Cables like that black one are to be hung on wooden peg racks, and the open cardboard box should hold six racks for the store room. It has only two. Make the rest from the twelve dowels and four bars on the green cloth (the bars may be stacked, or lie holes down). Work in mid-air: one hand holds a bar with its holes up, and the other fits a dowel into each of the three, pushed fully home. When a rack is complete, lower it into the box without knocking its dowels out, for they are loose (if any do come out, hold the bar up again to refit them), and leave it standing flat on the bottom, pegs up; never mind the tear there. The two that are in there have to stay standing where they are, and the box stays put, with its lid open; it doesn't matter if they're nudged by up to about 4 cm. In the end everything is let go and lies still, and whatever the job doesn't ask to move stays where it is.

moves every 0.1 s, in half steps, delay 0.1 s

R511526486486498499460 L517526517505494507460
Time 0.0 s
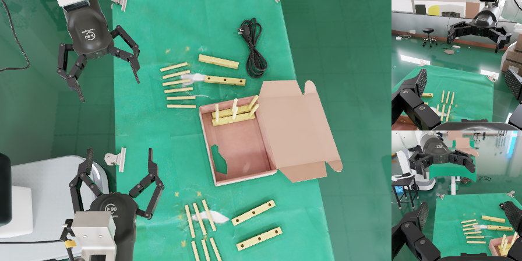C573 R467637284501511599600499499100e419632169 L462636303534508406406498465101e377636393

R522554470474494497460 L534552535512486514460
R537574454460494495460 L551578552516478521460
R540584448454492494460e563424510 L556590561518476522460
R543588443453492491461e564420516 L559600566520476524472
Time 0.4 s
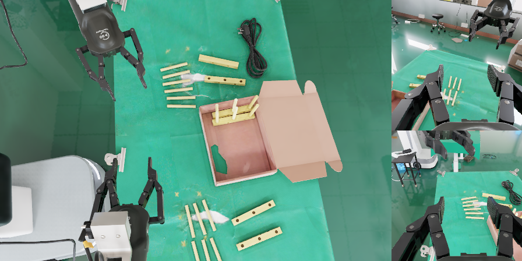C573 R471650277497532595600498503054e426625170 L470647310543519412411491455054e375633394

R546588437450494493474 L561596566520474524485e497474514
R546586441450492493489 L562592569520474522500e502476513
R543588445449490492500 L560592570520474522500
R543588445449492492500 L561592568521472520500
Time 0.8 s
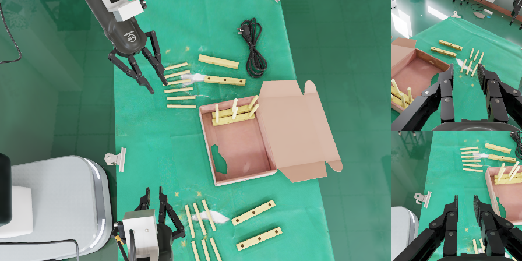C573 R479670264494563577599497510022e438612175 L481668323552539424423482438033e375630396

R543588445449492492500 L561590566521474520500
R541594443449492492500 L559592566521474520500
R541592445447492492500e542460561 L564586563521472518500
R539594446447492492500e539464564 L560586560521472516500
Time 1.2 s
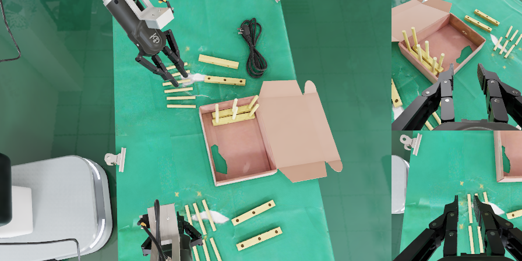C573 R487690251494588548599497516021e447604186 L493689337558558442441480421033e380628396

R542590449447490490500 L560588560522474514500
R538594450447490488500 L560588558522472514500
R533598453449490489500 L561590556520470514500
R526604456453490489500 L561588554522470512500
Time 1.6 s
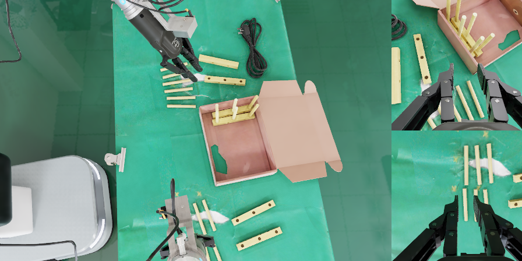C573 R495710239500599512598498521021e454601201 L503708351559573465463486408033e389630392

R522606459456492488500e516538590 L559590554524470515500
R510596478471494493500e506538568 L552574540522476510500
R505580495485494495500 L545560529517478507500
R503544496494498497500 L527534509509490504500
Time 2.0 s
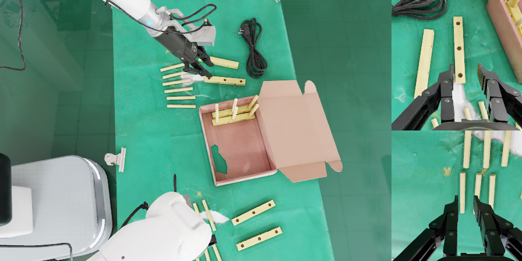C573 R499729232506599486597497525021e457608215 L513726364557582490486498401033e401633384

R496518499 L511510494
L505498495
hold
hold
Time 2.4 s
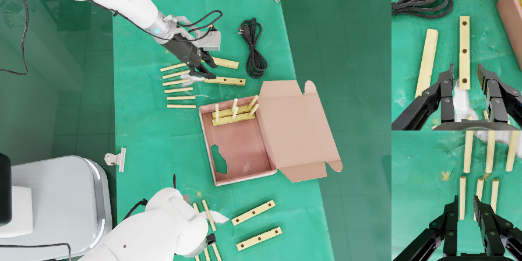C573 R499733232507599485597497526021e457611217 L515729364556582494488500401033e405635380

hold
R498514500500500502500 L487516502
R496524501 L477530504
R493520507499500504500 L477530506
R495516505 L482526507
R497516506 L491524502
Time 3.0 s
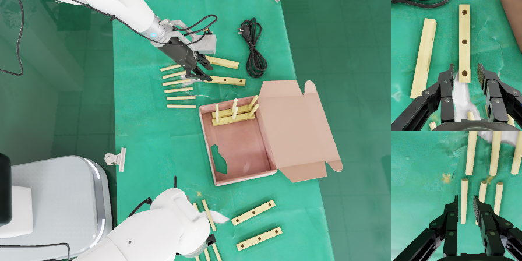C573 R498737231506599484596499526021e456613219 L513733364556582494488500401033e402637380

R495518505 L487526504
R497514504 L489522504
R498508502 L494514501
R500506502 L496514501
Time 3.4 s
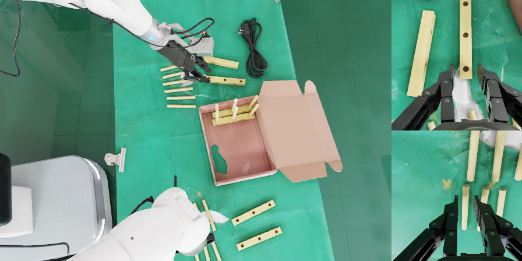C573 R498739232505599484597499526021e456615221 L511737364556582494488500401033e401639380

R500508502 L498514500
R500510502 L498516500
R498510500 L500516498
R500506500 L498512498
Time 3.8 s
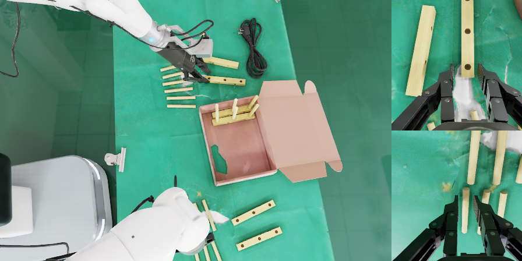C573 R498741232505599484597499526021e456616222 L511739365556582494488501401033e401640379

L499506496498500502467
L499502496500500502467
L500498498500500500479
L500498498500502500483
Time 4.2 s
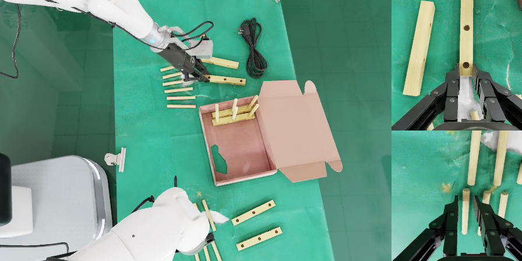C573 R498741232505599484597499526021e456616222 L511741365556583494489500401018e401640379

L500500498500500500483
L500500502500498500483
hold
hold
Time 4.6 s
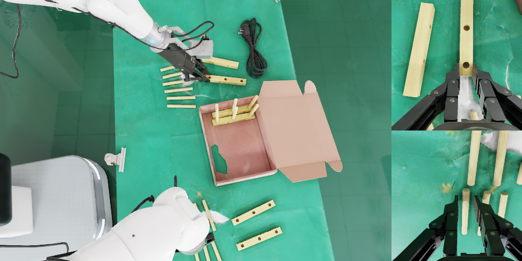C573 R498741232505599484597499526021e456616222 L511740365556583494489500401018e401640379

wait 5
R500502500
R500504500
hold
hold
hold
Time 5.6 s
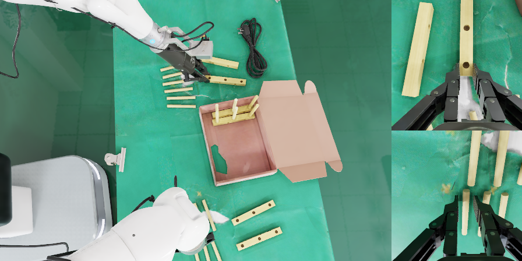C573 R498742232505599484597499526021e456616222 L511740364556583494488500401018e401640379

R500498500
R500496500
hold
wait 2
R500498500500500500479
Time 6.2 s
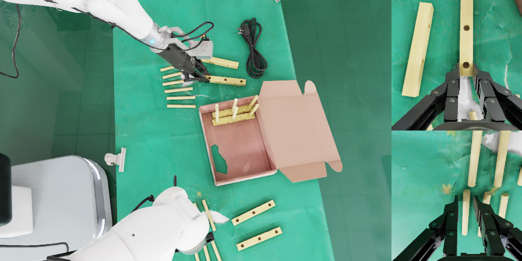C573 R498742232505599484596499526021e456616222 L511740364556583494488500401018e401640379

R500500500500500500479
R500500500500500500489
R500500500500500500493
R500500500500500500493
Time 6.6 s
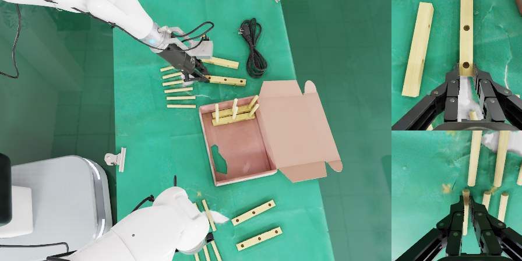C573 R498742232505599484596499526008e456615220 L511741364556583494488500401018e400640380

R500500500500500500493
R501474506506504501493 L499468496495502495490
R500448512512506500493 L496436491490504490490
R506426534535516500493 L488412477485512485490
R505420548553524502494 L478406463481520480490
R510420547559532499494 L472416442485528485490
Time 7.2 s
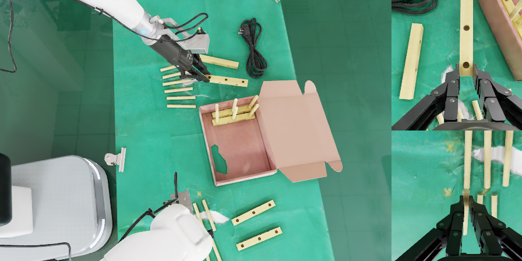C573 R497729241503600506598496517008e454611207 L510724355563575479477492403018e394637386

R505424550559532499494 L468430433489532492490
R500430553561532501493 L467448406496542497490
R500434555561532501493 L471458395504546499490
R499436559560532503493 L471474385510550502490
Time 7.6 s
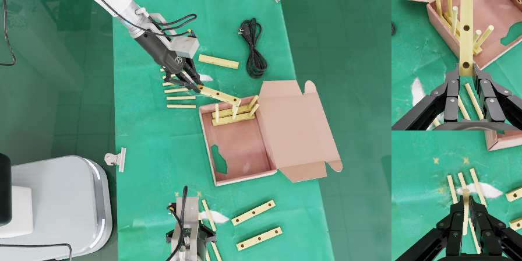C573 R498715253508590543600493496008e445611186 L503715341557572462453491412018e391633390

R497438558558530503493 L470482376512552502490
R497440560558532503493 L472486377514554503490
R495442562560532503493 L470488376518556503490
R495448560560532505493 L476488390516548503490
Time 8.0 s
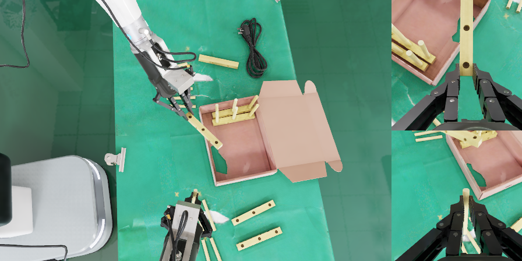C573 R499699268521564574597499474008e431621172 L494714319538579452424497435018e403630384

R493452562560532507493 L483488403512540500490
R488458565559532509493 L493494448506522499490
R485462568561532509493 L500494478502508500490
R482472574561532509494
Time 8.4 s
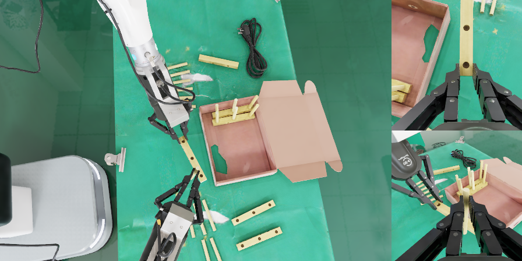C573 R500686281538529588589515456008e414637170 L491713304526583450411500454018e415627376

R479478578561534511493 L502496498
R477510567545524510493 L504498499
R478538555527514509493
R491524529513508505494
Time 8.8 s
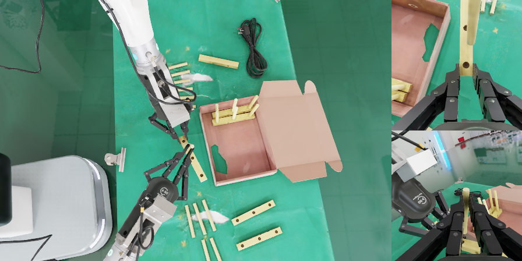C573 R497685294554501584579534449008e398658184 L491713304526583450411500454018e416626375

R495502513508504501494
R502498498
R503502496
hold
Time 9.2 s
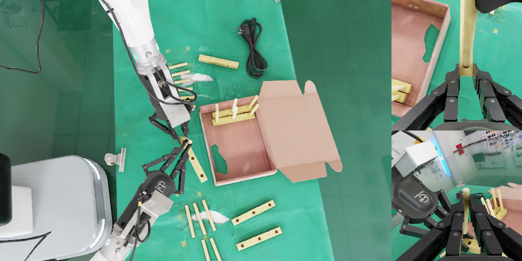C573 R496686297556498583577537449008e395662190 L491713304526583450411500454018e416626375

hold
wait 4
R502518498497496504493
R505534497495494505493
R499526504496496501493
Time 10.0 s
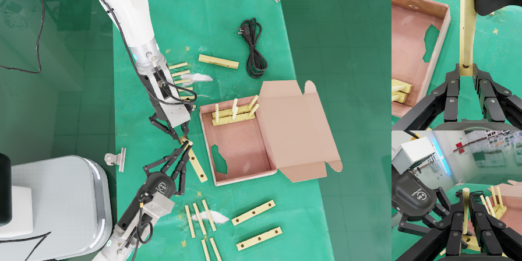C573 R496689296555499583577539449008e396662190 L491713304526583450411500454018e416626375

R489510514
R489508516
R492512509
R498510502
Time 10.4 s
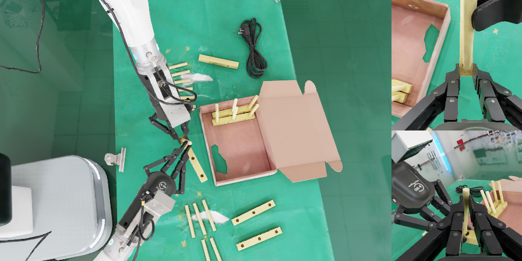C573 R495692297554500584577538449008e397663192 L491713304526583450411500454018e416626375

R502508498
R505508495
R505506493
R500504500491494492493
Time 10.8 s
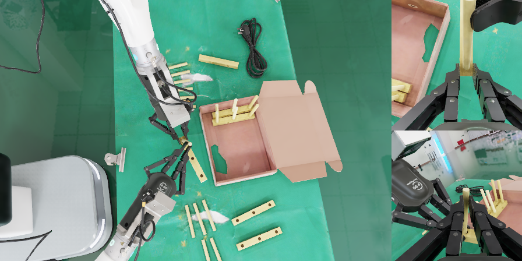C573 R495693297554500584578538450008e399663192 L491713304526583450411500454018e416626375

R497502506482490487493
R492498513473484479493
R488500518468480476493
R486504522464478473493
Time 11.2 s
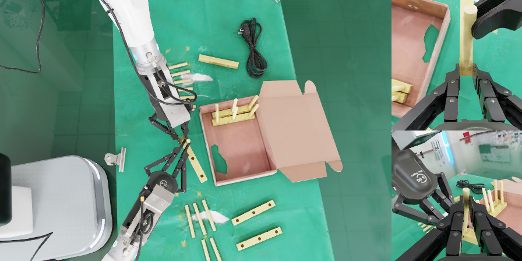C573 R494693299548506588585524453008e402660189 L491713304526583450411500454018e416626375

R485504524464476475494
R489504516475484483494
R495504507486490489494
R496506501494496497494
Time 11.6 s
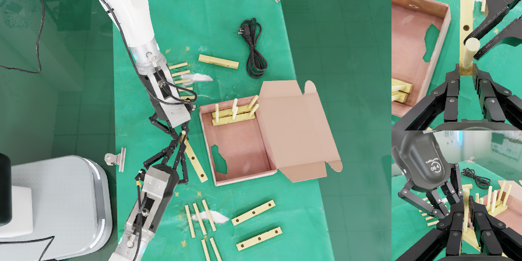C573 R492693303537517591592502462008e409654183 L492713304526583450411500454018e416626375

R498504502
R496504499
R496506499
R496506499
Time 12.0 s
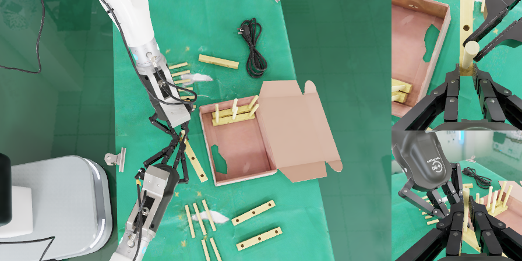C573 R492693303537518591593501462008e410653183 L491713304526583450411500454018e416626375

R498504500
R498504500
R498504500
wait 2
R498502500498500500516
R498502500498500500516
R500502500500500500512
R504492501 L498502502
R506490501 L498502502
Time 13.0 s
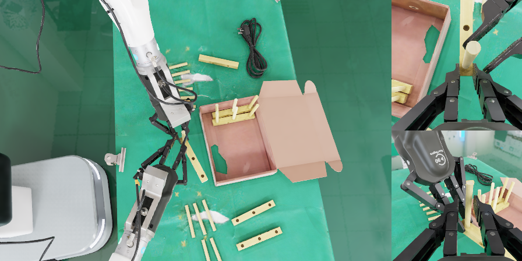C573 R491695303536519591593501463022e410653183 L492712304526583450411500454018e416626375

R504492503 L498502502
R502494502
R495496473496498499500
R491500441490494500500
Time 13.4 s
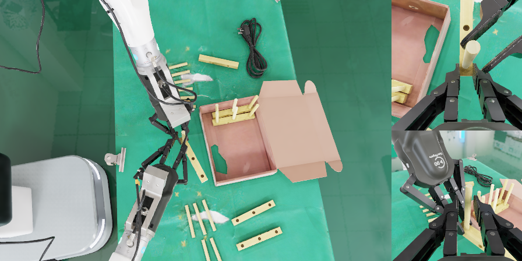C573 R491694303536519591593501463022e411651182 L492712304526583450411500454018e416626375

R501520407467486500500
R512536390449478499500
R533536380438476493500
R541540377434476494500
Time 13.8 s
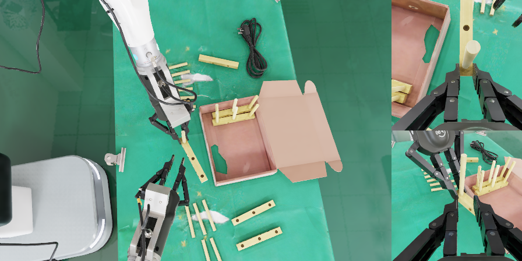C573 R489699286525541588597496475022e419637173 L491712304526583450411500454018e416626375

R544540384430476493500
R547538391430478493500
R545538399430478493500
R542542404430478495500
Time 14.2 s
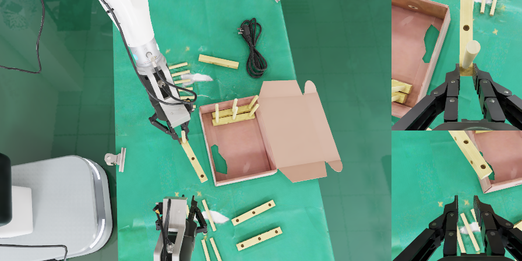C573 R496710262513579560599487494022e437617177 L491712304526583450411500454018e416626375

R539542412430478495500
R536544417430478495500
R533552423430478495500
R528560428429480497500
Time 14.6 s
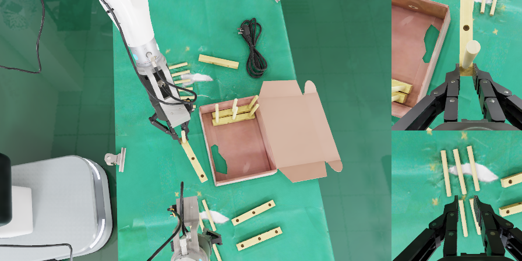C573 R503721241510598516598488514022e451608196 L491712304526583450411500454018e416626375

R516564456450484497500
R507564485472488499500
R500544490488494500500
R497516495
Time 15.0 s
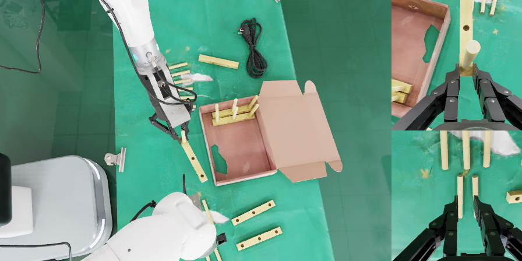C573 R506733233512598487596492526022e457611218 L491712304526583450411500454018e416626375

hold
R501500492
R501502492
R501502492
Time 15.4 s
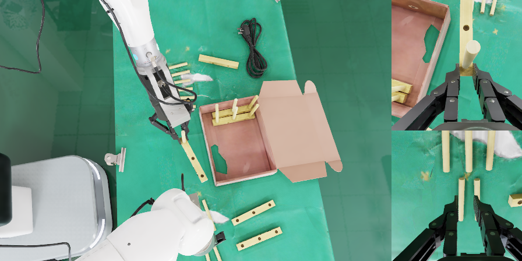C573 R506734233512598486596492527022e457612219 L491712304526583450411500454018e416626375

R501500496
hold
hold
R496514499
R494524501
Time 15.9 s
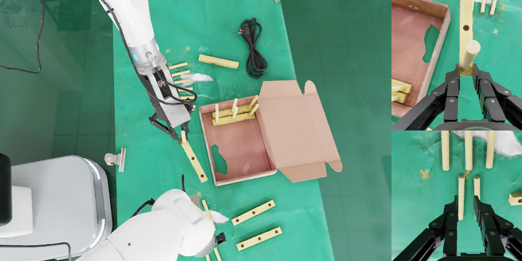C573 R506734232512598486596492527022e456612219 L491712304526583450411500454018e416626375

R491526502
R495520505500502502500
R497512504
R497510507
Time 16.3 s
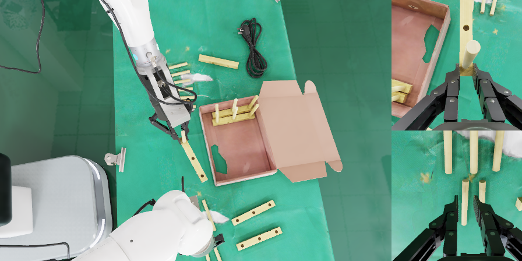C573 R505738231511598485596493526022e456615220 L491712304526583450411500454018e416626375

R497514507
R497516506
R499516506
R499512506
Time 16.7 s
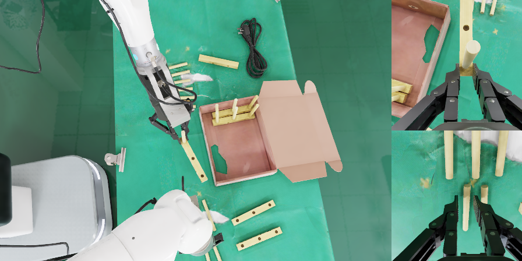C573 R505741232511598485596493526022e456616221 L491712304526583450411500454018e416626375

R499506506500500500479
R499502504500500500479
R499502504500500500488
R500500502500500500494
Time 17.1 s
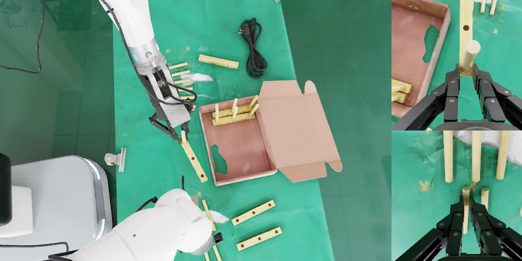C573 R505742232511598485596493526008e455617222 L491712304526583450411500454018e416626375

R500500502502500500494
R500500502502500500494
hold
hold
hold
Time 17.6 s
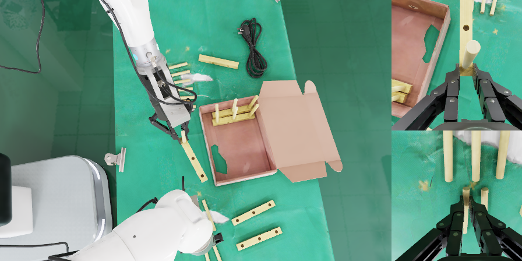C573 R505742232511598485596493526008e455615219 L491712304526583450411500454018e416626375

hold
R500468512510506500494
R500434522520510502494
R510408532544524502494
R512402547563536502494
R512404545569542503494
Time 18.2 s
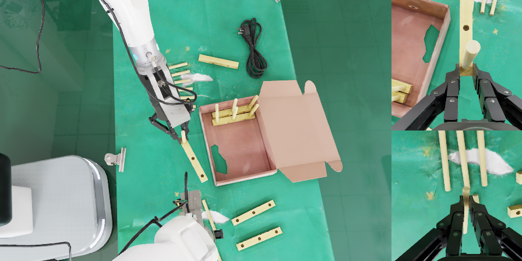C573 R504727244509599514599490509008e453611204 L491712304526583450411500454018e416626375

R510410547569540503494
R505418552568540505494
R500422553568540505494
R500426555570540507494
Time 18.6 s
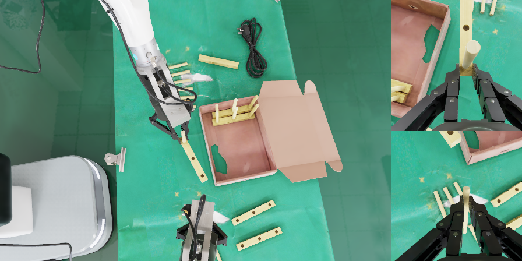C573 R506710256515583553598494482008e443614183 L491712304526583450411500454018e416626375

R498432557570540507494
R497442558570540509494
R493448560567538510494
R491462561567540510493
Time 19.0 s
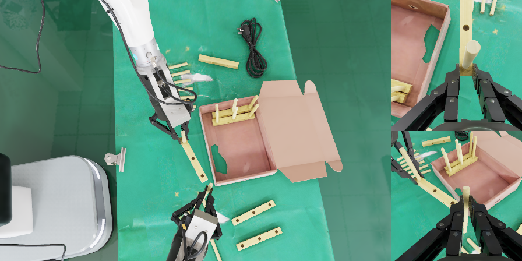C573 R508692271532548582590513457008e426628172 L491712304526583450411500454018e416626375

R488470567569540511494
R475514560555530512494
R467542557539522511494
R479532537521512508494
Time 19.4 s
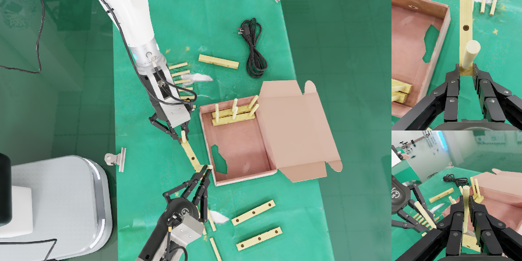C573 R506689283553513584576537447008e408649177 L491712304526583450411500454018e416626375

R488512518509502506494
R504496501
R504496499
hold
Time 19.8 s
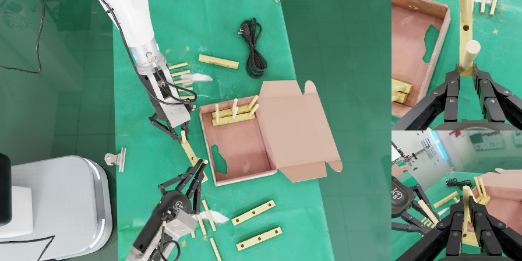C573 R504690285553511584574541447008e404654181 L491712304526583450411500454018e416626375

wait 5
R491508506
R481516513500500498493
R483518513
R491516506
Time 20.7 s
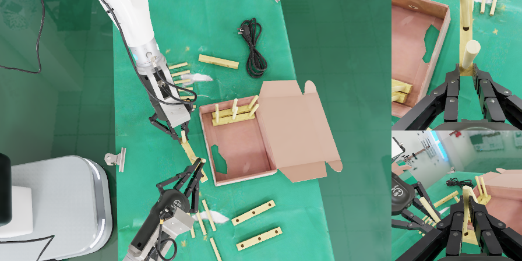C573 R502693287553510584575541448008e403655182 L491712304526583450411500454018e416626375

R500510500
R502508498
R505506495
R507506493
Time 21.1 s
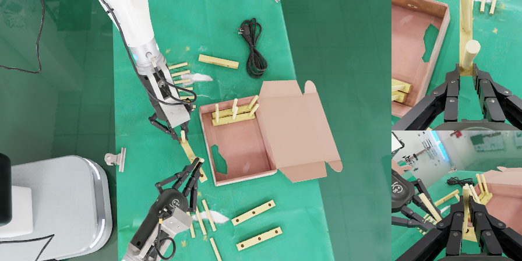C573 R502694287553510584575541448008e403656184 L491713304525583450411500454018e416626375

R502504498493498493494
R497500504487494483494
R490500508480490474493
R486498512475488469494
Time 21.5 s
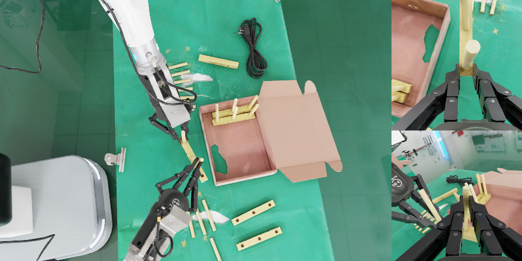C573 R501694288551511586581528449008e404656183 L491713304526583450411500454018e416626375

R483502515473488469494
R481504517473486471494
R486506512481490480494
R493504505488494488493
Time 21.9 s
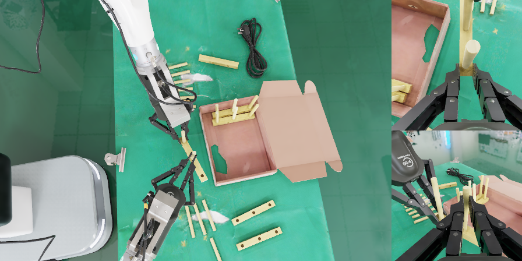C573 R498694291546515587588505452008e405654182 L491713304526583450411500454018e416626375

R497504504495498495494
R498504502
R498504500
R498504500
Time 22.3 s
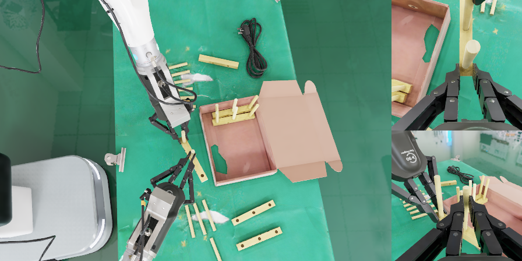C573 R498694291546516587589500454008e405654181 L491713304526583450411500454018e416626375

R498504500
R498504500
R498504500
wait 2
R500502500500500500516
R500502500500500500516
R500502500500500500512
R500496502
R500496502
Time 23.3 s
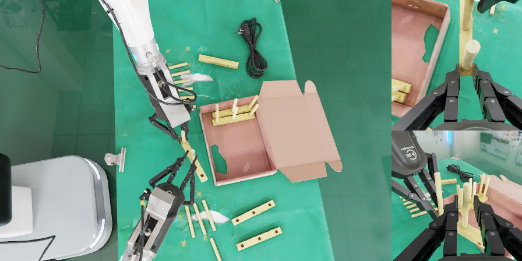C573 R498695291545517587589500454022e405653180 L491713304526583450411500454018e416626375

R502496500
R502496500
R494500468490496500500
R488506433480490500500
R504528401452478497500
R520546392431470497500
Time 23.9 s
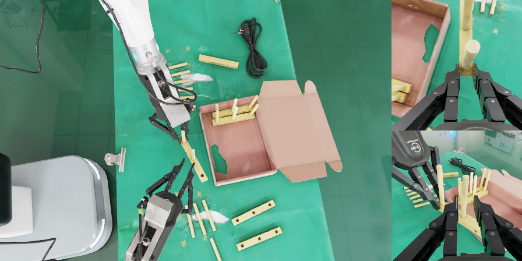C573 R495697284539527588591498460022e409646176 L491713304526583450411500454018e416626375

R544540386423468490500
R551536391423468490500
R551538402422470492500
R553536410422470492500
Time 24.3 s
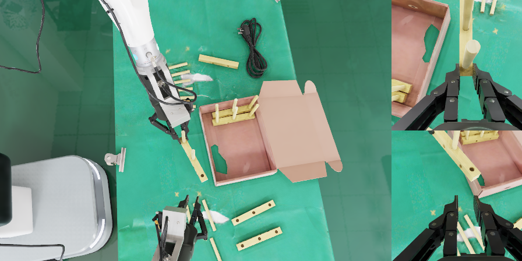C573 R499710262521570568598483487022e429624173 L491713304526583450411500454018e416626375

R547540421424470492500
R544542427424470494500
R539548434422470494500
R538552440422472494500
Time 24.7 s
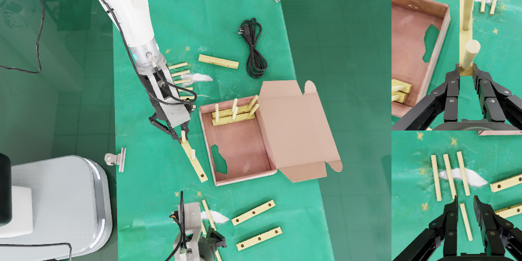C573 R507721243514596524597481516022e448612191 L491713304526583450411500454018e416626375

R527560464442478495500
R516568481458484496500
R503546493480490498500
R497518504494496501500
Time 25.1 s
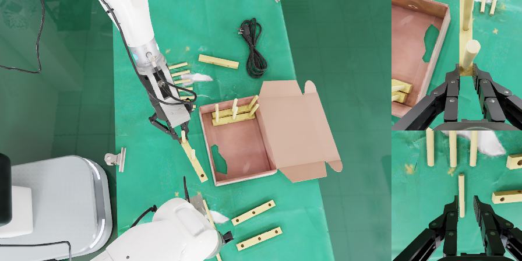C573 R511732234516598489593488534022e456612216 L491713304526583450411500454018e416626375

hold
hold
hold
hold
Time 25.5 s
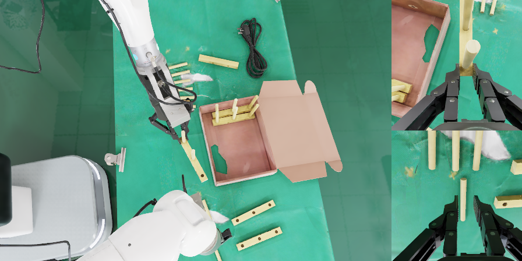C573 R511734234516598488593489535022e456614219 L491713304526583450411500454018e416626375

hold
R500512500
R500522500
R498528500
R498524498
R498514498
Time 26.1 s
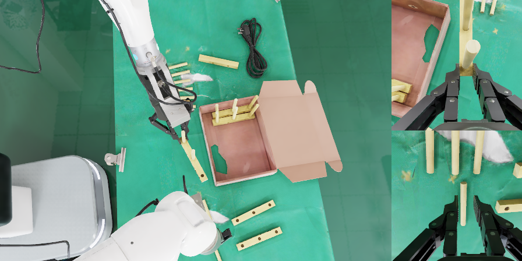C573 R512737234516598488593489535022e456615220 L491713304526583450411500454018e416626375

R498512500
R500514498
R498518498
R498518498
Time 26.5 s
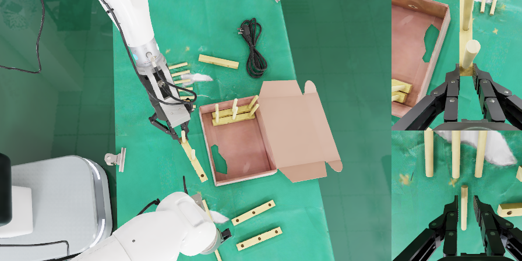C573 R512739234516598488593489535022e455617221 L491713304526583450411500454018e416626375

R498514500
R498508500500498500479
R500504498500498500479
R501502496500498500488
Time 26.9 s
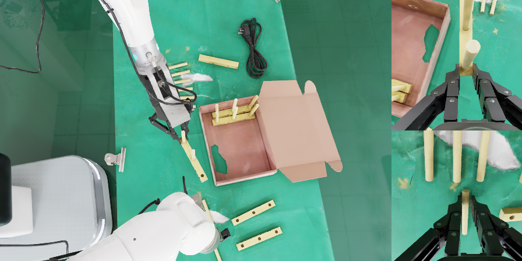C573 R512741235516598488593489535011e455618222 L491713304526583450411500454018e416626375

R499502496500500500493
R498502498500500500493
R498502500500500500493
hold
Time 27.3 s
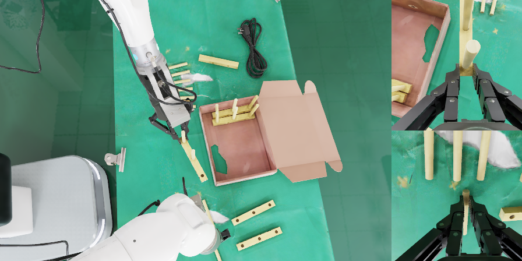C573 R512741234517598489593488535008e455618221 L491713304526583450411500454018e416626375

hold
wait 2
R499472506508506501493
R500442512518512501493
R508416524540524501493
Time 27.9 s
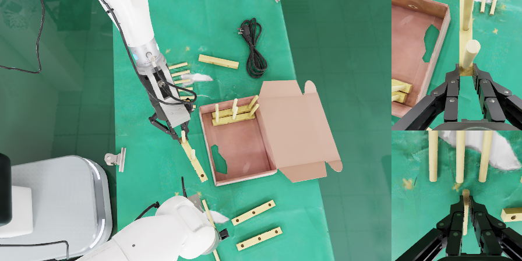C573 R510739236515599492594488533008e455617217 L491713304526583450411500454018e416626375

R511410530557534502493
R510412524563542502493
R507418528563542502493
R503424529562540503493
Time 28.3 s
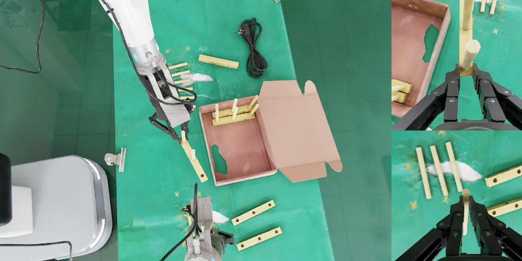C573 R511722245516595528598482505008e450612195 L491713304526583450411500454018e416626375

R502426531562538503493
R502428535562538505493
R500432535562538505493
R497436536562538505493
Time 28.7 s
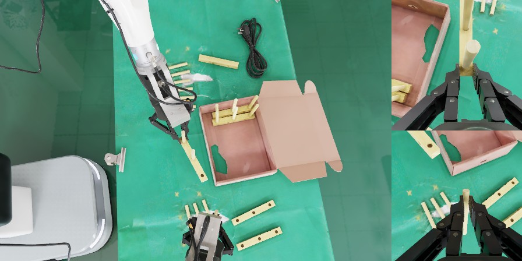C573 R512704256528571565595492469008e434620175 L491713304526583450411500454018e416626375

R495440536562536507493
R493446535561536509493
R493448539563536510493
R488462541565536512493
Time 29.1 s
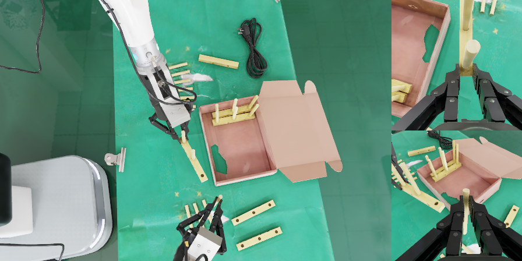C573 R513691264542542580585511449008e420631169 L491713304526583450411500454018e416626375

R486472544565536512493
R477502545549526511493
R474528542535518509493
R487520524517508505493
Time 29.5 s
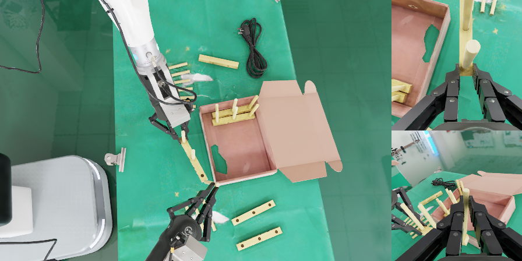C573 R511687271558515580572536441008e404648174 L491713304526583450411500454018e416626375

R494506513507502503493
R506492501e499506506
R506492501
R502496502
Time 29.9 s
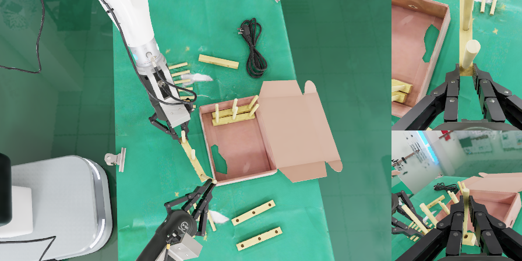C573 R510689273560512579570540441008e401653178 L491713304526583450411500454018e416626375

R500496502
R502496500
hold
hold
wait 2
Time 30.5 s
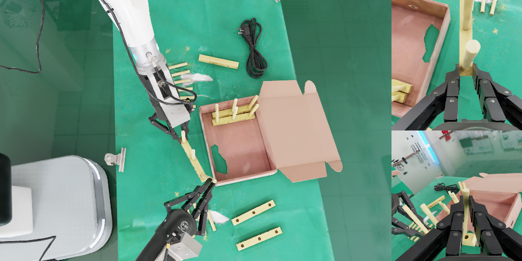C573 R510689273560512579570540441008e400653178 L491713304526583450411500454018e416626375

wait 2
R495508505
R490516508
R488520508
R493518505
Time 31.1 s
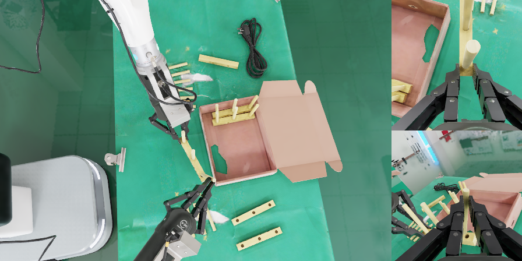C573 R509690274560511579570540441008e400654179 L491713304526583450411500454018e416626375

R498512500
R503510496
R505504495
R507504493
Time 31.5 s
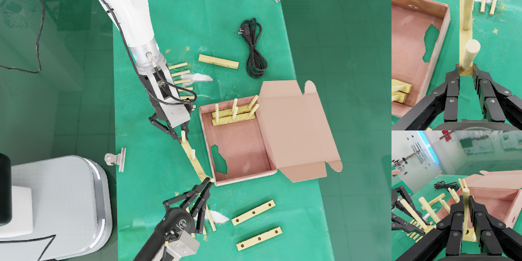C573 R509693274560511579570541441008e401655181 L491713304526583450411500454018e416626375

R500502498493498493493
R495498503486494485494
R490498510480490476494
R485498515473488469494
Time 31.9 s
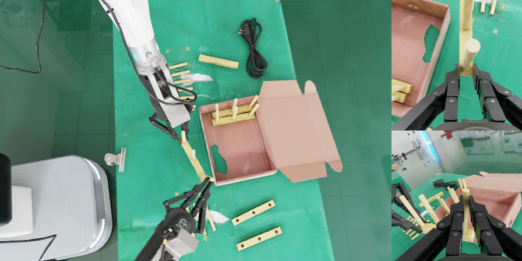C573 R508692275558512581575531442008e401655180 L491713304526583450411500454018e416626375

R483500517471488470494
R481502517471488472494
R486508510481492482494
R493512503491496492493
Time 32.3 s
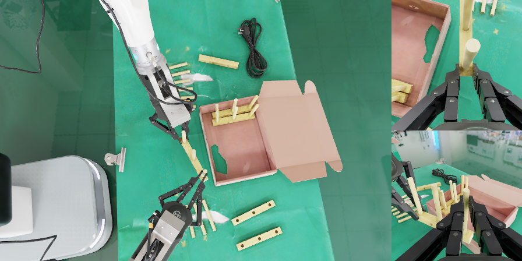C573 R505691279554515583583504445008e401653179 L492712304526583450411500454018e416626375

R496510501
R498506500
hold
hold
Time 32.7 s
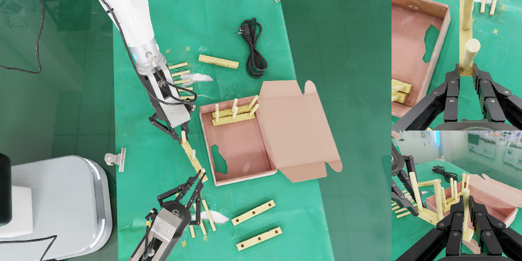C573 R504693279553516583584501446008e401653179 L491712304526583450411500454018e416626375

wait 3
R500504500
R500504500498500500515
R500504500498500500515
R500502500500500500512
hold
hold
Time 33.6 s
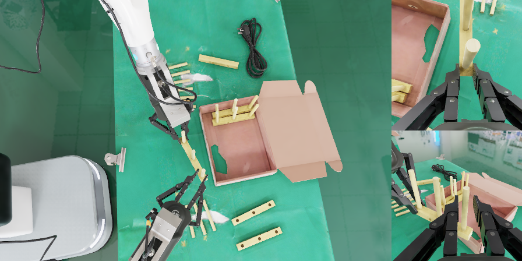C573 R504694279553517583584500446021e401653179 L491713304526583450411500454018e416626375

hold
hold
R486492475
R471488448
R473496448
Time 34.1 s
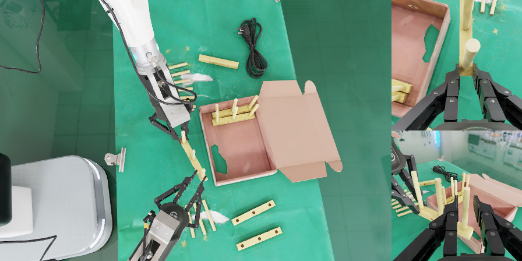C573 R502692276553516583584500446022e400653177 L491713304526583450411500454018e416626375

R475496449 L504500503504496501490
R470486442 L505500505506492503490
R477490447 L506496503506496501490
R489502472 L511498504507492503490
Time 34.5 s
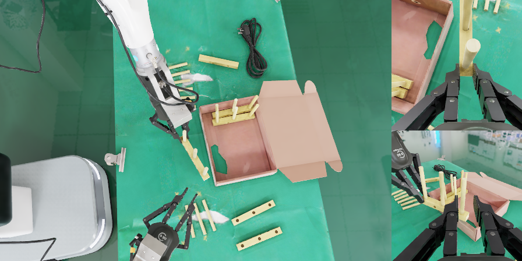C573 R496690265553516583584500446022e395649172 L492713305526585454413500450018e418625374

R498502491 L517500507509484504490
L523502506509482504490
L525506509507480503490
L531510510504476501490
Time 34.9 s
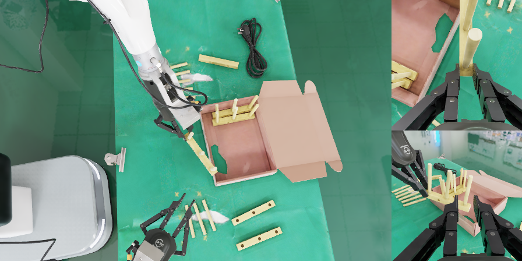C573 R496690264553516583584500446022e394648170 L495713307528588461420499440018e420624372

L531514510502474498490
L531520510498474498490
L530526512498474498490
L532528512499470496490
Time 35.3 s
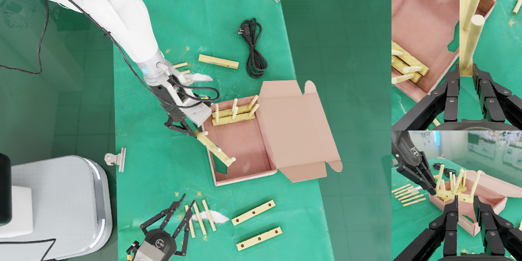C573 R496690264553516583584500446022e394648170 L502716310536588469434500425018e421626370

L533528508497470495490
L529532507497472495490
L529534509499470496490
L526534505499472496490
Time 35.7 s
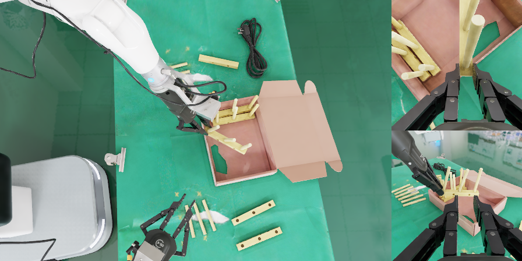C573 R496690264553516583584500446022e394648170 L509722314545586477454500411018e419631367

L524534500499474494490
L520536502499472496490
L518538499499472496490e503526462
L514536499498474498490e505522462
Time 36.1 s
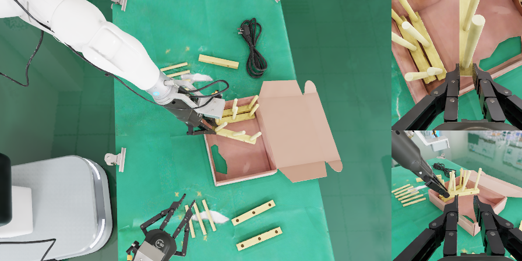C573 R496690264553516583584500446022e394648170 L515729316553584488478500402018e419639360

L514534499501476496490
L513530498501478496490
L507528495500484498490
L505520497500490500490
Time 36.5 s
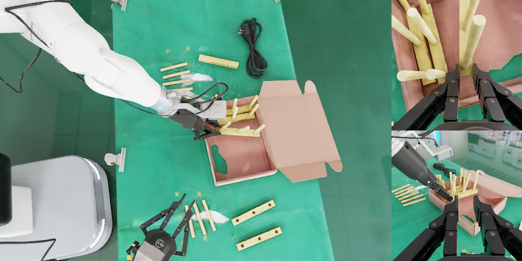C573 R496690264553516583584500446022e394648170 L518735317556583497494500400018e419643353

L505514497498492498490
L507512497498492498490e505498493
L504516501500492498490e508494491
L506506501
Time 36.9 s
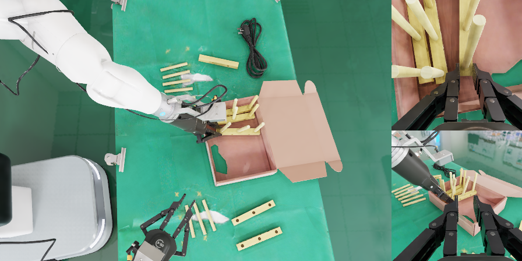C573 R496690264553516583584500446022e394648170 L518739318557582500501500400018e419644350

L508502499500496498490
L506508503498492500490
L504508499500492500490
L501506496e512488488
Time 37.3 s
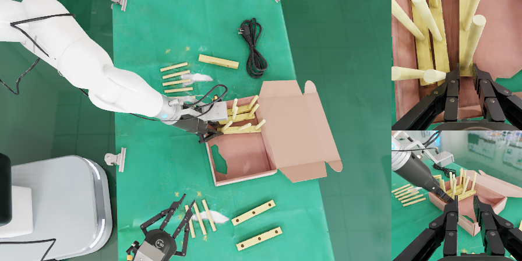C573 R496690264553516583584500446022e394648170 L520739319558582503505500400018e420644349

L501502494e511486496
hold
L501500504
hold
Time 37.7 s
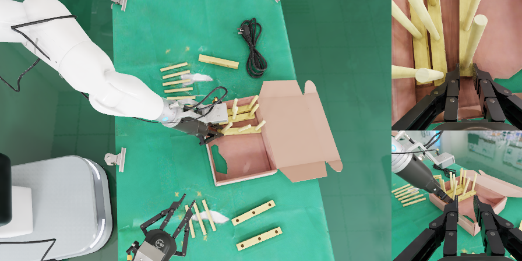C573 R496690264553516583584500446022e394648170 L520740318558582503506500400018e422643348

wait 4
L500502500
L500504500
L500506500
L500504500e508488499
L500500500
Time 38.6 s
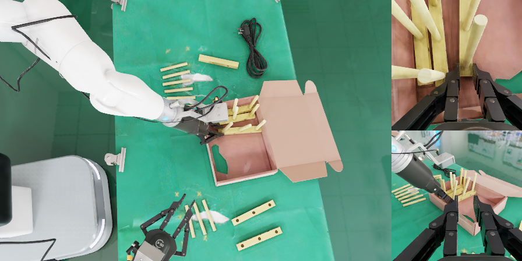C573 R496690263553516583584500446022e394648170 L520740318558581503506500400018e422643348

hold
hold
hold
hold
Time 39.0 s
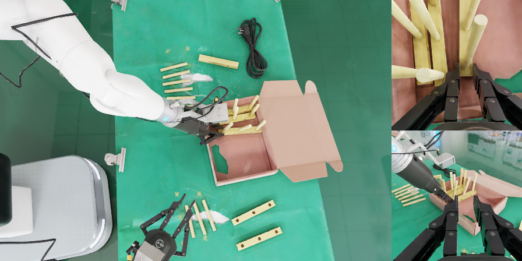C573 R496690263553516583584500446022e394648170 L520740318558582503506500400018e423641348

L500502502500500500514
L500502502500500500508
L500502500500500500505
hold
hold
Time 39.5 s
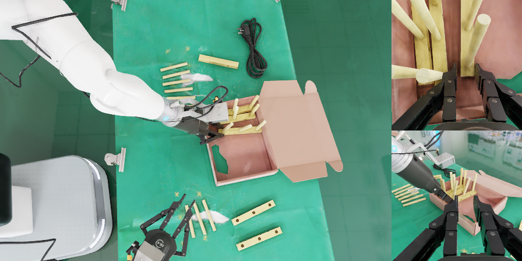C573 R496690263553516583584500446022e394648170 L520740318558582503506500400025e423641348

hold
L498496498
L496492499
L492486501
L489482504
L487472506
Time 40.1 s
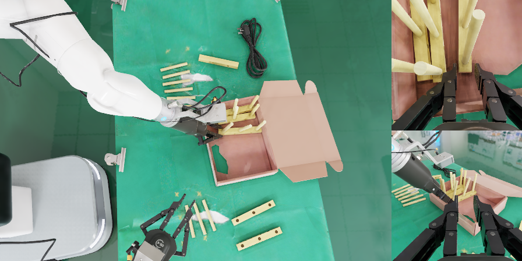C573 R496690263553516583584500446022e394648170 L519739317557582503505500400025e422641350

L482464507
L475452512499498504500
L467446514501498508500
L469442547498502520500
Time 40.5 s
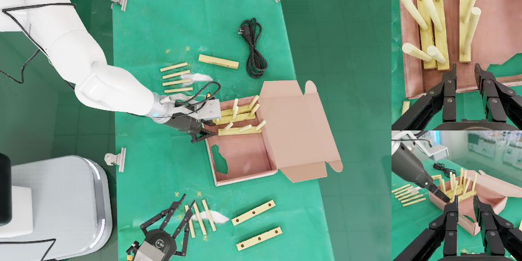C573 R496690263553516583584500446022e394648170 L513732318555583503506500400025e423637354

L467446577496506532500e527400560
L490458620496506522507e499416583
L504472629495510507507
L503494637494510499505
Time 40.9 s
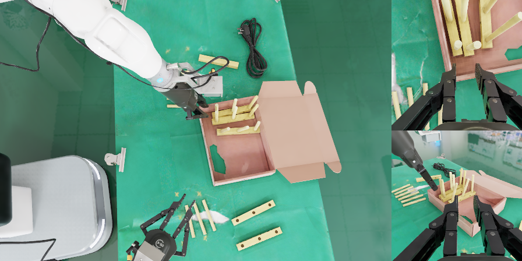C573 R496690263553516583584500446022e394648170 L507724332541591497496498400028e424624366

L502504641495510495500
L503510639498510491500
L501516635498510487500
L503516627499510486500
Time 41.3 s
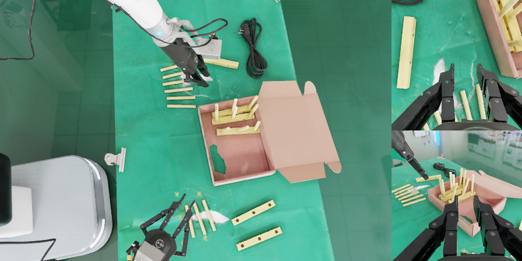C573 R496690263553516583584500446022e394648170 L509725357545589490483497401031e413623381

L499520626499506486500
L497516601499504486500
L497514583498502487500
L496508542499500494500
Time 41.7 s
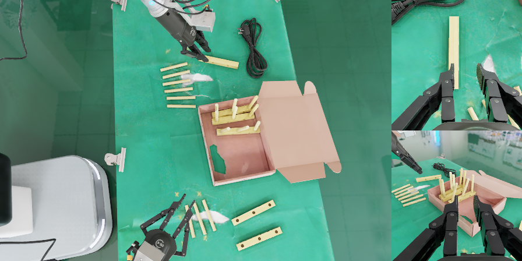C573 R496690263553516583584500446022e394648170 L510728381554583486474501404031e403626387

L497504514
L503498496
hold
hold
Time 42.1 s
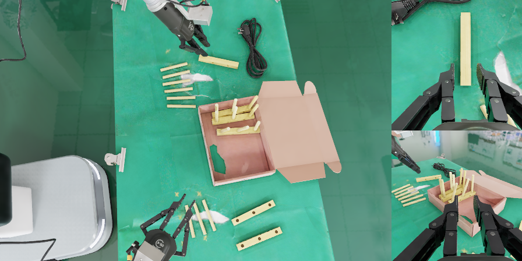C573 R496690263553516583584500446022e394648170 L510729383555583487476501403031e402627387

hold
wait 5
L492518501
L486534501
L481542503
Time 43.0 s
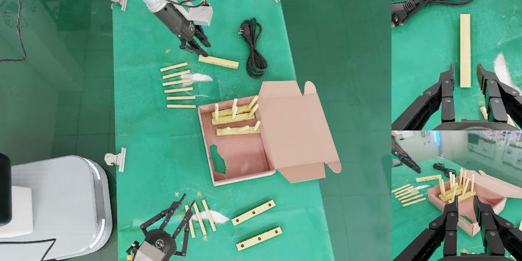C573 R496690263553516583584500446022e394648170 L510730383555582487475501403031e401627387

L483534503
L492518501
L496516499
L498518500
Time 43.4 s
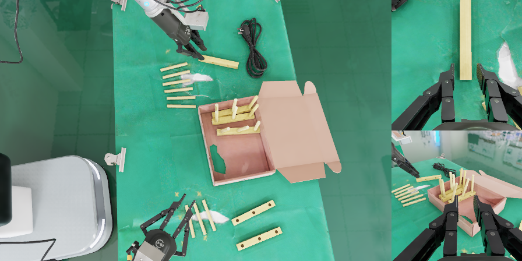C573 R496690263553516583584500446022e394648170 L507735384555583487475501403031e400630386

L498520498
L498520500
L498518498
L498518498
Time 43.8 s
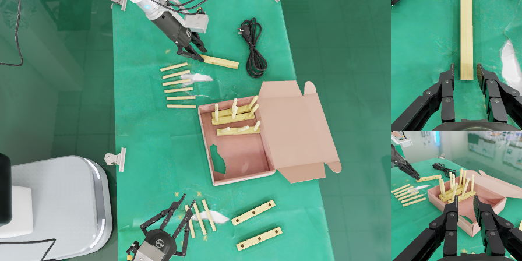C573 R496690263553516583584500446022e394648170 L507738384555583487475501403031e401632385

L498512498
L498506500498500500469
L500502500498500500469
L496504499500498502480
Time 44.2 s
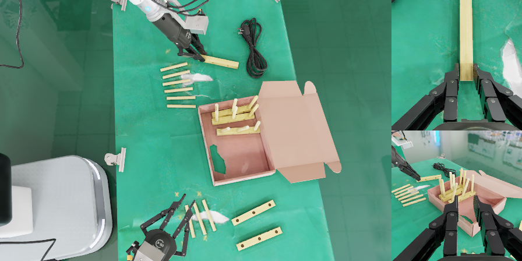C573 R496690263553516583584500446022e394648170 L508739384555582486476500403017e402633384

L496504497500500502484
L496504499502502500484
L495504503500500500484
L495504503
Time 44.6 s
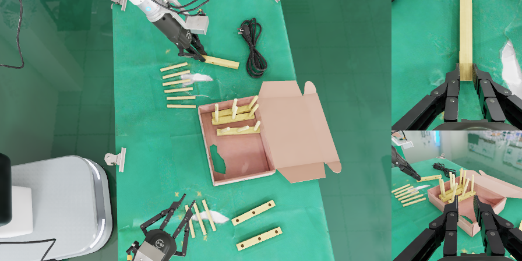C573 R496690263553516583584500446022e394648170 L508739383555582486475500403017e402633384

L495504503
L496504501
L496504501
L496504501
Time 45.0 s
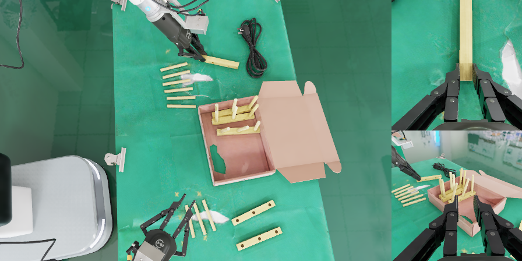C573 R496690263553516583584500446022e394648170 L508740383555582486476500403017e402633384

L498502502
L498502502
L498502502
R497504514488492486515 L492472490495500503490
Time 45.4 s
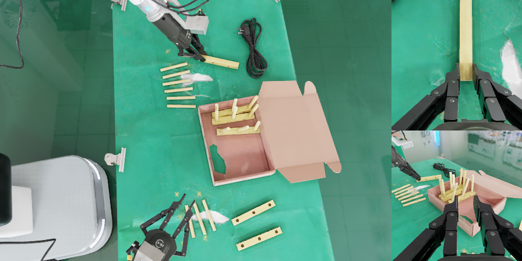C573 R496690263553516583584500446022e395648171 L508740383555582486475500403017e402632384

R495506528479482472515 L486442479493502505490
R495506536475478469510 L482414456487506506490
R497504538475478469500 L481400439480506507490
R495504538476476467500 L476402422476504508490
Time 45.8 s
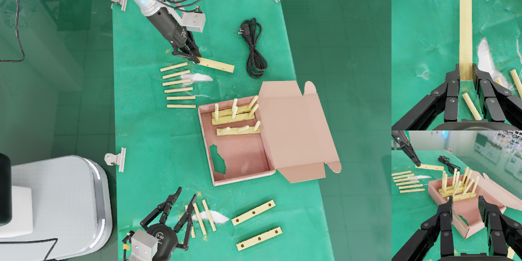C573 R495692268547520586588477458036e399648172 L502730375550584478473491404017e400627388

R495504538478476467500 L476406412476504510490
R497506536478476467500 L475414404479506512490
R497506538478476467500 L480418399482506511490
R497506538478476467500 L484428387484506511490
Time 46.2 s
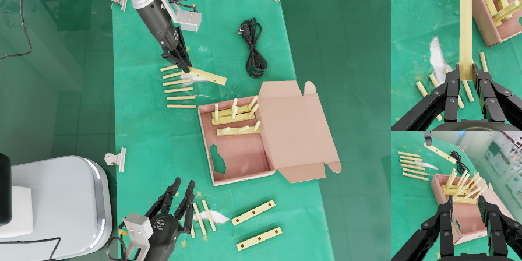C573 R494693275537525589584451479036e407647174 L494715358540584464474473407017e401620391

R495508538478476467500 L482438381485506514490
R497508538478476467500 L483448375489506516490
R497506540478474467500 L485454371491506517490
R497506540478474465500 L488462368493506515490
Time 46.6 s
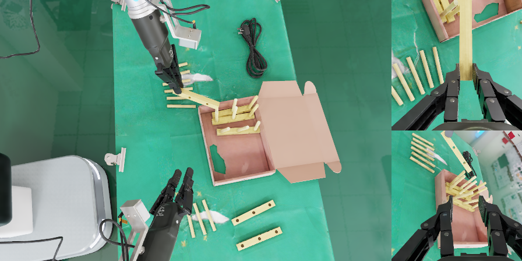C573 R493696283527534590570429506036e415645177 L487705332526585455478460411017e409615386

R499506540478474465500 L486468365495504515490
R499510540478476467500 L487474382497504514490
R502510543480474466500 L490476399498504510490
R504512542488482477500 L501482439
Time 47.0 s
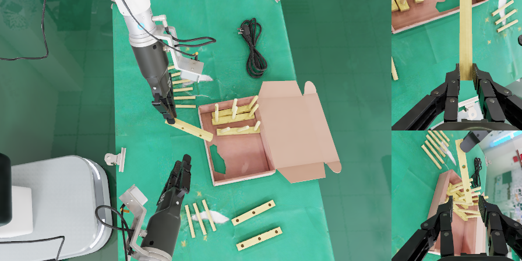C573 R492698289521541589551418526036e421644180 L484701313517587453483456412017e418613379

R506514542494492491500 L505488472
R503510525 L505492493
R500500512 L505492495
L505492495
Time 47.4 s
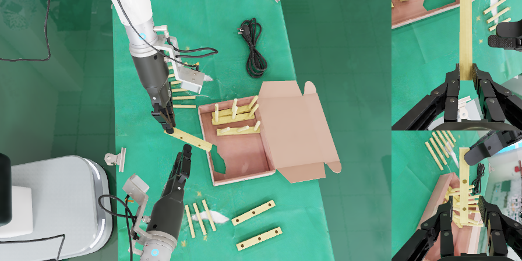C573 R493701295519544588543416533036e425644184 L483701308515587453483455412017e421612376

L505492495
L505492495e502488500
L505494497e502490500
L504496499
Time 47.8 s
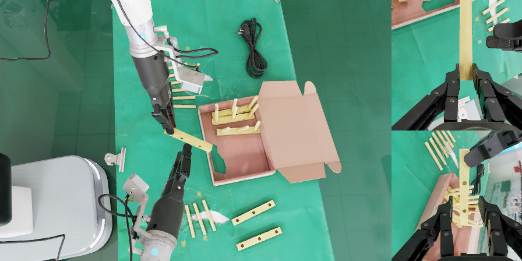C573 R493700295519544588543416533036e425644184 L484700307516587453482455412017e421612377

L502498500
hold
hold
hold
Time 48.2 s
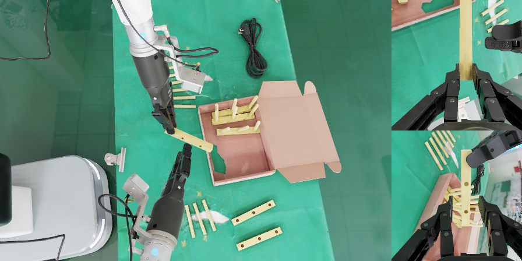C573 R493700295519544588543416533036e425644184 L484700307516587453482455412017e421611377

hold
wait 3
R508508514500500500494
R512514525500498500494
R513514529
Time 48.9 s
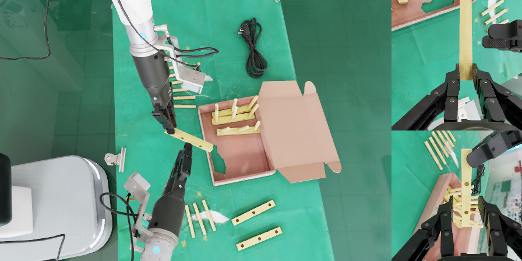C573 R494702297519544588543416533032e426645186 L484700307516587452482455412017e421611377

R508508524
R505506519
R504508513
R504508513
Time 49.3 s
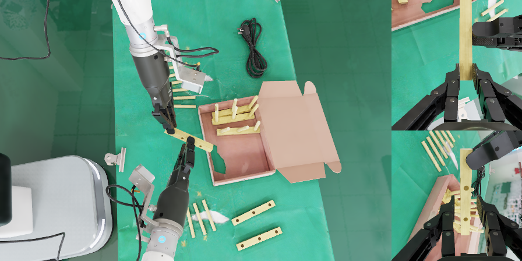C573 R495703301518544588543416533031e428645190 L484700307516587452482455412018e421611377

R504508513
R504508513
R504508513
R501506506500500500470
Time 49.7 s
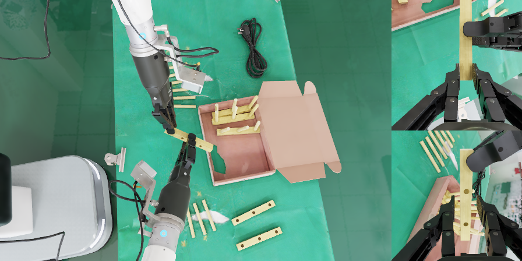C573 R496705304518544588542416533031e429646192 L484700307516587452482455412018e421611377

R502502502500500500470
R502502498500500500481
R500500498500500500487
R500500498500500500487
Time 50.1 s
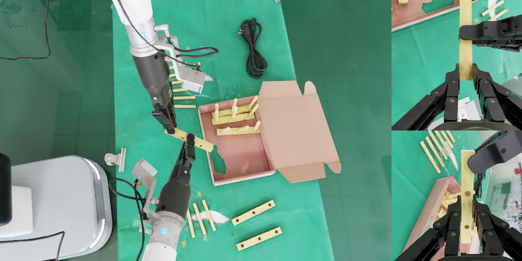C573 R496705305518544588542416533014e430646193 L484700307516587452482455412018e421611377

R500500498500500500487
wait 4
L498502500500500500527
L500502500500500500527
L500500500500500500523
L500500500500500500507
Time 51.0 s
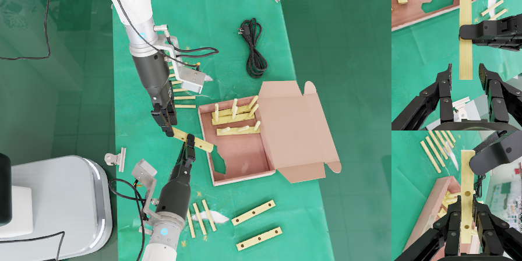C573 R496705305518544588542416533014e430646193 L484700307516587452482455412042e421611377

hold
hold
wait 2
R500500500503510517490
R500500500508518534490
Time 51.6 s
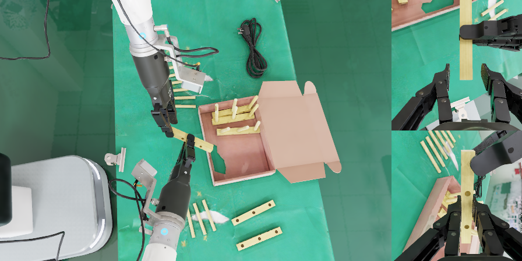C573 R496705305518544588548418531014e430646193 L484700307516587452482455412043e421611377

R498502500512530557490
R498504500514538576490
R500500502517544585490
R502500500519548593490
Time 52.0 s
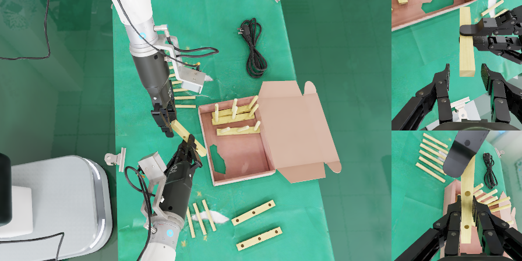C573 R496705305519544588584446509014e430645192 L484700307516587452482455412043e421611377

R500498500521548593490
R502500498519550595490
R502502498519548595490 Le502488500
R502498500519548593490 Le502488502
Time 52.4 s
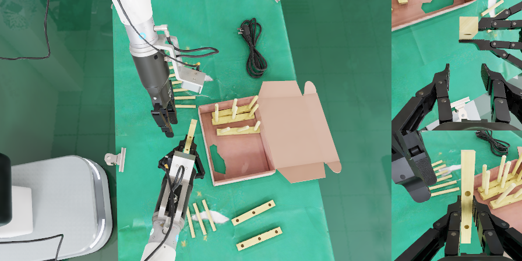C573 R496705305519545587594517471014e431644191 L484700307516587452482455412043e421611377

R502498500519550595490 L504496503
R500498500519550595490
R500498498519548593490
R500498500521548593490
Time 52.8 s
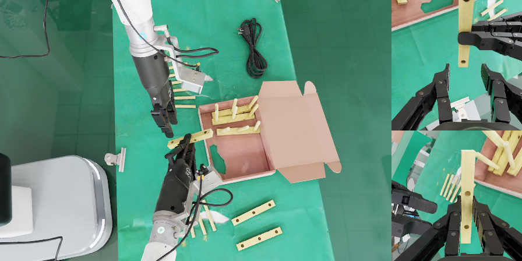C573 R496705305519546587542576451014e432641189 L484699307516586452482455412043e421610377

R502500498518546587490
R502502498516542580490
R502498498513532561490
R502498500510522545490
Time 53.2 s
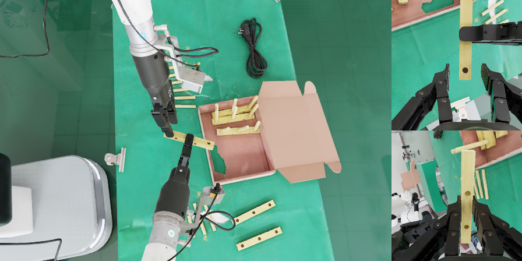C573 R496705305518546587473587460014e433639188 L484700307516587452482455412043e421610377

R502502498504512521490
hold
hold
R498504500
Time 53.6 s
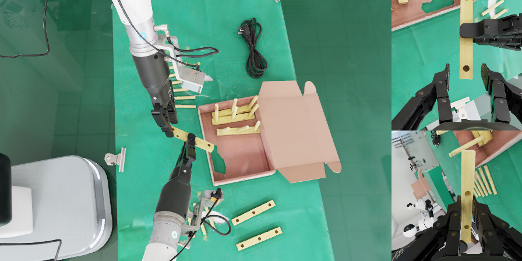C573 R497704305519546587458584465014e434638188 L484700307516587452482455412043e421610377

R496504499
hold
hold
hold
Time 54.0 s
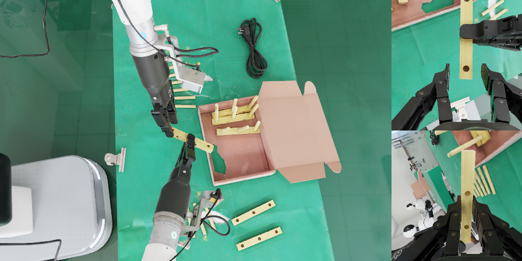C573 R496705305518546587458584465014e433638188 L484700307516587452482455412043e421610377

hold
L496504499500502500487
L494508499498502498487
L494508499498502498460
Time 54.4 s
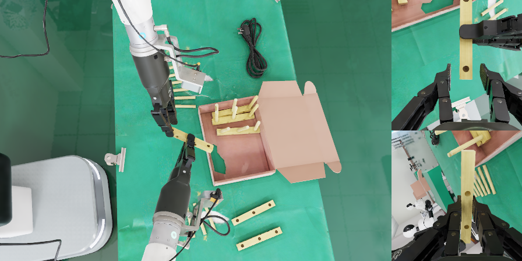C573 R496705305518546587458584465014e433638188 L484700307516586452481455413037e421610377

L494506501500500500467
L498502500500500500480
L500502502500500500483
L500502502500500500483
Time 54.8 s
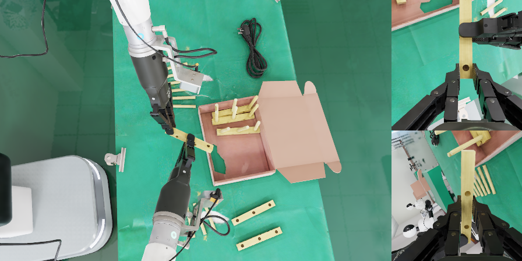C573 R496705305518546587458584465014e433638188 L483700307517586452480455413018e420611378

L500502502500500500483
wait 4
R502500500500500500515
R502500500500500500515
R502500500500500500513
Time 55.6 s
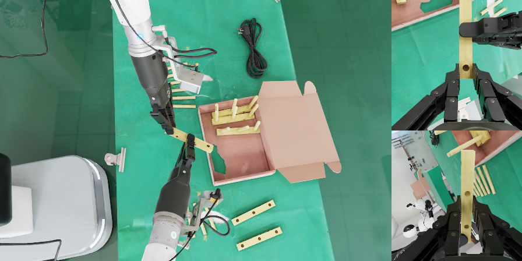C573 R496705304518546587458584465020e433638188 L483700307517586452480455413018e420611378

L499498496
L499498496
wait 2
R496486469500500502492
R489472437497502504492
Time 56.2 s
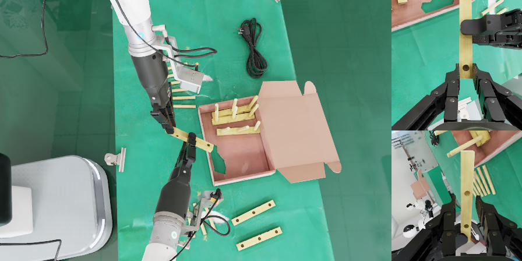C573 R495704303517546587457583465026e434636186 L483701307517586452480455413018e420611378

R513494399481512515494
R533522378465518526500
R554538372454524526500
R559540381452526528500
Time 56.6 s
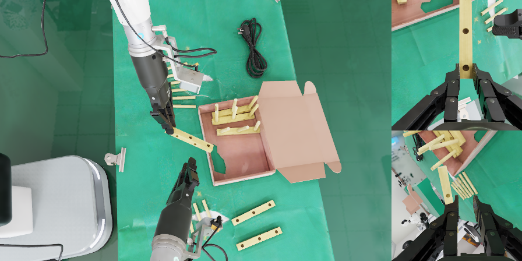C573 R498707285517562577440568458021e436626180 L483701307517586452480455413018e420611378

R553548388448528527500
R554552394446532527500
R546558405445534522500
R542564408441536522500
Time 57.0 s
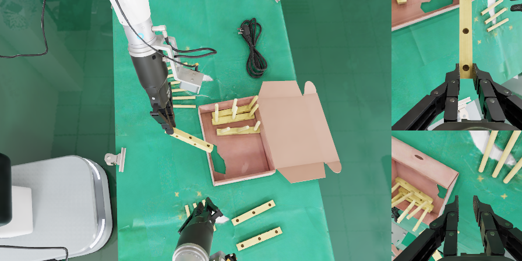C573 R509721257514591539414531460021e449610192 L483701307517586452480455413018e420611378

R523568443457524514500
R510566479473514505500
R496542499487506502500e515494564
R497514506e505490525
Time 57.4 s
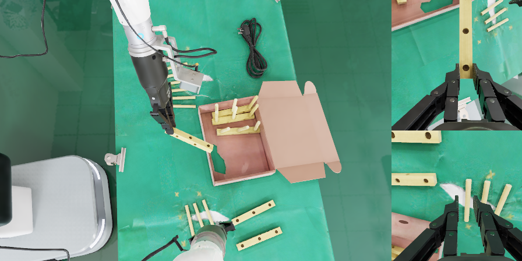C573 R512733247510598516407515466021e456607210 L483700307517586452480455413018e420611378

R504494509
R504498503
Re498510500
Re498516498
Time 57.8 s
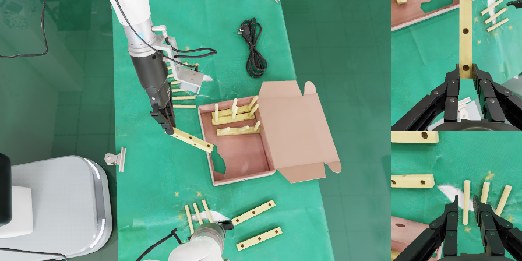C573 R512734247511598515407515466021e457604213 L483700307517586452480455413018e420611378

Re498518498
Re498516498
Re498516498
Re498518498
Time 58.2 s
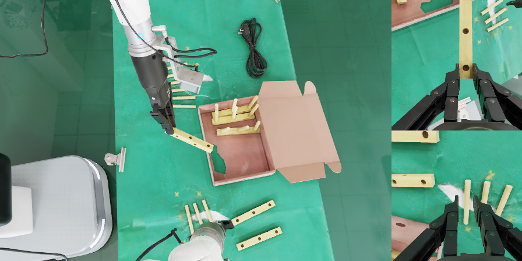C573 R512734248511598515407515466021e457603213 L483700307517586452480455413018e420611378

Re498518498
Re498518498
R500512500
R500524502
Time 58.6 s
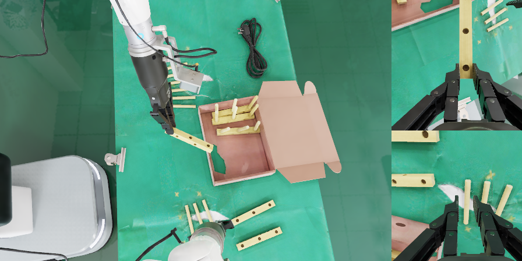C573 R512734248511598515407516466021e457604213 L483700307517586452480455413018e420611378

R498528500
R498524502500502500500
R498514502e502500513
R496512501e502500513
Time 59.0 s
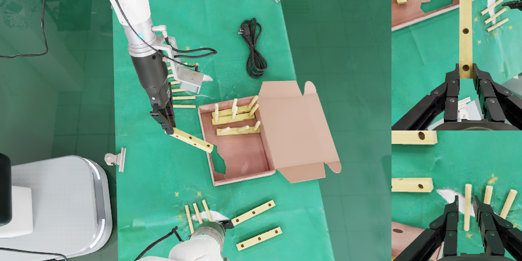C573 R512739248511598515407516466021e457607215 L483700307517586452480455413018e420611378

R502510502
R504514503
R498518500
R494514501
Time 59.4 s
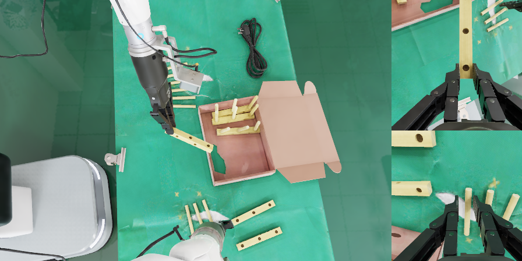C573 R513740248512598515407516466021e457607216 L483700307517586452480455413018e420611378

R496506501500500502480
R500502502500500500480
R498502502500500500490
R496502497500500500493
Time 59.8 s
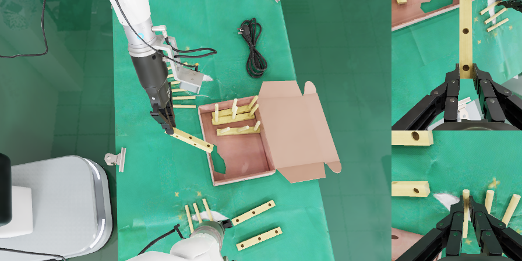C573 R512741248512598515407516466008e457609217 L483700307517586452480455413018e420611378

R499502496500500502493
R499502496500500502493
R497502504
R495502507
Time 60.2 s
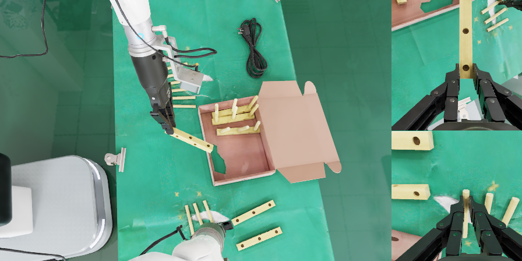C573 R512741247511598514407516466008e457609218 L483700307517586452480455413018e420611378

R498502502
hold
hold
hold
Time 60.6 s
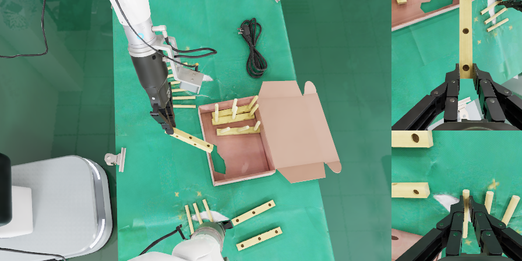C573 R512741248511598515407516467008e457608216 L483700307517586452480455413018e420611378

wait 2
R499470506505492495493 L504508499503512493490
R502440511510486492493 L509514498507524483490
R521418510521470475493 L509518496508528479490
R536414515530458459493 L507520495508528479490
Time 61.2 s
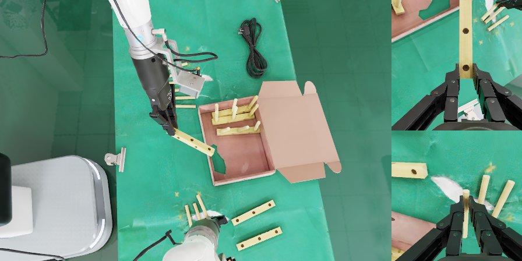C573 R511733253515596525415525455008e454604205 L485702306518586452463461416018e419612378

R523424517531458455493 L508522499506526481490
R524430513530462451493 L510522500506526481490
R510436520526462448493 L510522502508524481490
R501444516524466449493 L510520500508526479490
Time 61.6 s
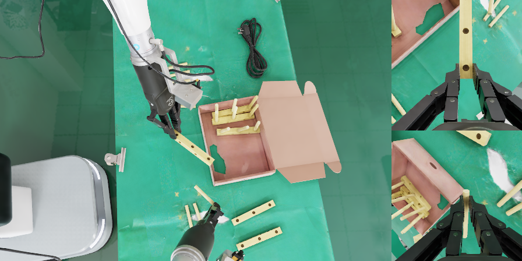C573 R513719261531581550445558440008e444604182 L487705305521585452444470423018e419615378

R494444523520468447493 L509520498508526479490
R489446528518470444493 L508522499508526481490
R477450534513472441493 L508520499508526479490
R474448542512474437493 L510520500508524479490
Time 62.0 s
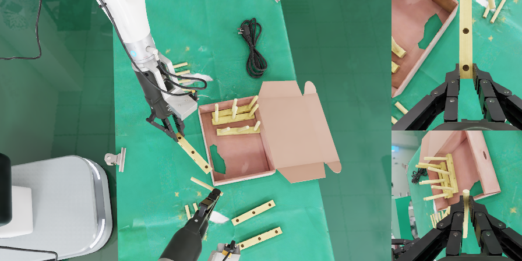C573 R513705270544558569491579440008e427621169 L489709304525584452426485435018e417618378

R465450548510478435493e398614503 L509520498508526479490
R460450553509482432493e397620528 L508520499508526481490
R452450562507486430493e391626551 L504514501504514489490
R447454565507492430493e392624576 L503506505
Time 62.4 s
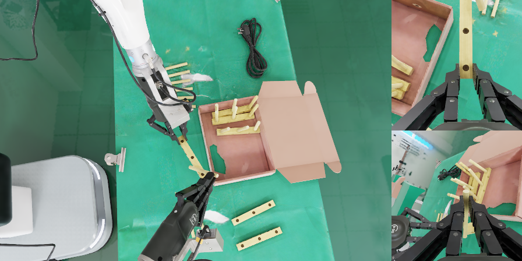C573 R509692279554530579540573445008e409641171 L491712303528583452414500450018e416621379

R444468571504498434493 L501502506
R446470573502504433493 L501502506
R451504566504504456494 L501502504
R461538554506502479493 L501502504
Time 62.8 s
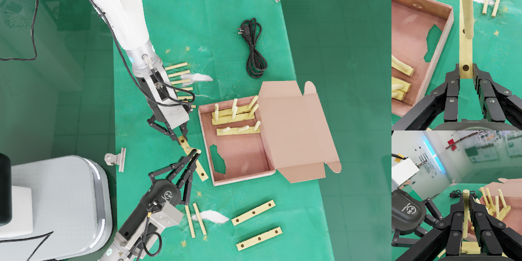C573 R499685292560502580572543445008e391662188 L491712303528583452413500450018e415621379

R484526530503502493493
R497500516
R504494501
R505502497
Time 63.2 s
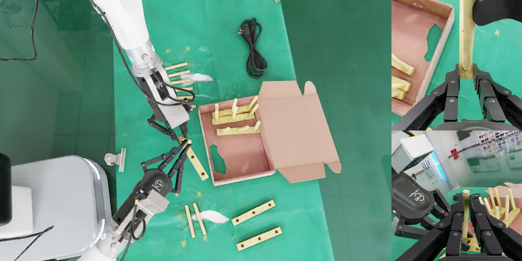C573 R495689297561496579574540446008e388667199 L491712304528583452414500450018e415621379

R504502499
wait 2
R499508504
R494516509
R492516509
R495510507
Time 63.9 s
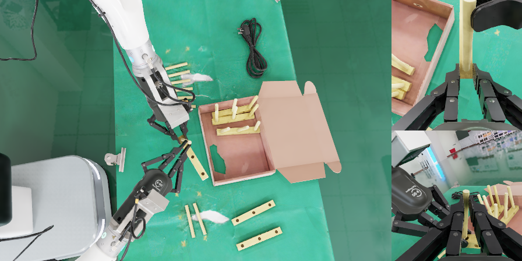C573 R495691298561497579574539445008e388668200 L491712304528583452414500450018e415621379

R502506500
R503508496e514496490
R505508493e515494486
R505506493
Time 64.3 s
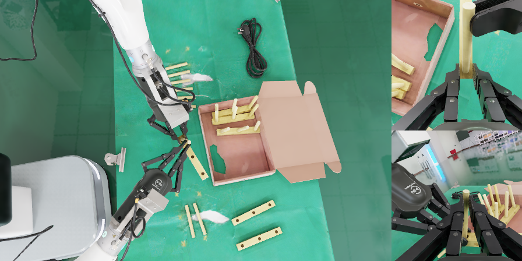C573 R495692298561496579574539445008e389668201 L491713304528583452414500450018e415621379

R500502498489494492493
R495500505483490485493
R490500512473484479493
R487502518470482476493
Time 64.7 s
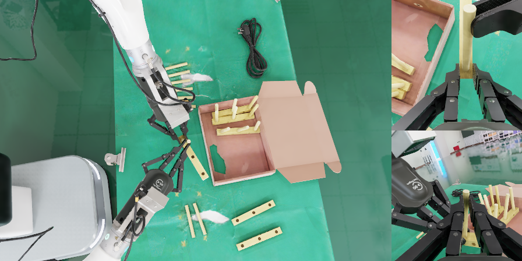C573 R495692299557498582579530447008e393666198 L491712304528583452414500450018e415621379

R486506520466480473493
R483508523464478475493
R489506516475484483493
R495504505486492489494
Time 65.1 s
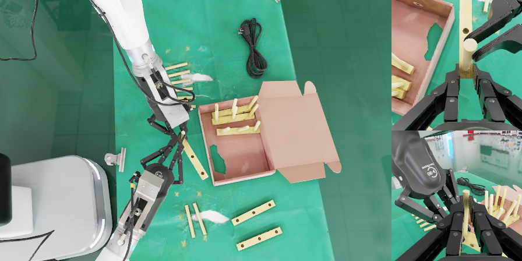C573 R492692303545508589589505454008e399662191 L491713304528583452414500450018e415621379

R496506501494498497493
R498506500
R498506500
R498504500
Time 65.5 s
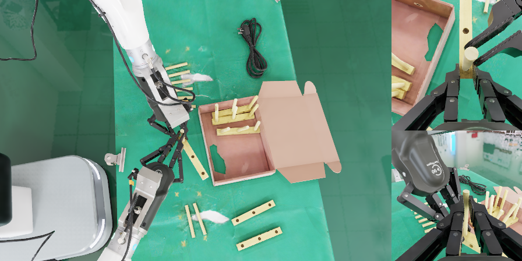C573 R491692304544510589590501456008e401661190 L491712304528583452414500450018e415621379

R498504500
R498504500
R498504500
R498504500
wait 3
R500502500498500500515
R500502500498500500515
R500502500500500500512
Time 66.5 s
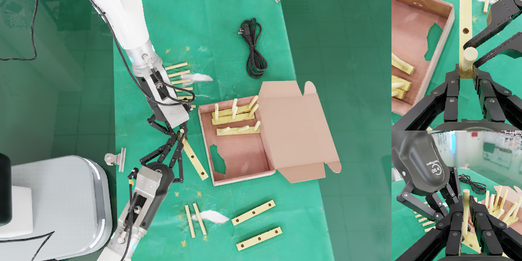C573 R491693304544511589590500456014e400661189 L491712304528583452414500450018e415621379

R500492502
R502490502
R502492500
R502496500
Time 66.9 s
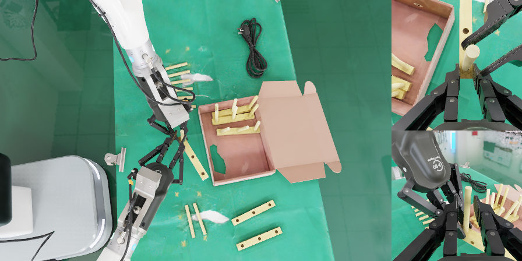C573 R491693304544511589590501456022e400660188 L491712304528583452414500450018e415621379

R493498470501500506500
R485500440501502514500
R500518414503510541500
R515534411502516564500
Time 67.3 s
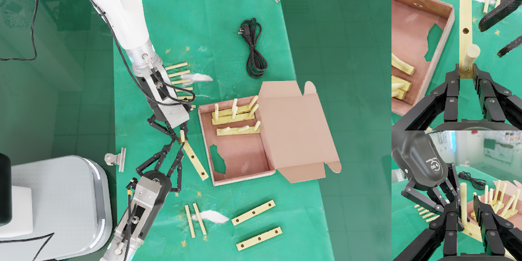C573 R489693295544515589587518454022e400655182 L491712304528583452414500450018e415621379

R528540414498518567500
R535538419498520567500
R541534424496522564500
R542532428497524562500
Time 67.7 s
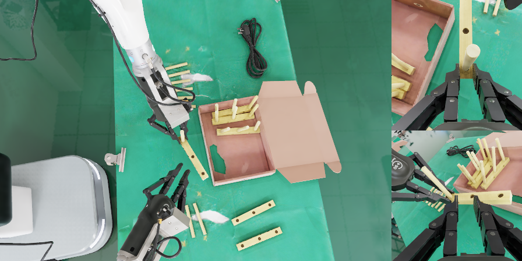C573 R493702282543535583563555445022e406643170 L491712304528583452414500450018e415621379

R543528431493528560500
R543528433491530559500
R542524437489534557500
R544522437488536553500
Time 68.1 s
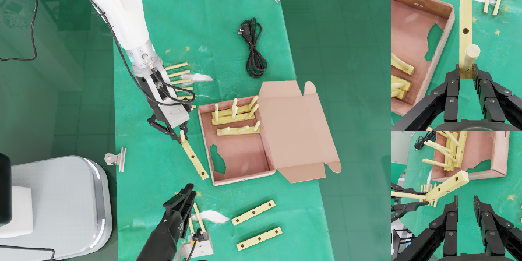C573 R498710270537557574516574435022e419626166 L491712304528583452414500450018e415621379

R539520444486540552500
R538518448482542552500
R530518457480544551500
R528520456478546551500
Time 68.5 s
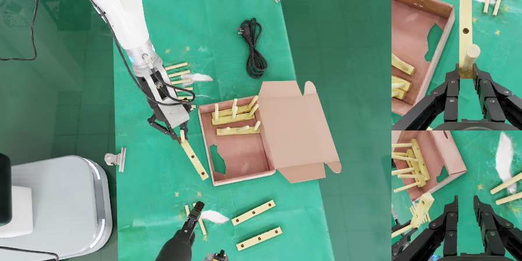C573 R503718257528579555459562433022e435610172 L491712304528583452414500450018e415621379

R524520460477550549500
R516520470477546545500
R504526476476546540500
R497534481476550540500
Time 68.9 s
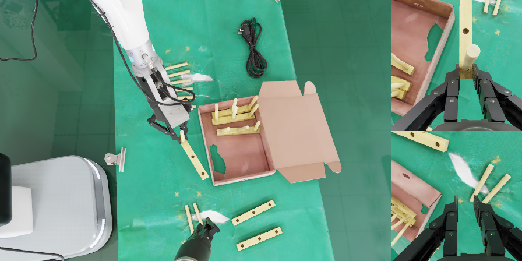C573 R506723248516592535422534447022e448602187 L491712304528583452414500450018e415621379

R491548492480536529500
R488560500484528519500
R480546500490512512500
R489518504
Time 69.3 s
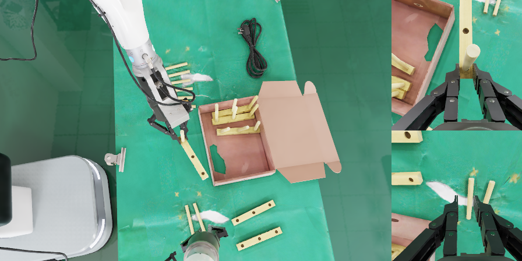C573 R506732245506598520406512468022e456604205 L491712304528583452414500450018e415621379

hold
hold
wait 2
R498512498
R498522498
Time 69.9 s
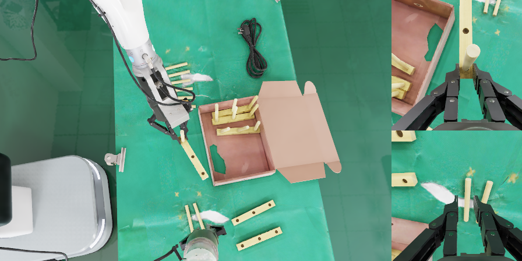C573 R505734245505598519406511467022e456606208 L491712304528583452414500450018e415621379

R498526502
R499520504
R499512504
R500510502
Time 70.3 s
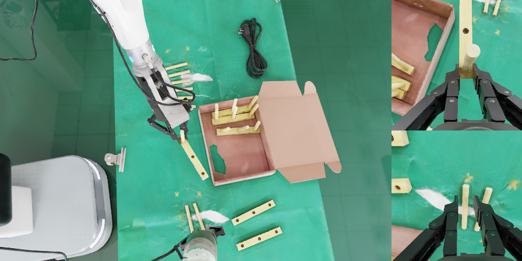C573 R504738245504598519406511467022e456609209 L491712304528583452414500450018e415621379

R502512502
R502514502
R502516502e501502506
R500510502e501498504
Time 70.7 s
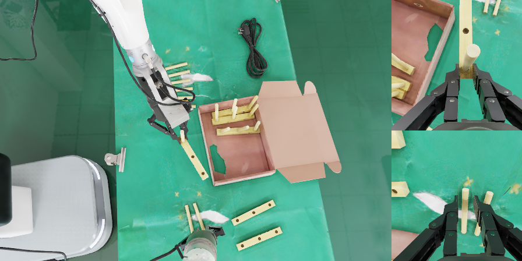C573 R505741245504598519406511467022e456611210 L491712304528583452414500450018e415621379

R502504502500502498479
R502500502500502498479
R501500496500500500488
R503500494500500500493
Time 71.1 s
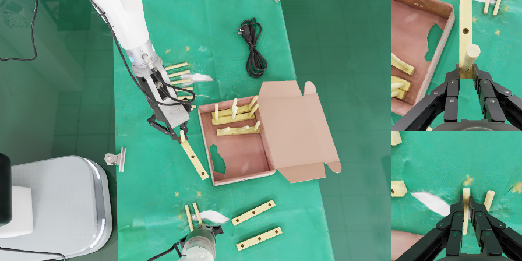C573 R504742246505598520406511468008e456611210 L491712304528583452414500450018e415621379

R502500500500500500493
R497500504500500500493
hold
R501500496
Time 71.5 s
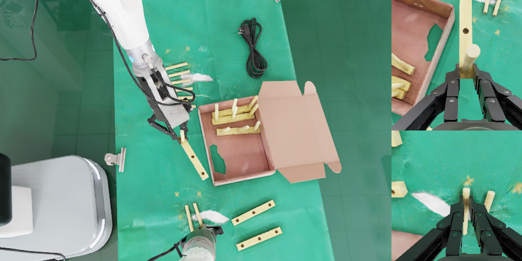C573 R504742246505598520406511468008e456611211 L491712304528583452414500450018e415621379

R503500493
R503500493
R503500494
hold
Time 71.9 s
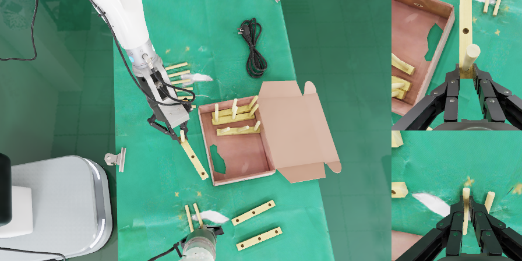C573 R505742246505598519406511468008e456610210 L491712304528583452414500450018e415621379

hold
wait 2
R503466505505490495493
R508432510510482488493
R527412517522466470493
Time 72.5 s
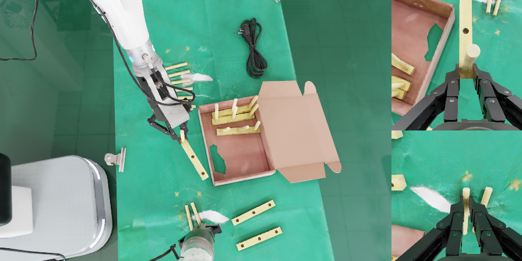C573 R504736248506597523409515462008e453607202 L491712304528583452414500450018e415621379

R534410523528452456493
R530416522530452451493
R530422526528456446493
R517432530522458445493
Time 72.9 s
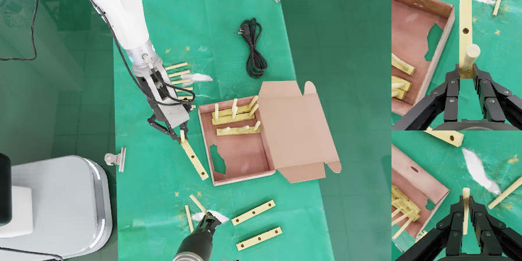C573 R509720255523586545437549439008e445603183 L491712304528583452414500450018e415621379

R509436530520462445493
R505434538517464442493
R501438537515466440493
R492442543512466437493
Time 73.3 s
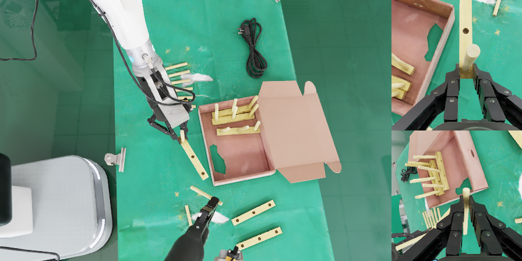C573 R512705264539565565487574434008e430613168 L491712304528583452414500450018e415621379

R489442547510468435493
R480444553507472430493
R476446561508474426493e425612521
R467458567506478424493e421626544
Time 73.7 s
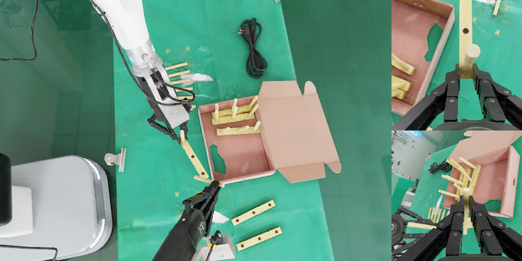C573 R512691274549541577539569439008e417630167 L491712304528583452414500450018e415621379

R465466567506480422493e426632572
R458502563507488440493e438620584
R455534557508494459493e451600589
R466530540508496487493
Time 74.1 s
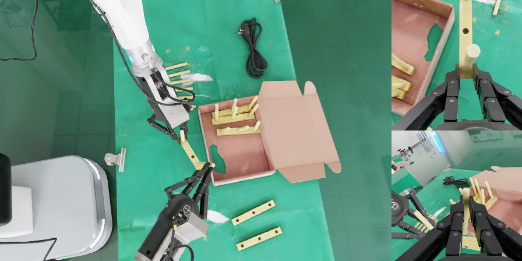C573 R507688284552516584574541446008e406650177 L491712304528583452414500450018e415621379

R490502519506500501493
R506488501
R504494499
R503498496
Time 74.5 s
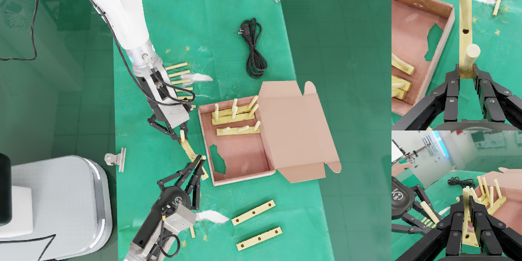C573 R504690288552512585575540448008e404655183 L491712304528583452414500450018e415621379

R505498497
R502498498
hold
hold
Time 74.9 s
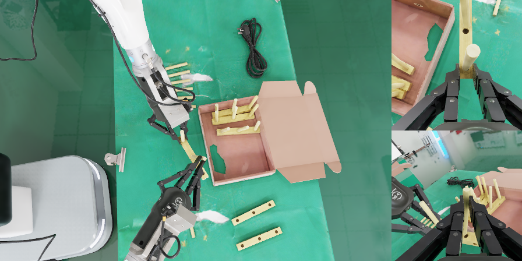C573 R504691287552512584575540448008e403655183 L491712304528583452414500450018e415621379

hold
hold
R495506505
R490514508
R490516508
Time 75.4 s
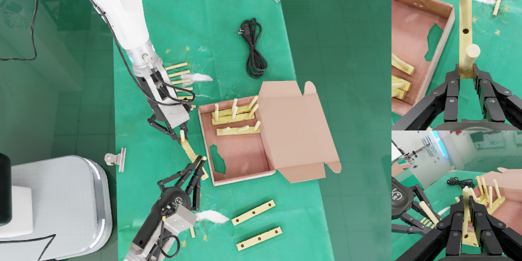C573 R504691288552512584575540448008e403656183 L491712304528583452414500450018e415621379

R493516505
R500512500
R502510498
R507508495
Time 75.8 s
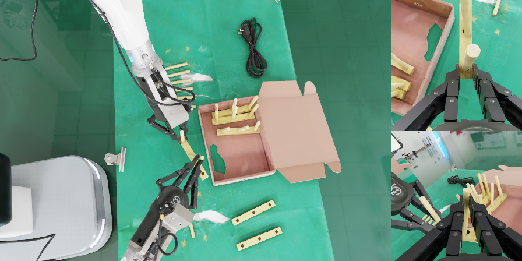C573 R503693288552512584575541448008e403657184 L491713304528583452414500450018e415621379

R507506493
R502504498494496491493
R495500505489492484493
R488502510482490476493
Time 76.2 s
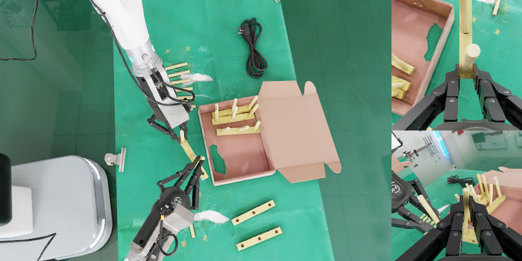C573 R503693289551512585579534449008e404657185 L491712304528583452414500450018e415621379

R483500513477488469493
R479502514476488467493
R479504516474486467493
R484506511482490478493
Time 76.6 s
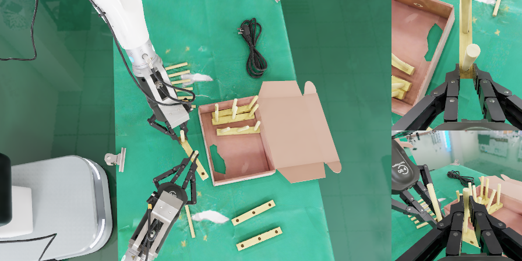C573 R499693291547514587587510452008e405656184 L491712304528583452414500450018e415621379

R491506506490494490493
R495506503494498497493
R498504502
R498504500
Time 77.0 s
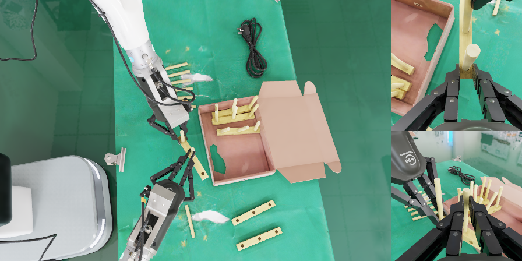C573 R498693293545516588589500454008e405655183 L491712304528583452414500450018e415621379

R496504501
R498504502
R498504500
hold
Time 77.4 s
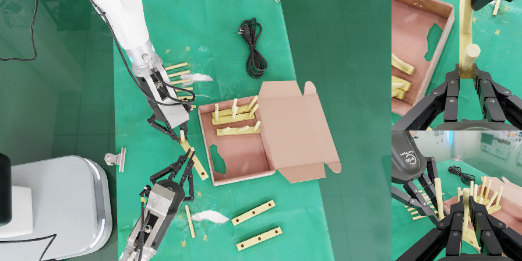C573 R498694293545517588589500455008e405655183 L491713304528583452414500450018e415621379

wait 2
R500502500500500500515
R500502500500500500515
R500500500500500500512
R500496502
R500496502
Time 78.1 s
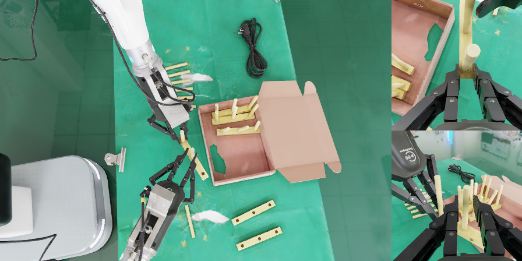C573 R498695292545517588589500455021e405655182 L491712304528583452414500450018e415621379

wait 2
R491498470502502511500
R481500439502504521500
R491520417500512545500
R503534417500520565500
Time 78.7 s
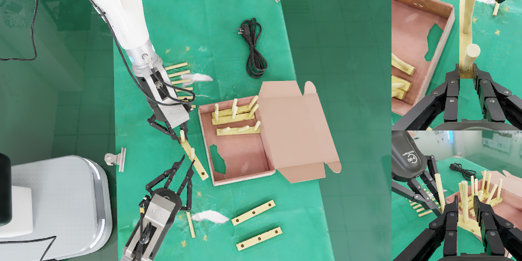C573 R495694286544521587587513453022e404651177 L491712304528583452414500450018e415621379

R519536422495524568500
R526532426494524566500
R531528431494526564500
R535528433492530564500
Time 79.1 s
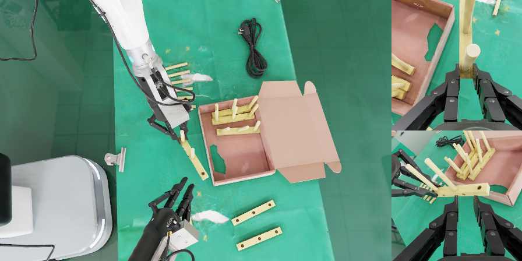C573 R496703273541544580558555440022e410635166 L491712304528583452414500450018e415621379

R531526441491532559500
R535522445491534557500
R532520451491538557500
R529520455489540557500
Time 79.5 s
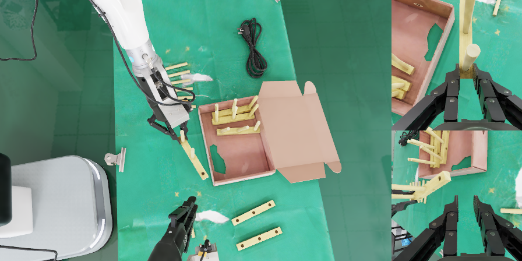C573 R499711262532566568508570429022e423620165 L491712304528583452414500450018e415621379

R521522461488540555500
R521522465486542554500
R513522472484544552500
R508522477485546550500
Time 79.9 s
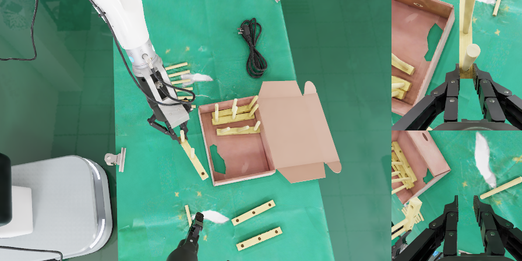C573 R502719251518584551449552432022e439610176 L491712304528583452414500450018e415621379

R500524480483548548500
R495526483479552547500
R488528488476552540500
R483530491475554536500
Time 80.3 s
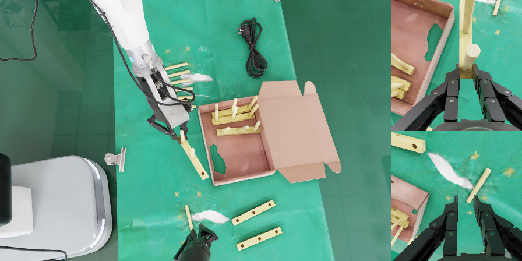C573 R501725245505593536415523452022e449607190 L491712304528583452414500450018e415621379

R479542494477542524500
R480552496479532512500
R487534502489514506500
R505506505496506499500
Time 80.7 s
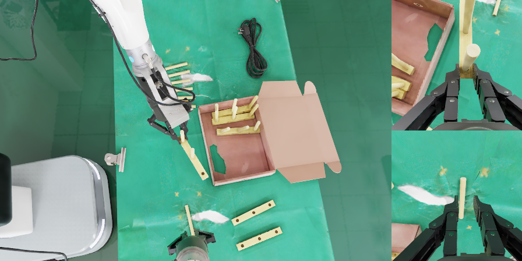C573 R496734242497598521403502476022e455605204 L491712304528583452414500450018e415621379

R512492510e500502502
R506498503e497512495
Re497516495
hold
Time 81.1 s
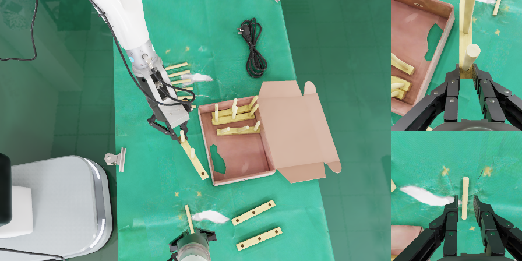C573 R497734244498598521403503477022e456603207 L491712304528583452414500450018e415621379

hold
R504496503e497510495
R502498502e497512495
R500500498e497514495
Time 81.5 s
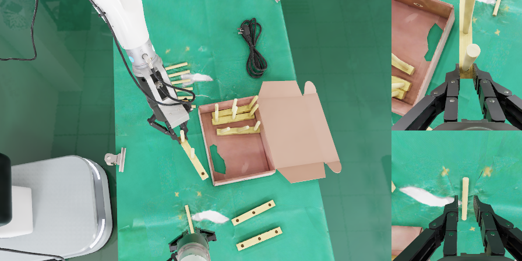C573 R497734244498598521403503477022e456603207 L491712304528583452414500450018e415621379

R499502496e497512495
hold
hold
R502496502e499510496
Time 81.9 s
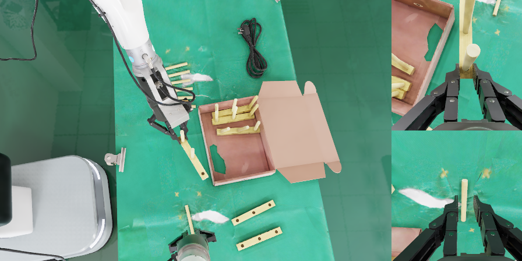C573 R497734243498598520403502477022e456603207 L491712304528583452414500450018e415621379

Re499512496
Re499512496
Re499512496
R500512500
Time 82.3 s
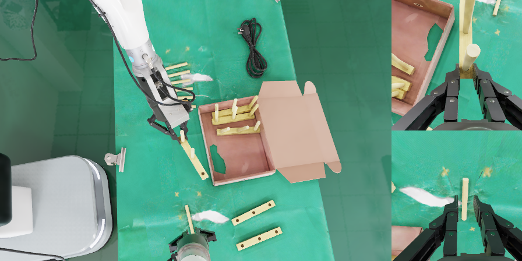C573 R497734244498598520403503477022e456603207 L491712304528583452414500450018e415621379

R500522500
R498528502
R495522505e502506513
R497514506e502496511
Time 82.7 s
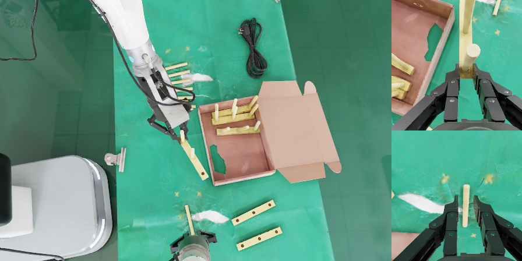C573 R497738243498598520403503478022e456606208 L491712304528583452414500450018e415621379

R501510504
R503512507
R495518503
R495518503
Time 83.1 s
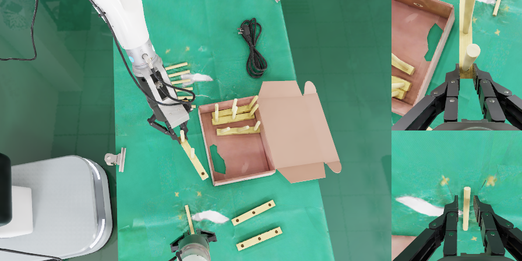C573 R497740243498598520403503478022e456607210 L491712304528583452414500450018e415621379

R497512504
R497506506500500500479
R499502504500500500479
R498500502500500500488
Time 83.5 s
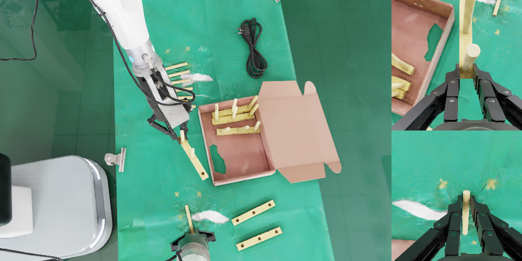C573 R497742243498598520402503478010e456608211 L491712304528583452414500450018e415621379

R500500502500500500494
R500500500500500500494
R500500500500500500494
hold
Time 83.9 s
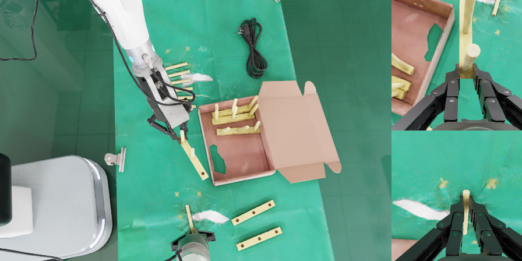C573 R497742243498598520402503478008e456607209 L491712304528583452414500450018e415621379

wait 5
R506470503505492495494
R511440504508486489494
R534422504516470470494
R545418508523456455494
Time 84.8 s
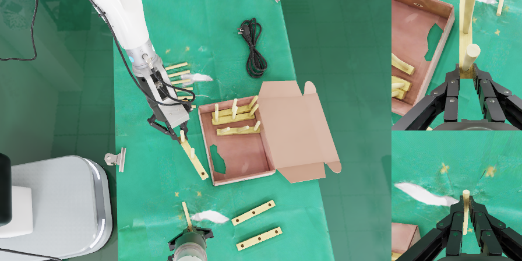C573 R497735246502597525406510468008e455602203 L491712304528583452414500450018e415621379

R545422510525456452494
R547428509524458449494
R541434512520460449494e433514402
R530440512518464448494e429532413
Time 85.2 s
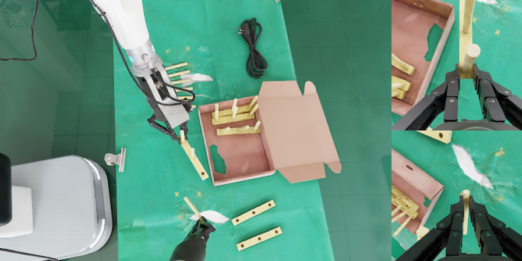C573 R505719252522587545433547442008e444597181 L491712304528583452414500450018e415621379

R527438517516466446494
R524442515512466445494
R517446517508468445494
R512448521508470445494
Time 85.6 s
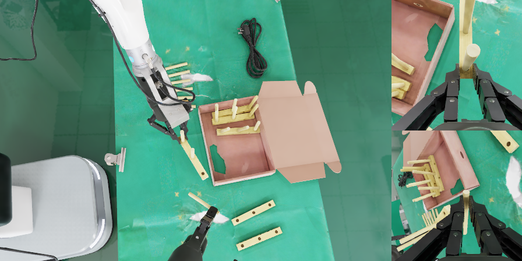C573 R512704258539568562479572434008e431606167 L491712304528583452414500450018e415621379

R503454525505472442494
R502458525503474440494
R495464529501476441494
R494464533501478439494
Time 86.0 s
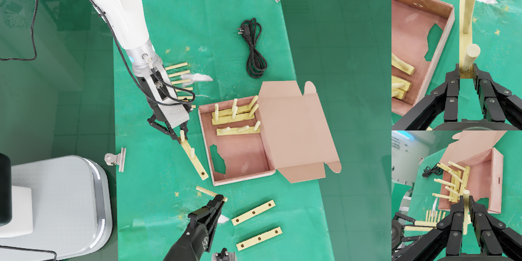C573 R515691264550545574530571436008e419621163 L491712304528583452414500450018e415621379

R484476540501482439494
R480484543501486439494
R472518544502490458494
R470544541505494474494
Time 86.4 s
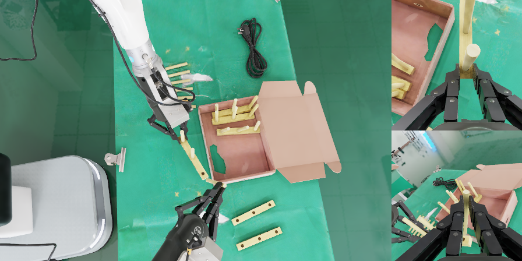C573 R514684271556522580567545441008e409640169 L491712304528583452414500450018e415621379

R479532527504498489494
R489510516
hold
hold
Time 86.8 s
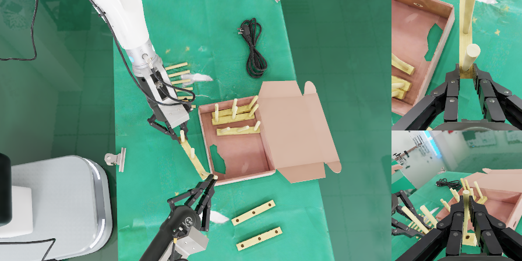C573 R511689276556515581571541443008e406649176 L491712304528583452414500450018e415621379

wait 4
R495510503
R489518506
R489520506
R493516503
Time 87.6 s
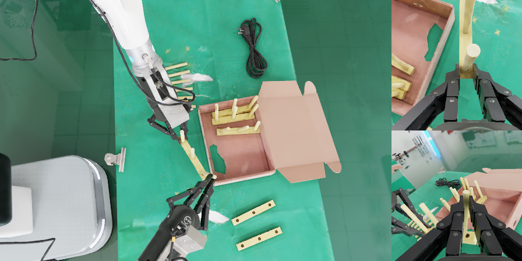C573 R510691276556515581571541443008e406650177 L491712304528583452414500450018e415621379

R500510498
R503510496
R507506495
R509506494
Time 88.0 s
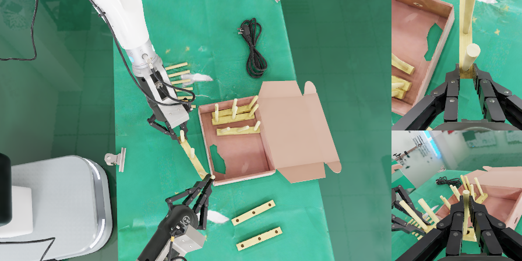C573 R509693276556515581571541443008e406651178 L491713304528583452414500450018e415621379

R502502498494496491494
R495498503487492483494
R488498510480490476494
R483496513473488469494
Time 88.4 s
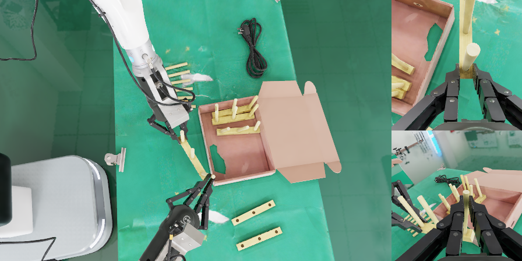C573 R509693277555515582577531444008e407651178 L491712304528583452414500450018e415621379

R481500515473488469494
R479504516473488471494
R486508510481492482494
R493510503491496492494
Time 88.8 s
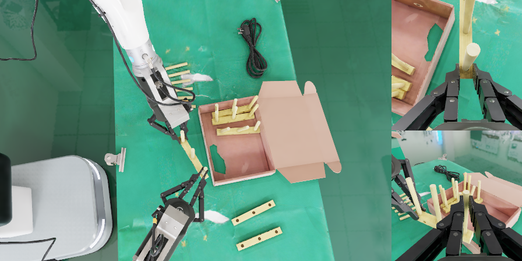C573 R505692281551519584585504447008e406650177 L491712304528583452414500450018e415621379

R496510499
R498506500
hold
hold
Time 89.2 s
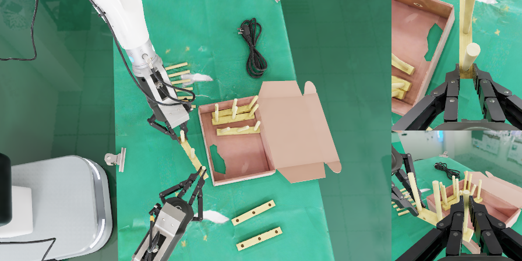C573 R504693281551520584586501448008e406650176 L491713304528583452414500450018e415621379

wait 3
R500504500
R500504500
R500504500500500500516
R500502498498500500516
R500502498500500500512
hold
hold
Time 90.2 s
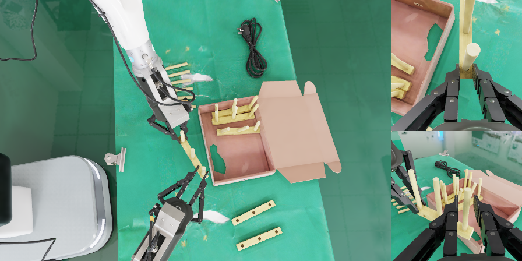C573 R504694281550520584586500448022e406650176 L491712304528583452414500450018e415621379

R502494502
R502496502
R494502468497502504511
R485506436495504507511
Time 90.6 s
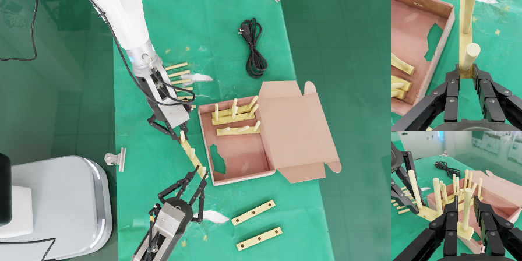C573 R504694280550520584586501448023e406649176 L491712304528583452414500450018e415621379

R520544416481512523507 L502502498495494505490
R554576418472518540500 L504502499492486509490
R583578428465524536500 L509506498492480511490
R600572435462528531500 L511506496492478511490
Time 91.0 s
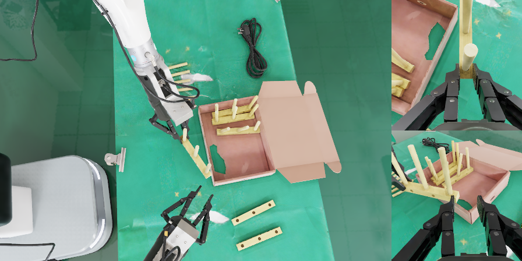C573 R510709265551546572575515436032e413636169 L492713304529582451419494442018e415622379

R604566446458534527500 L519508497492476509490
R615564448454542526500e723284627 L522510500495474507490
R617560449449552523500e746256743 L528514503497474504490
R632560427437566521500e733262844 L528514501500476500490
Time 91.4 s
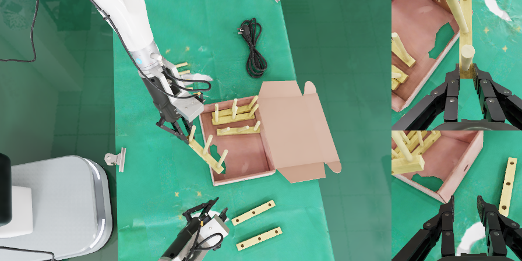C573 R516722264549565558564519425032e432621174 L497714304533582453431487429018e416623378

R644530391437558509500e685286809 L530516502500476498490
R672492343434550492500e635310757 L534518502502476498490
R698450319442542475500e586340695 L534522502502474498490
R685424345455530469500e547382631 L535522498502476498490
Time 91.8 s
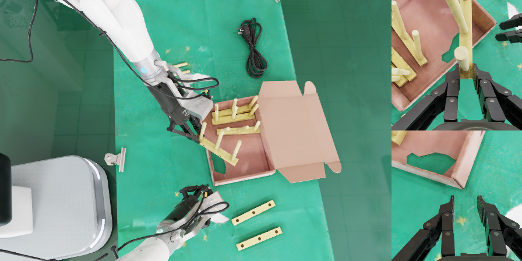C573 R514738268543580541548518414032e453607198 L504717306542582460447487416018e416625376

R627426418476516475500e517434564 L533526498502476498490
R538470491493502493500 L533526500502476498490
R493504503 L529530497504476499490
L527532499504476499490
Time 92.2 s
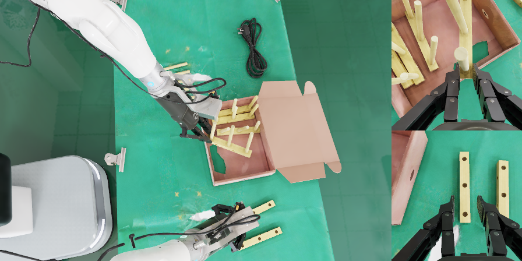C573 R533728253556579524541500409032e458594213 L511721307550582471465488407018e418629371

R505498497 L521536498504478499490
R503500496 L518540499502476500490
Re498504487 L514540499502476500490
Re497506485 L513538498502478500490
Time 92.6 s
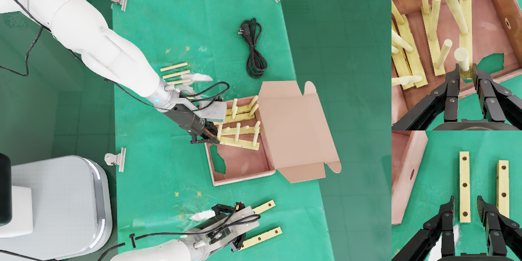C573 R534728253556579524542499409032e458594213 L517728308555582482484489402018e421635362

L507538497502480500490
L504538499502482500490
L502534498502486500490
L502530500500486500490
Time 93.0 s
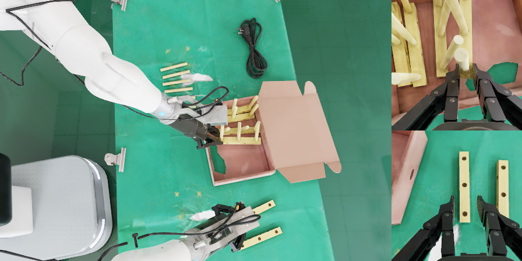C573 R534728253556579524541499409032e457594211 L519735309557582491498490400018e421640354

L502524502498488500490
L500522502498490502490
L500514500500492502490e507498485
L500508498502494500490
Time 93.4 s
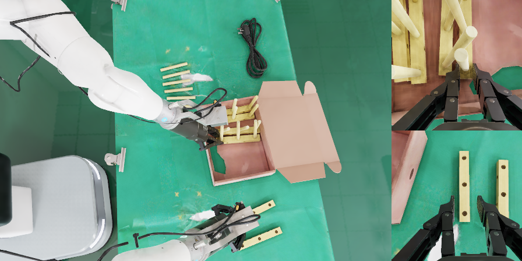C573 R533728253556579524541499409032e457594211 L519739310557582495507489401018e421643349

hold
Re498504491
Re498504491
hold
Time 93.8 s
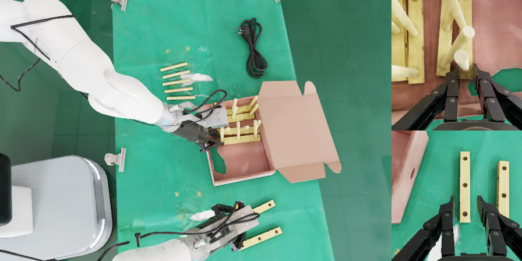C573 R534728253556579524541499409032e457595210 L520739310557582497509490401018e422642348

hold
hold
hold
hold
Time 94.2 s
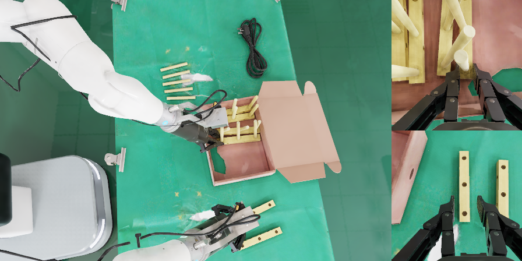C573 R533728253556579524541499409032e457595210 L520739310558582497509490401018e422642347

hold
hold
hold
L498500500500500500514
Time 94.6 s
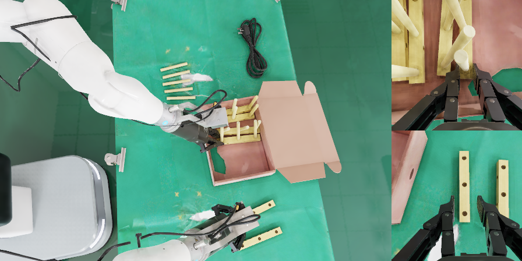C573 R533728253556579524541499409032e457595210 L520739310558582497509490401018e422642347

L498500500500500500508
L498500500500500500506
L505496497
L504496499
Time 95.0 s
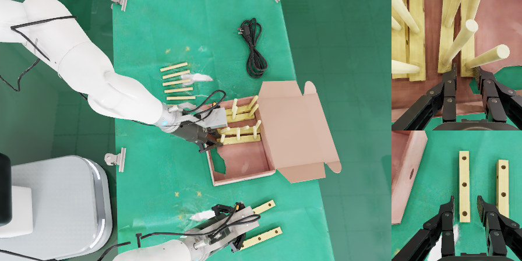C573 R533728253556579524541499409032e457595210 L519740310557582497509490401025e422643347

L502496498
L500494500
L498492502
L495486505
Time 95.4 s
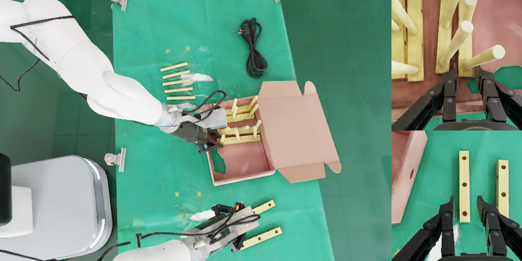C573 R533728253556579524541499409032e457595210 L519740310557582497509490401025e422643348

L493480507
L486472508
L482466509
L476454510503502505500e511470528
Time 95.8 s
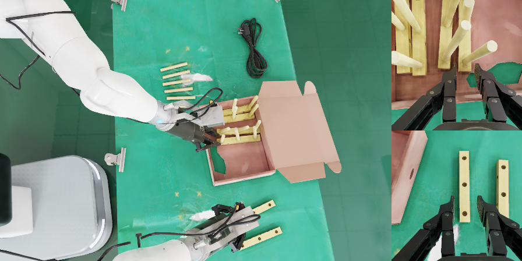C573 R533728253556579524541499409032e457595210 L516734310557582497509490401025e422640351

L471442513505506507500
L478438518514532515500
L483448527524556523500
L489454537525562517495
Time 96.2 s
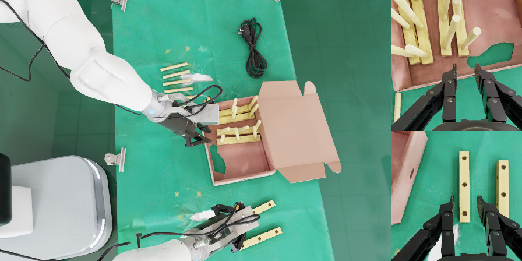C573 R533728253556579524541499409032e457595210 L509726312548587494490499400025e425632356

L489460528524566511495
L480476531525566507500
L480478531524566504500
L478484530524568502500
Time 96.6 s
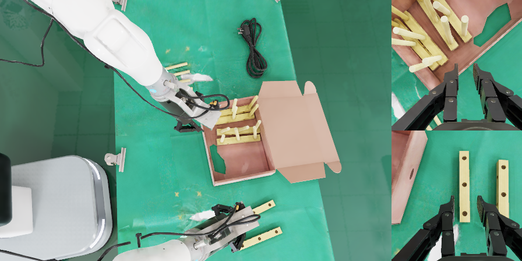C573 R533728253556579524541499409032e457595210 L505720317537592490442515420021e429618362

L478486532524568500500
L474490532522568500500
L473494534522568500500
L471496535522568500500
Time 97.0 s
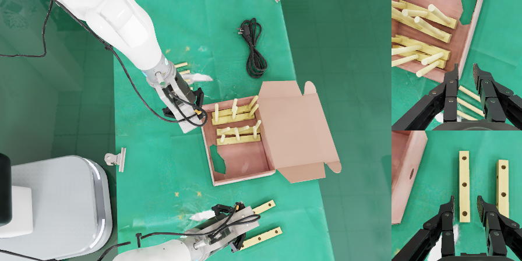C573 R533728253556579524541499409032e457595210 L499718324530595489408526472021e428612367

L471496533522570500500
L471498533520570500500
L472500531520568500500
L471504533520568500500
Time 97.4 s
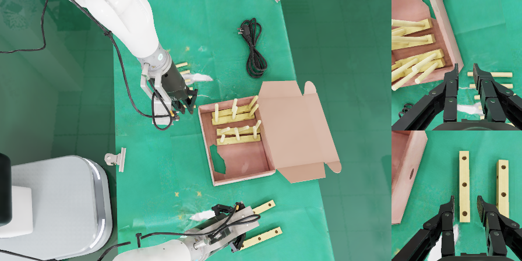C573 R533728253556579524541499409032e457595210 L495718328525596489406527522021e426609370

L472504529520570500500
L472506529520570500500
L474506530520570500500
L474510528520570500500
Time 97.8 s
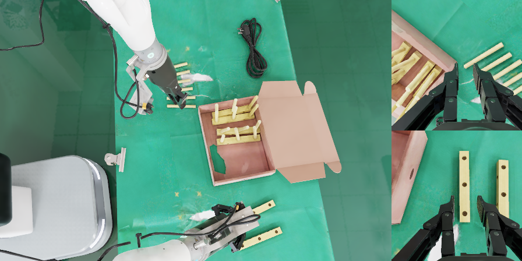C573 R533728253556579524541499409032e457595210 L489719334521597492433520571021e425608372

L475514526520570500500
L475520524522572500500
L477524524522572500500
L483542517516554501500
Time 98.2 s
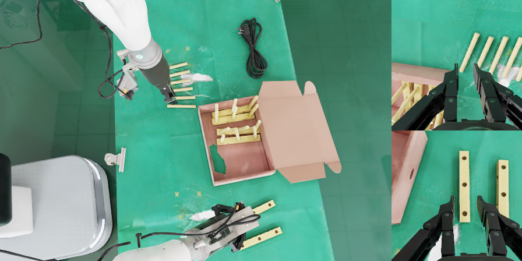C573 R533728253556579524541499409032e457595210 L484722339518598497480507598021e425608373

L488560510510538502500
L491542504506520501500
L494516499
L501502494
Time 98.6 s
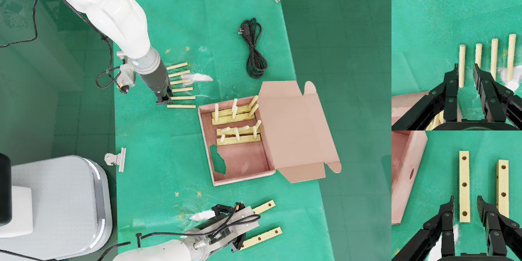C573 R533728253556579524541499409032e457595210 L482730341517599500503499600021e425611372

L501500496
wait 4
R491518494 L501516496
R481532490 L501528496
R482530488 L498524498500502502500
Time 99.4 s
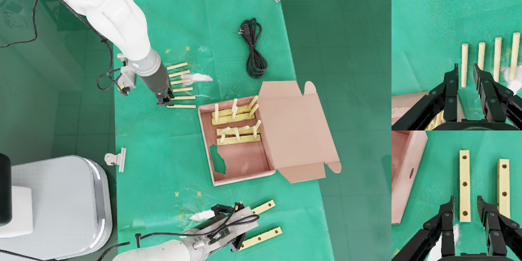C573 R532731252556579524541499409032e457597209 L482733340518598500503500600021e425612371

R487524494 L498520500
R494522497500500502500 L500520498
R493524495 L498522498
R494520499 L500518502
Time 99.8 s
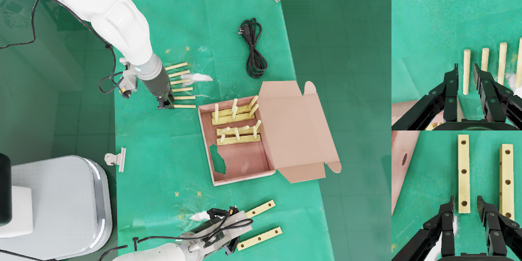C573 R530735251555580524540499409032e456601208 L482736339517599499504500600021e425615370

R494514501 L500510502
R500510500 L500508502
R504510501 L500510502
R502514500 L500512502
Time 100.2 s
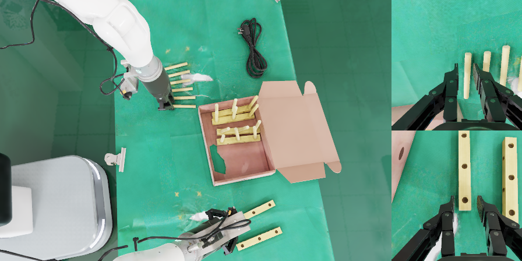C573 R530738250555580524540499408032e456604208 L482739339517599499504500600021e425616369

R497516504 L500514502
R497512504 L500510502
R497504504500500500468 L497504504
R501500504500500500468
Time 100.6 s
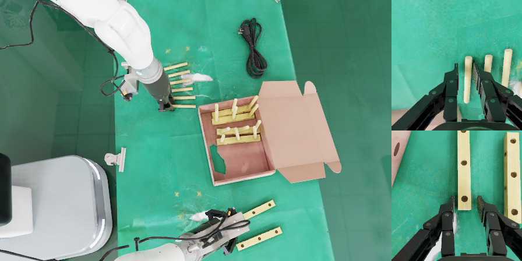C573 R530741250555580524540499408026e456606207 L482740339517599499504500600021e425617369

R499500504500500500480e497504493
R500500502500500500484e498504491
R498502498502502500484
R498500500500500500484
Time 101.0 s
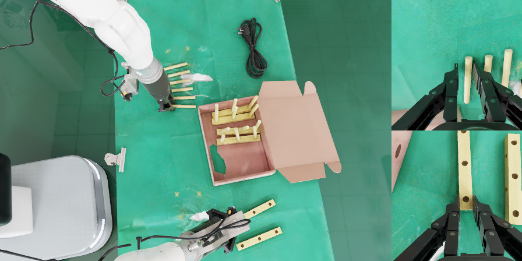C573 R530741251555580524540500408018e456606207 L482740339517599499504500600021e425617369

hold
hold
hold
hold
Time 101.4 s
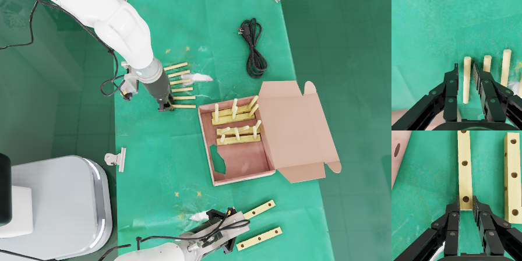C573 R530741251555580524540499408018e456606207 L482740340517599499504500600021e425617369

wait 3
L500502500
hold
L500504498
L500504498
L500504500
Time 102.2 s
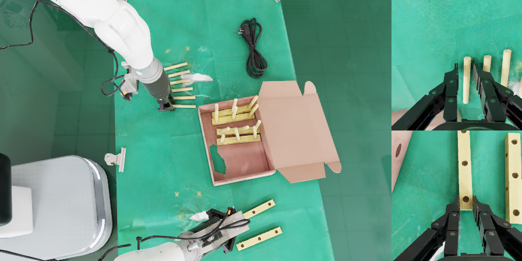C573 R530740251555580524540500408018e456606207 L482741340517599499504500600021e425617369

L500504498
L500506498
L500506498
L500500500
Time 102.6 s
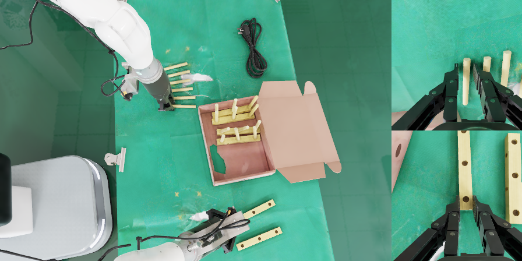C573 R530740251555580524540500408018e456606207 L482741340517599499504500600021e425618369

hold
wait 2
L500502500500500500479
L500502500500500500479
L500502500500500500489
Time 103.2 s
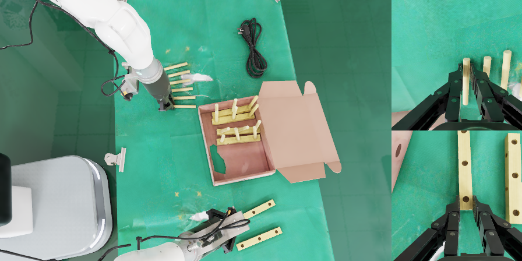C573 R530740251555580524540500408018e456606207 L482741340517599499505500600010e425618369

L500502500500500500493
L500502500500500500493
L500502500500500500493
R500480502506492503490 L501474496489488502493
R499462504513484508490 L501444494481474505493
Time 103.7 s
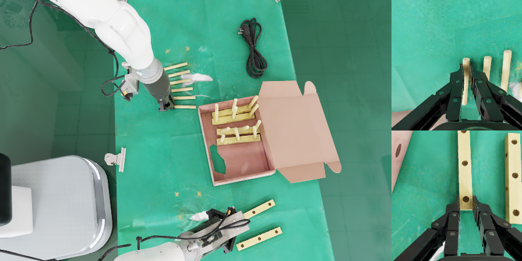C573 R528740253553581527543502410018e454607203 L482740339516599497502503600008e424617371

R502442500521472510490 L509428496466456506493
R499444504522466510490 L512428492454444508493
R486470485517478509490 L506458503471462505493
R464472506515474507490 L504462501470462507493
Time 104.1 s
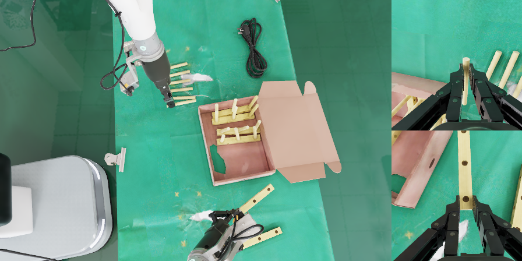C573 R529729255543578545558515420017e449609191 L483729337515597480475524594008e420614377

R450456538518462503490 L503448482457450510493
R449448556516462501490 L508438487449440513493
R443458565511462498490 L506440489449442513493
R441464578505460497490 L506442487446442514493
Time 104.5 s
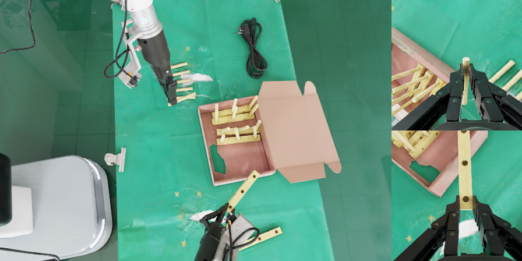C573 R520721262528573562576522439017e447614190 L485718334520588457443546568008e413615384

R445470575501464494490 L507442485444444516493
R447474578498464491490 L509444485444446518493
R446480573493466493490 L509446483444448518493
R448482574490468490490 L510446481444450518493
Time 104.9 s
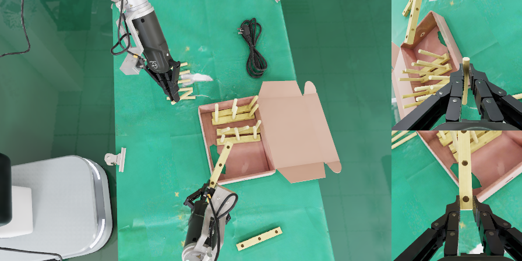C573 R509715277515572568590518461017e450611194 L488705330533569436420556519008e403621389

R449484576488470488490 L510450481441452520493
R451488568487472483490 L510454479439454519493
R455490565485474481490e513456519 L510458478439454521493
R463492554487480483490 L509466471437458523493
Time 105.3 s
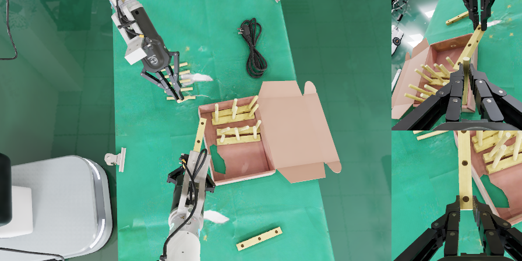C573 R497713291507577563597508479017e453603198 L492693325550544425415542468008e391630391

R473494546489484484490 L508474467437460523493
R485498524494492491490 L507482461435462522493
R498496510499496496490 L504484456433464522493
R507500497 L504496454430464524493
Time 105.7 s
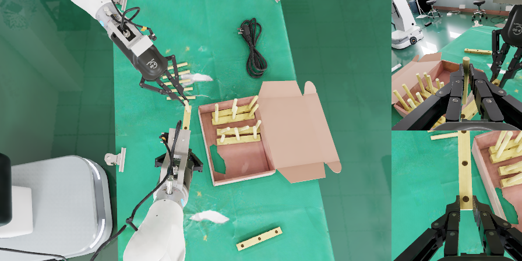C573 R491712299508580560599500487017e455597202 L495685319567518428426507433008e378643387

R505500495 L504500448430466524493
L499524449445474520493
L495540452461482513493
L497526471479490506493
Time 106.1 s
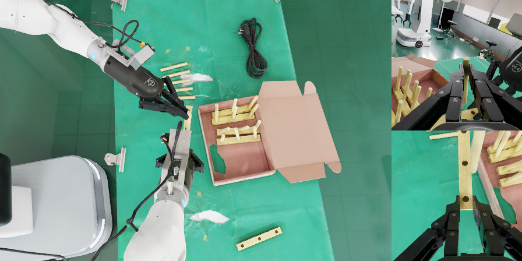C573 R492712299508580560599499487017e455597202 L496687311580501440444468424008e367656376

L499506484491498502493
L504492499e505496505
L504494501
L502496502
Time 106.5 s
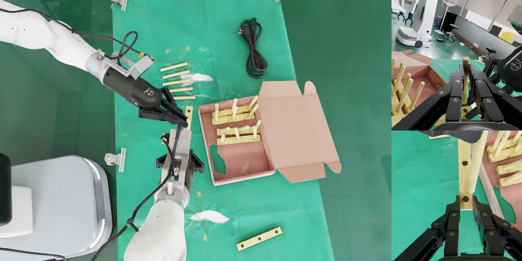C573 R492712299508580560599499487017e455597202 L496689308582499442446462425008e366660371

L502496502
hold
hold
hold
hold
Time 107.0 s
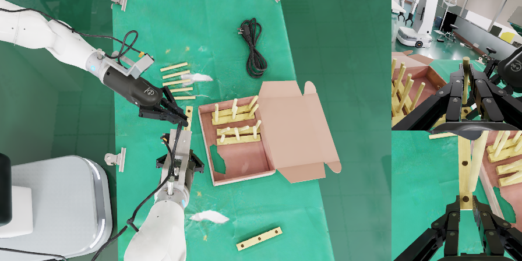C573 R492712298508580560599499487017e455597202 L496689308582499442446462425008e366660371

hold
L497510495
L492520490500502502493
L491518482
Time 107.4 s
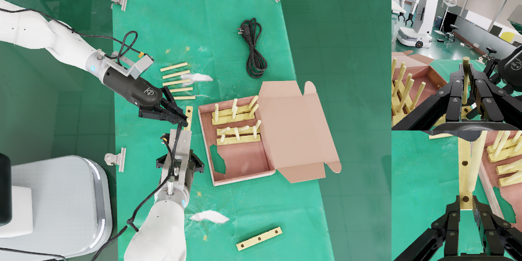C573 R492712298508580560599499487017e455597202 L495690308582499442446463424008e366660371

L492508478
L495508483
L496514489
L498512498
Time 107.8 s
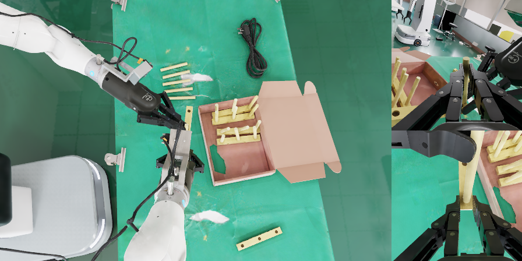C573 R492712298508580560599499487017e455597202 L494693305581500442446462425008e366661369

L500508502
L501506506
L503506507
L500502498509504498493
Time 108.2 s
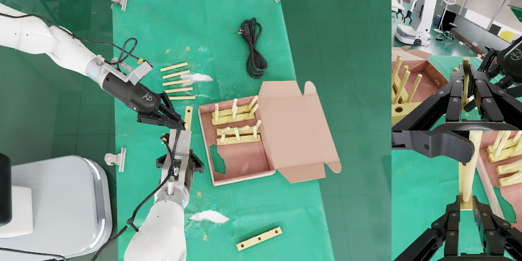C573 R492712298508580560599499487017e455597202 L494694306581499441446462425008e367661369

L499502494520510493493
L497500485530516489493
L498500479539520489493
L497502475543522490493
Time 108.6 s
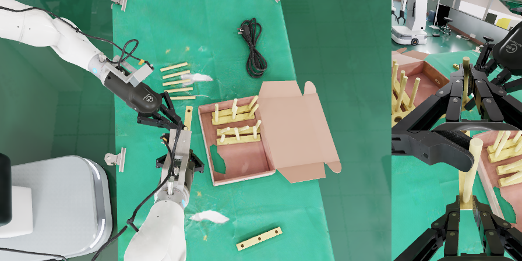C573 R492713298508580560599499487017e455597202 L494694302575506434436479426008e370657374

L497502475543522490493
L497502483530516493493
L498504491517508495493
L498504498507504497493
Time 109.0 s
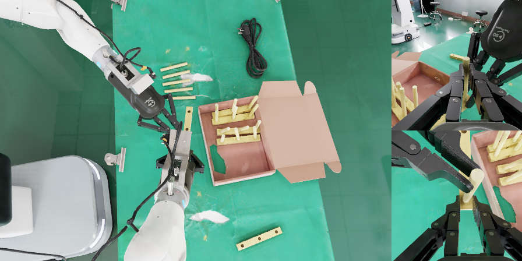C573 R492713298508580559599499487017e455597202 L493694298568517429428498431008e374651381

hold
hold
L500504498
L500504498
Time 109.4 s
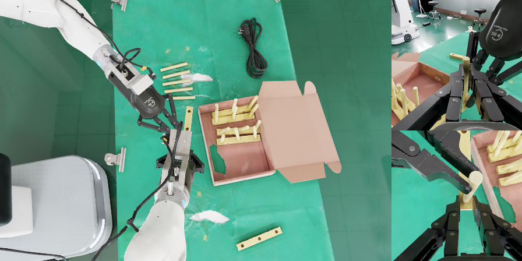C573 R492713298508580560599499487017e455597202 L493694298567517428427499432008e375651381

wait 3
L498502500500500502515
L498502500500500502515
L500502500500500500512
L502494502
L502494500
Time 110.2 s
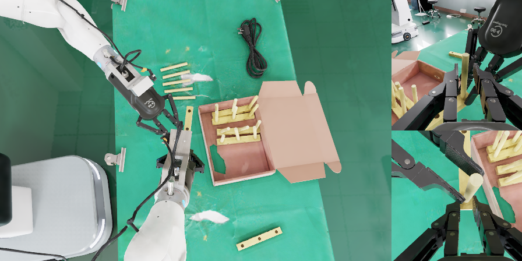C573 R492712298509580560599499487017e455597202 L493695298567518428427499432022e375651381

L500496498
hold
L481502523511508496500
L465504544524516490500
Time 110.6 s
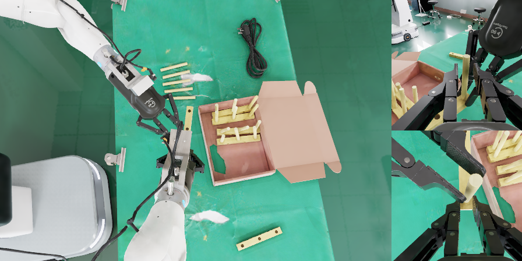C573 R492712298509580560599499487017e455597202 L491694298565518427425500434022e376648383

L470516562544528482500
L476524561557540478500
L487522561562544475500
L495516560562546473500
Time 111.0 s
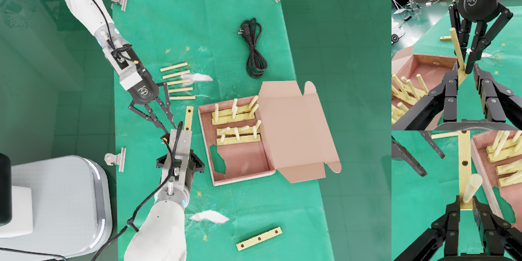C573 R492712298509580560599499487017e455597202 L484700309549538422413531460022e384638389

L496522556562548475500
L500522555560548474500
L501522549560550474500
L501526549559550476500
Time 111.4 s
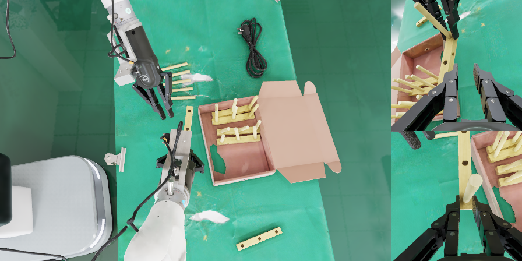C573 R492712298509580560599499487017e455597202 L482707320533561428414551503022e397627390

L503528549557552478500
L503530549557554480500
L505532548554554482500
L508532546554556482500
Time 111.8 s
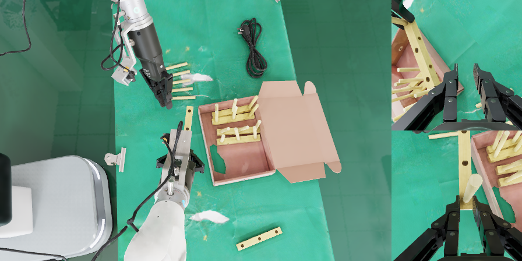C573 R492712298509580560599499487017e455597202 L481714330520583448433550554022e408617387

L508536546556558484500
L508536544556560484500
L510538543554560484500
L510542543552560485500
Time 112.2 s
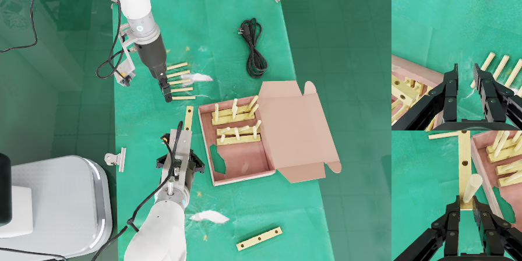C573 R492712298509580560599499487017e455597202 L481723340514596477468526591022e417612381

L508552532543548490500
L509558520532536492500
L503538505515518497500
L498514498504506501500
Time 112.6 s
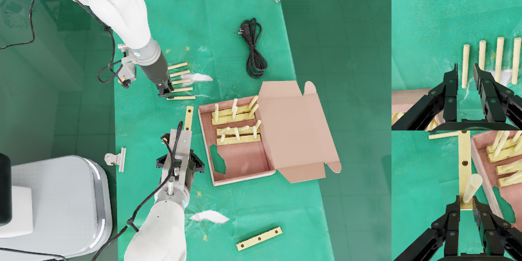C573 R492712298509580560599499487017e455597202 L482733347517598499498501600022e422614375

Le498510498
Le498510500
hold
hold
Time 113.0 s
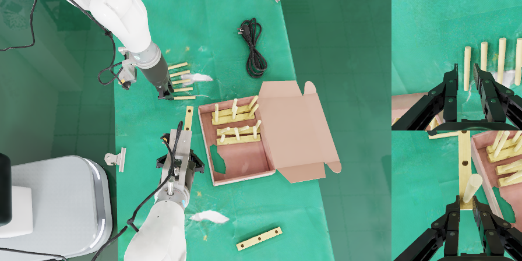C573 R492712298509580560599499487017e455597202 L482733346517598500499500600022e422615374

hold
hold
hold
hold
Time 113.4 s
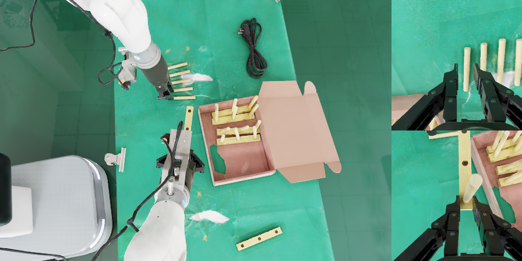C573 R492712298509580560599499487017e455597202 L482733346517598500499500600022e422616374

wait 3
L500512502
L502522502
L500526500
L500522498
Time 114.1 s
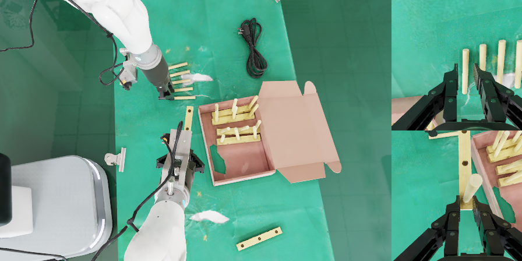C573 R492712298509580560599499487017e455597202 L482736347517598500499500600022e422617374

L500512500
L500510500
L500512500
L498516498
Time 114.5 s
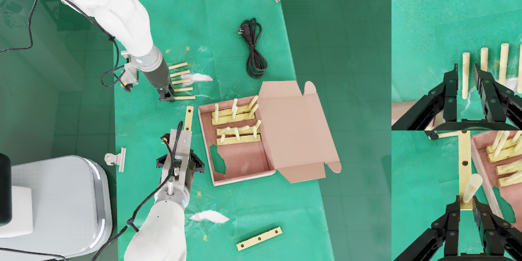C573 R492712298509580560599499487017e455597202 L482739347517598500499500600022e422619373

L500516498
L500512500
L500506500500500498478
L500502500500500498478
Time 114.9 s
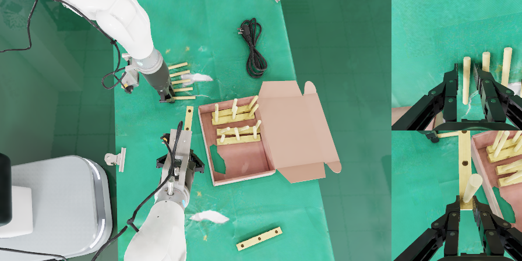C573 R492712298509580560599499487017e455597202 L482741347518598500499500600017e422620372

L498502500500500500488
L498502502500500500493
L498500502500500500493
L498500502500500500493
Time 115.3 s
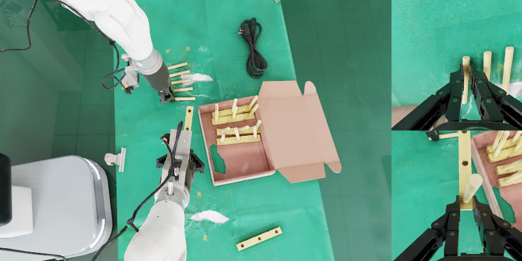C573 R492712298509580560599499487017e455597202 L483741346518598500500500600008e421620373

hold
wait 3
L501474496491488502493
L501446492481476505493
L512430488466456506493
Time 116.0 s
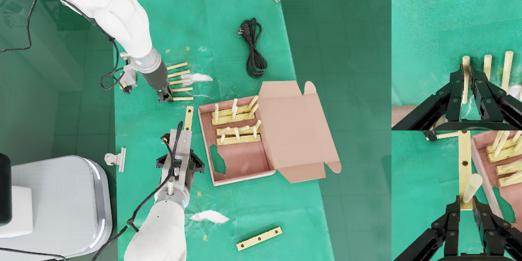C573 R492712298509580560599499487017e455597202 L481739346516599497494504600008e421619374

L517430485458442506493
L515434483453438510493
L513436482451440509493
L516438481451440511493
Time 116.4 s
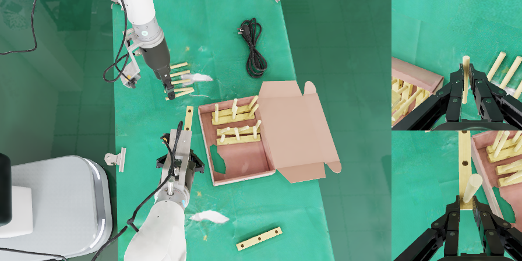C573 R492712298509580560599499487017e455597202 L484724341517594470452534581008e416616381

L514440480451440513493
L516442479451442513493
L516442479449444513493
L516444481448444515493
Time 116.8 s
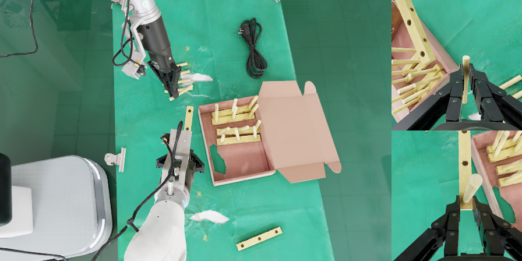C573 R492712298509580560599499487017e455597202 L487713337524583450424548544008e410617385

L516446481448444517493
L518448481446446516493
L519452483446450516493
L519456483443450520493
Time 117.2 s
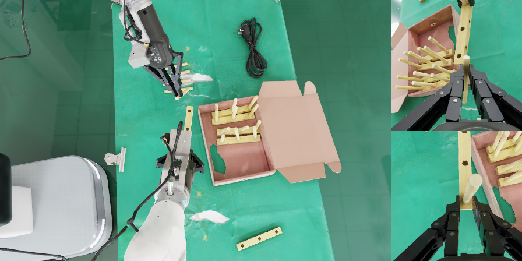C573 R492712298509580560599499487017e455597202 L490702332538564433411545492008e401623390

L521458486443452520493
L519462483441454520493
L517466483441454522493
L516476481439458521493
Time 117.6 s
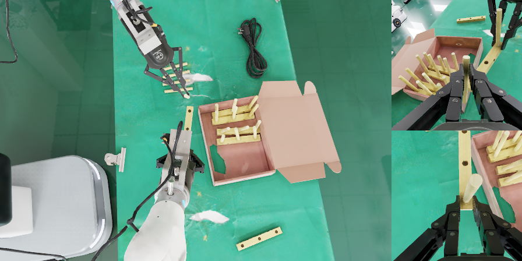C573 R492712298509580560599499487017e455597202 L495692328555541427417519448008e390632391

L513480482439460521493
L513490476437460523493
L511492472437462523493
L503520472450470519493
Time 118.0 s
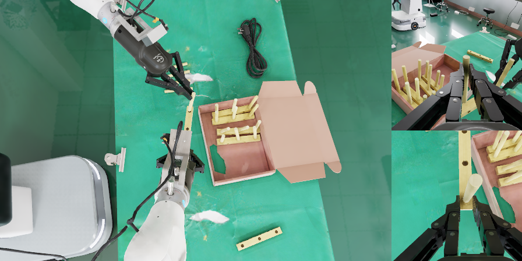C573 R492712298509580560599499487017e455597202 L499687324572519433436479426008e377643387

L495538471465480512493e463562448
L496526479482490507493
L500508488493496503493
L504496499
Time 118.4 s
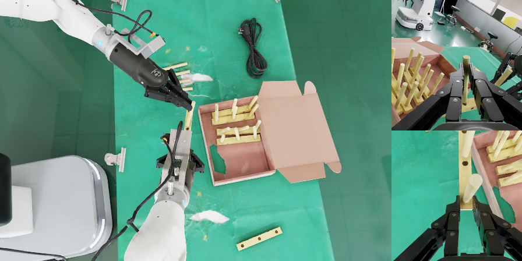C573 R492712298509580560599499487017e455597202 L498692319578512439447459425008e370652381

L504496503
L504496501
L506494501
L504496501
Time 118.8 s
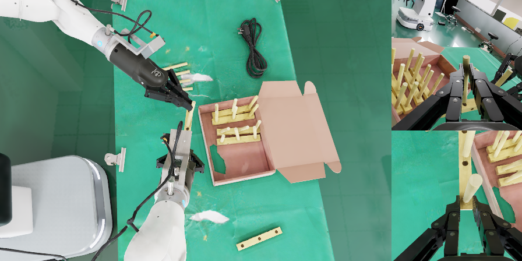C573 R492712298509580560599499487017e455597202 L498692319578511439448459425008e370652380

L504496503
L502498500
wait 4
L494506489
L488512479
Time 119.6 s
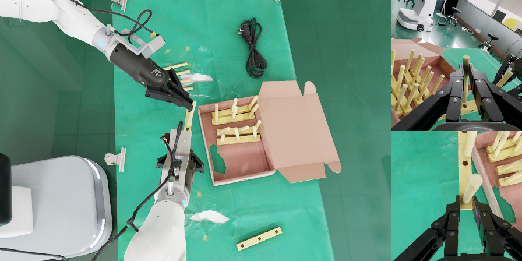C573 R492712298509580560599499487017e455597202 L499691319579511439448459425008e370653380

L489518482
L494518491
L498514502
L499510504
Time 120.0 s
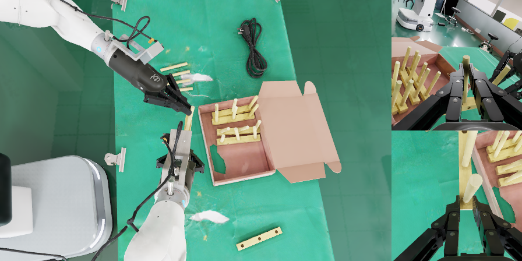C573 R492712298509580560599499487017e455597202 L498693317579511439448459425008e369654379

L503508507
L505506507
L500502500509504496493
L497500493518508489493
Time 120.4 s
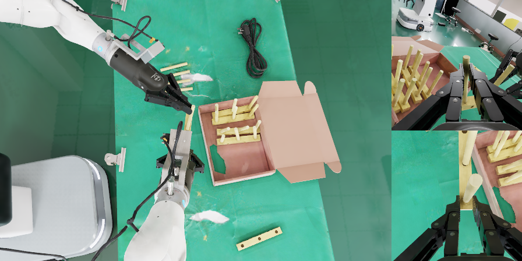C573 R492712298508580560599499487017e455597202 L498694317578511439447461425008e370654378

L492500486528510483493
L489500484532512480493
L488502479534514482493
L486504477536514482493
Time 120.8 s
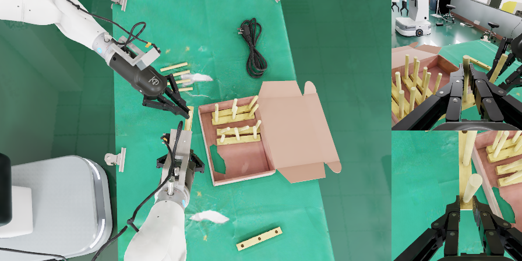C573 R492712298509580560599499487018e455597202 L496694314575513435438482424008e371653379

L490502486527508487493
L493504493513504494493
L494506497506502499493
L496506499
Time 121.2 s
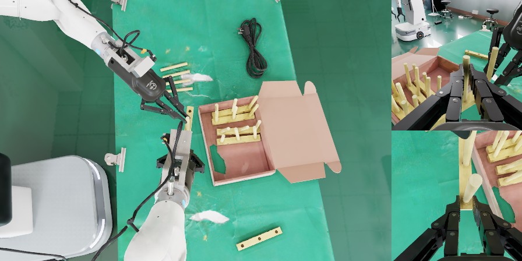C573 R492712298509580560599499487018e455597202 L495694311573517434433498426008e370652381

L498504502
L498504502
L498504502
L498504502
hold
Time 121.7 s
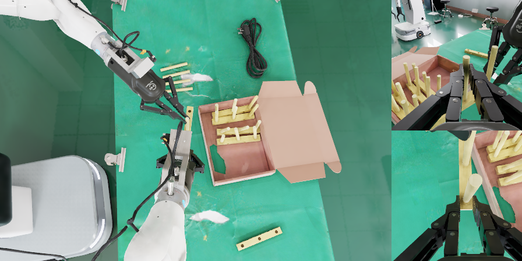C573 R492712298509580560599499487018e455597202 L495694311573518434433499426008e370651381

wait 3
L500504500
L500504500500500500515
L500504500500500500515
L500502500500500500512
hold
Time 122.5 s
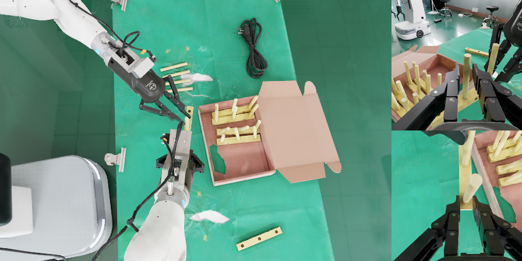C573 R492712298508580560599499487018e455597202 L495695312573519434433499426020e370651381

hold
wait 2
L482502519511508496500
L462504538522516492500
L463514554543528488500
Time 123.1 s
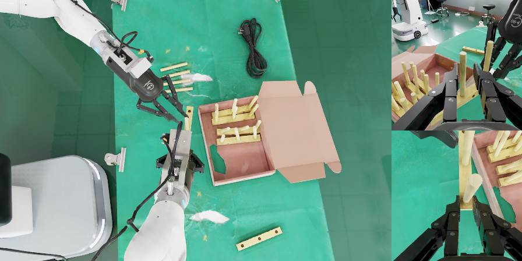C573 R492712298508580560599499487018e455597202 L491695314569521431428506430022e372648384

L472522554558540482500
L483520556565544480500
L490516553563546479500
L492518551563548479500
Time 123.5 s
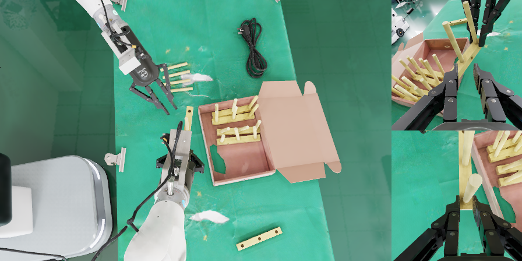C573 R492712298508580560599499487018e455597202 L484702322552542426415535460022e381638390

L497520550561546479500
L500520543559548480500
L496526544560550483500
L502524543558552482500
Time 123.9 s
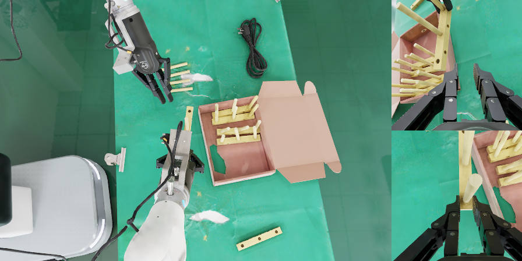C573 R492712298508580560599499487018e455597202 L481709332535568435416553510022e395627391

L502526543556554484500
L503530539556554486500
L503530537556556486500
L503532537555558488500
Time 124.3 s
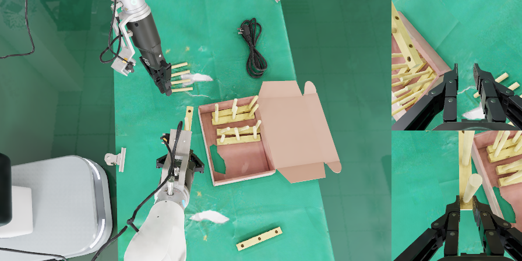C573 R492712298508580560599499487018e455597202 L480717342521588457435546561022e406618388

L503536539555558488500
L506540534555560490500
L506544534555560490500
L508550522542548492500
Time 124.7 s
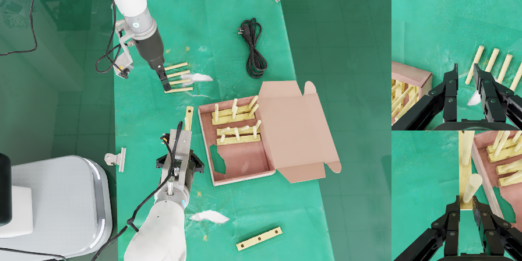C573 R492712298508580560599499487018e455597202 L479725351516598487471517594022e414616382

L506556513529536495500
L499538506514518499500
L497514493504506501500
L503502496
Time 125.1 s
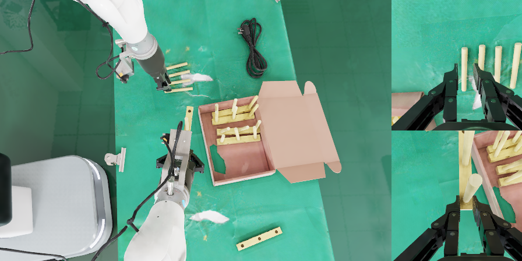C573 R492712298508580560599499487018e455597202 L480733353517598501491500600022e418618378

hold
hold
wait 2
L500512500
L500522500
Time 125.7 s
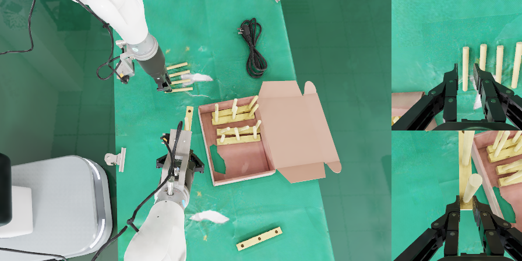C573 R492712298508580560599499487018e455597202 L481734353518598502491500600022e418619377

L496526499
L496522499
L498514500
L498512500
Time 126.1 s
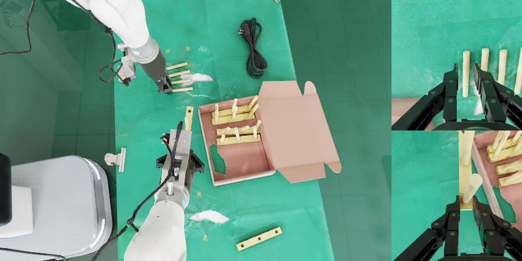C573 R492712298508580560599499487018e455597202 L480738353518598502491500600022e418621376

L500514500
L498516500
L498518500
L498512498
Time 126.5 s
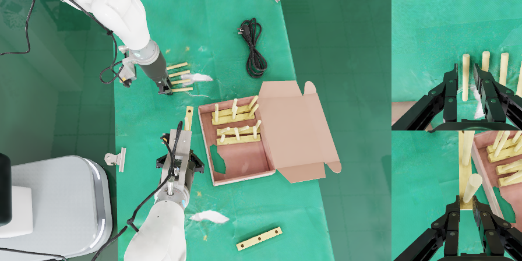C573 R492712298508580560599499487018e455597202 L481740353518598502491500600022e418622376

L498506500500500500478
L498502500500500500478
L498502500500500500488
L498502500500500500493
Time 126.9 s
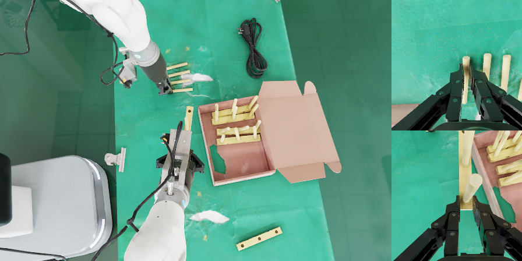C573 R492712298508580560599499487018e455597202 L481741353518598502491500600008e418623375

L498502500500500500493
L498502500500498500493
hold
hold
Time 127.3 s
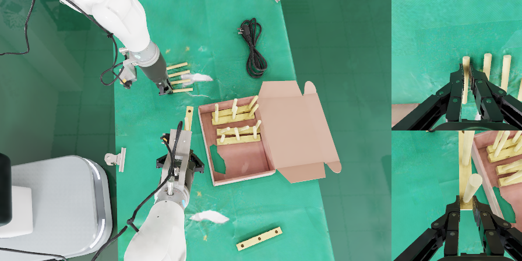C573 R492712298508580560599499487018e455597202 L481741353518598502491500600008e418622376

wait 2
L499474496489488502493
L501448492479476502493
L514432492467456502493
L516432491458442504493
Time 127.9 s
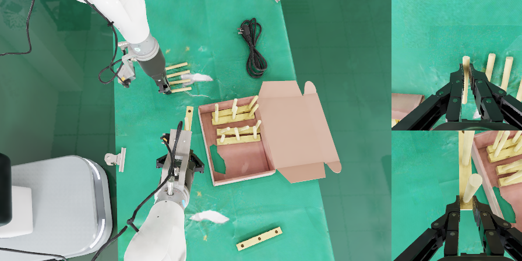C573 R492712298508580560599499487018e455597202 L480736351516598493479510597008e416620378

L514436488454438508493
L517438487452438507493
L519440485450440507493
L517442485450440509493
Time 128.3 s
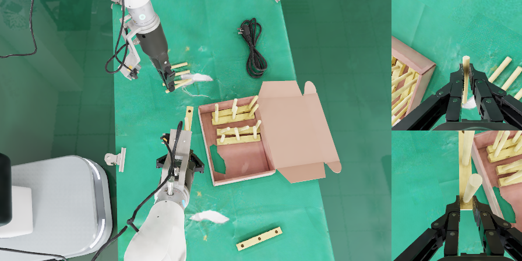C573 R492712298508580560599499487018e455597202 L483723347520593468441537572008e411618384

L515444485449440511493
L517444483449442511493
L517446487447444512493
L517446487447446512493
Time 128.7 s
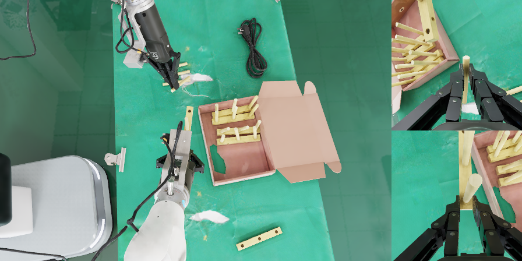C573 R492712298508580560599499487018e455597202 L487711343531579447417550524008e404620389

L519450487446446514493
L520452490444448514493
L520456491442450516493
L518460493442452516493
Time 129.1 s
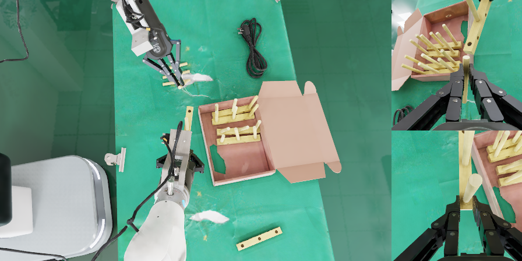C573 R492712298508580560599499487018e455597202 L492699339550555433413537466008e392628392

L520462491442452518493
L518466491442454518493
L518472493440456517493
L515478495438458517493
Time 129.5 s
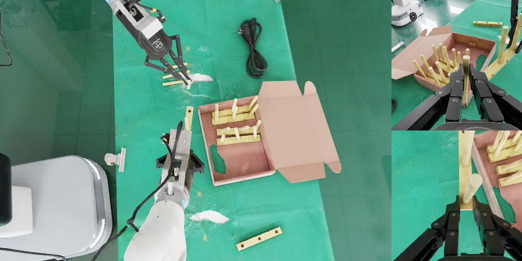C573 R492712298508580560599499487018e455597202 L497691337565536433426509433008e382636391

L514486492436458517493
L513490486436460519493
L504516480450470515493
L498534477466480510493
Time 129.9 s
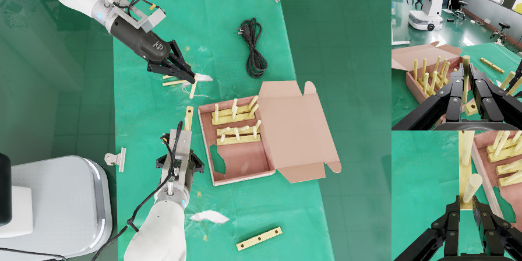C573 R492712298508580560599499487018e455597202 L500687336580516443449470420008e369646387

L497526483481490505493
L501506492494496501493
L504496501
L504494501
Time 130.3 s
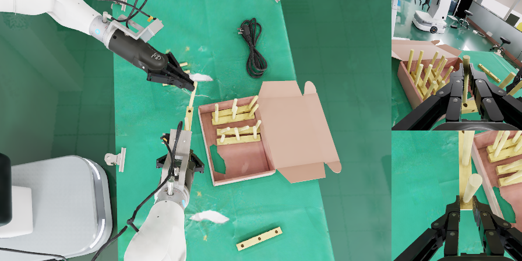C573 R492712298508580560599499487018e455597202 L500691333583513446455459420008e366651382

L504496503
L504494503
L504496503
L502496500
hold
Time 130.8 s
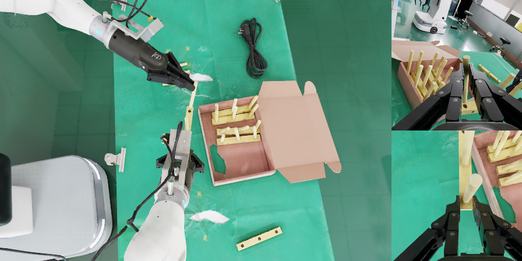C573 R492712298508580560599499487018e455597202 L500691333584513447455459420008e366651382

hold
hold
hold
L494508489
L490516476500502502493
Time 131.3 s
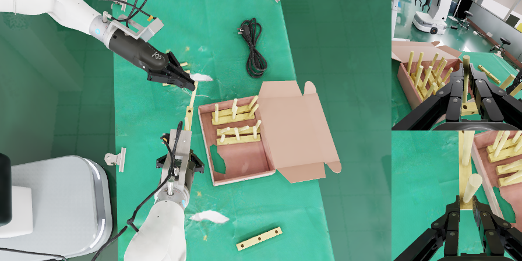C573 R492712298508580560599499487018e455597202 L500691333584513447456459420008e366651382

L490520478
L494518487
L498516498
L500512500
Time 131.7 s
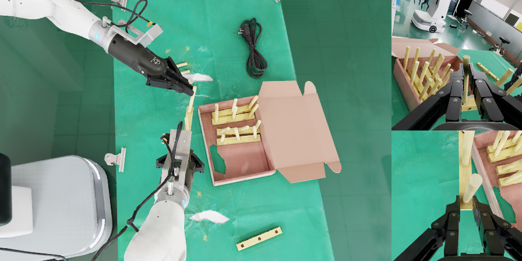C573 R492712298508580560599499487018e455597202 L499694331583513446455459421008e365653381

L502506502
L503506505
L500502498509502496493
L497500493518506489493
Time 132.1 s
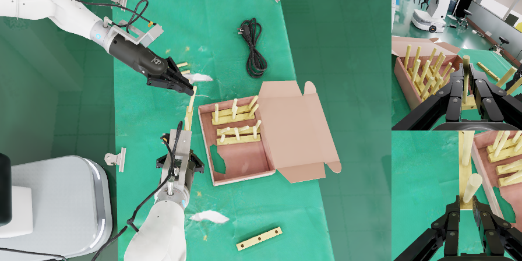C573 R492712298509580560599499487018e455597202 L499694331583513446455460421008e366653380

L492500486529510485493
L491500480536512482493
L490502480538512481493
L488504477538512483493
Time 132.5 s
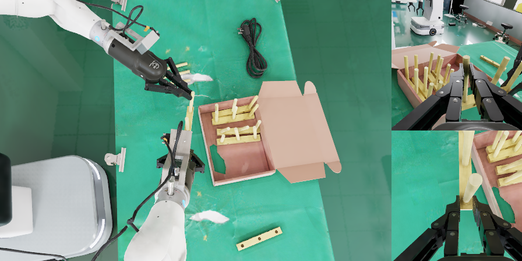C573 R492712298509580560599499487018e455597202 L498694327581515443445483418008e366652381

L491508484524508490493
L495510493511504496493
L496510497
L498508500
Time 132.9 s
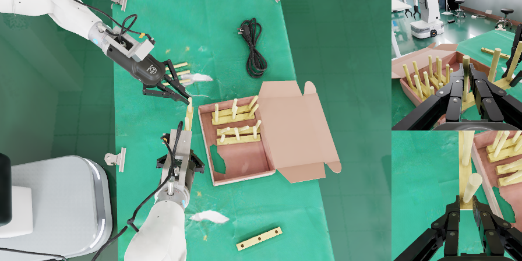C573 R492712298509580560599499487018e455597202 L497694325579518441441498420008e366652382

L500504500
L500504500
L500504500
L500504500
L500504500
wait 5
L500502500502500500515
L500500500500500500515
L500498500500500500512
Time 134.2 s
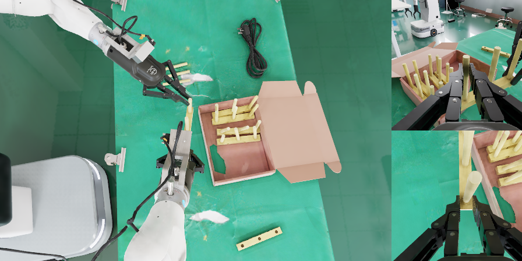C573 R492712298508580560599499487017e455597202 L497695325579518441441499420014e366652381

L500496500
L500494500
hold
hold
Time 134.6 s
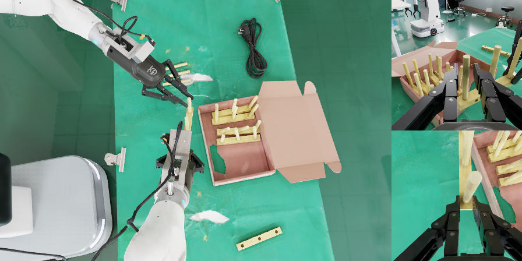C573 R492712298508580560599499487017e455597202 L497695325579519441441499420021e366651382

L479502516513508498500
L457504533523516494500
R503498494500502500490 L457516545547530490500
R508496487502506500490 L465526544561540489500
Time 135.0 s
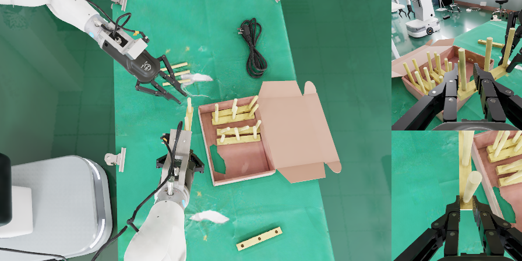C573 R492712298508580560599499487017e455597201 L491696328574524437434510426021e367647385

R519494477502510498490 L479520547566546484500
R524492470500514500490 L485520548566548484500
R527490464500516500490 L490520543564548485500
R533488465500518498490 L494518542562548483500
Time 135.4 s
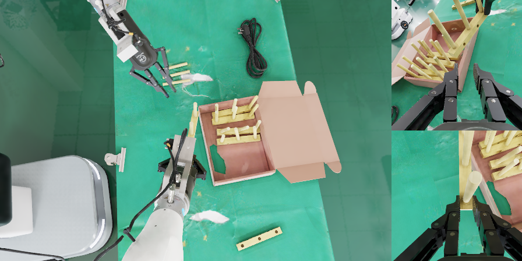C573 R495711295513579560598500479017e454595198 L484704335554549432417542464021e379635392

R536492460500520498490 L494522542562550485500
R538492460498520498490 L495526538559550487500
R542494461498522498490 L499526536559554487500
R541496465500520498490 L498528534559556489500
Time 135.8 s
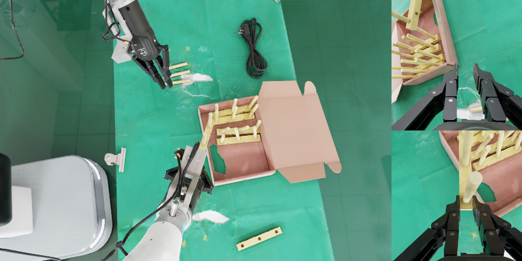C573 R502710287521579557594500465017e452592195 L480711344536573442418554517021e392625393

R540502469500522498490 L500528533557556490500
R540508471500524500490 L502532533557558490500
R537514485500524500490 L502534533556558492500
R538520493500524500490 L502536531556558492500
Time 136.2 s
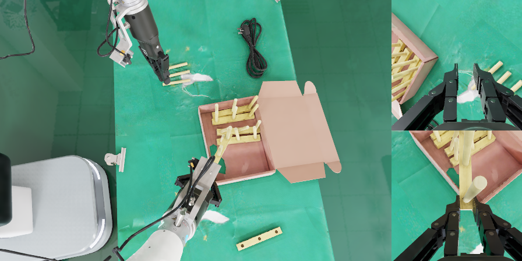C573 R510711281531579553586500449017e452589195 L479719352522591465438541567021e404619389

R528530503500524500490 L504540531556560494500
R529534509500524500490 L504544531554562494500
R523542520500524500490 L505550519543550496500
R522546526502528502490 L504558511531536498500
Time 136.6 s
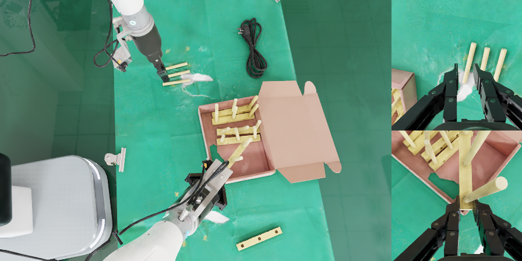C573 R517717280540579546575501434017e456589206 L478727359517598494474510596021e412617384

R512552535502528502490 L502538502516520499500
R513554541502528500490 L499514496504508499500
R508554546502528500490 L503500496
R503552547502528502490
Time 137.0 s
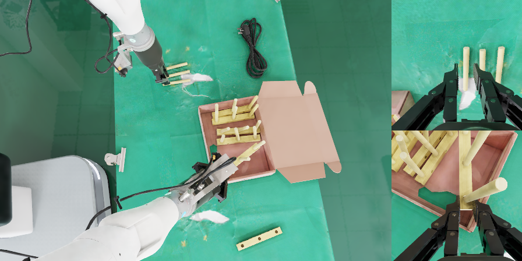C573 R522728287550579537556503418017e458596225 L478733360518598502486501599021e414620381

R500548545503530505490
R501550537505536505490
R495552526505534507490e483608493
R487552518504528509490
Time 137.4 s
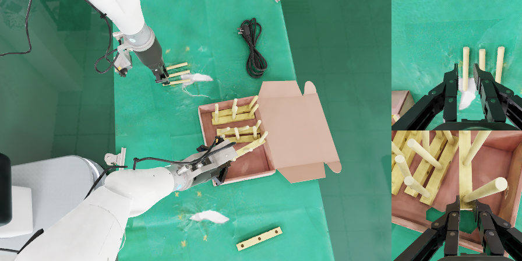C573 R524734296555578530544503410017e457608230 L478733360518598502486500599021e414620381

R491536506503520505490
R493524503500516502490
R492516501498508502490
R491516494501506504490
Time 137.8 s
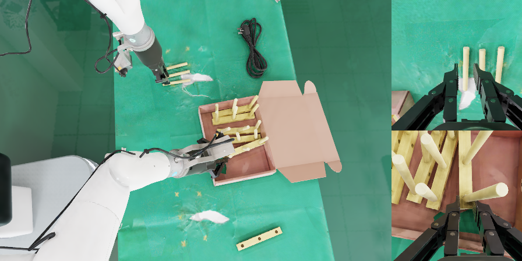C573 R524738299557578524533505406018e452625229 L478733360518598502486500599021e414620381

R495510493
R501502494
hold
hold
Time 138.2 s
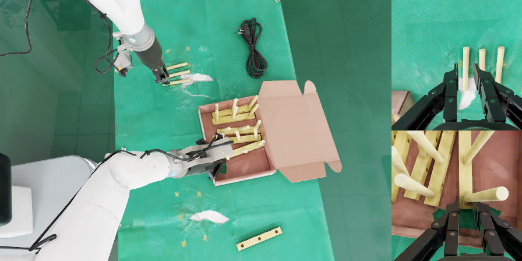C573 R523740298557579523531506405018e451627229 L478733360518598502486500599021e414620381

hold
hold
R500500500499498504490
R500502500497498507490
R500500500496500509490
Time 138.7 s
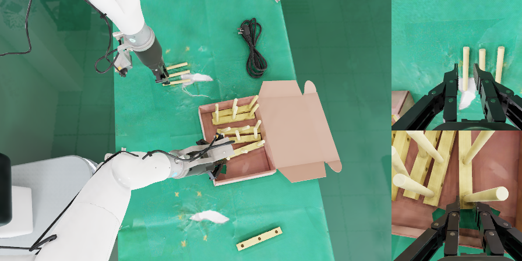C573 R523739298555581523533505406018e451627229 L478733360518598502486500599021e414620381

R496504499498502510490
R496506499501504506490
R498504500
R498504500
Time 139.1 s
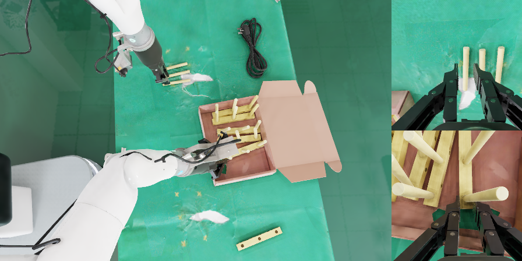C573 R523740298551583523532506405018e450630229 L478733360518598502486500599021e414620381

hold
Re504492503
Re504492501
R500500500498500500514
R498500500498500500508
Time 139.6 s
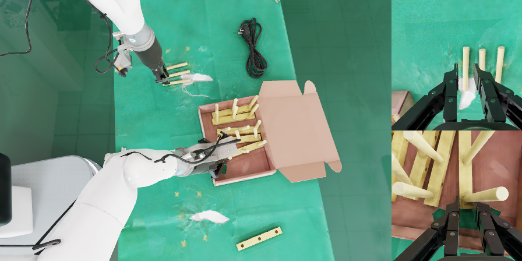C573 R523740298552583522532506405018e450631229 L478733360518598502486500599021e414620381

R498500500500500500506
hold
hold
hold
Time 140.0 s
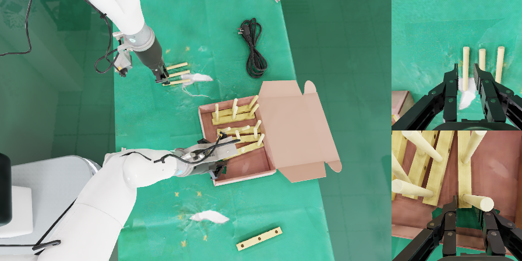C573 R523740298552583522532506405025e449632229 L478733360518598502486500599021e414620381

R498496498
R497494495
R495488493
R495482493
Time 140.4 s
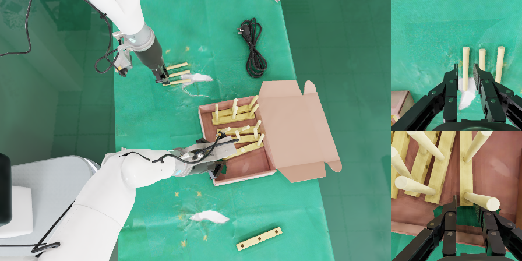C573 R521739298551583522532506405025e449631228 L478733360518598502486500599021e414620381

R494470491
R492462488
R488448479502498502500
R482438474505496505500
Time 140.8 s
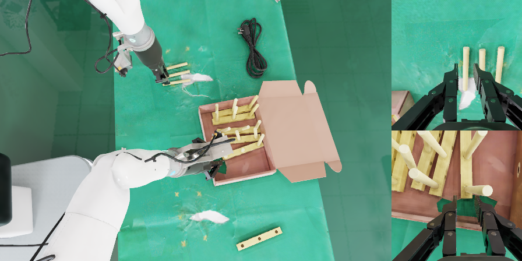C573 R518734297550583523533506406025e451629223 L478733360518598502486500599021e414620381

R493432450524484523500
R499434429541470540500
R528434395540484538508e485450373
R530426424540490528508e482472411
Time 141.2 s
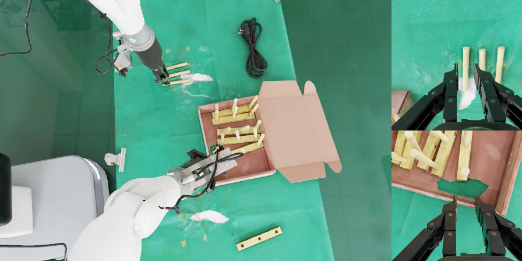C573 R513727286531588536544520412027e452620206 L478733360518598502486500599021e414620381

R537416421540490524505e488482445
R536418438536492517500e493486470
R541440420524498504500e491490470
R547466399511504496500
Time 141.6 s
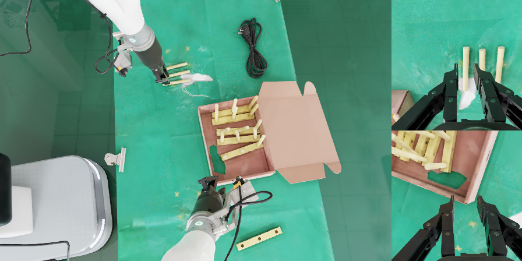C573 R517720274521585549546535419032e451617199 L478733360518598502486500599021e414620381

R551510379490512488500
R550532385479514480500
R551540391473514473500
R552546386467520469500
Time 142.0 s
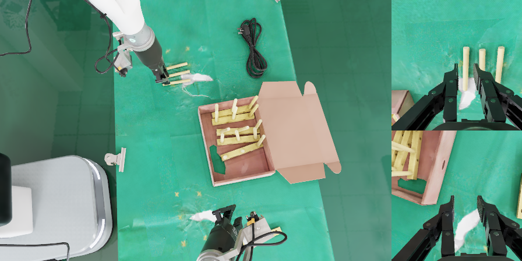C573 R528721253533585541543525413032e447617190 L478733360518598502486500599021e414620381

R544538406469516470500
R536530427473510471500e477528481
R519516461483504483500e485526493
R503508486493498495500
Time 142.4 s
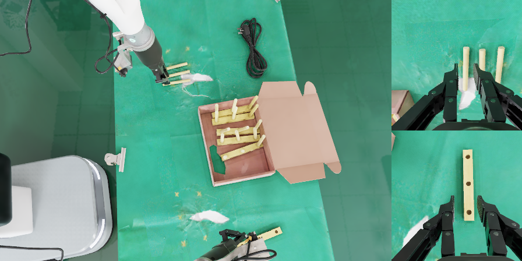C573 R536728236553582520534501406032e442619183 L478733360518598502486500599021e414620381

hold
hold
hold
hold
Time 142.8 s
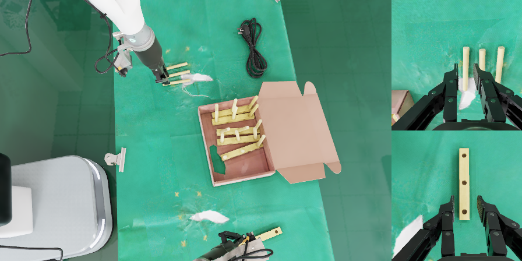C573 R536728235554582519534499406032e441620183 L478733360518598502486500599021e414620381

R489518496499500504500 L500514500
R481534492499500508500 L500524500
R483530493499502506500 L498520502
R488526500499502504500 L498518498
R492526501 L500516498
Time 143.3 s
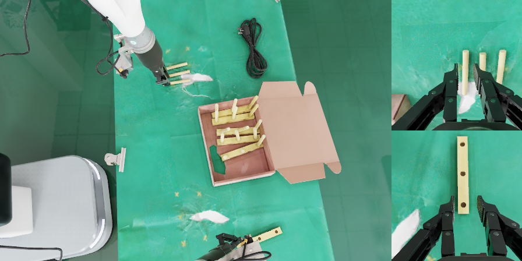C573 R534733234551584518533500406032e441621184 L479737360518598502486501599021e414622380

R492526501 L498518498
R492524499499498504500 L498514500
R494516499 L498510500
R498510502 L498508498
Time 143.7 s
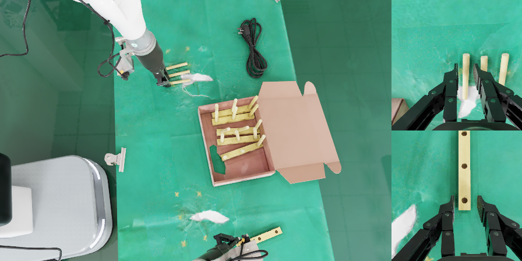C573 R532738233550585518534500406032e441623185 L479739360518598502486501599021e414623380

R501512504 L500510498
R500518502 L500510498
R498518502 L498510500
R497512504 L498508500
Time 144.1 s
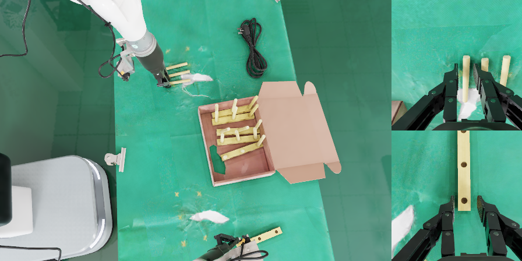C573 R533739233550585518534500406032e442624186 L479741360518598502486501599021e414624379

R498506502498500500468 L498506500502500502478
R498504502498500500468 L500502500502500502478
R498502502500498500480 L501502494500500500488
R496504501500500500484 L499502492498500500493
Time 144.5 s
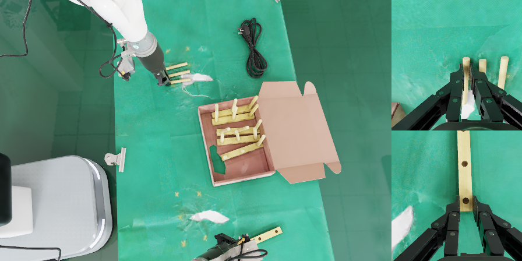C573 R533740234550585518534500406017e442625187 L479741361518598503485500599008e414624379

R496504497500502500484 L499502496500502500493
R496502497498498500484 L496502499500500502493
R496502497
hold
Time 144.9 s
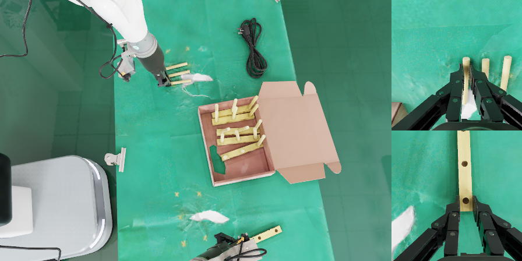C573 R533740234550585518534499406017e441625186 L479741360518598502486500599008e414624378

hold
hold
R497478506507490505490 L498472491491490502493
R494458511515482509490 L499442484481480505493
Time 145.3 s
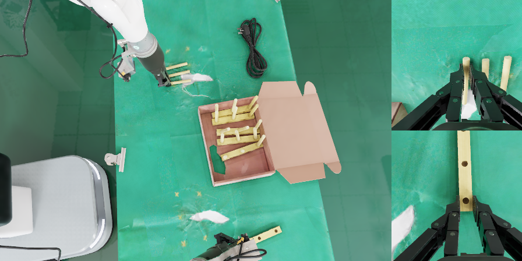C573 R532740234549585519537500407017e441624186 L478741359517599501485501599008e414624379

R505456507515494505490 L509452494488484500493
R503462517518492501490 L512452488477470502493
R495468529519480497490 L503470484479476504493
R489470524522480500490 L512454482471466505493
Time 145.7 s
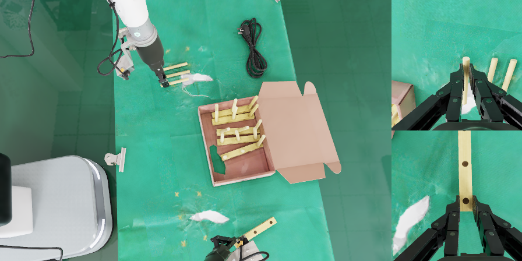C573 R529733238542583535551510414017e440623183 L479731356515598489467516593008e414620381

R489472526521480498490 L503470482479476504493
R474464554526472491490 L510460478471468505493
R454456581530460483490 L507450461458454508493
R446462583523462486490 L514438458449446511493
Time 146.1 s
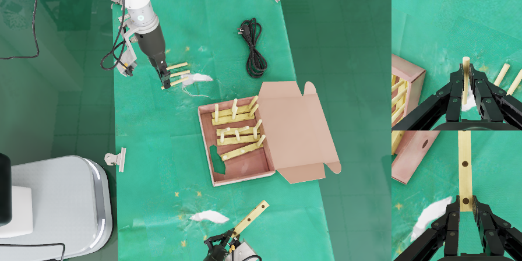C573 R524727245538575554568517429017e437626182 L479725350515595473448531580008e413618382

R447462588517466487490 L512440456449448513493
R452460595508466487490 L513442454448448515493
R453466591502466490490 L513442450446448514493
R455468591494468491490e513498517 L513446452446450514493
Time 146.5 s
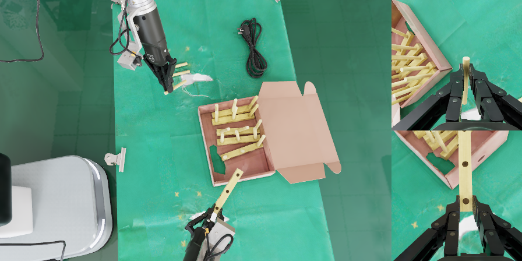C573 R512721262528567569585516450017e436630183 L483713340522581446421547539008e410619384

R458468592489470492490e519492520 L512450456446452516493
R462470593483472493490 L512454457444452518493
R463474591479476494490 L514456458442454518493
R468468596476476489490 L514462460444456518493
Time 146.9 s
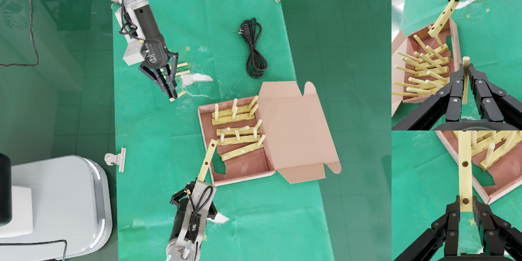C573 R501718279515574566594511467017e441627187 L487701330536558427410543490008e402627387

R469470592476478489490 L514464460443458520493
R476470583478482488490 L512468459441460520493
R479474571482486488490 L511474461441460520493
R492482541489490492490e519490542 L512478459439460521493e412564484
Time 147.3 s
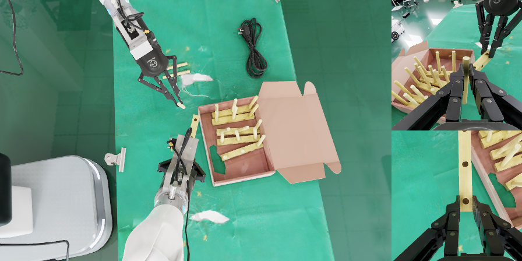C573 R493714295511583554597503476017e449620197 L491692321554532422416519449008e389640386

R502486521499494496490e507502520 L512482459439460521493e412564471
R507494505 L512492459439460523493
R504496503 L510498455437462523493
R506494503 L502524456452472519493
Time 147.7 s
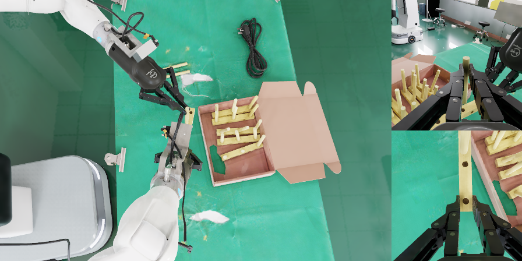C573 R492713298511585552598500480017e451619201 L496686313575506434437476426008e372654378

R507494503 L498540455467482512493
R506494503 L501526474483490505493
R503494505 L501506486491496502493
R503496505 L502494498
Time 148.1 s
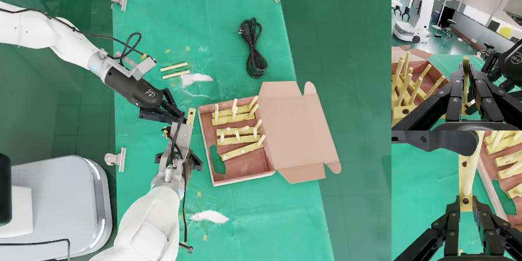C573 R492713298511585552598500480017e451619201 L496692307580501440445462426008e366662369

R502496502 L502496500
hold
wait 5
L496506489502502500493
L492512476502504502493
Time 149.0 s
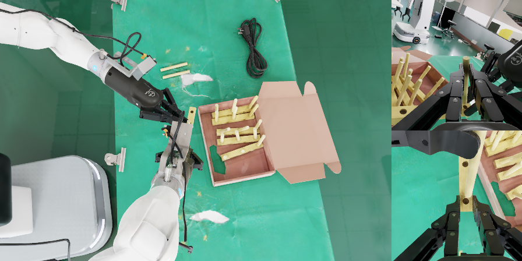C573 R492712299511584552598499480017e451619201 L496691307580501440445461426008e366662368

L492516478
L494514489
L498514500
L500510502
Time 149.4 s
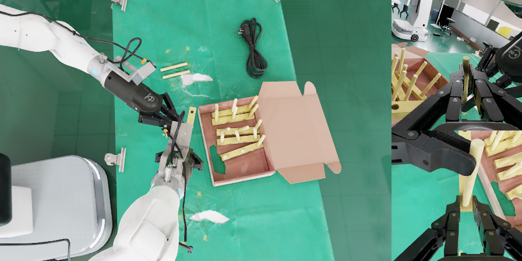C573 R492712299511585552598500480017e451619201 L495694304579502439444461427008e366662367

L503508507
L502508509
L502506502511504496493
L499500494520508491493
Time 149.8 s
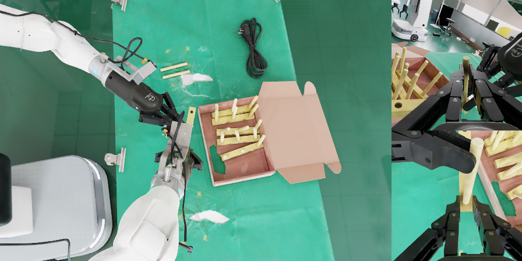C573 R492712299511584552598500480017e451619201 L495695305579502439444462427008e368662368

L496498487531514487493
L493500480537518485493
L494502479541520485493
L494504477543520488493
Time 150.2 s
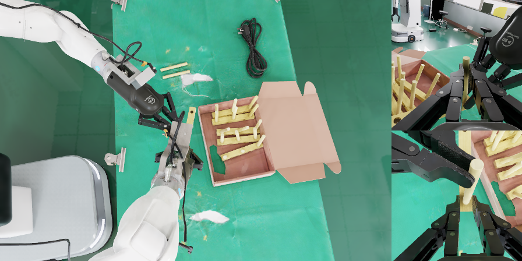C573 R492712299511585552598500480017e451619201 L494694301573509432434483427008e370659372

L497504485530514491493
L497506495517508495493
L498506500508504499493
L498506502
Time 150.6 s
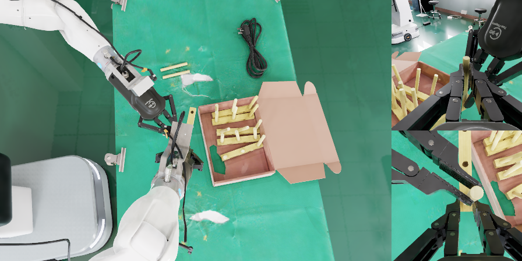C573 R492712298511585552598499480017e451619201 L493694298567517428427498431008e373655377

L500506502
L500506502
L500504502
L500506502
L500506502
L498504502
L500504502
L500504502
L500504502
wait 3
L500502502500500500515
L500502502500500500515
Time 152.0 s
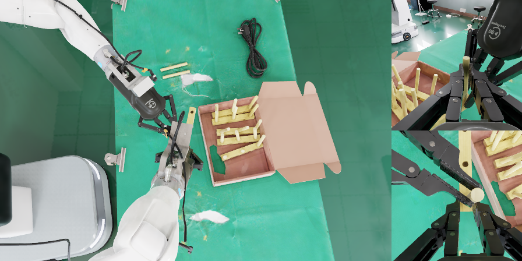C573 R492712299511585552598500480017e451619201 L493694298567518428427499432009e373654378

L500500500500500500511
L499490494
L501492496
L500494498
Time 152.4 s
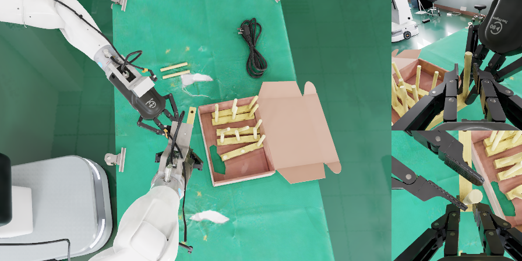C573 R492712299511584552598499480017e451619201 L493696298567519428427499432021e373654378

L502494498
L481496523507506497500
L462498550518512493500
L463516579541524489500
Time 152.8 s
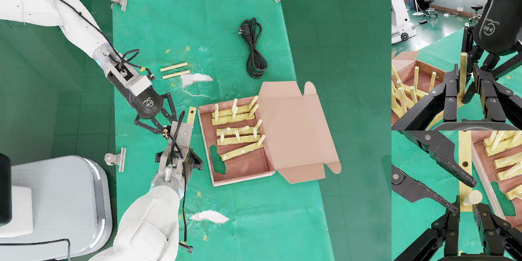C573 R492712299511584552598499480017e451619201 L490695300565520426424502435021e374651380

L468526586558536484500
L481522590563540479500
L488520585561542479500
L491522582561542481500
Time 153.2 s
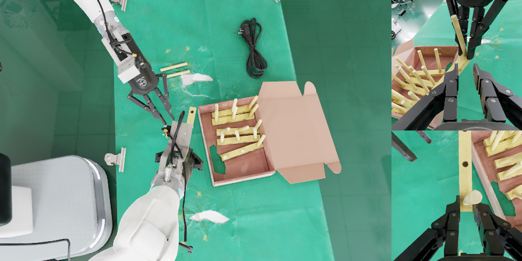C573 R492712299511584552598499480017e451619201 L482702317546546424412535468021e384637390

L493520580560542483500
L495522580560544483500
L497526581560546483500
L501526573558548484500
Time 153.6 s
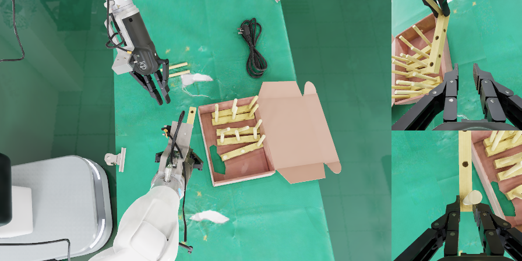C573 R492712299511584552598499480017e451619201 L479708332532569435413548509021e395626391

L501528573557548486500
L503530572557548488500
L501532571555550488500
L502536567555552490500
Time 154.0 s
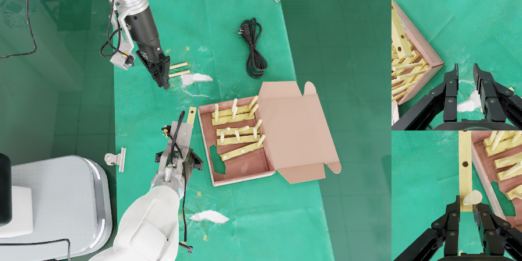C573 R492712299511584552598499480017e451619201 L478716349520591463432540562021e406617388

L501540569554552492500
L504542564554554492500
L504546564554554494500
L504558545542544496500
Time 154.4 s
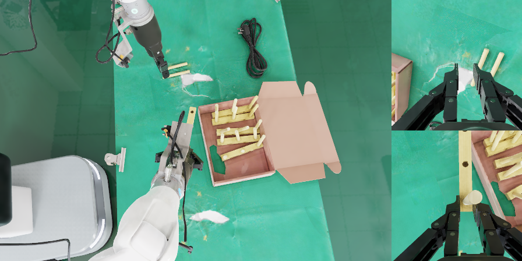C573 R492712299511584552598499480017e451619201 L478725363516599494464511593021e412616385

L505566529529532497500
L498546512514516501500
L496518499
hold
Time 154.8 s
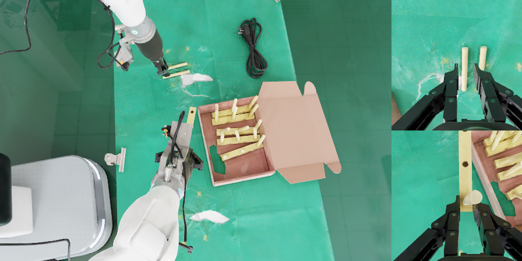C573 R492712299511584552598499480018e451619201 L478733367517598504477500597021e414619382

hold
hold
L502514502
L500524500
L496526497
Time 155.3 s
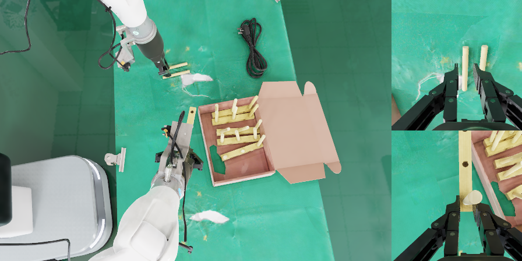C573 R492712299511584552598499480018e451619201 L479735367517598504477500597021e414619381

L496522499
L498514502
L498512500
L500514500
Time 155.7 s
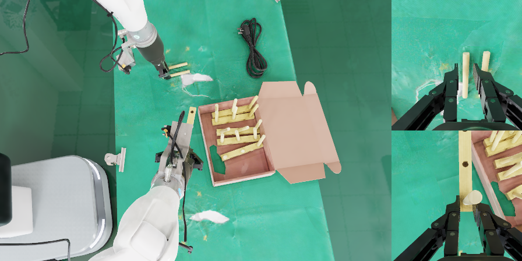C573 R492712299511584552598499480018e451619201 L479738367517598504477500597021e414621381

L498516500
L498516500
L498512500
L498506500500500500479
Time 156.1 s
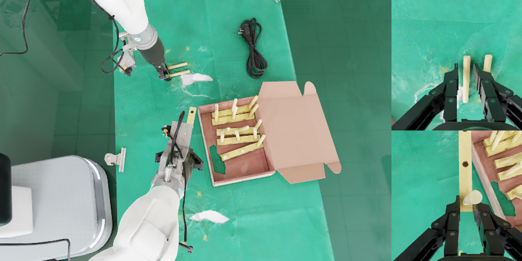C573 R492712299511584552598499480018e451619201 L479741367517598504477500597021e414623380

L498502500500500500479
L498502500500500500488
L498502500500500500493
L498502502500500500493
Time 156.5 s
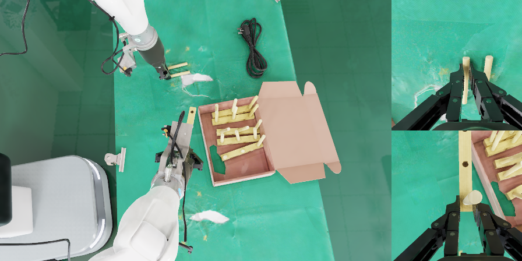C573 R492712299511584552598499480018e451619201 L479741367517598504477500597008e413622380

L498502502500500500493
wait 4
L499470492490486500493
L503438482479474502493
L515420472465456502493
L521422463455442502493
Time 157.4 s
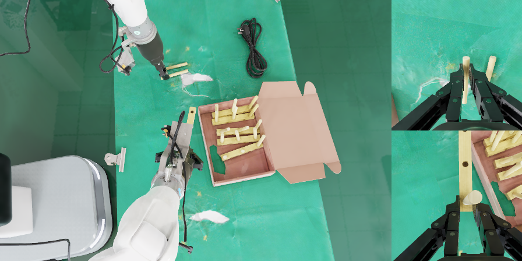C573 R492712299511584552598499480018e451619201 L478735363516599496464510593008e413620382

L518428459450438505493
L518432459448438507493
L521432455448440507493
L521434453448440509493
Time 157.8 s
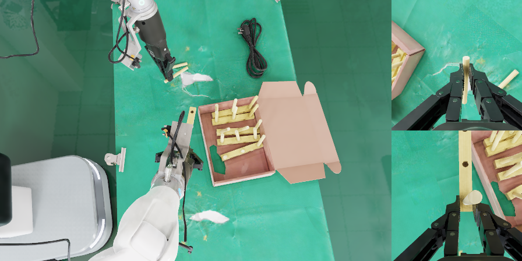C573 R492712299511584552598499480018e451619201 L482720354520593469429536560008e410617386

L521438453445442510493
L521440453445444512493
L521442455443446514493
L523444455443448514493
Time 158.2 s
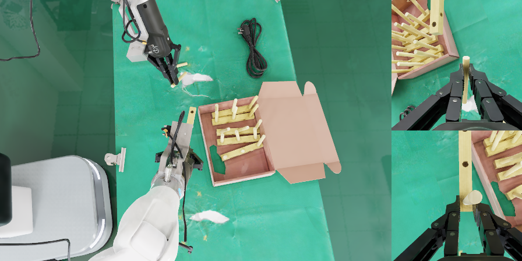C573 R492712299511584552598499480018e451619201 L487707344532577445410543509008e404620389

L522448457442448516493
L522452457442452516493
L521458461440454517493
L523462462438454517493
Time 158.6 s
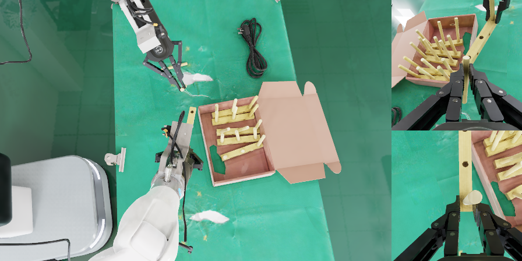C573 R492712299511584552598499480018e451619201 L493696334548554431412526460008e394628391

L523468462438454517493
L519476463436458519493
L515488464435460520493
L516492458433460520493
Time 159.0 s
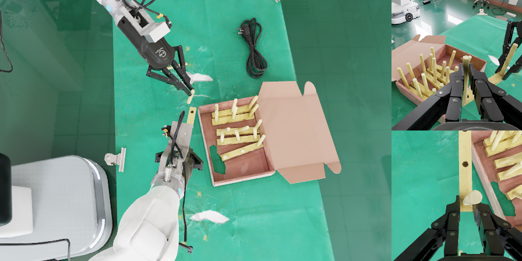C573 R492712299511584552598499480018e451619201 L500687326568526431432485428008e380642387

L504518456448470515493
L495544460463478511493
L495530473480490507493
L497508485491498502493
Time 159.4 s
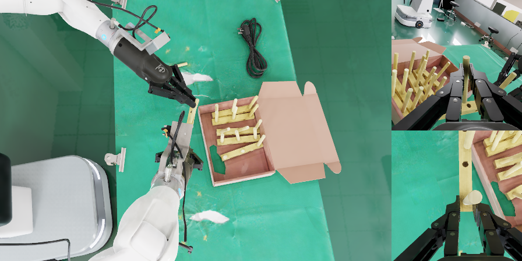C573 R492712299511584552598499480018e451619201 L500691320577514437446461425008e372652380

L504494501
L504494501
L504494501
L504494501
L504496501
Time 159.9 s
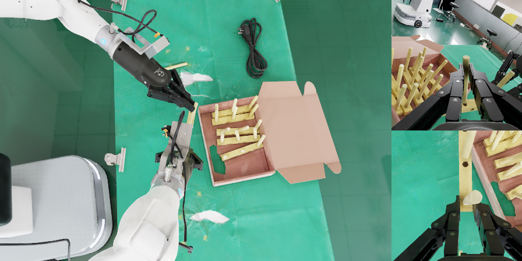C573 R492712299511584552598499480018e451619201 L500692319577513437447459426008e371654379

hold
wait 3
L494506489
L488512479500498502493
L487516481
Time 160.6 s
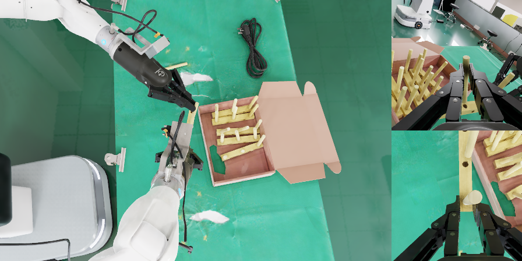C573 R492712299511584552598499480018e451619201 L500691318577513438447459426008e371654378

L492518490
L500514502
L501512504
L503506505
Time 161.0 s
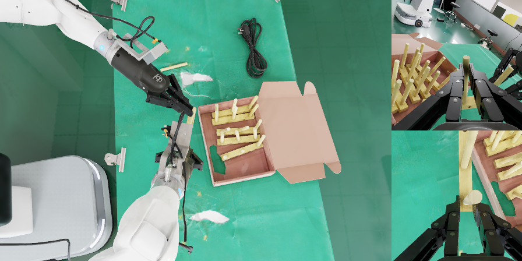C573 R492712299511585552598500480018e451619201 L499694316577513438447458426008e370655377

L505506507
L500502500509502494493
L497500495519506487493
L490502488526508482493
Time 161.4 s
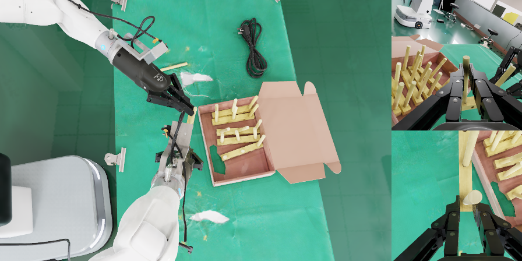C573 R492712299511584552598499480018e451619201 L499694316577513437445463425008e371655377

L487502483530510479493
L485504481532510480493
L486506479534512480493
L488508486525508486493
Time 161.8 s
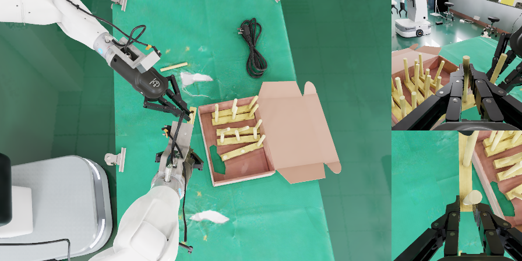C573 R492712299511584552598499480018e451619201 L497694312574516434435493425008e370655377

L493508493514504492493
L496506497507502497493
L498504500
L498504502
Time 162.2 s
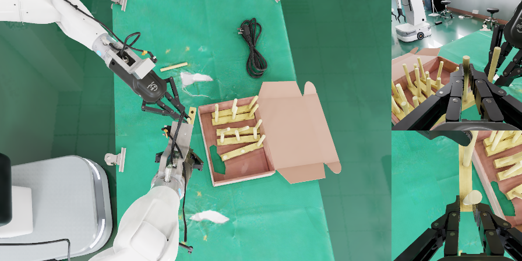C573 R492712298511584552598499480018e451619201 L496694311573517434433500426008e370655378

L498504502
L498504502
hold
L500502502500500502515
L500502502500500502515
L500502500500500500512
hold
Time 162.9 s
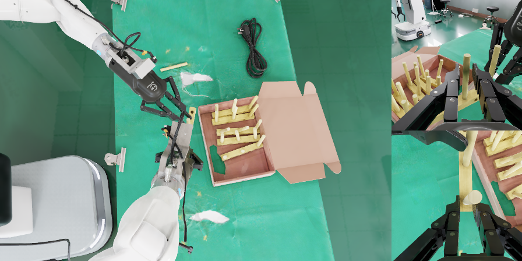C573 R492712299511584552598500480018e451619201 L496695311573518434433500426020e369654378

hold
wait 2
L480500523511506498500
L457502547521514496500
L455516569545526490500
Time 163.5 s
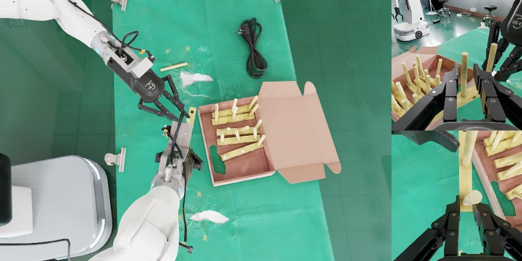C573 R492712299511584552598500480018e451619201 L493695313571520432431503428021e370652380

L461526576559536487500
L475524579566542484500
L483520578564542483500
L486520575562544485500
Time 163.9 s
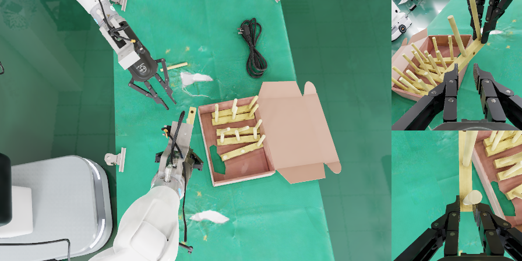C573 R492712299511584552598500480018e451619201 L483702328552546428415537462021e380638390

L488522573562544485500
L493522572562544485500
L493524572561546487500
L493528572559548489500
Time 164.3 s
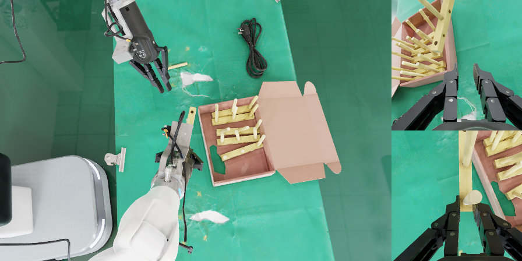C573 R492712299511584552598500480018e451619201 L480708341537569438414550504021e391627393

L497526569557550488500
L498530567557550490500
L496532564556552492500
L498536565556554492500
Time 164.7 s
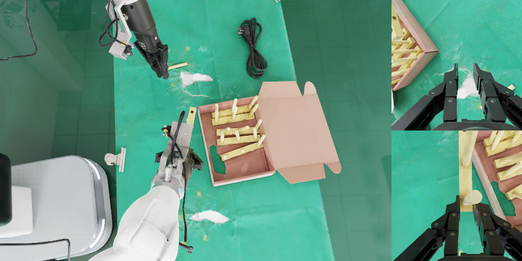C573 R492712299511584552598500480018e451619201 L477716355524589460428544553021e401619391

L498538563556554494500
L501542561554554496500
L501546559554556496500
L502556543541544497500
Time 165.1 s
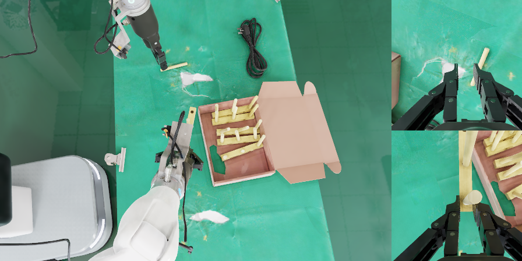C573 R492712299511584552598500480018e451619201 L476724369517598490457517589021e408617387

L501566527531534500500e513520482
L496546511516518501500e508512489
L498516498504506501500
hold
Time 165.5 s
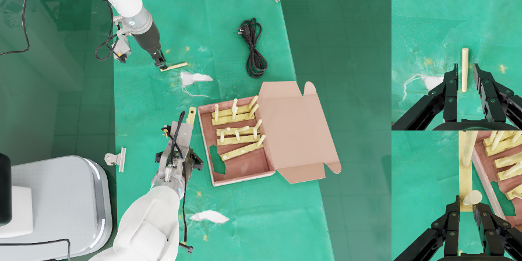C573 R492712299511584552598500480018e451619201 L476734373517598504475500597021e410620385

hold
hold
L502512502
L502522500
L498526500
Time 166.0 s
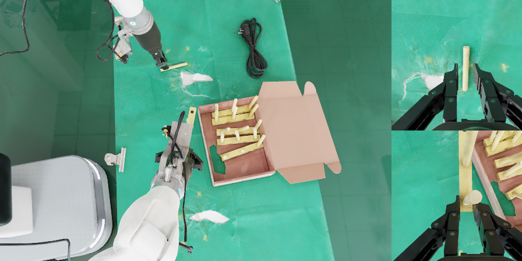C573 R492712299511584552598500480018e451619201 L477735374517598504475500597021e410620384

L496524499
L498514502
L496512501
L498514500
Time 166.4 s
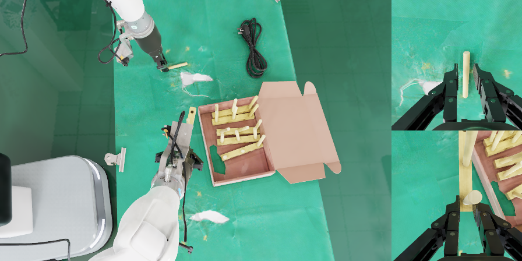C573 R492712299511584552598500480018e451619201 L477738374517598504475500597021e410622383

L498518500
L498518502
L498514502
L496508501500500500478
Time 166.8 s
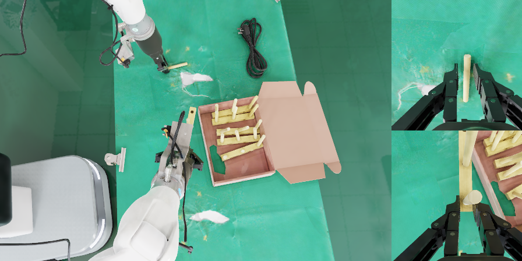C573 R492712299511584552598500480018e451619201 L477741374517598504475500597021e410623383

L498504500500500500478
L498502500500500500488
L498502502500500500493
L498502502500500500493
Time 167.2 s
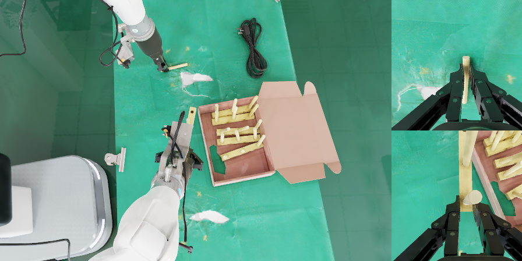C573 R492712299511584552598500480018e451619201 L477741374517598504475500597008e410623383

L498502502500500500493
L498502500
L498502500
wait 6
L499470492490486500493
L503438484480472500493
L517422477465454500493
L522424470453440499493
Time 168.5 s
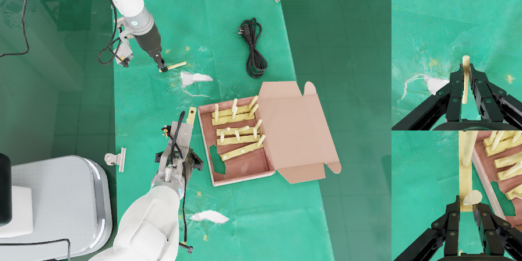C573 R492712299511584552598500480018e451619201 L477734370517599496462510592008e409621385

L521430463449436501493
L521434463449438503493
L524434460446438504493
L526436460446440506493
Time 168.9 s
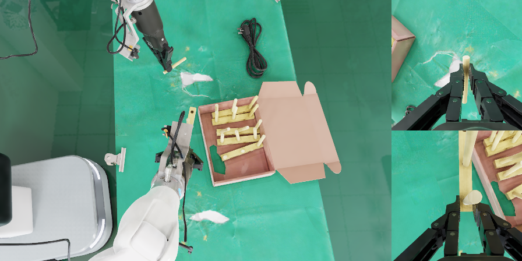C573 R492712299511584552598500480018e451619201 L481721363523592470427537557008e406618388

L526438458446442506493
L526440458444442508493
L525444462443444510493
L523448464443446512493
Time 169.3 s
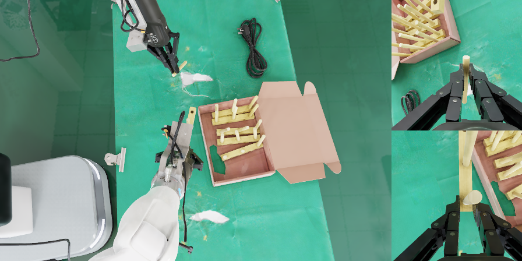C573 R492712299511584552598500480018e451619201 L488708353537577448411546504008e400620391

L527450462441448511493
L527454466439448511493
L526460468439450513493
L522464470438454515493
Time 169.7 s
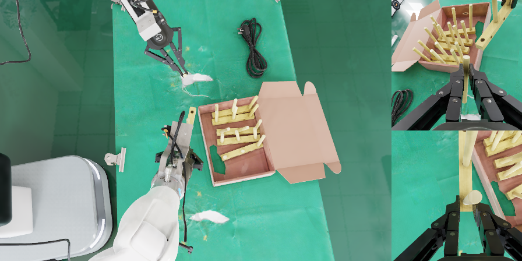C573 R492712299511584552598500480018e451619201 L495695344557551436418525448008e389630392

L522470470436456515493
L524472468434456514493
L520486467432458516493
L517492463432460516493
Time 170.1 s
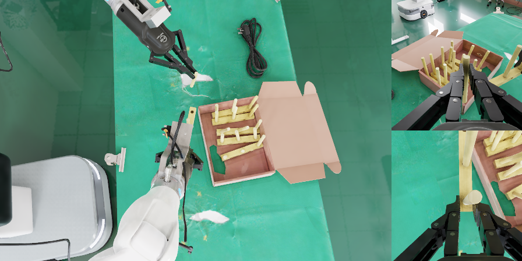C573 R492712299511584552598500480018e451619201 L501688339572530437436491423008e378639390

L507520463446468514493
L497540463462478509493
L494532477479490504493
L497512485491498502493
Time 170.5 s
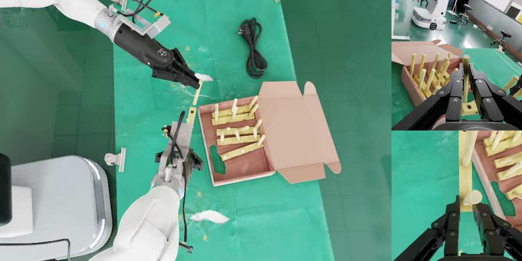C573 R492712299511584552598500480018e451619201 L503691333582516445454461420008e369651382

L502496498
L502494500
L502496500
L502496500
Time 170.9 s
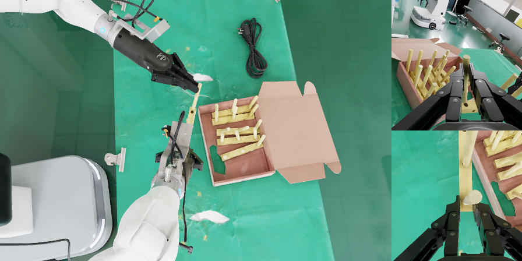C573 R492712299511584552598500480018e451619201 L502692332582516445455459421008e369652380

L502496500
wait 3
L494506487
L488512475
L488518479
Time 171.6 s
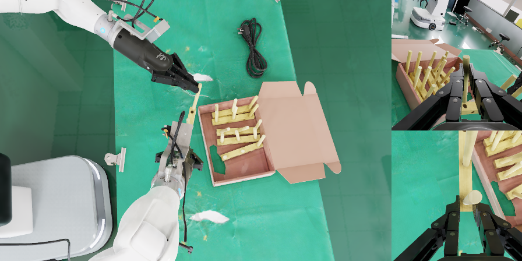C573 R492712299511584552598500480018e451619201 L502692331582515445454459421008e368653380

L494518491
L500514500
L502510502
L505508505
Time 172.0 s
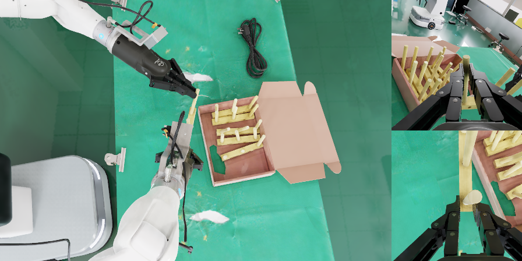C573 R492712298511585552598499480018e451619201 L501694329582515445454459421008e368654379

L504508509
L502504502509502494493
L499500496518504489493
L494500489527506485493
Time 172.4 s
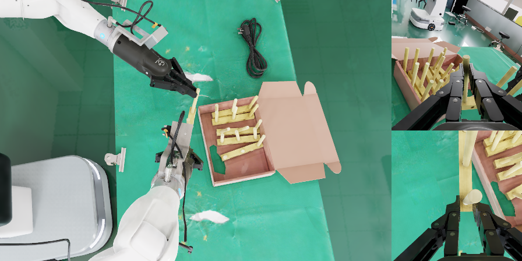C573 R492712299511584552598499480017e451619201 L501694329582515444452464420008e368654378

L489500482534508480493
L488504479534510480493
L488506479534510482493
L492508486523506488493
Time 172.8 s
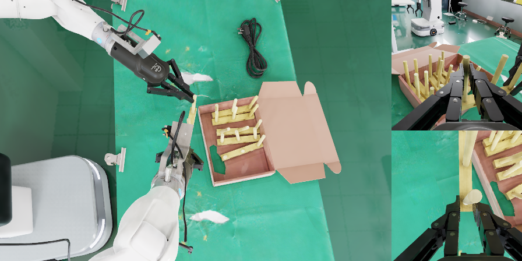C573 R493712298511584552598499480018e451619201 L500694325580517442443490418008e367655378

L495510495511502494493
L498510498
L500508500
L500504502
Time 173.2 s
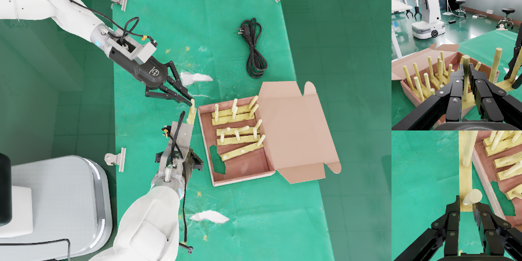C573 R492712298511584552598500480018e451619201 L499695324579517442441499419008e366655378

L500504502
L500504502
L500504502
L500504500
L500504500
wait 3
L500502500500500500515
L500502500500500500515
L500500500500500500512
L500496498
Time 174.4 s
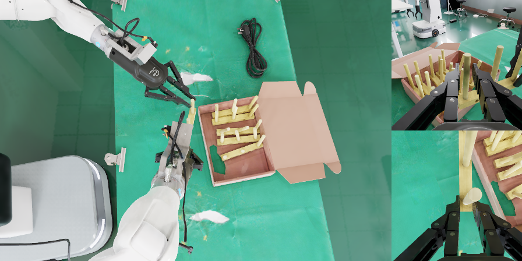C573 R492712299511584552598500480017e451619201 L499696324580518442441500419020e366655378

L500496498
L500496498
hold
L478494518500500500508
L454488538500500500508
L456496539502500502506
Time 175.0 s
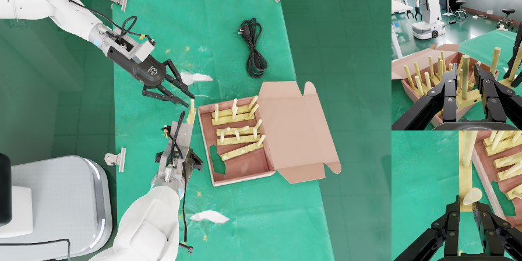C573 R492712299511584552598500480017e451619201 L496694326580517442441500419026e364654378

R505500497500502500490 L456498541
R507498493502506498490 L451490546
R509498494 L459494543
R513498484500508500490 L480504523
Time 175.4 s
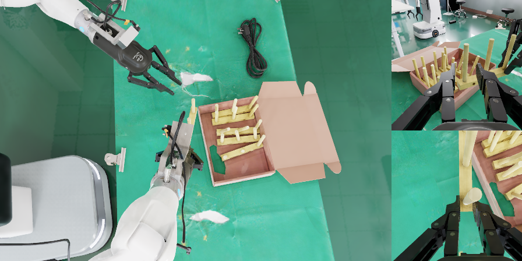C573 R493712298513584553598499478017e451619200 L487692335580518442441500419029e357650382

R520496479500512500490 L493504505
R527492475500514500490
R532490471500514500490
R534488470498516498490
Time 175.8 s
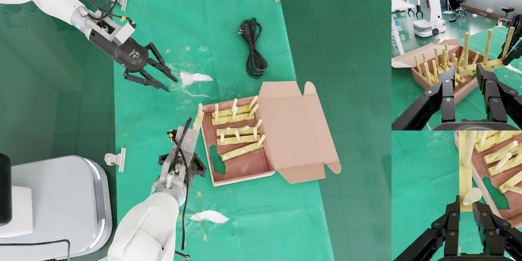C573 R496711295516584552596500471017e450618198 L486692335579518442441499419029e356649383

R536488468498518498490
R539488467500518498490
R540492463500520500490
R541492465498522500490
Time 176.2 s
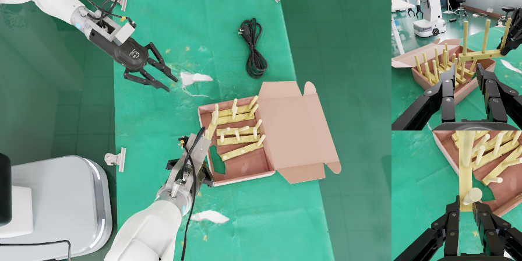C573 R503709289523584550591500459017e449617195 L486692335579518442441500419029e356649383

R542492469498522498490
R540496469498520498490
R539500467500520500490
R538504472500522500490
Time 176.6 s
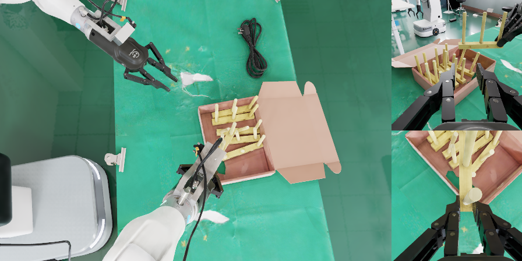C573 R510708284530584546584500445017e449616194 L486692335579518442441500419029e356649383

R537506474498524498490
R530512481498522498490
R525518488498520500490
R522524492498522502490
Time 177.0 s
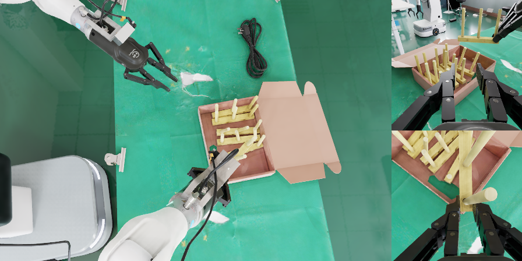C573 R519709279539584539571500430017e449617195 L486692335579518442441500419029e356649383

R519528497500522502490
R514536503500522500490
R509540506498522500490
R501544516498520500490
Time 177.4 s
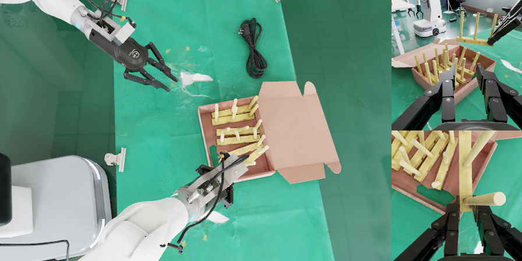C573 R522714279544584533559501419017e450621200 L486692335579518442441500419029e356649383

R500546522500520500490
R496552524500518500490
R496554522498518502490
R494552523498516502490
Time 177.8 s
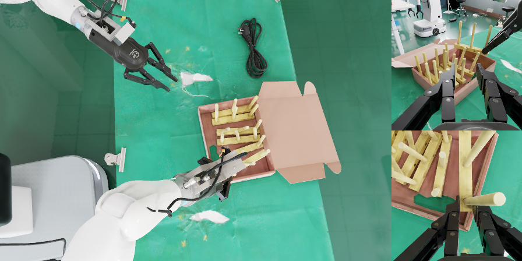C573 R523722283548584526546501411017e449628208 L486692335579518442441500419029e356649383

R495548526500512500490
R495532515
R496530509500506500490
R502530509500508500490
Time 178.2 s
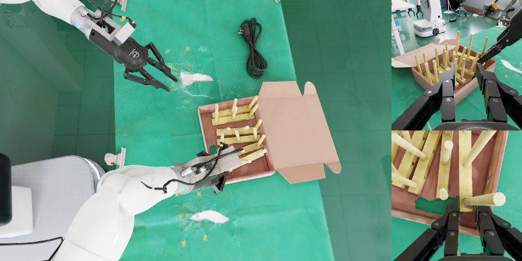C573 R523730287551583522538501407017e448633217 L486692335579518442441500419029e356649383

R498528510e500504524
R500522510e503498519
R505516507500502500490
R505516505
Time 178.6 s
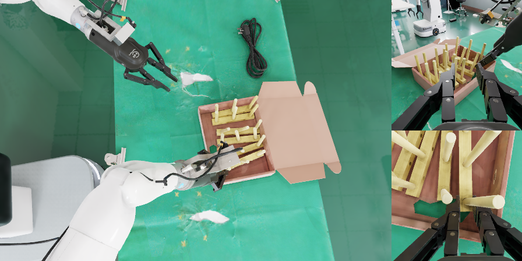C573 R523735289550584521536502407017e447635220 L486692335579518442441500419029e356649383

R501514504
R500514500500502500490
R502516500
R502516500
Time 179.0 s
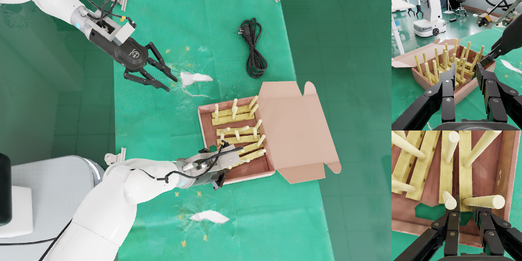C573 R524738290551584521535502406017e447636222 L486692335579518442441500419029e356649383

R502512500
R502508500498502500490
R502506498e506492511
R500504500e507490507
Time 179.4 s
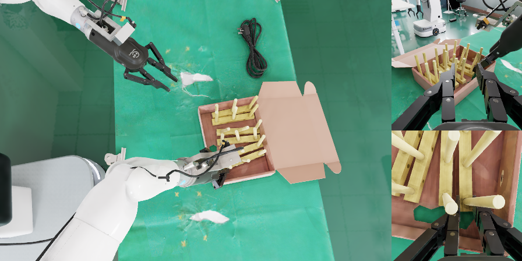C573 R524739291551584520534502406017e447636224 L486692335579518442441500419029e356649383

hold
R501502496
R501502496
R501502496
R501502496
R499502496
R499502496
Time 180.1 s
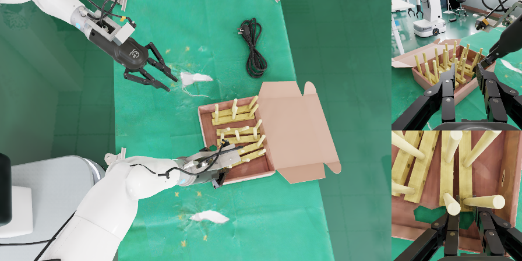C573 R524739291551584520534502406017e447635224 L486692335579518442441500419029e356649383

hold
hold
R500500498498500502490
R500500498497500504490
R500500500499500504514
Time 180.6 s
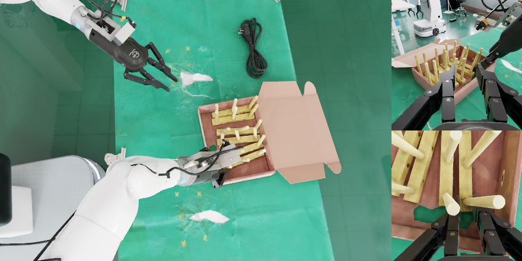C573 R524739291551584520534501406017e447635225 L486692335579518442441500419029e356649383

R500500502500500502506
hold
hold
hold
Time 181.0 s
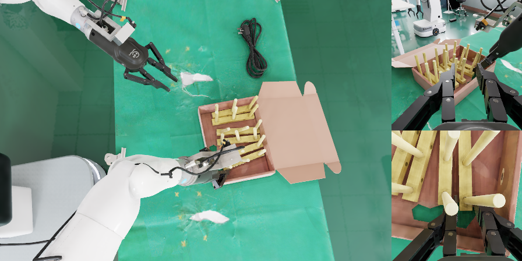C573 R524740290550585519534501406023e448634225 L486692335579518442441500419029e356649383

hold
R500494502
R496492501
R492484499
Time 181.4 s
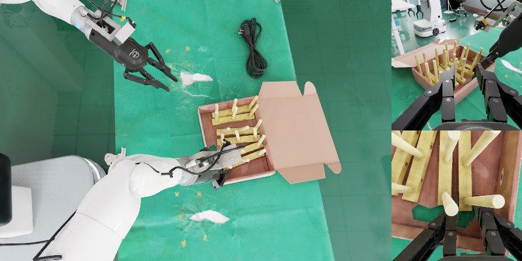C573 R524739291549585519534501406023e448634225 L486692335579518442441500419029e356649383

R493480495
R492470488
R488462486
R486448479500500502500
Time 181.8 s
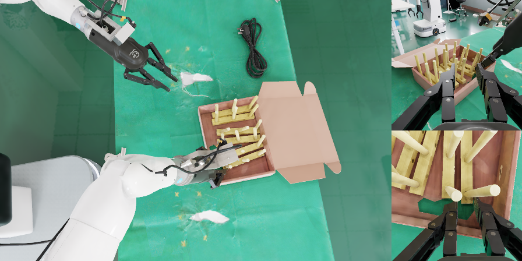C573 R520734290549585519535501406023e450631221 L486692335579518442441500419029e356649383

R485438473497498506500
R490426457496496511500e531424467
R493418448493496515500e531410467
R505416430493500515510
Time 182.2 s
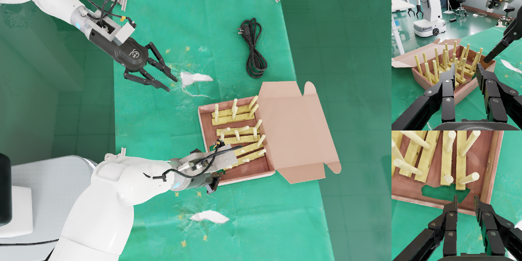C573 R516723284543589518537501407023e453622216 L486692335579518442441500419029e356649383

R506420426495502515510
R507434418495506513515
R508442422496508509510
R506466448499506506506
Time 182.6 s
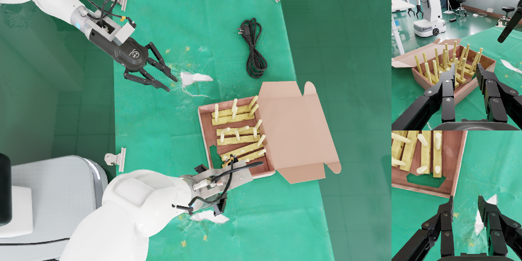C573 R516709269533593514537501407037e456609210 L486692335579518442441500419029e356649383

R505482472
R499494486
R501492486
R500492488500502500500
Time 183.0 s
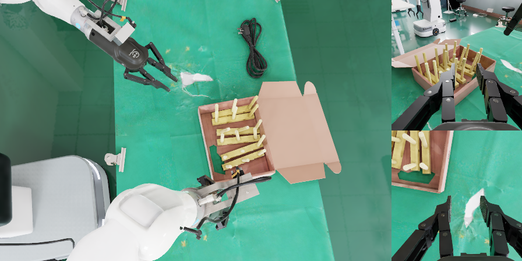C573 R517705263532594513535501406040e456605206 L486692335579518442441500419029e356649383

R502492490
R501496496e500486498
Re502486498
hold
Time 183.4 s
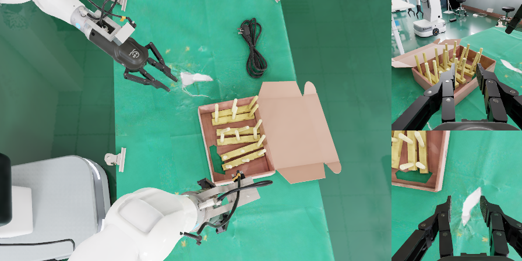C573 R517705261532594512534501406040e456604205 L486692335579518442441500419029e356649383

hold
hold
hold
hold
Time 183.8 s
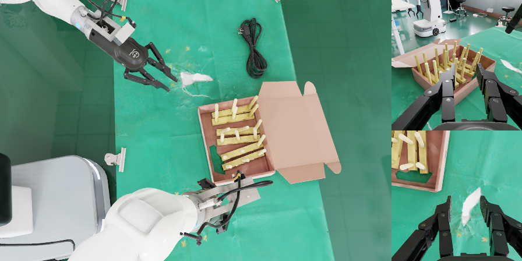C573 R517704261532594513534501406040e456603205 L486692335579518442441500419029e356649383

hold
hold
hold
hold
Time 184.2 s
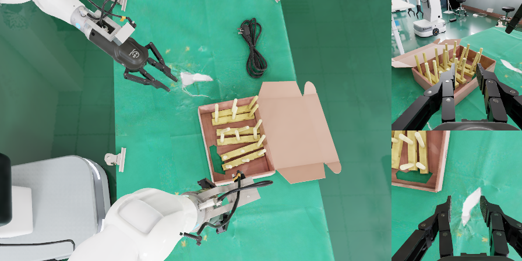C573 R517704261532594513534501406040e456603205 L486692335579518442441500419029e356649383

hold
hold
hold
hold
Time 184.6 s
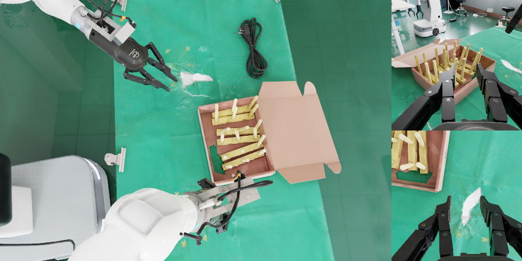C573 R517704261532594513534501406040e456603205 L486692335579518442441500419029e356649383

done
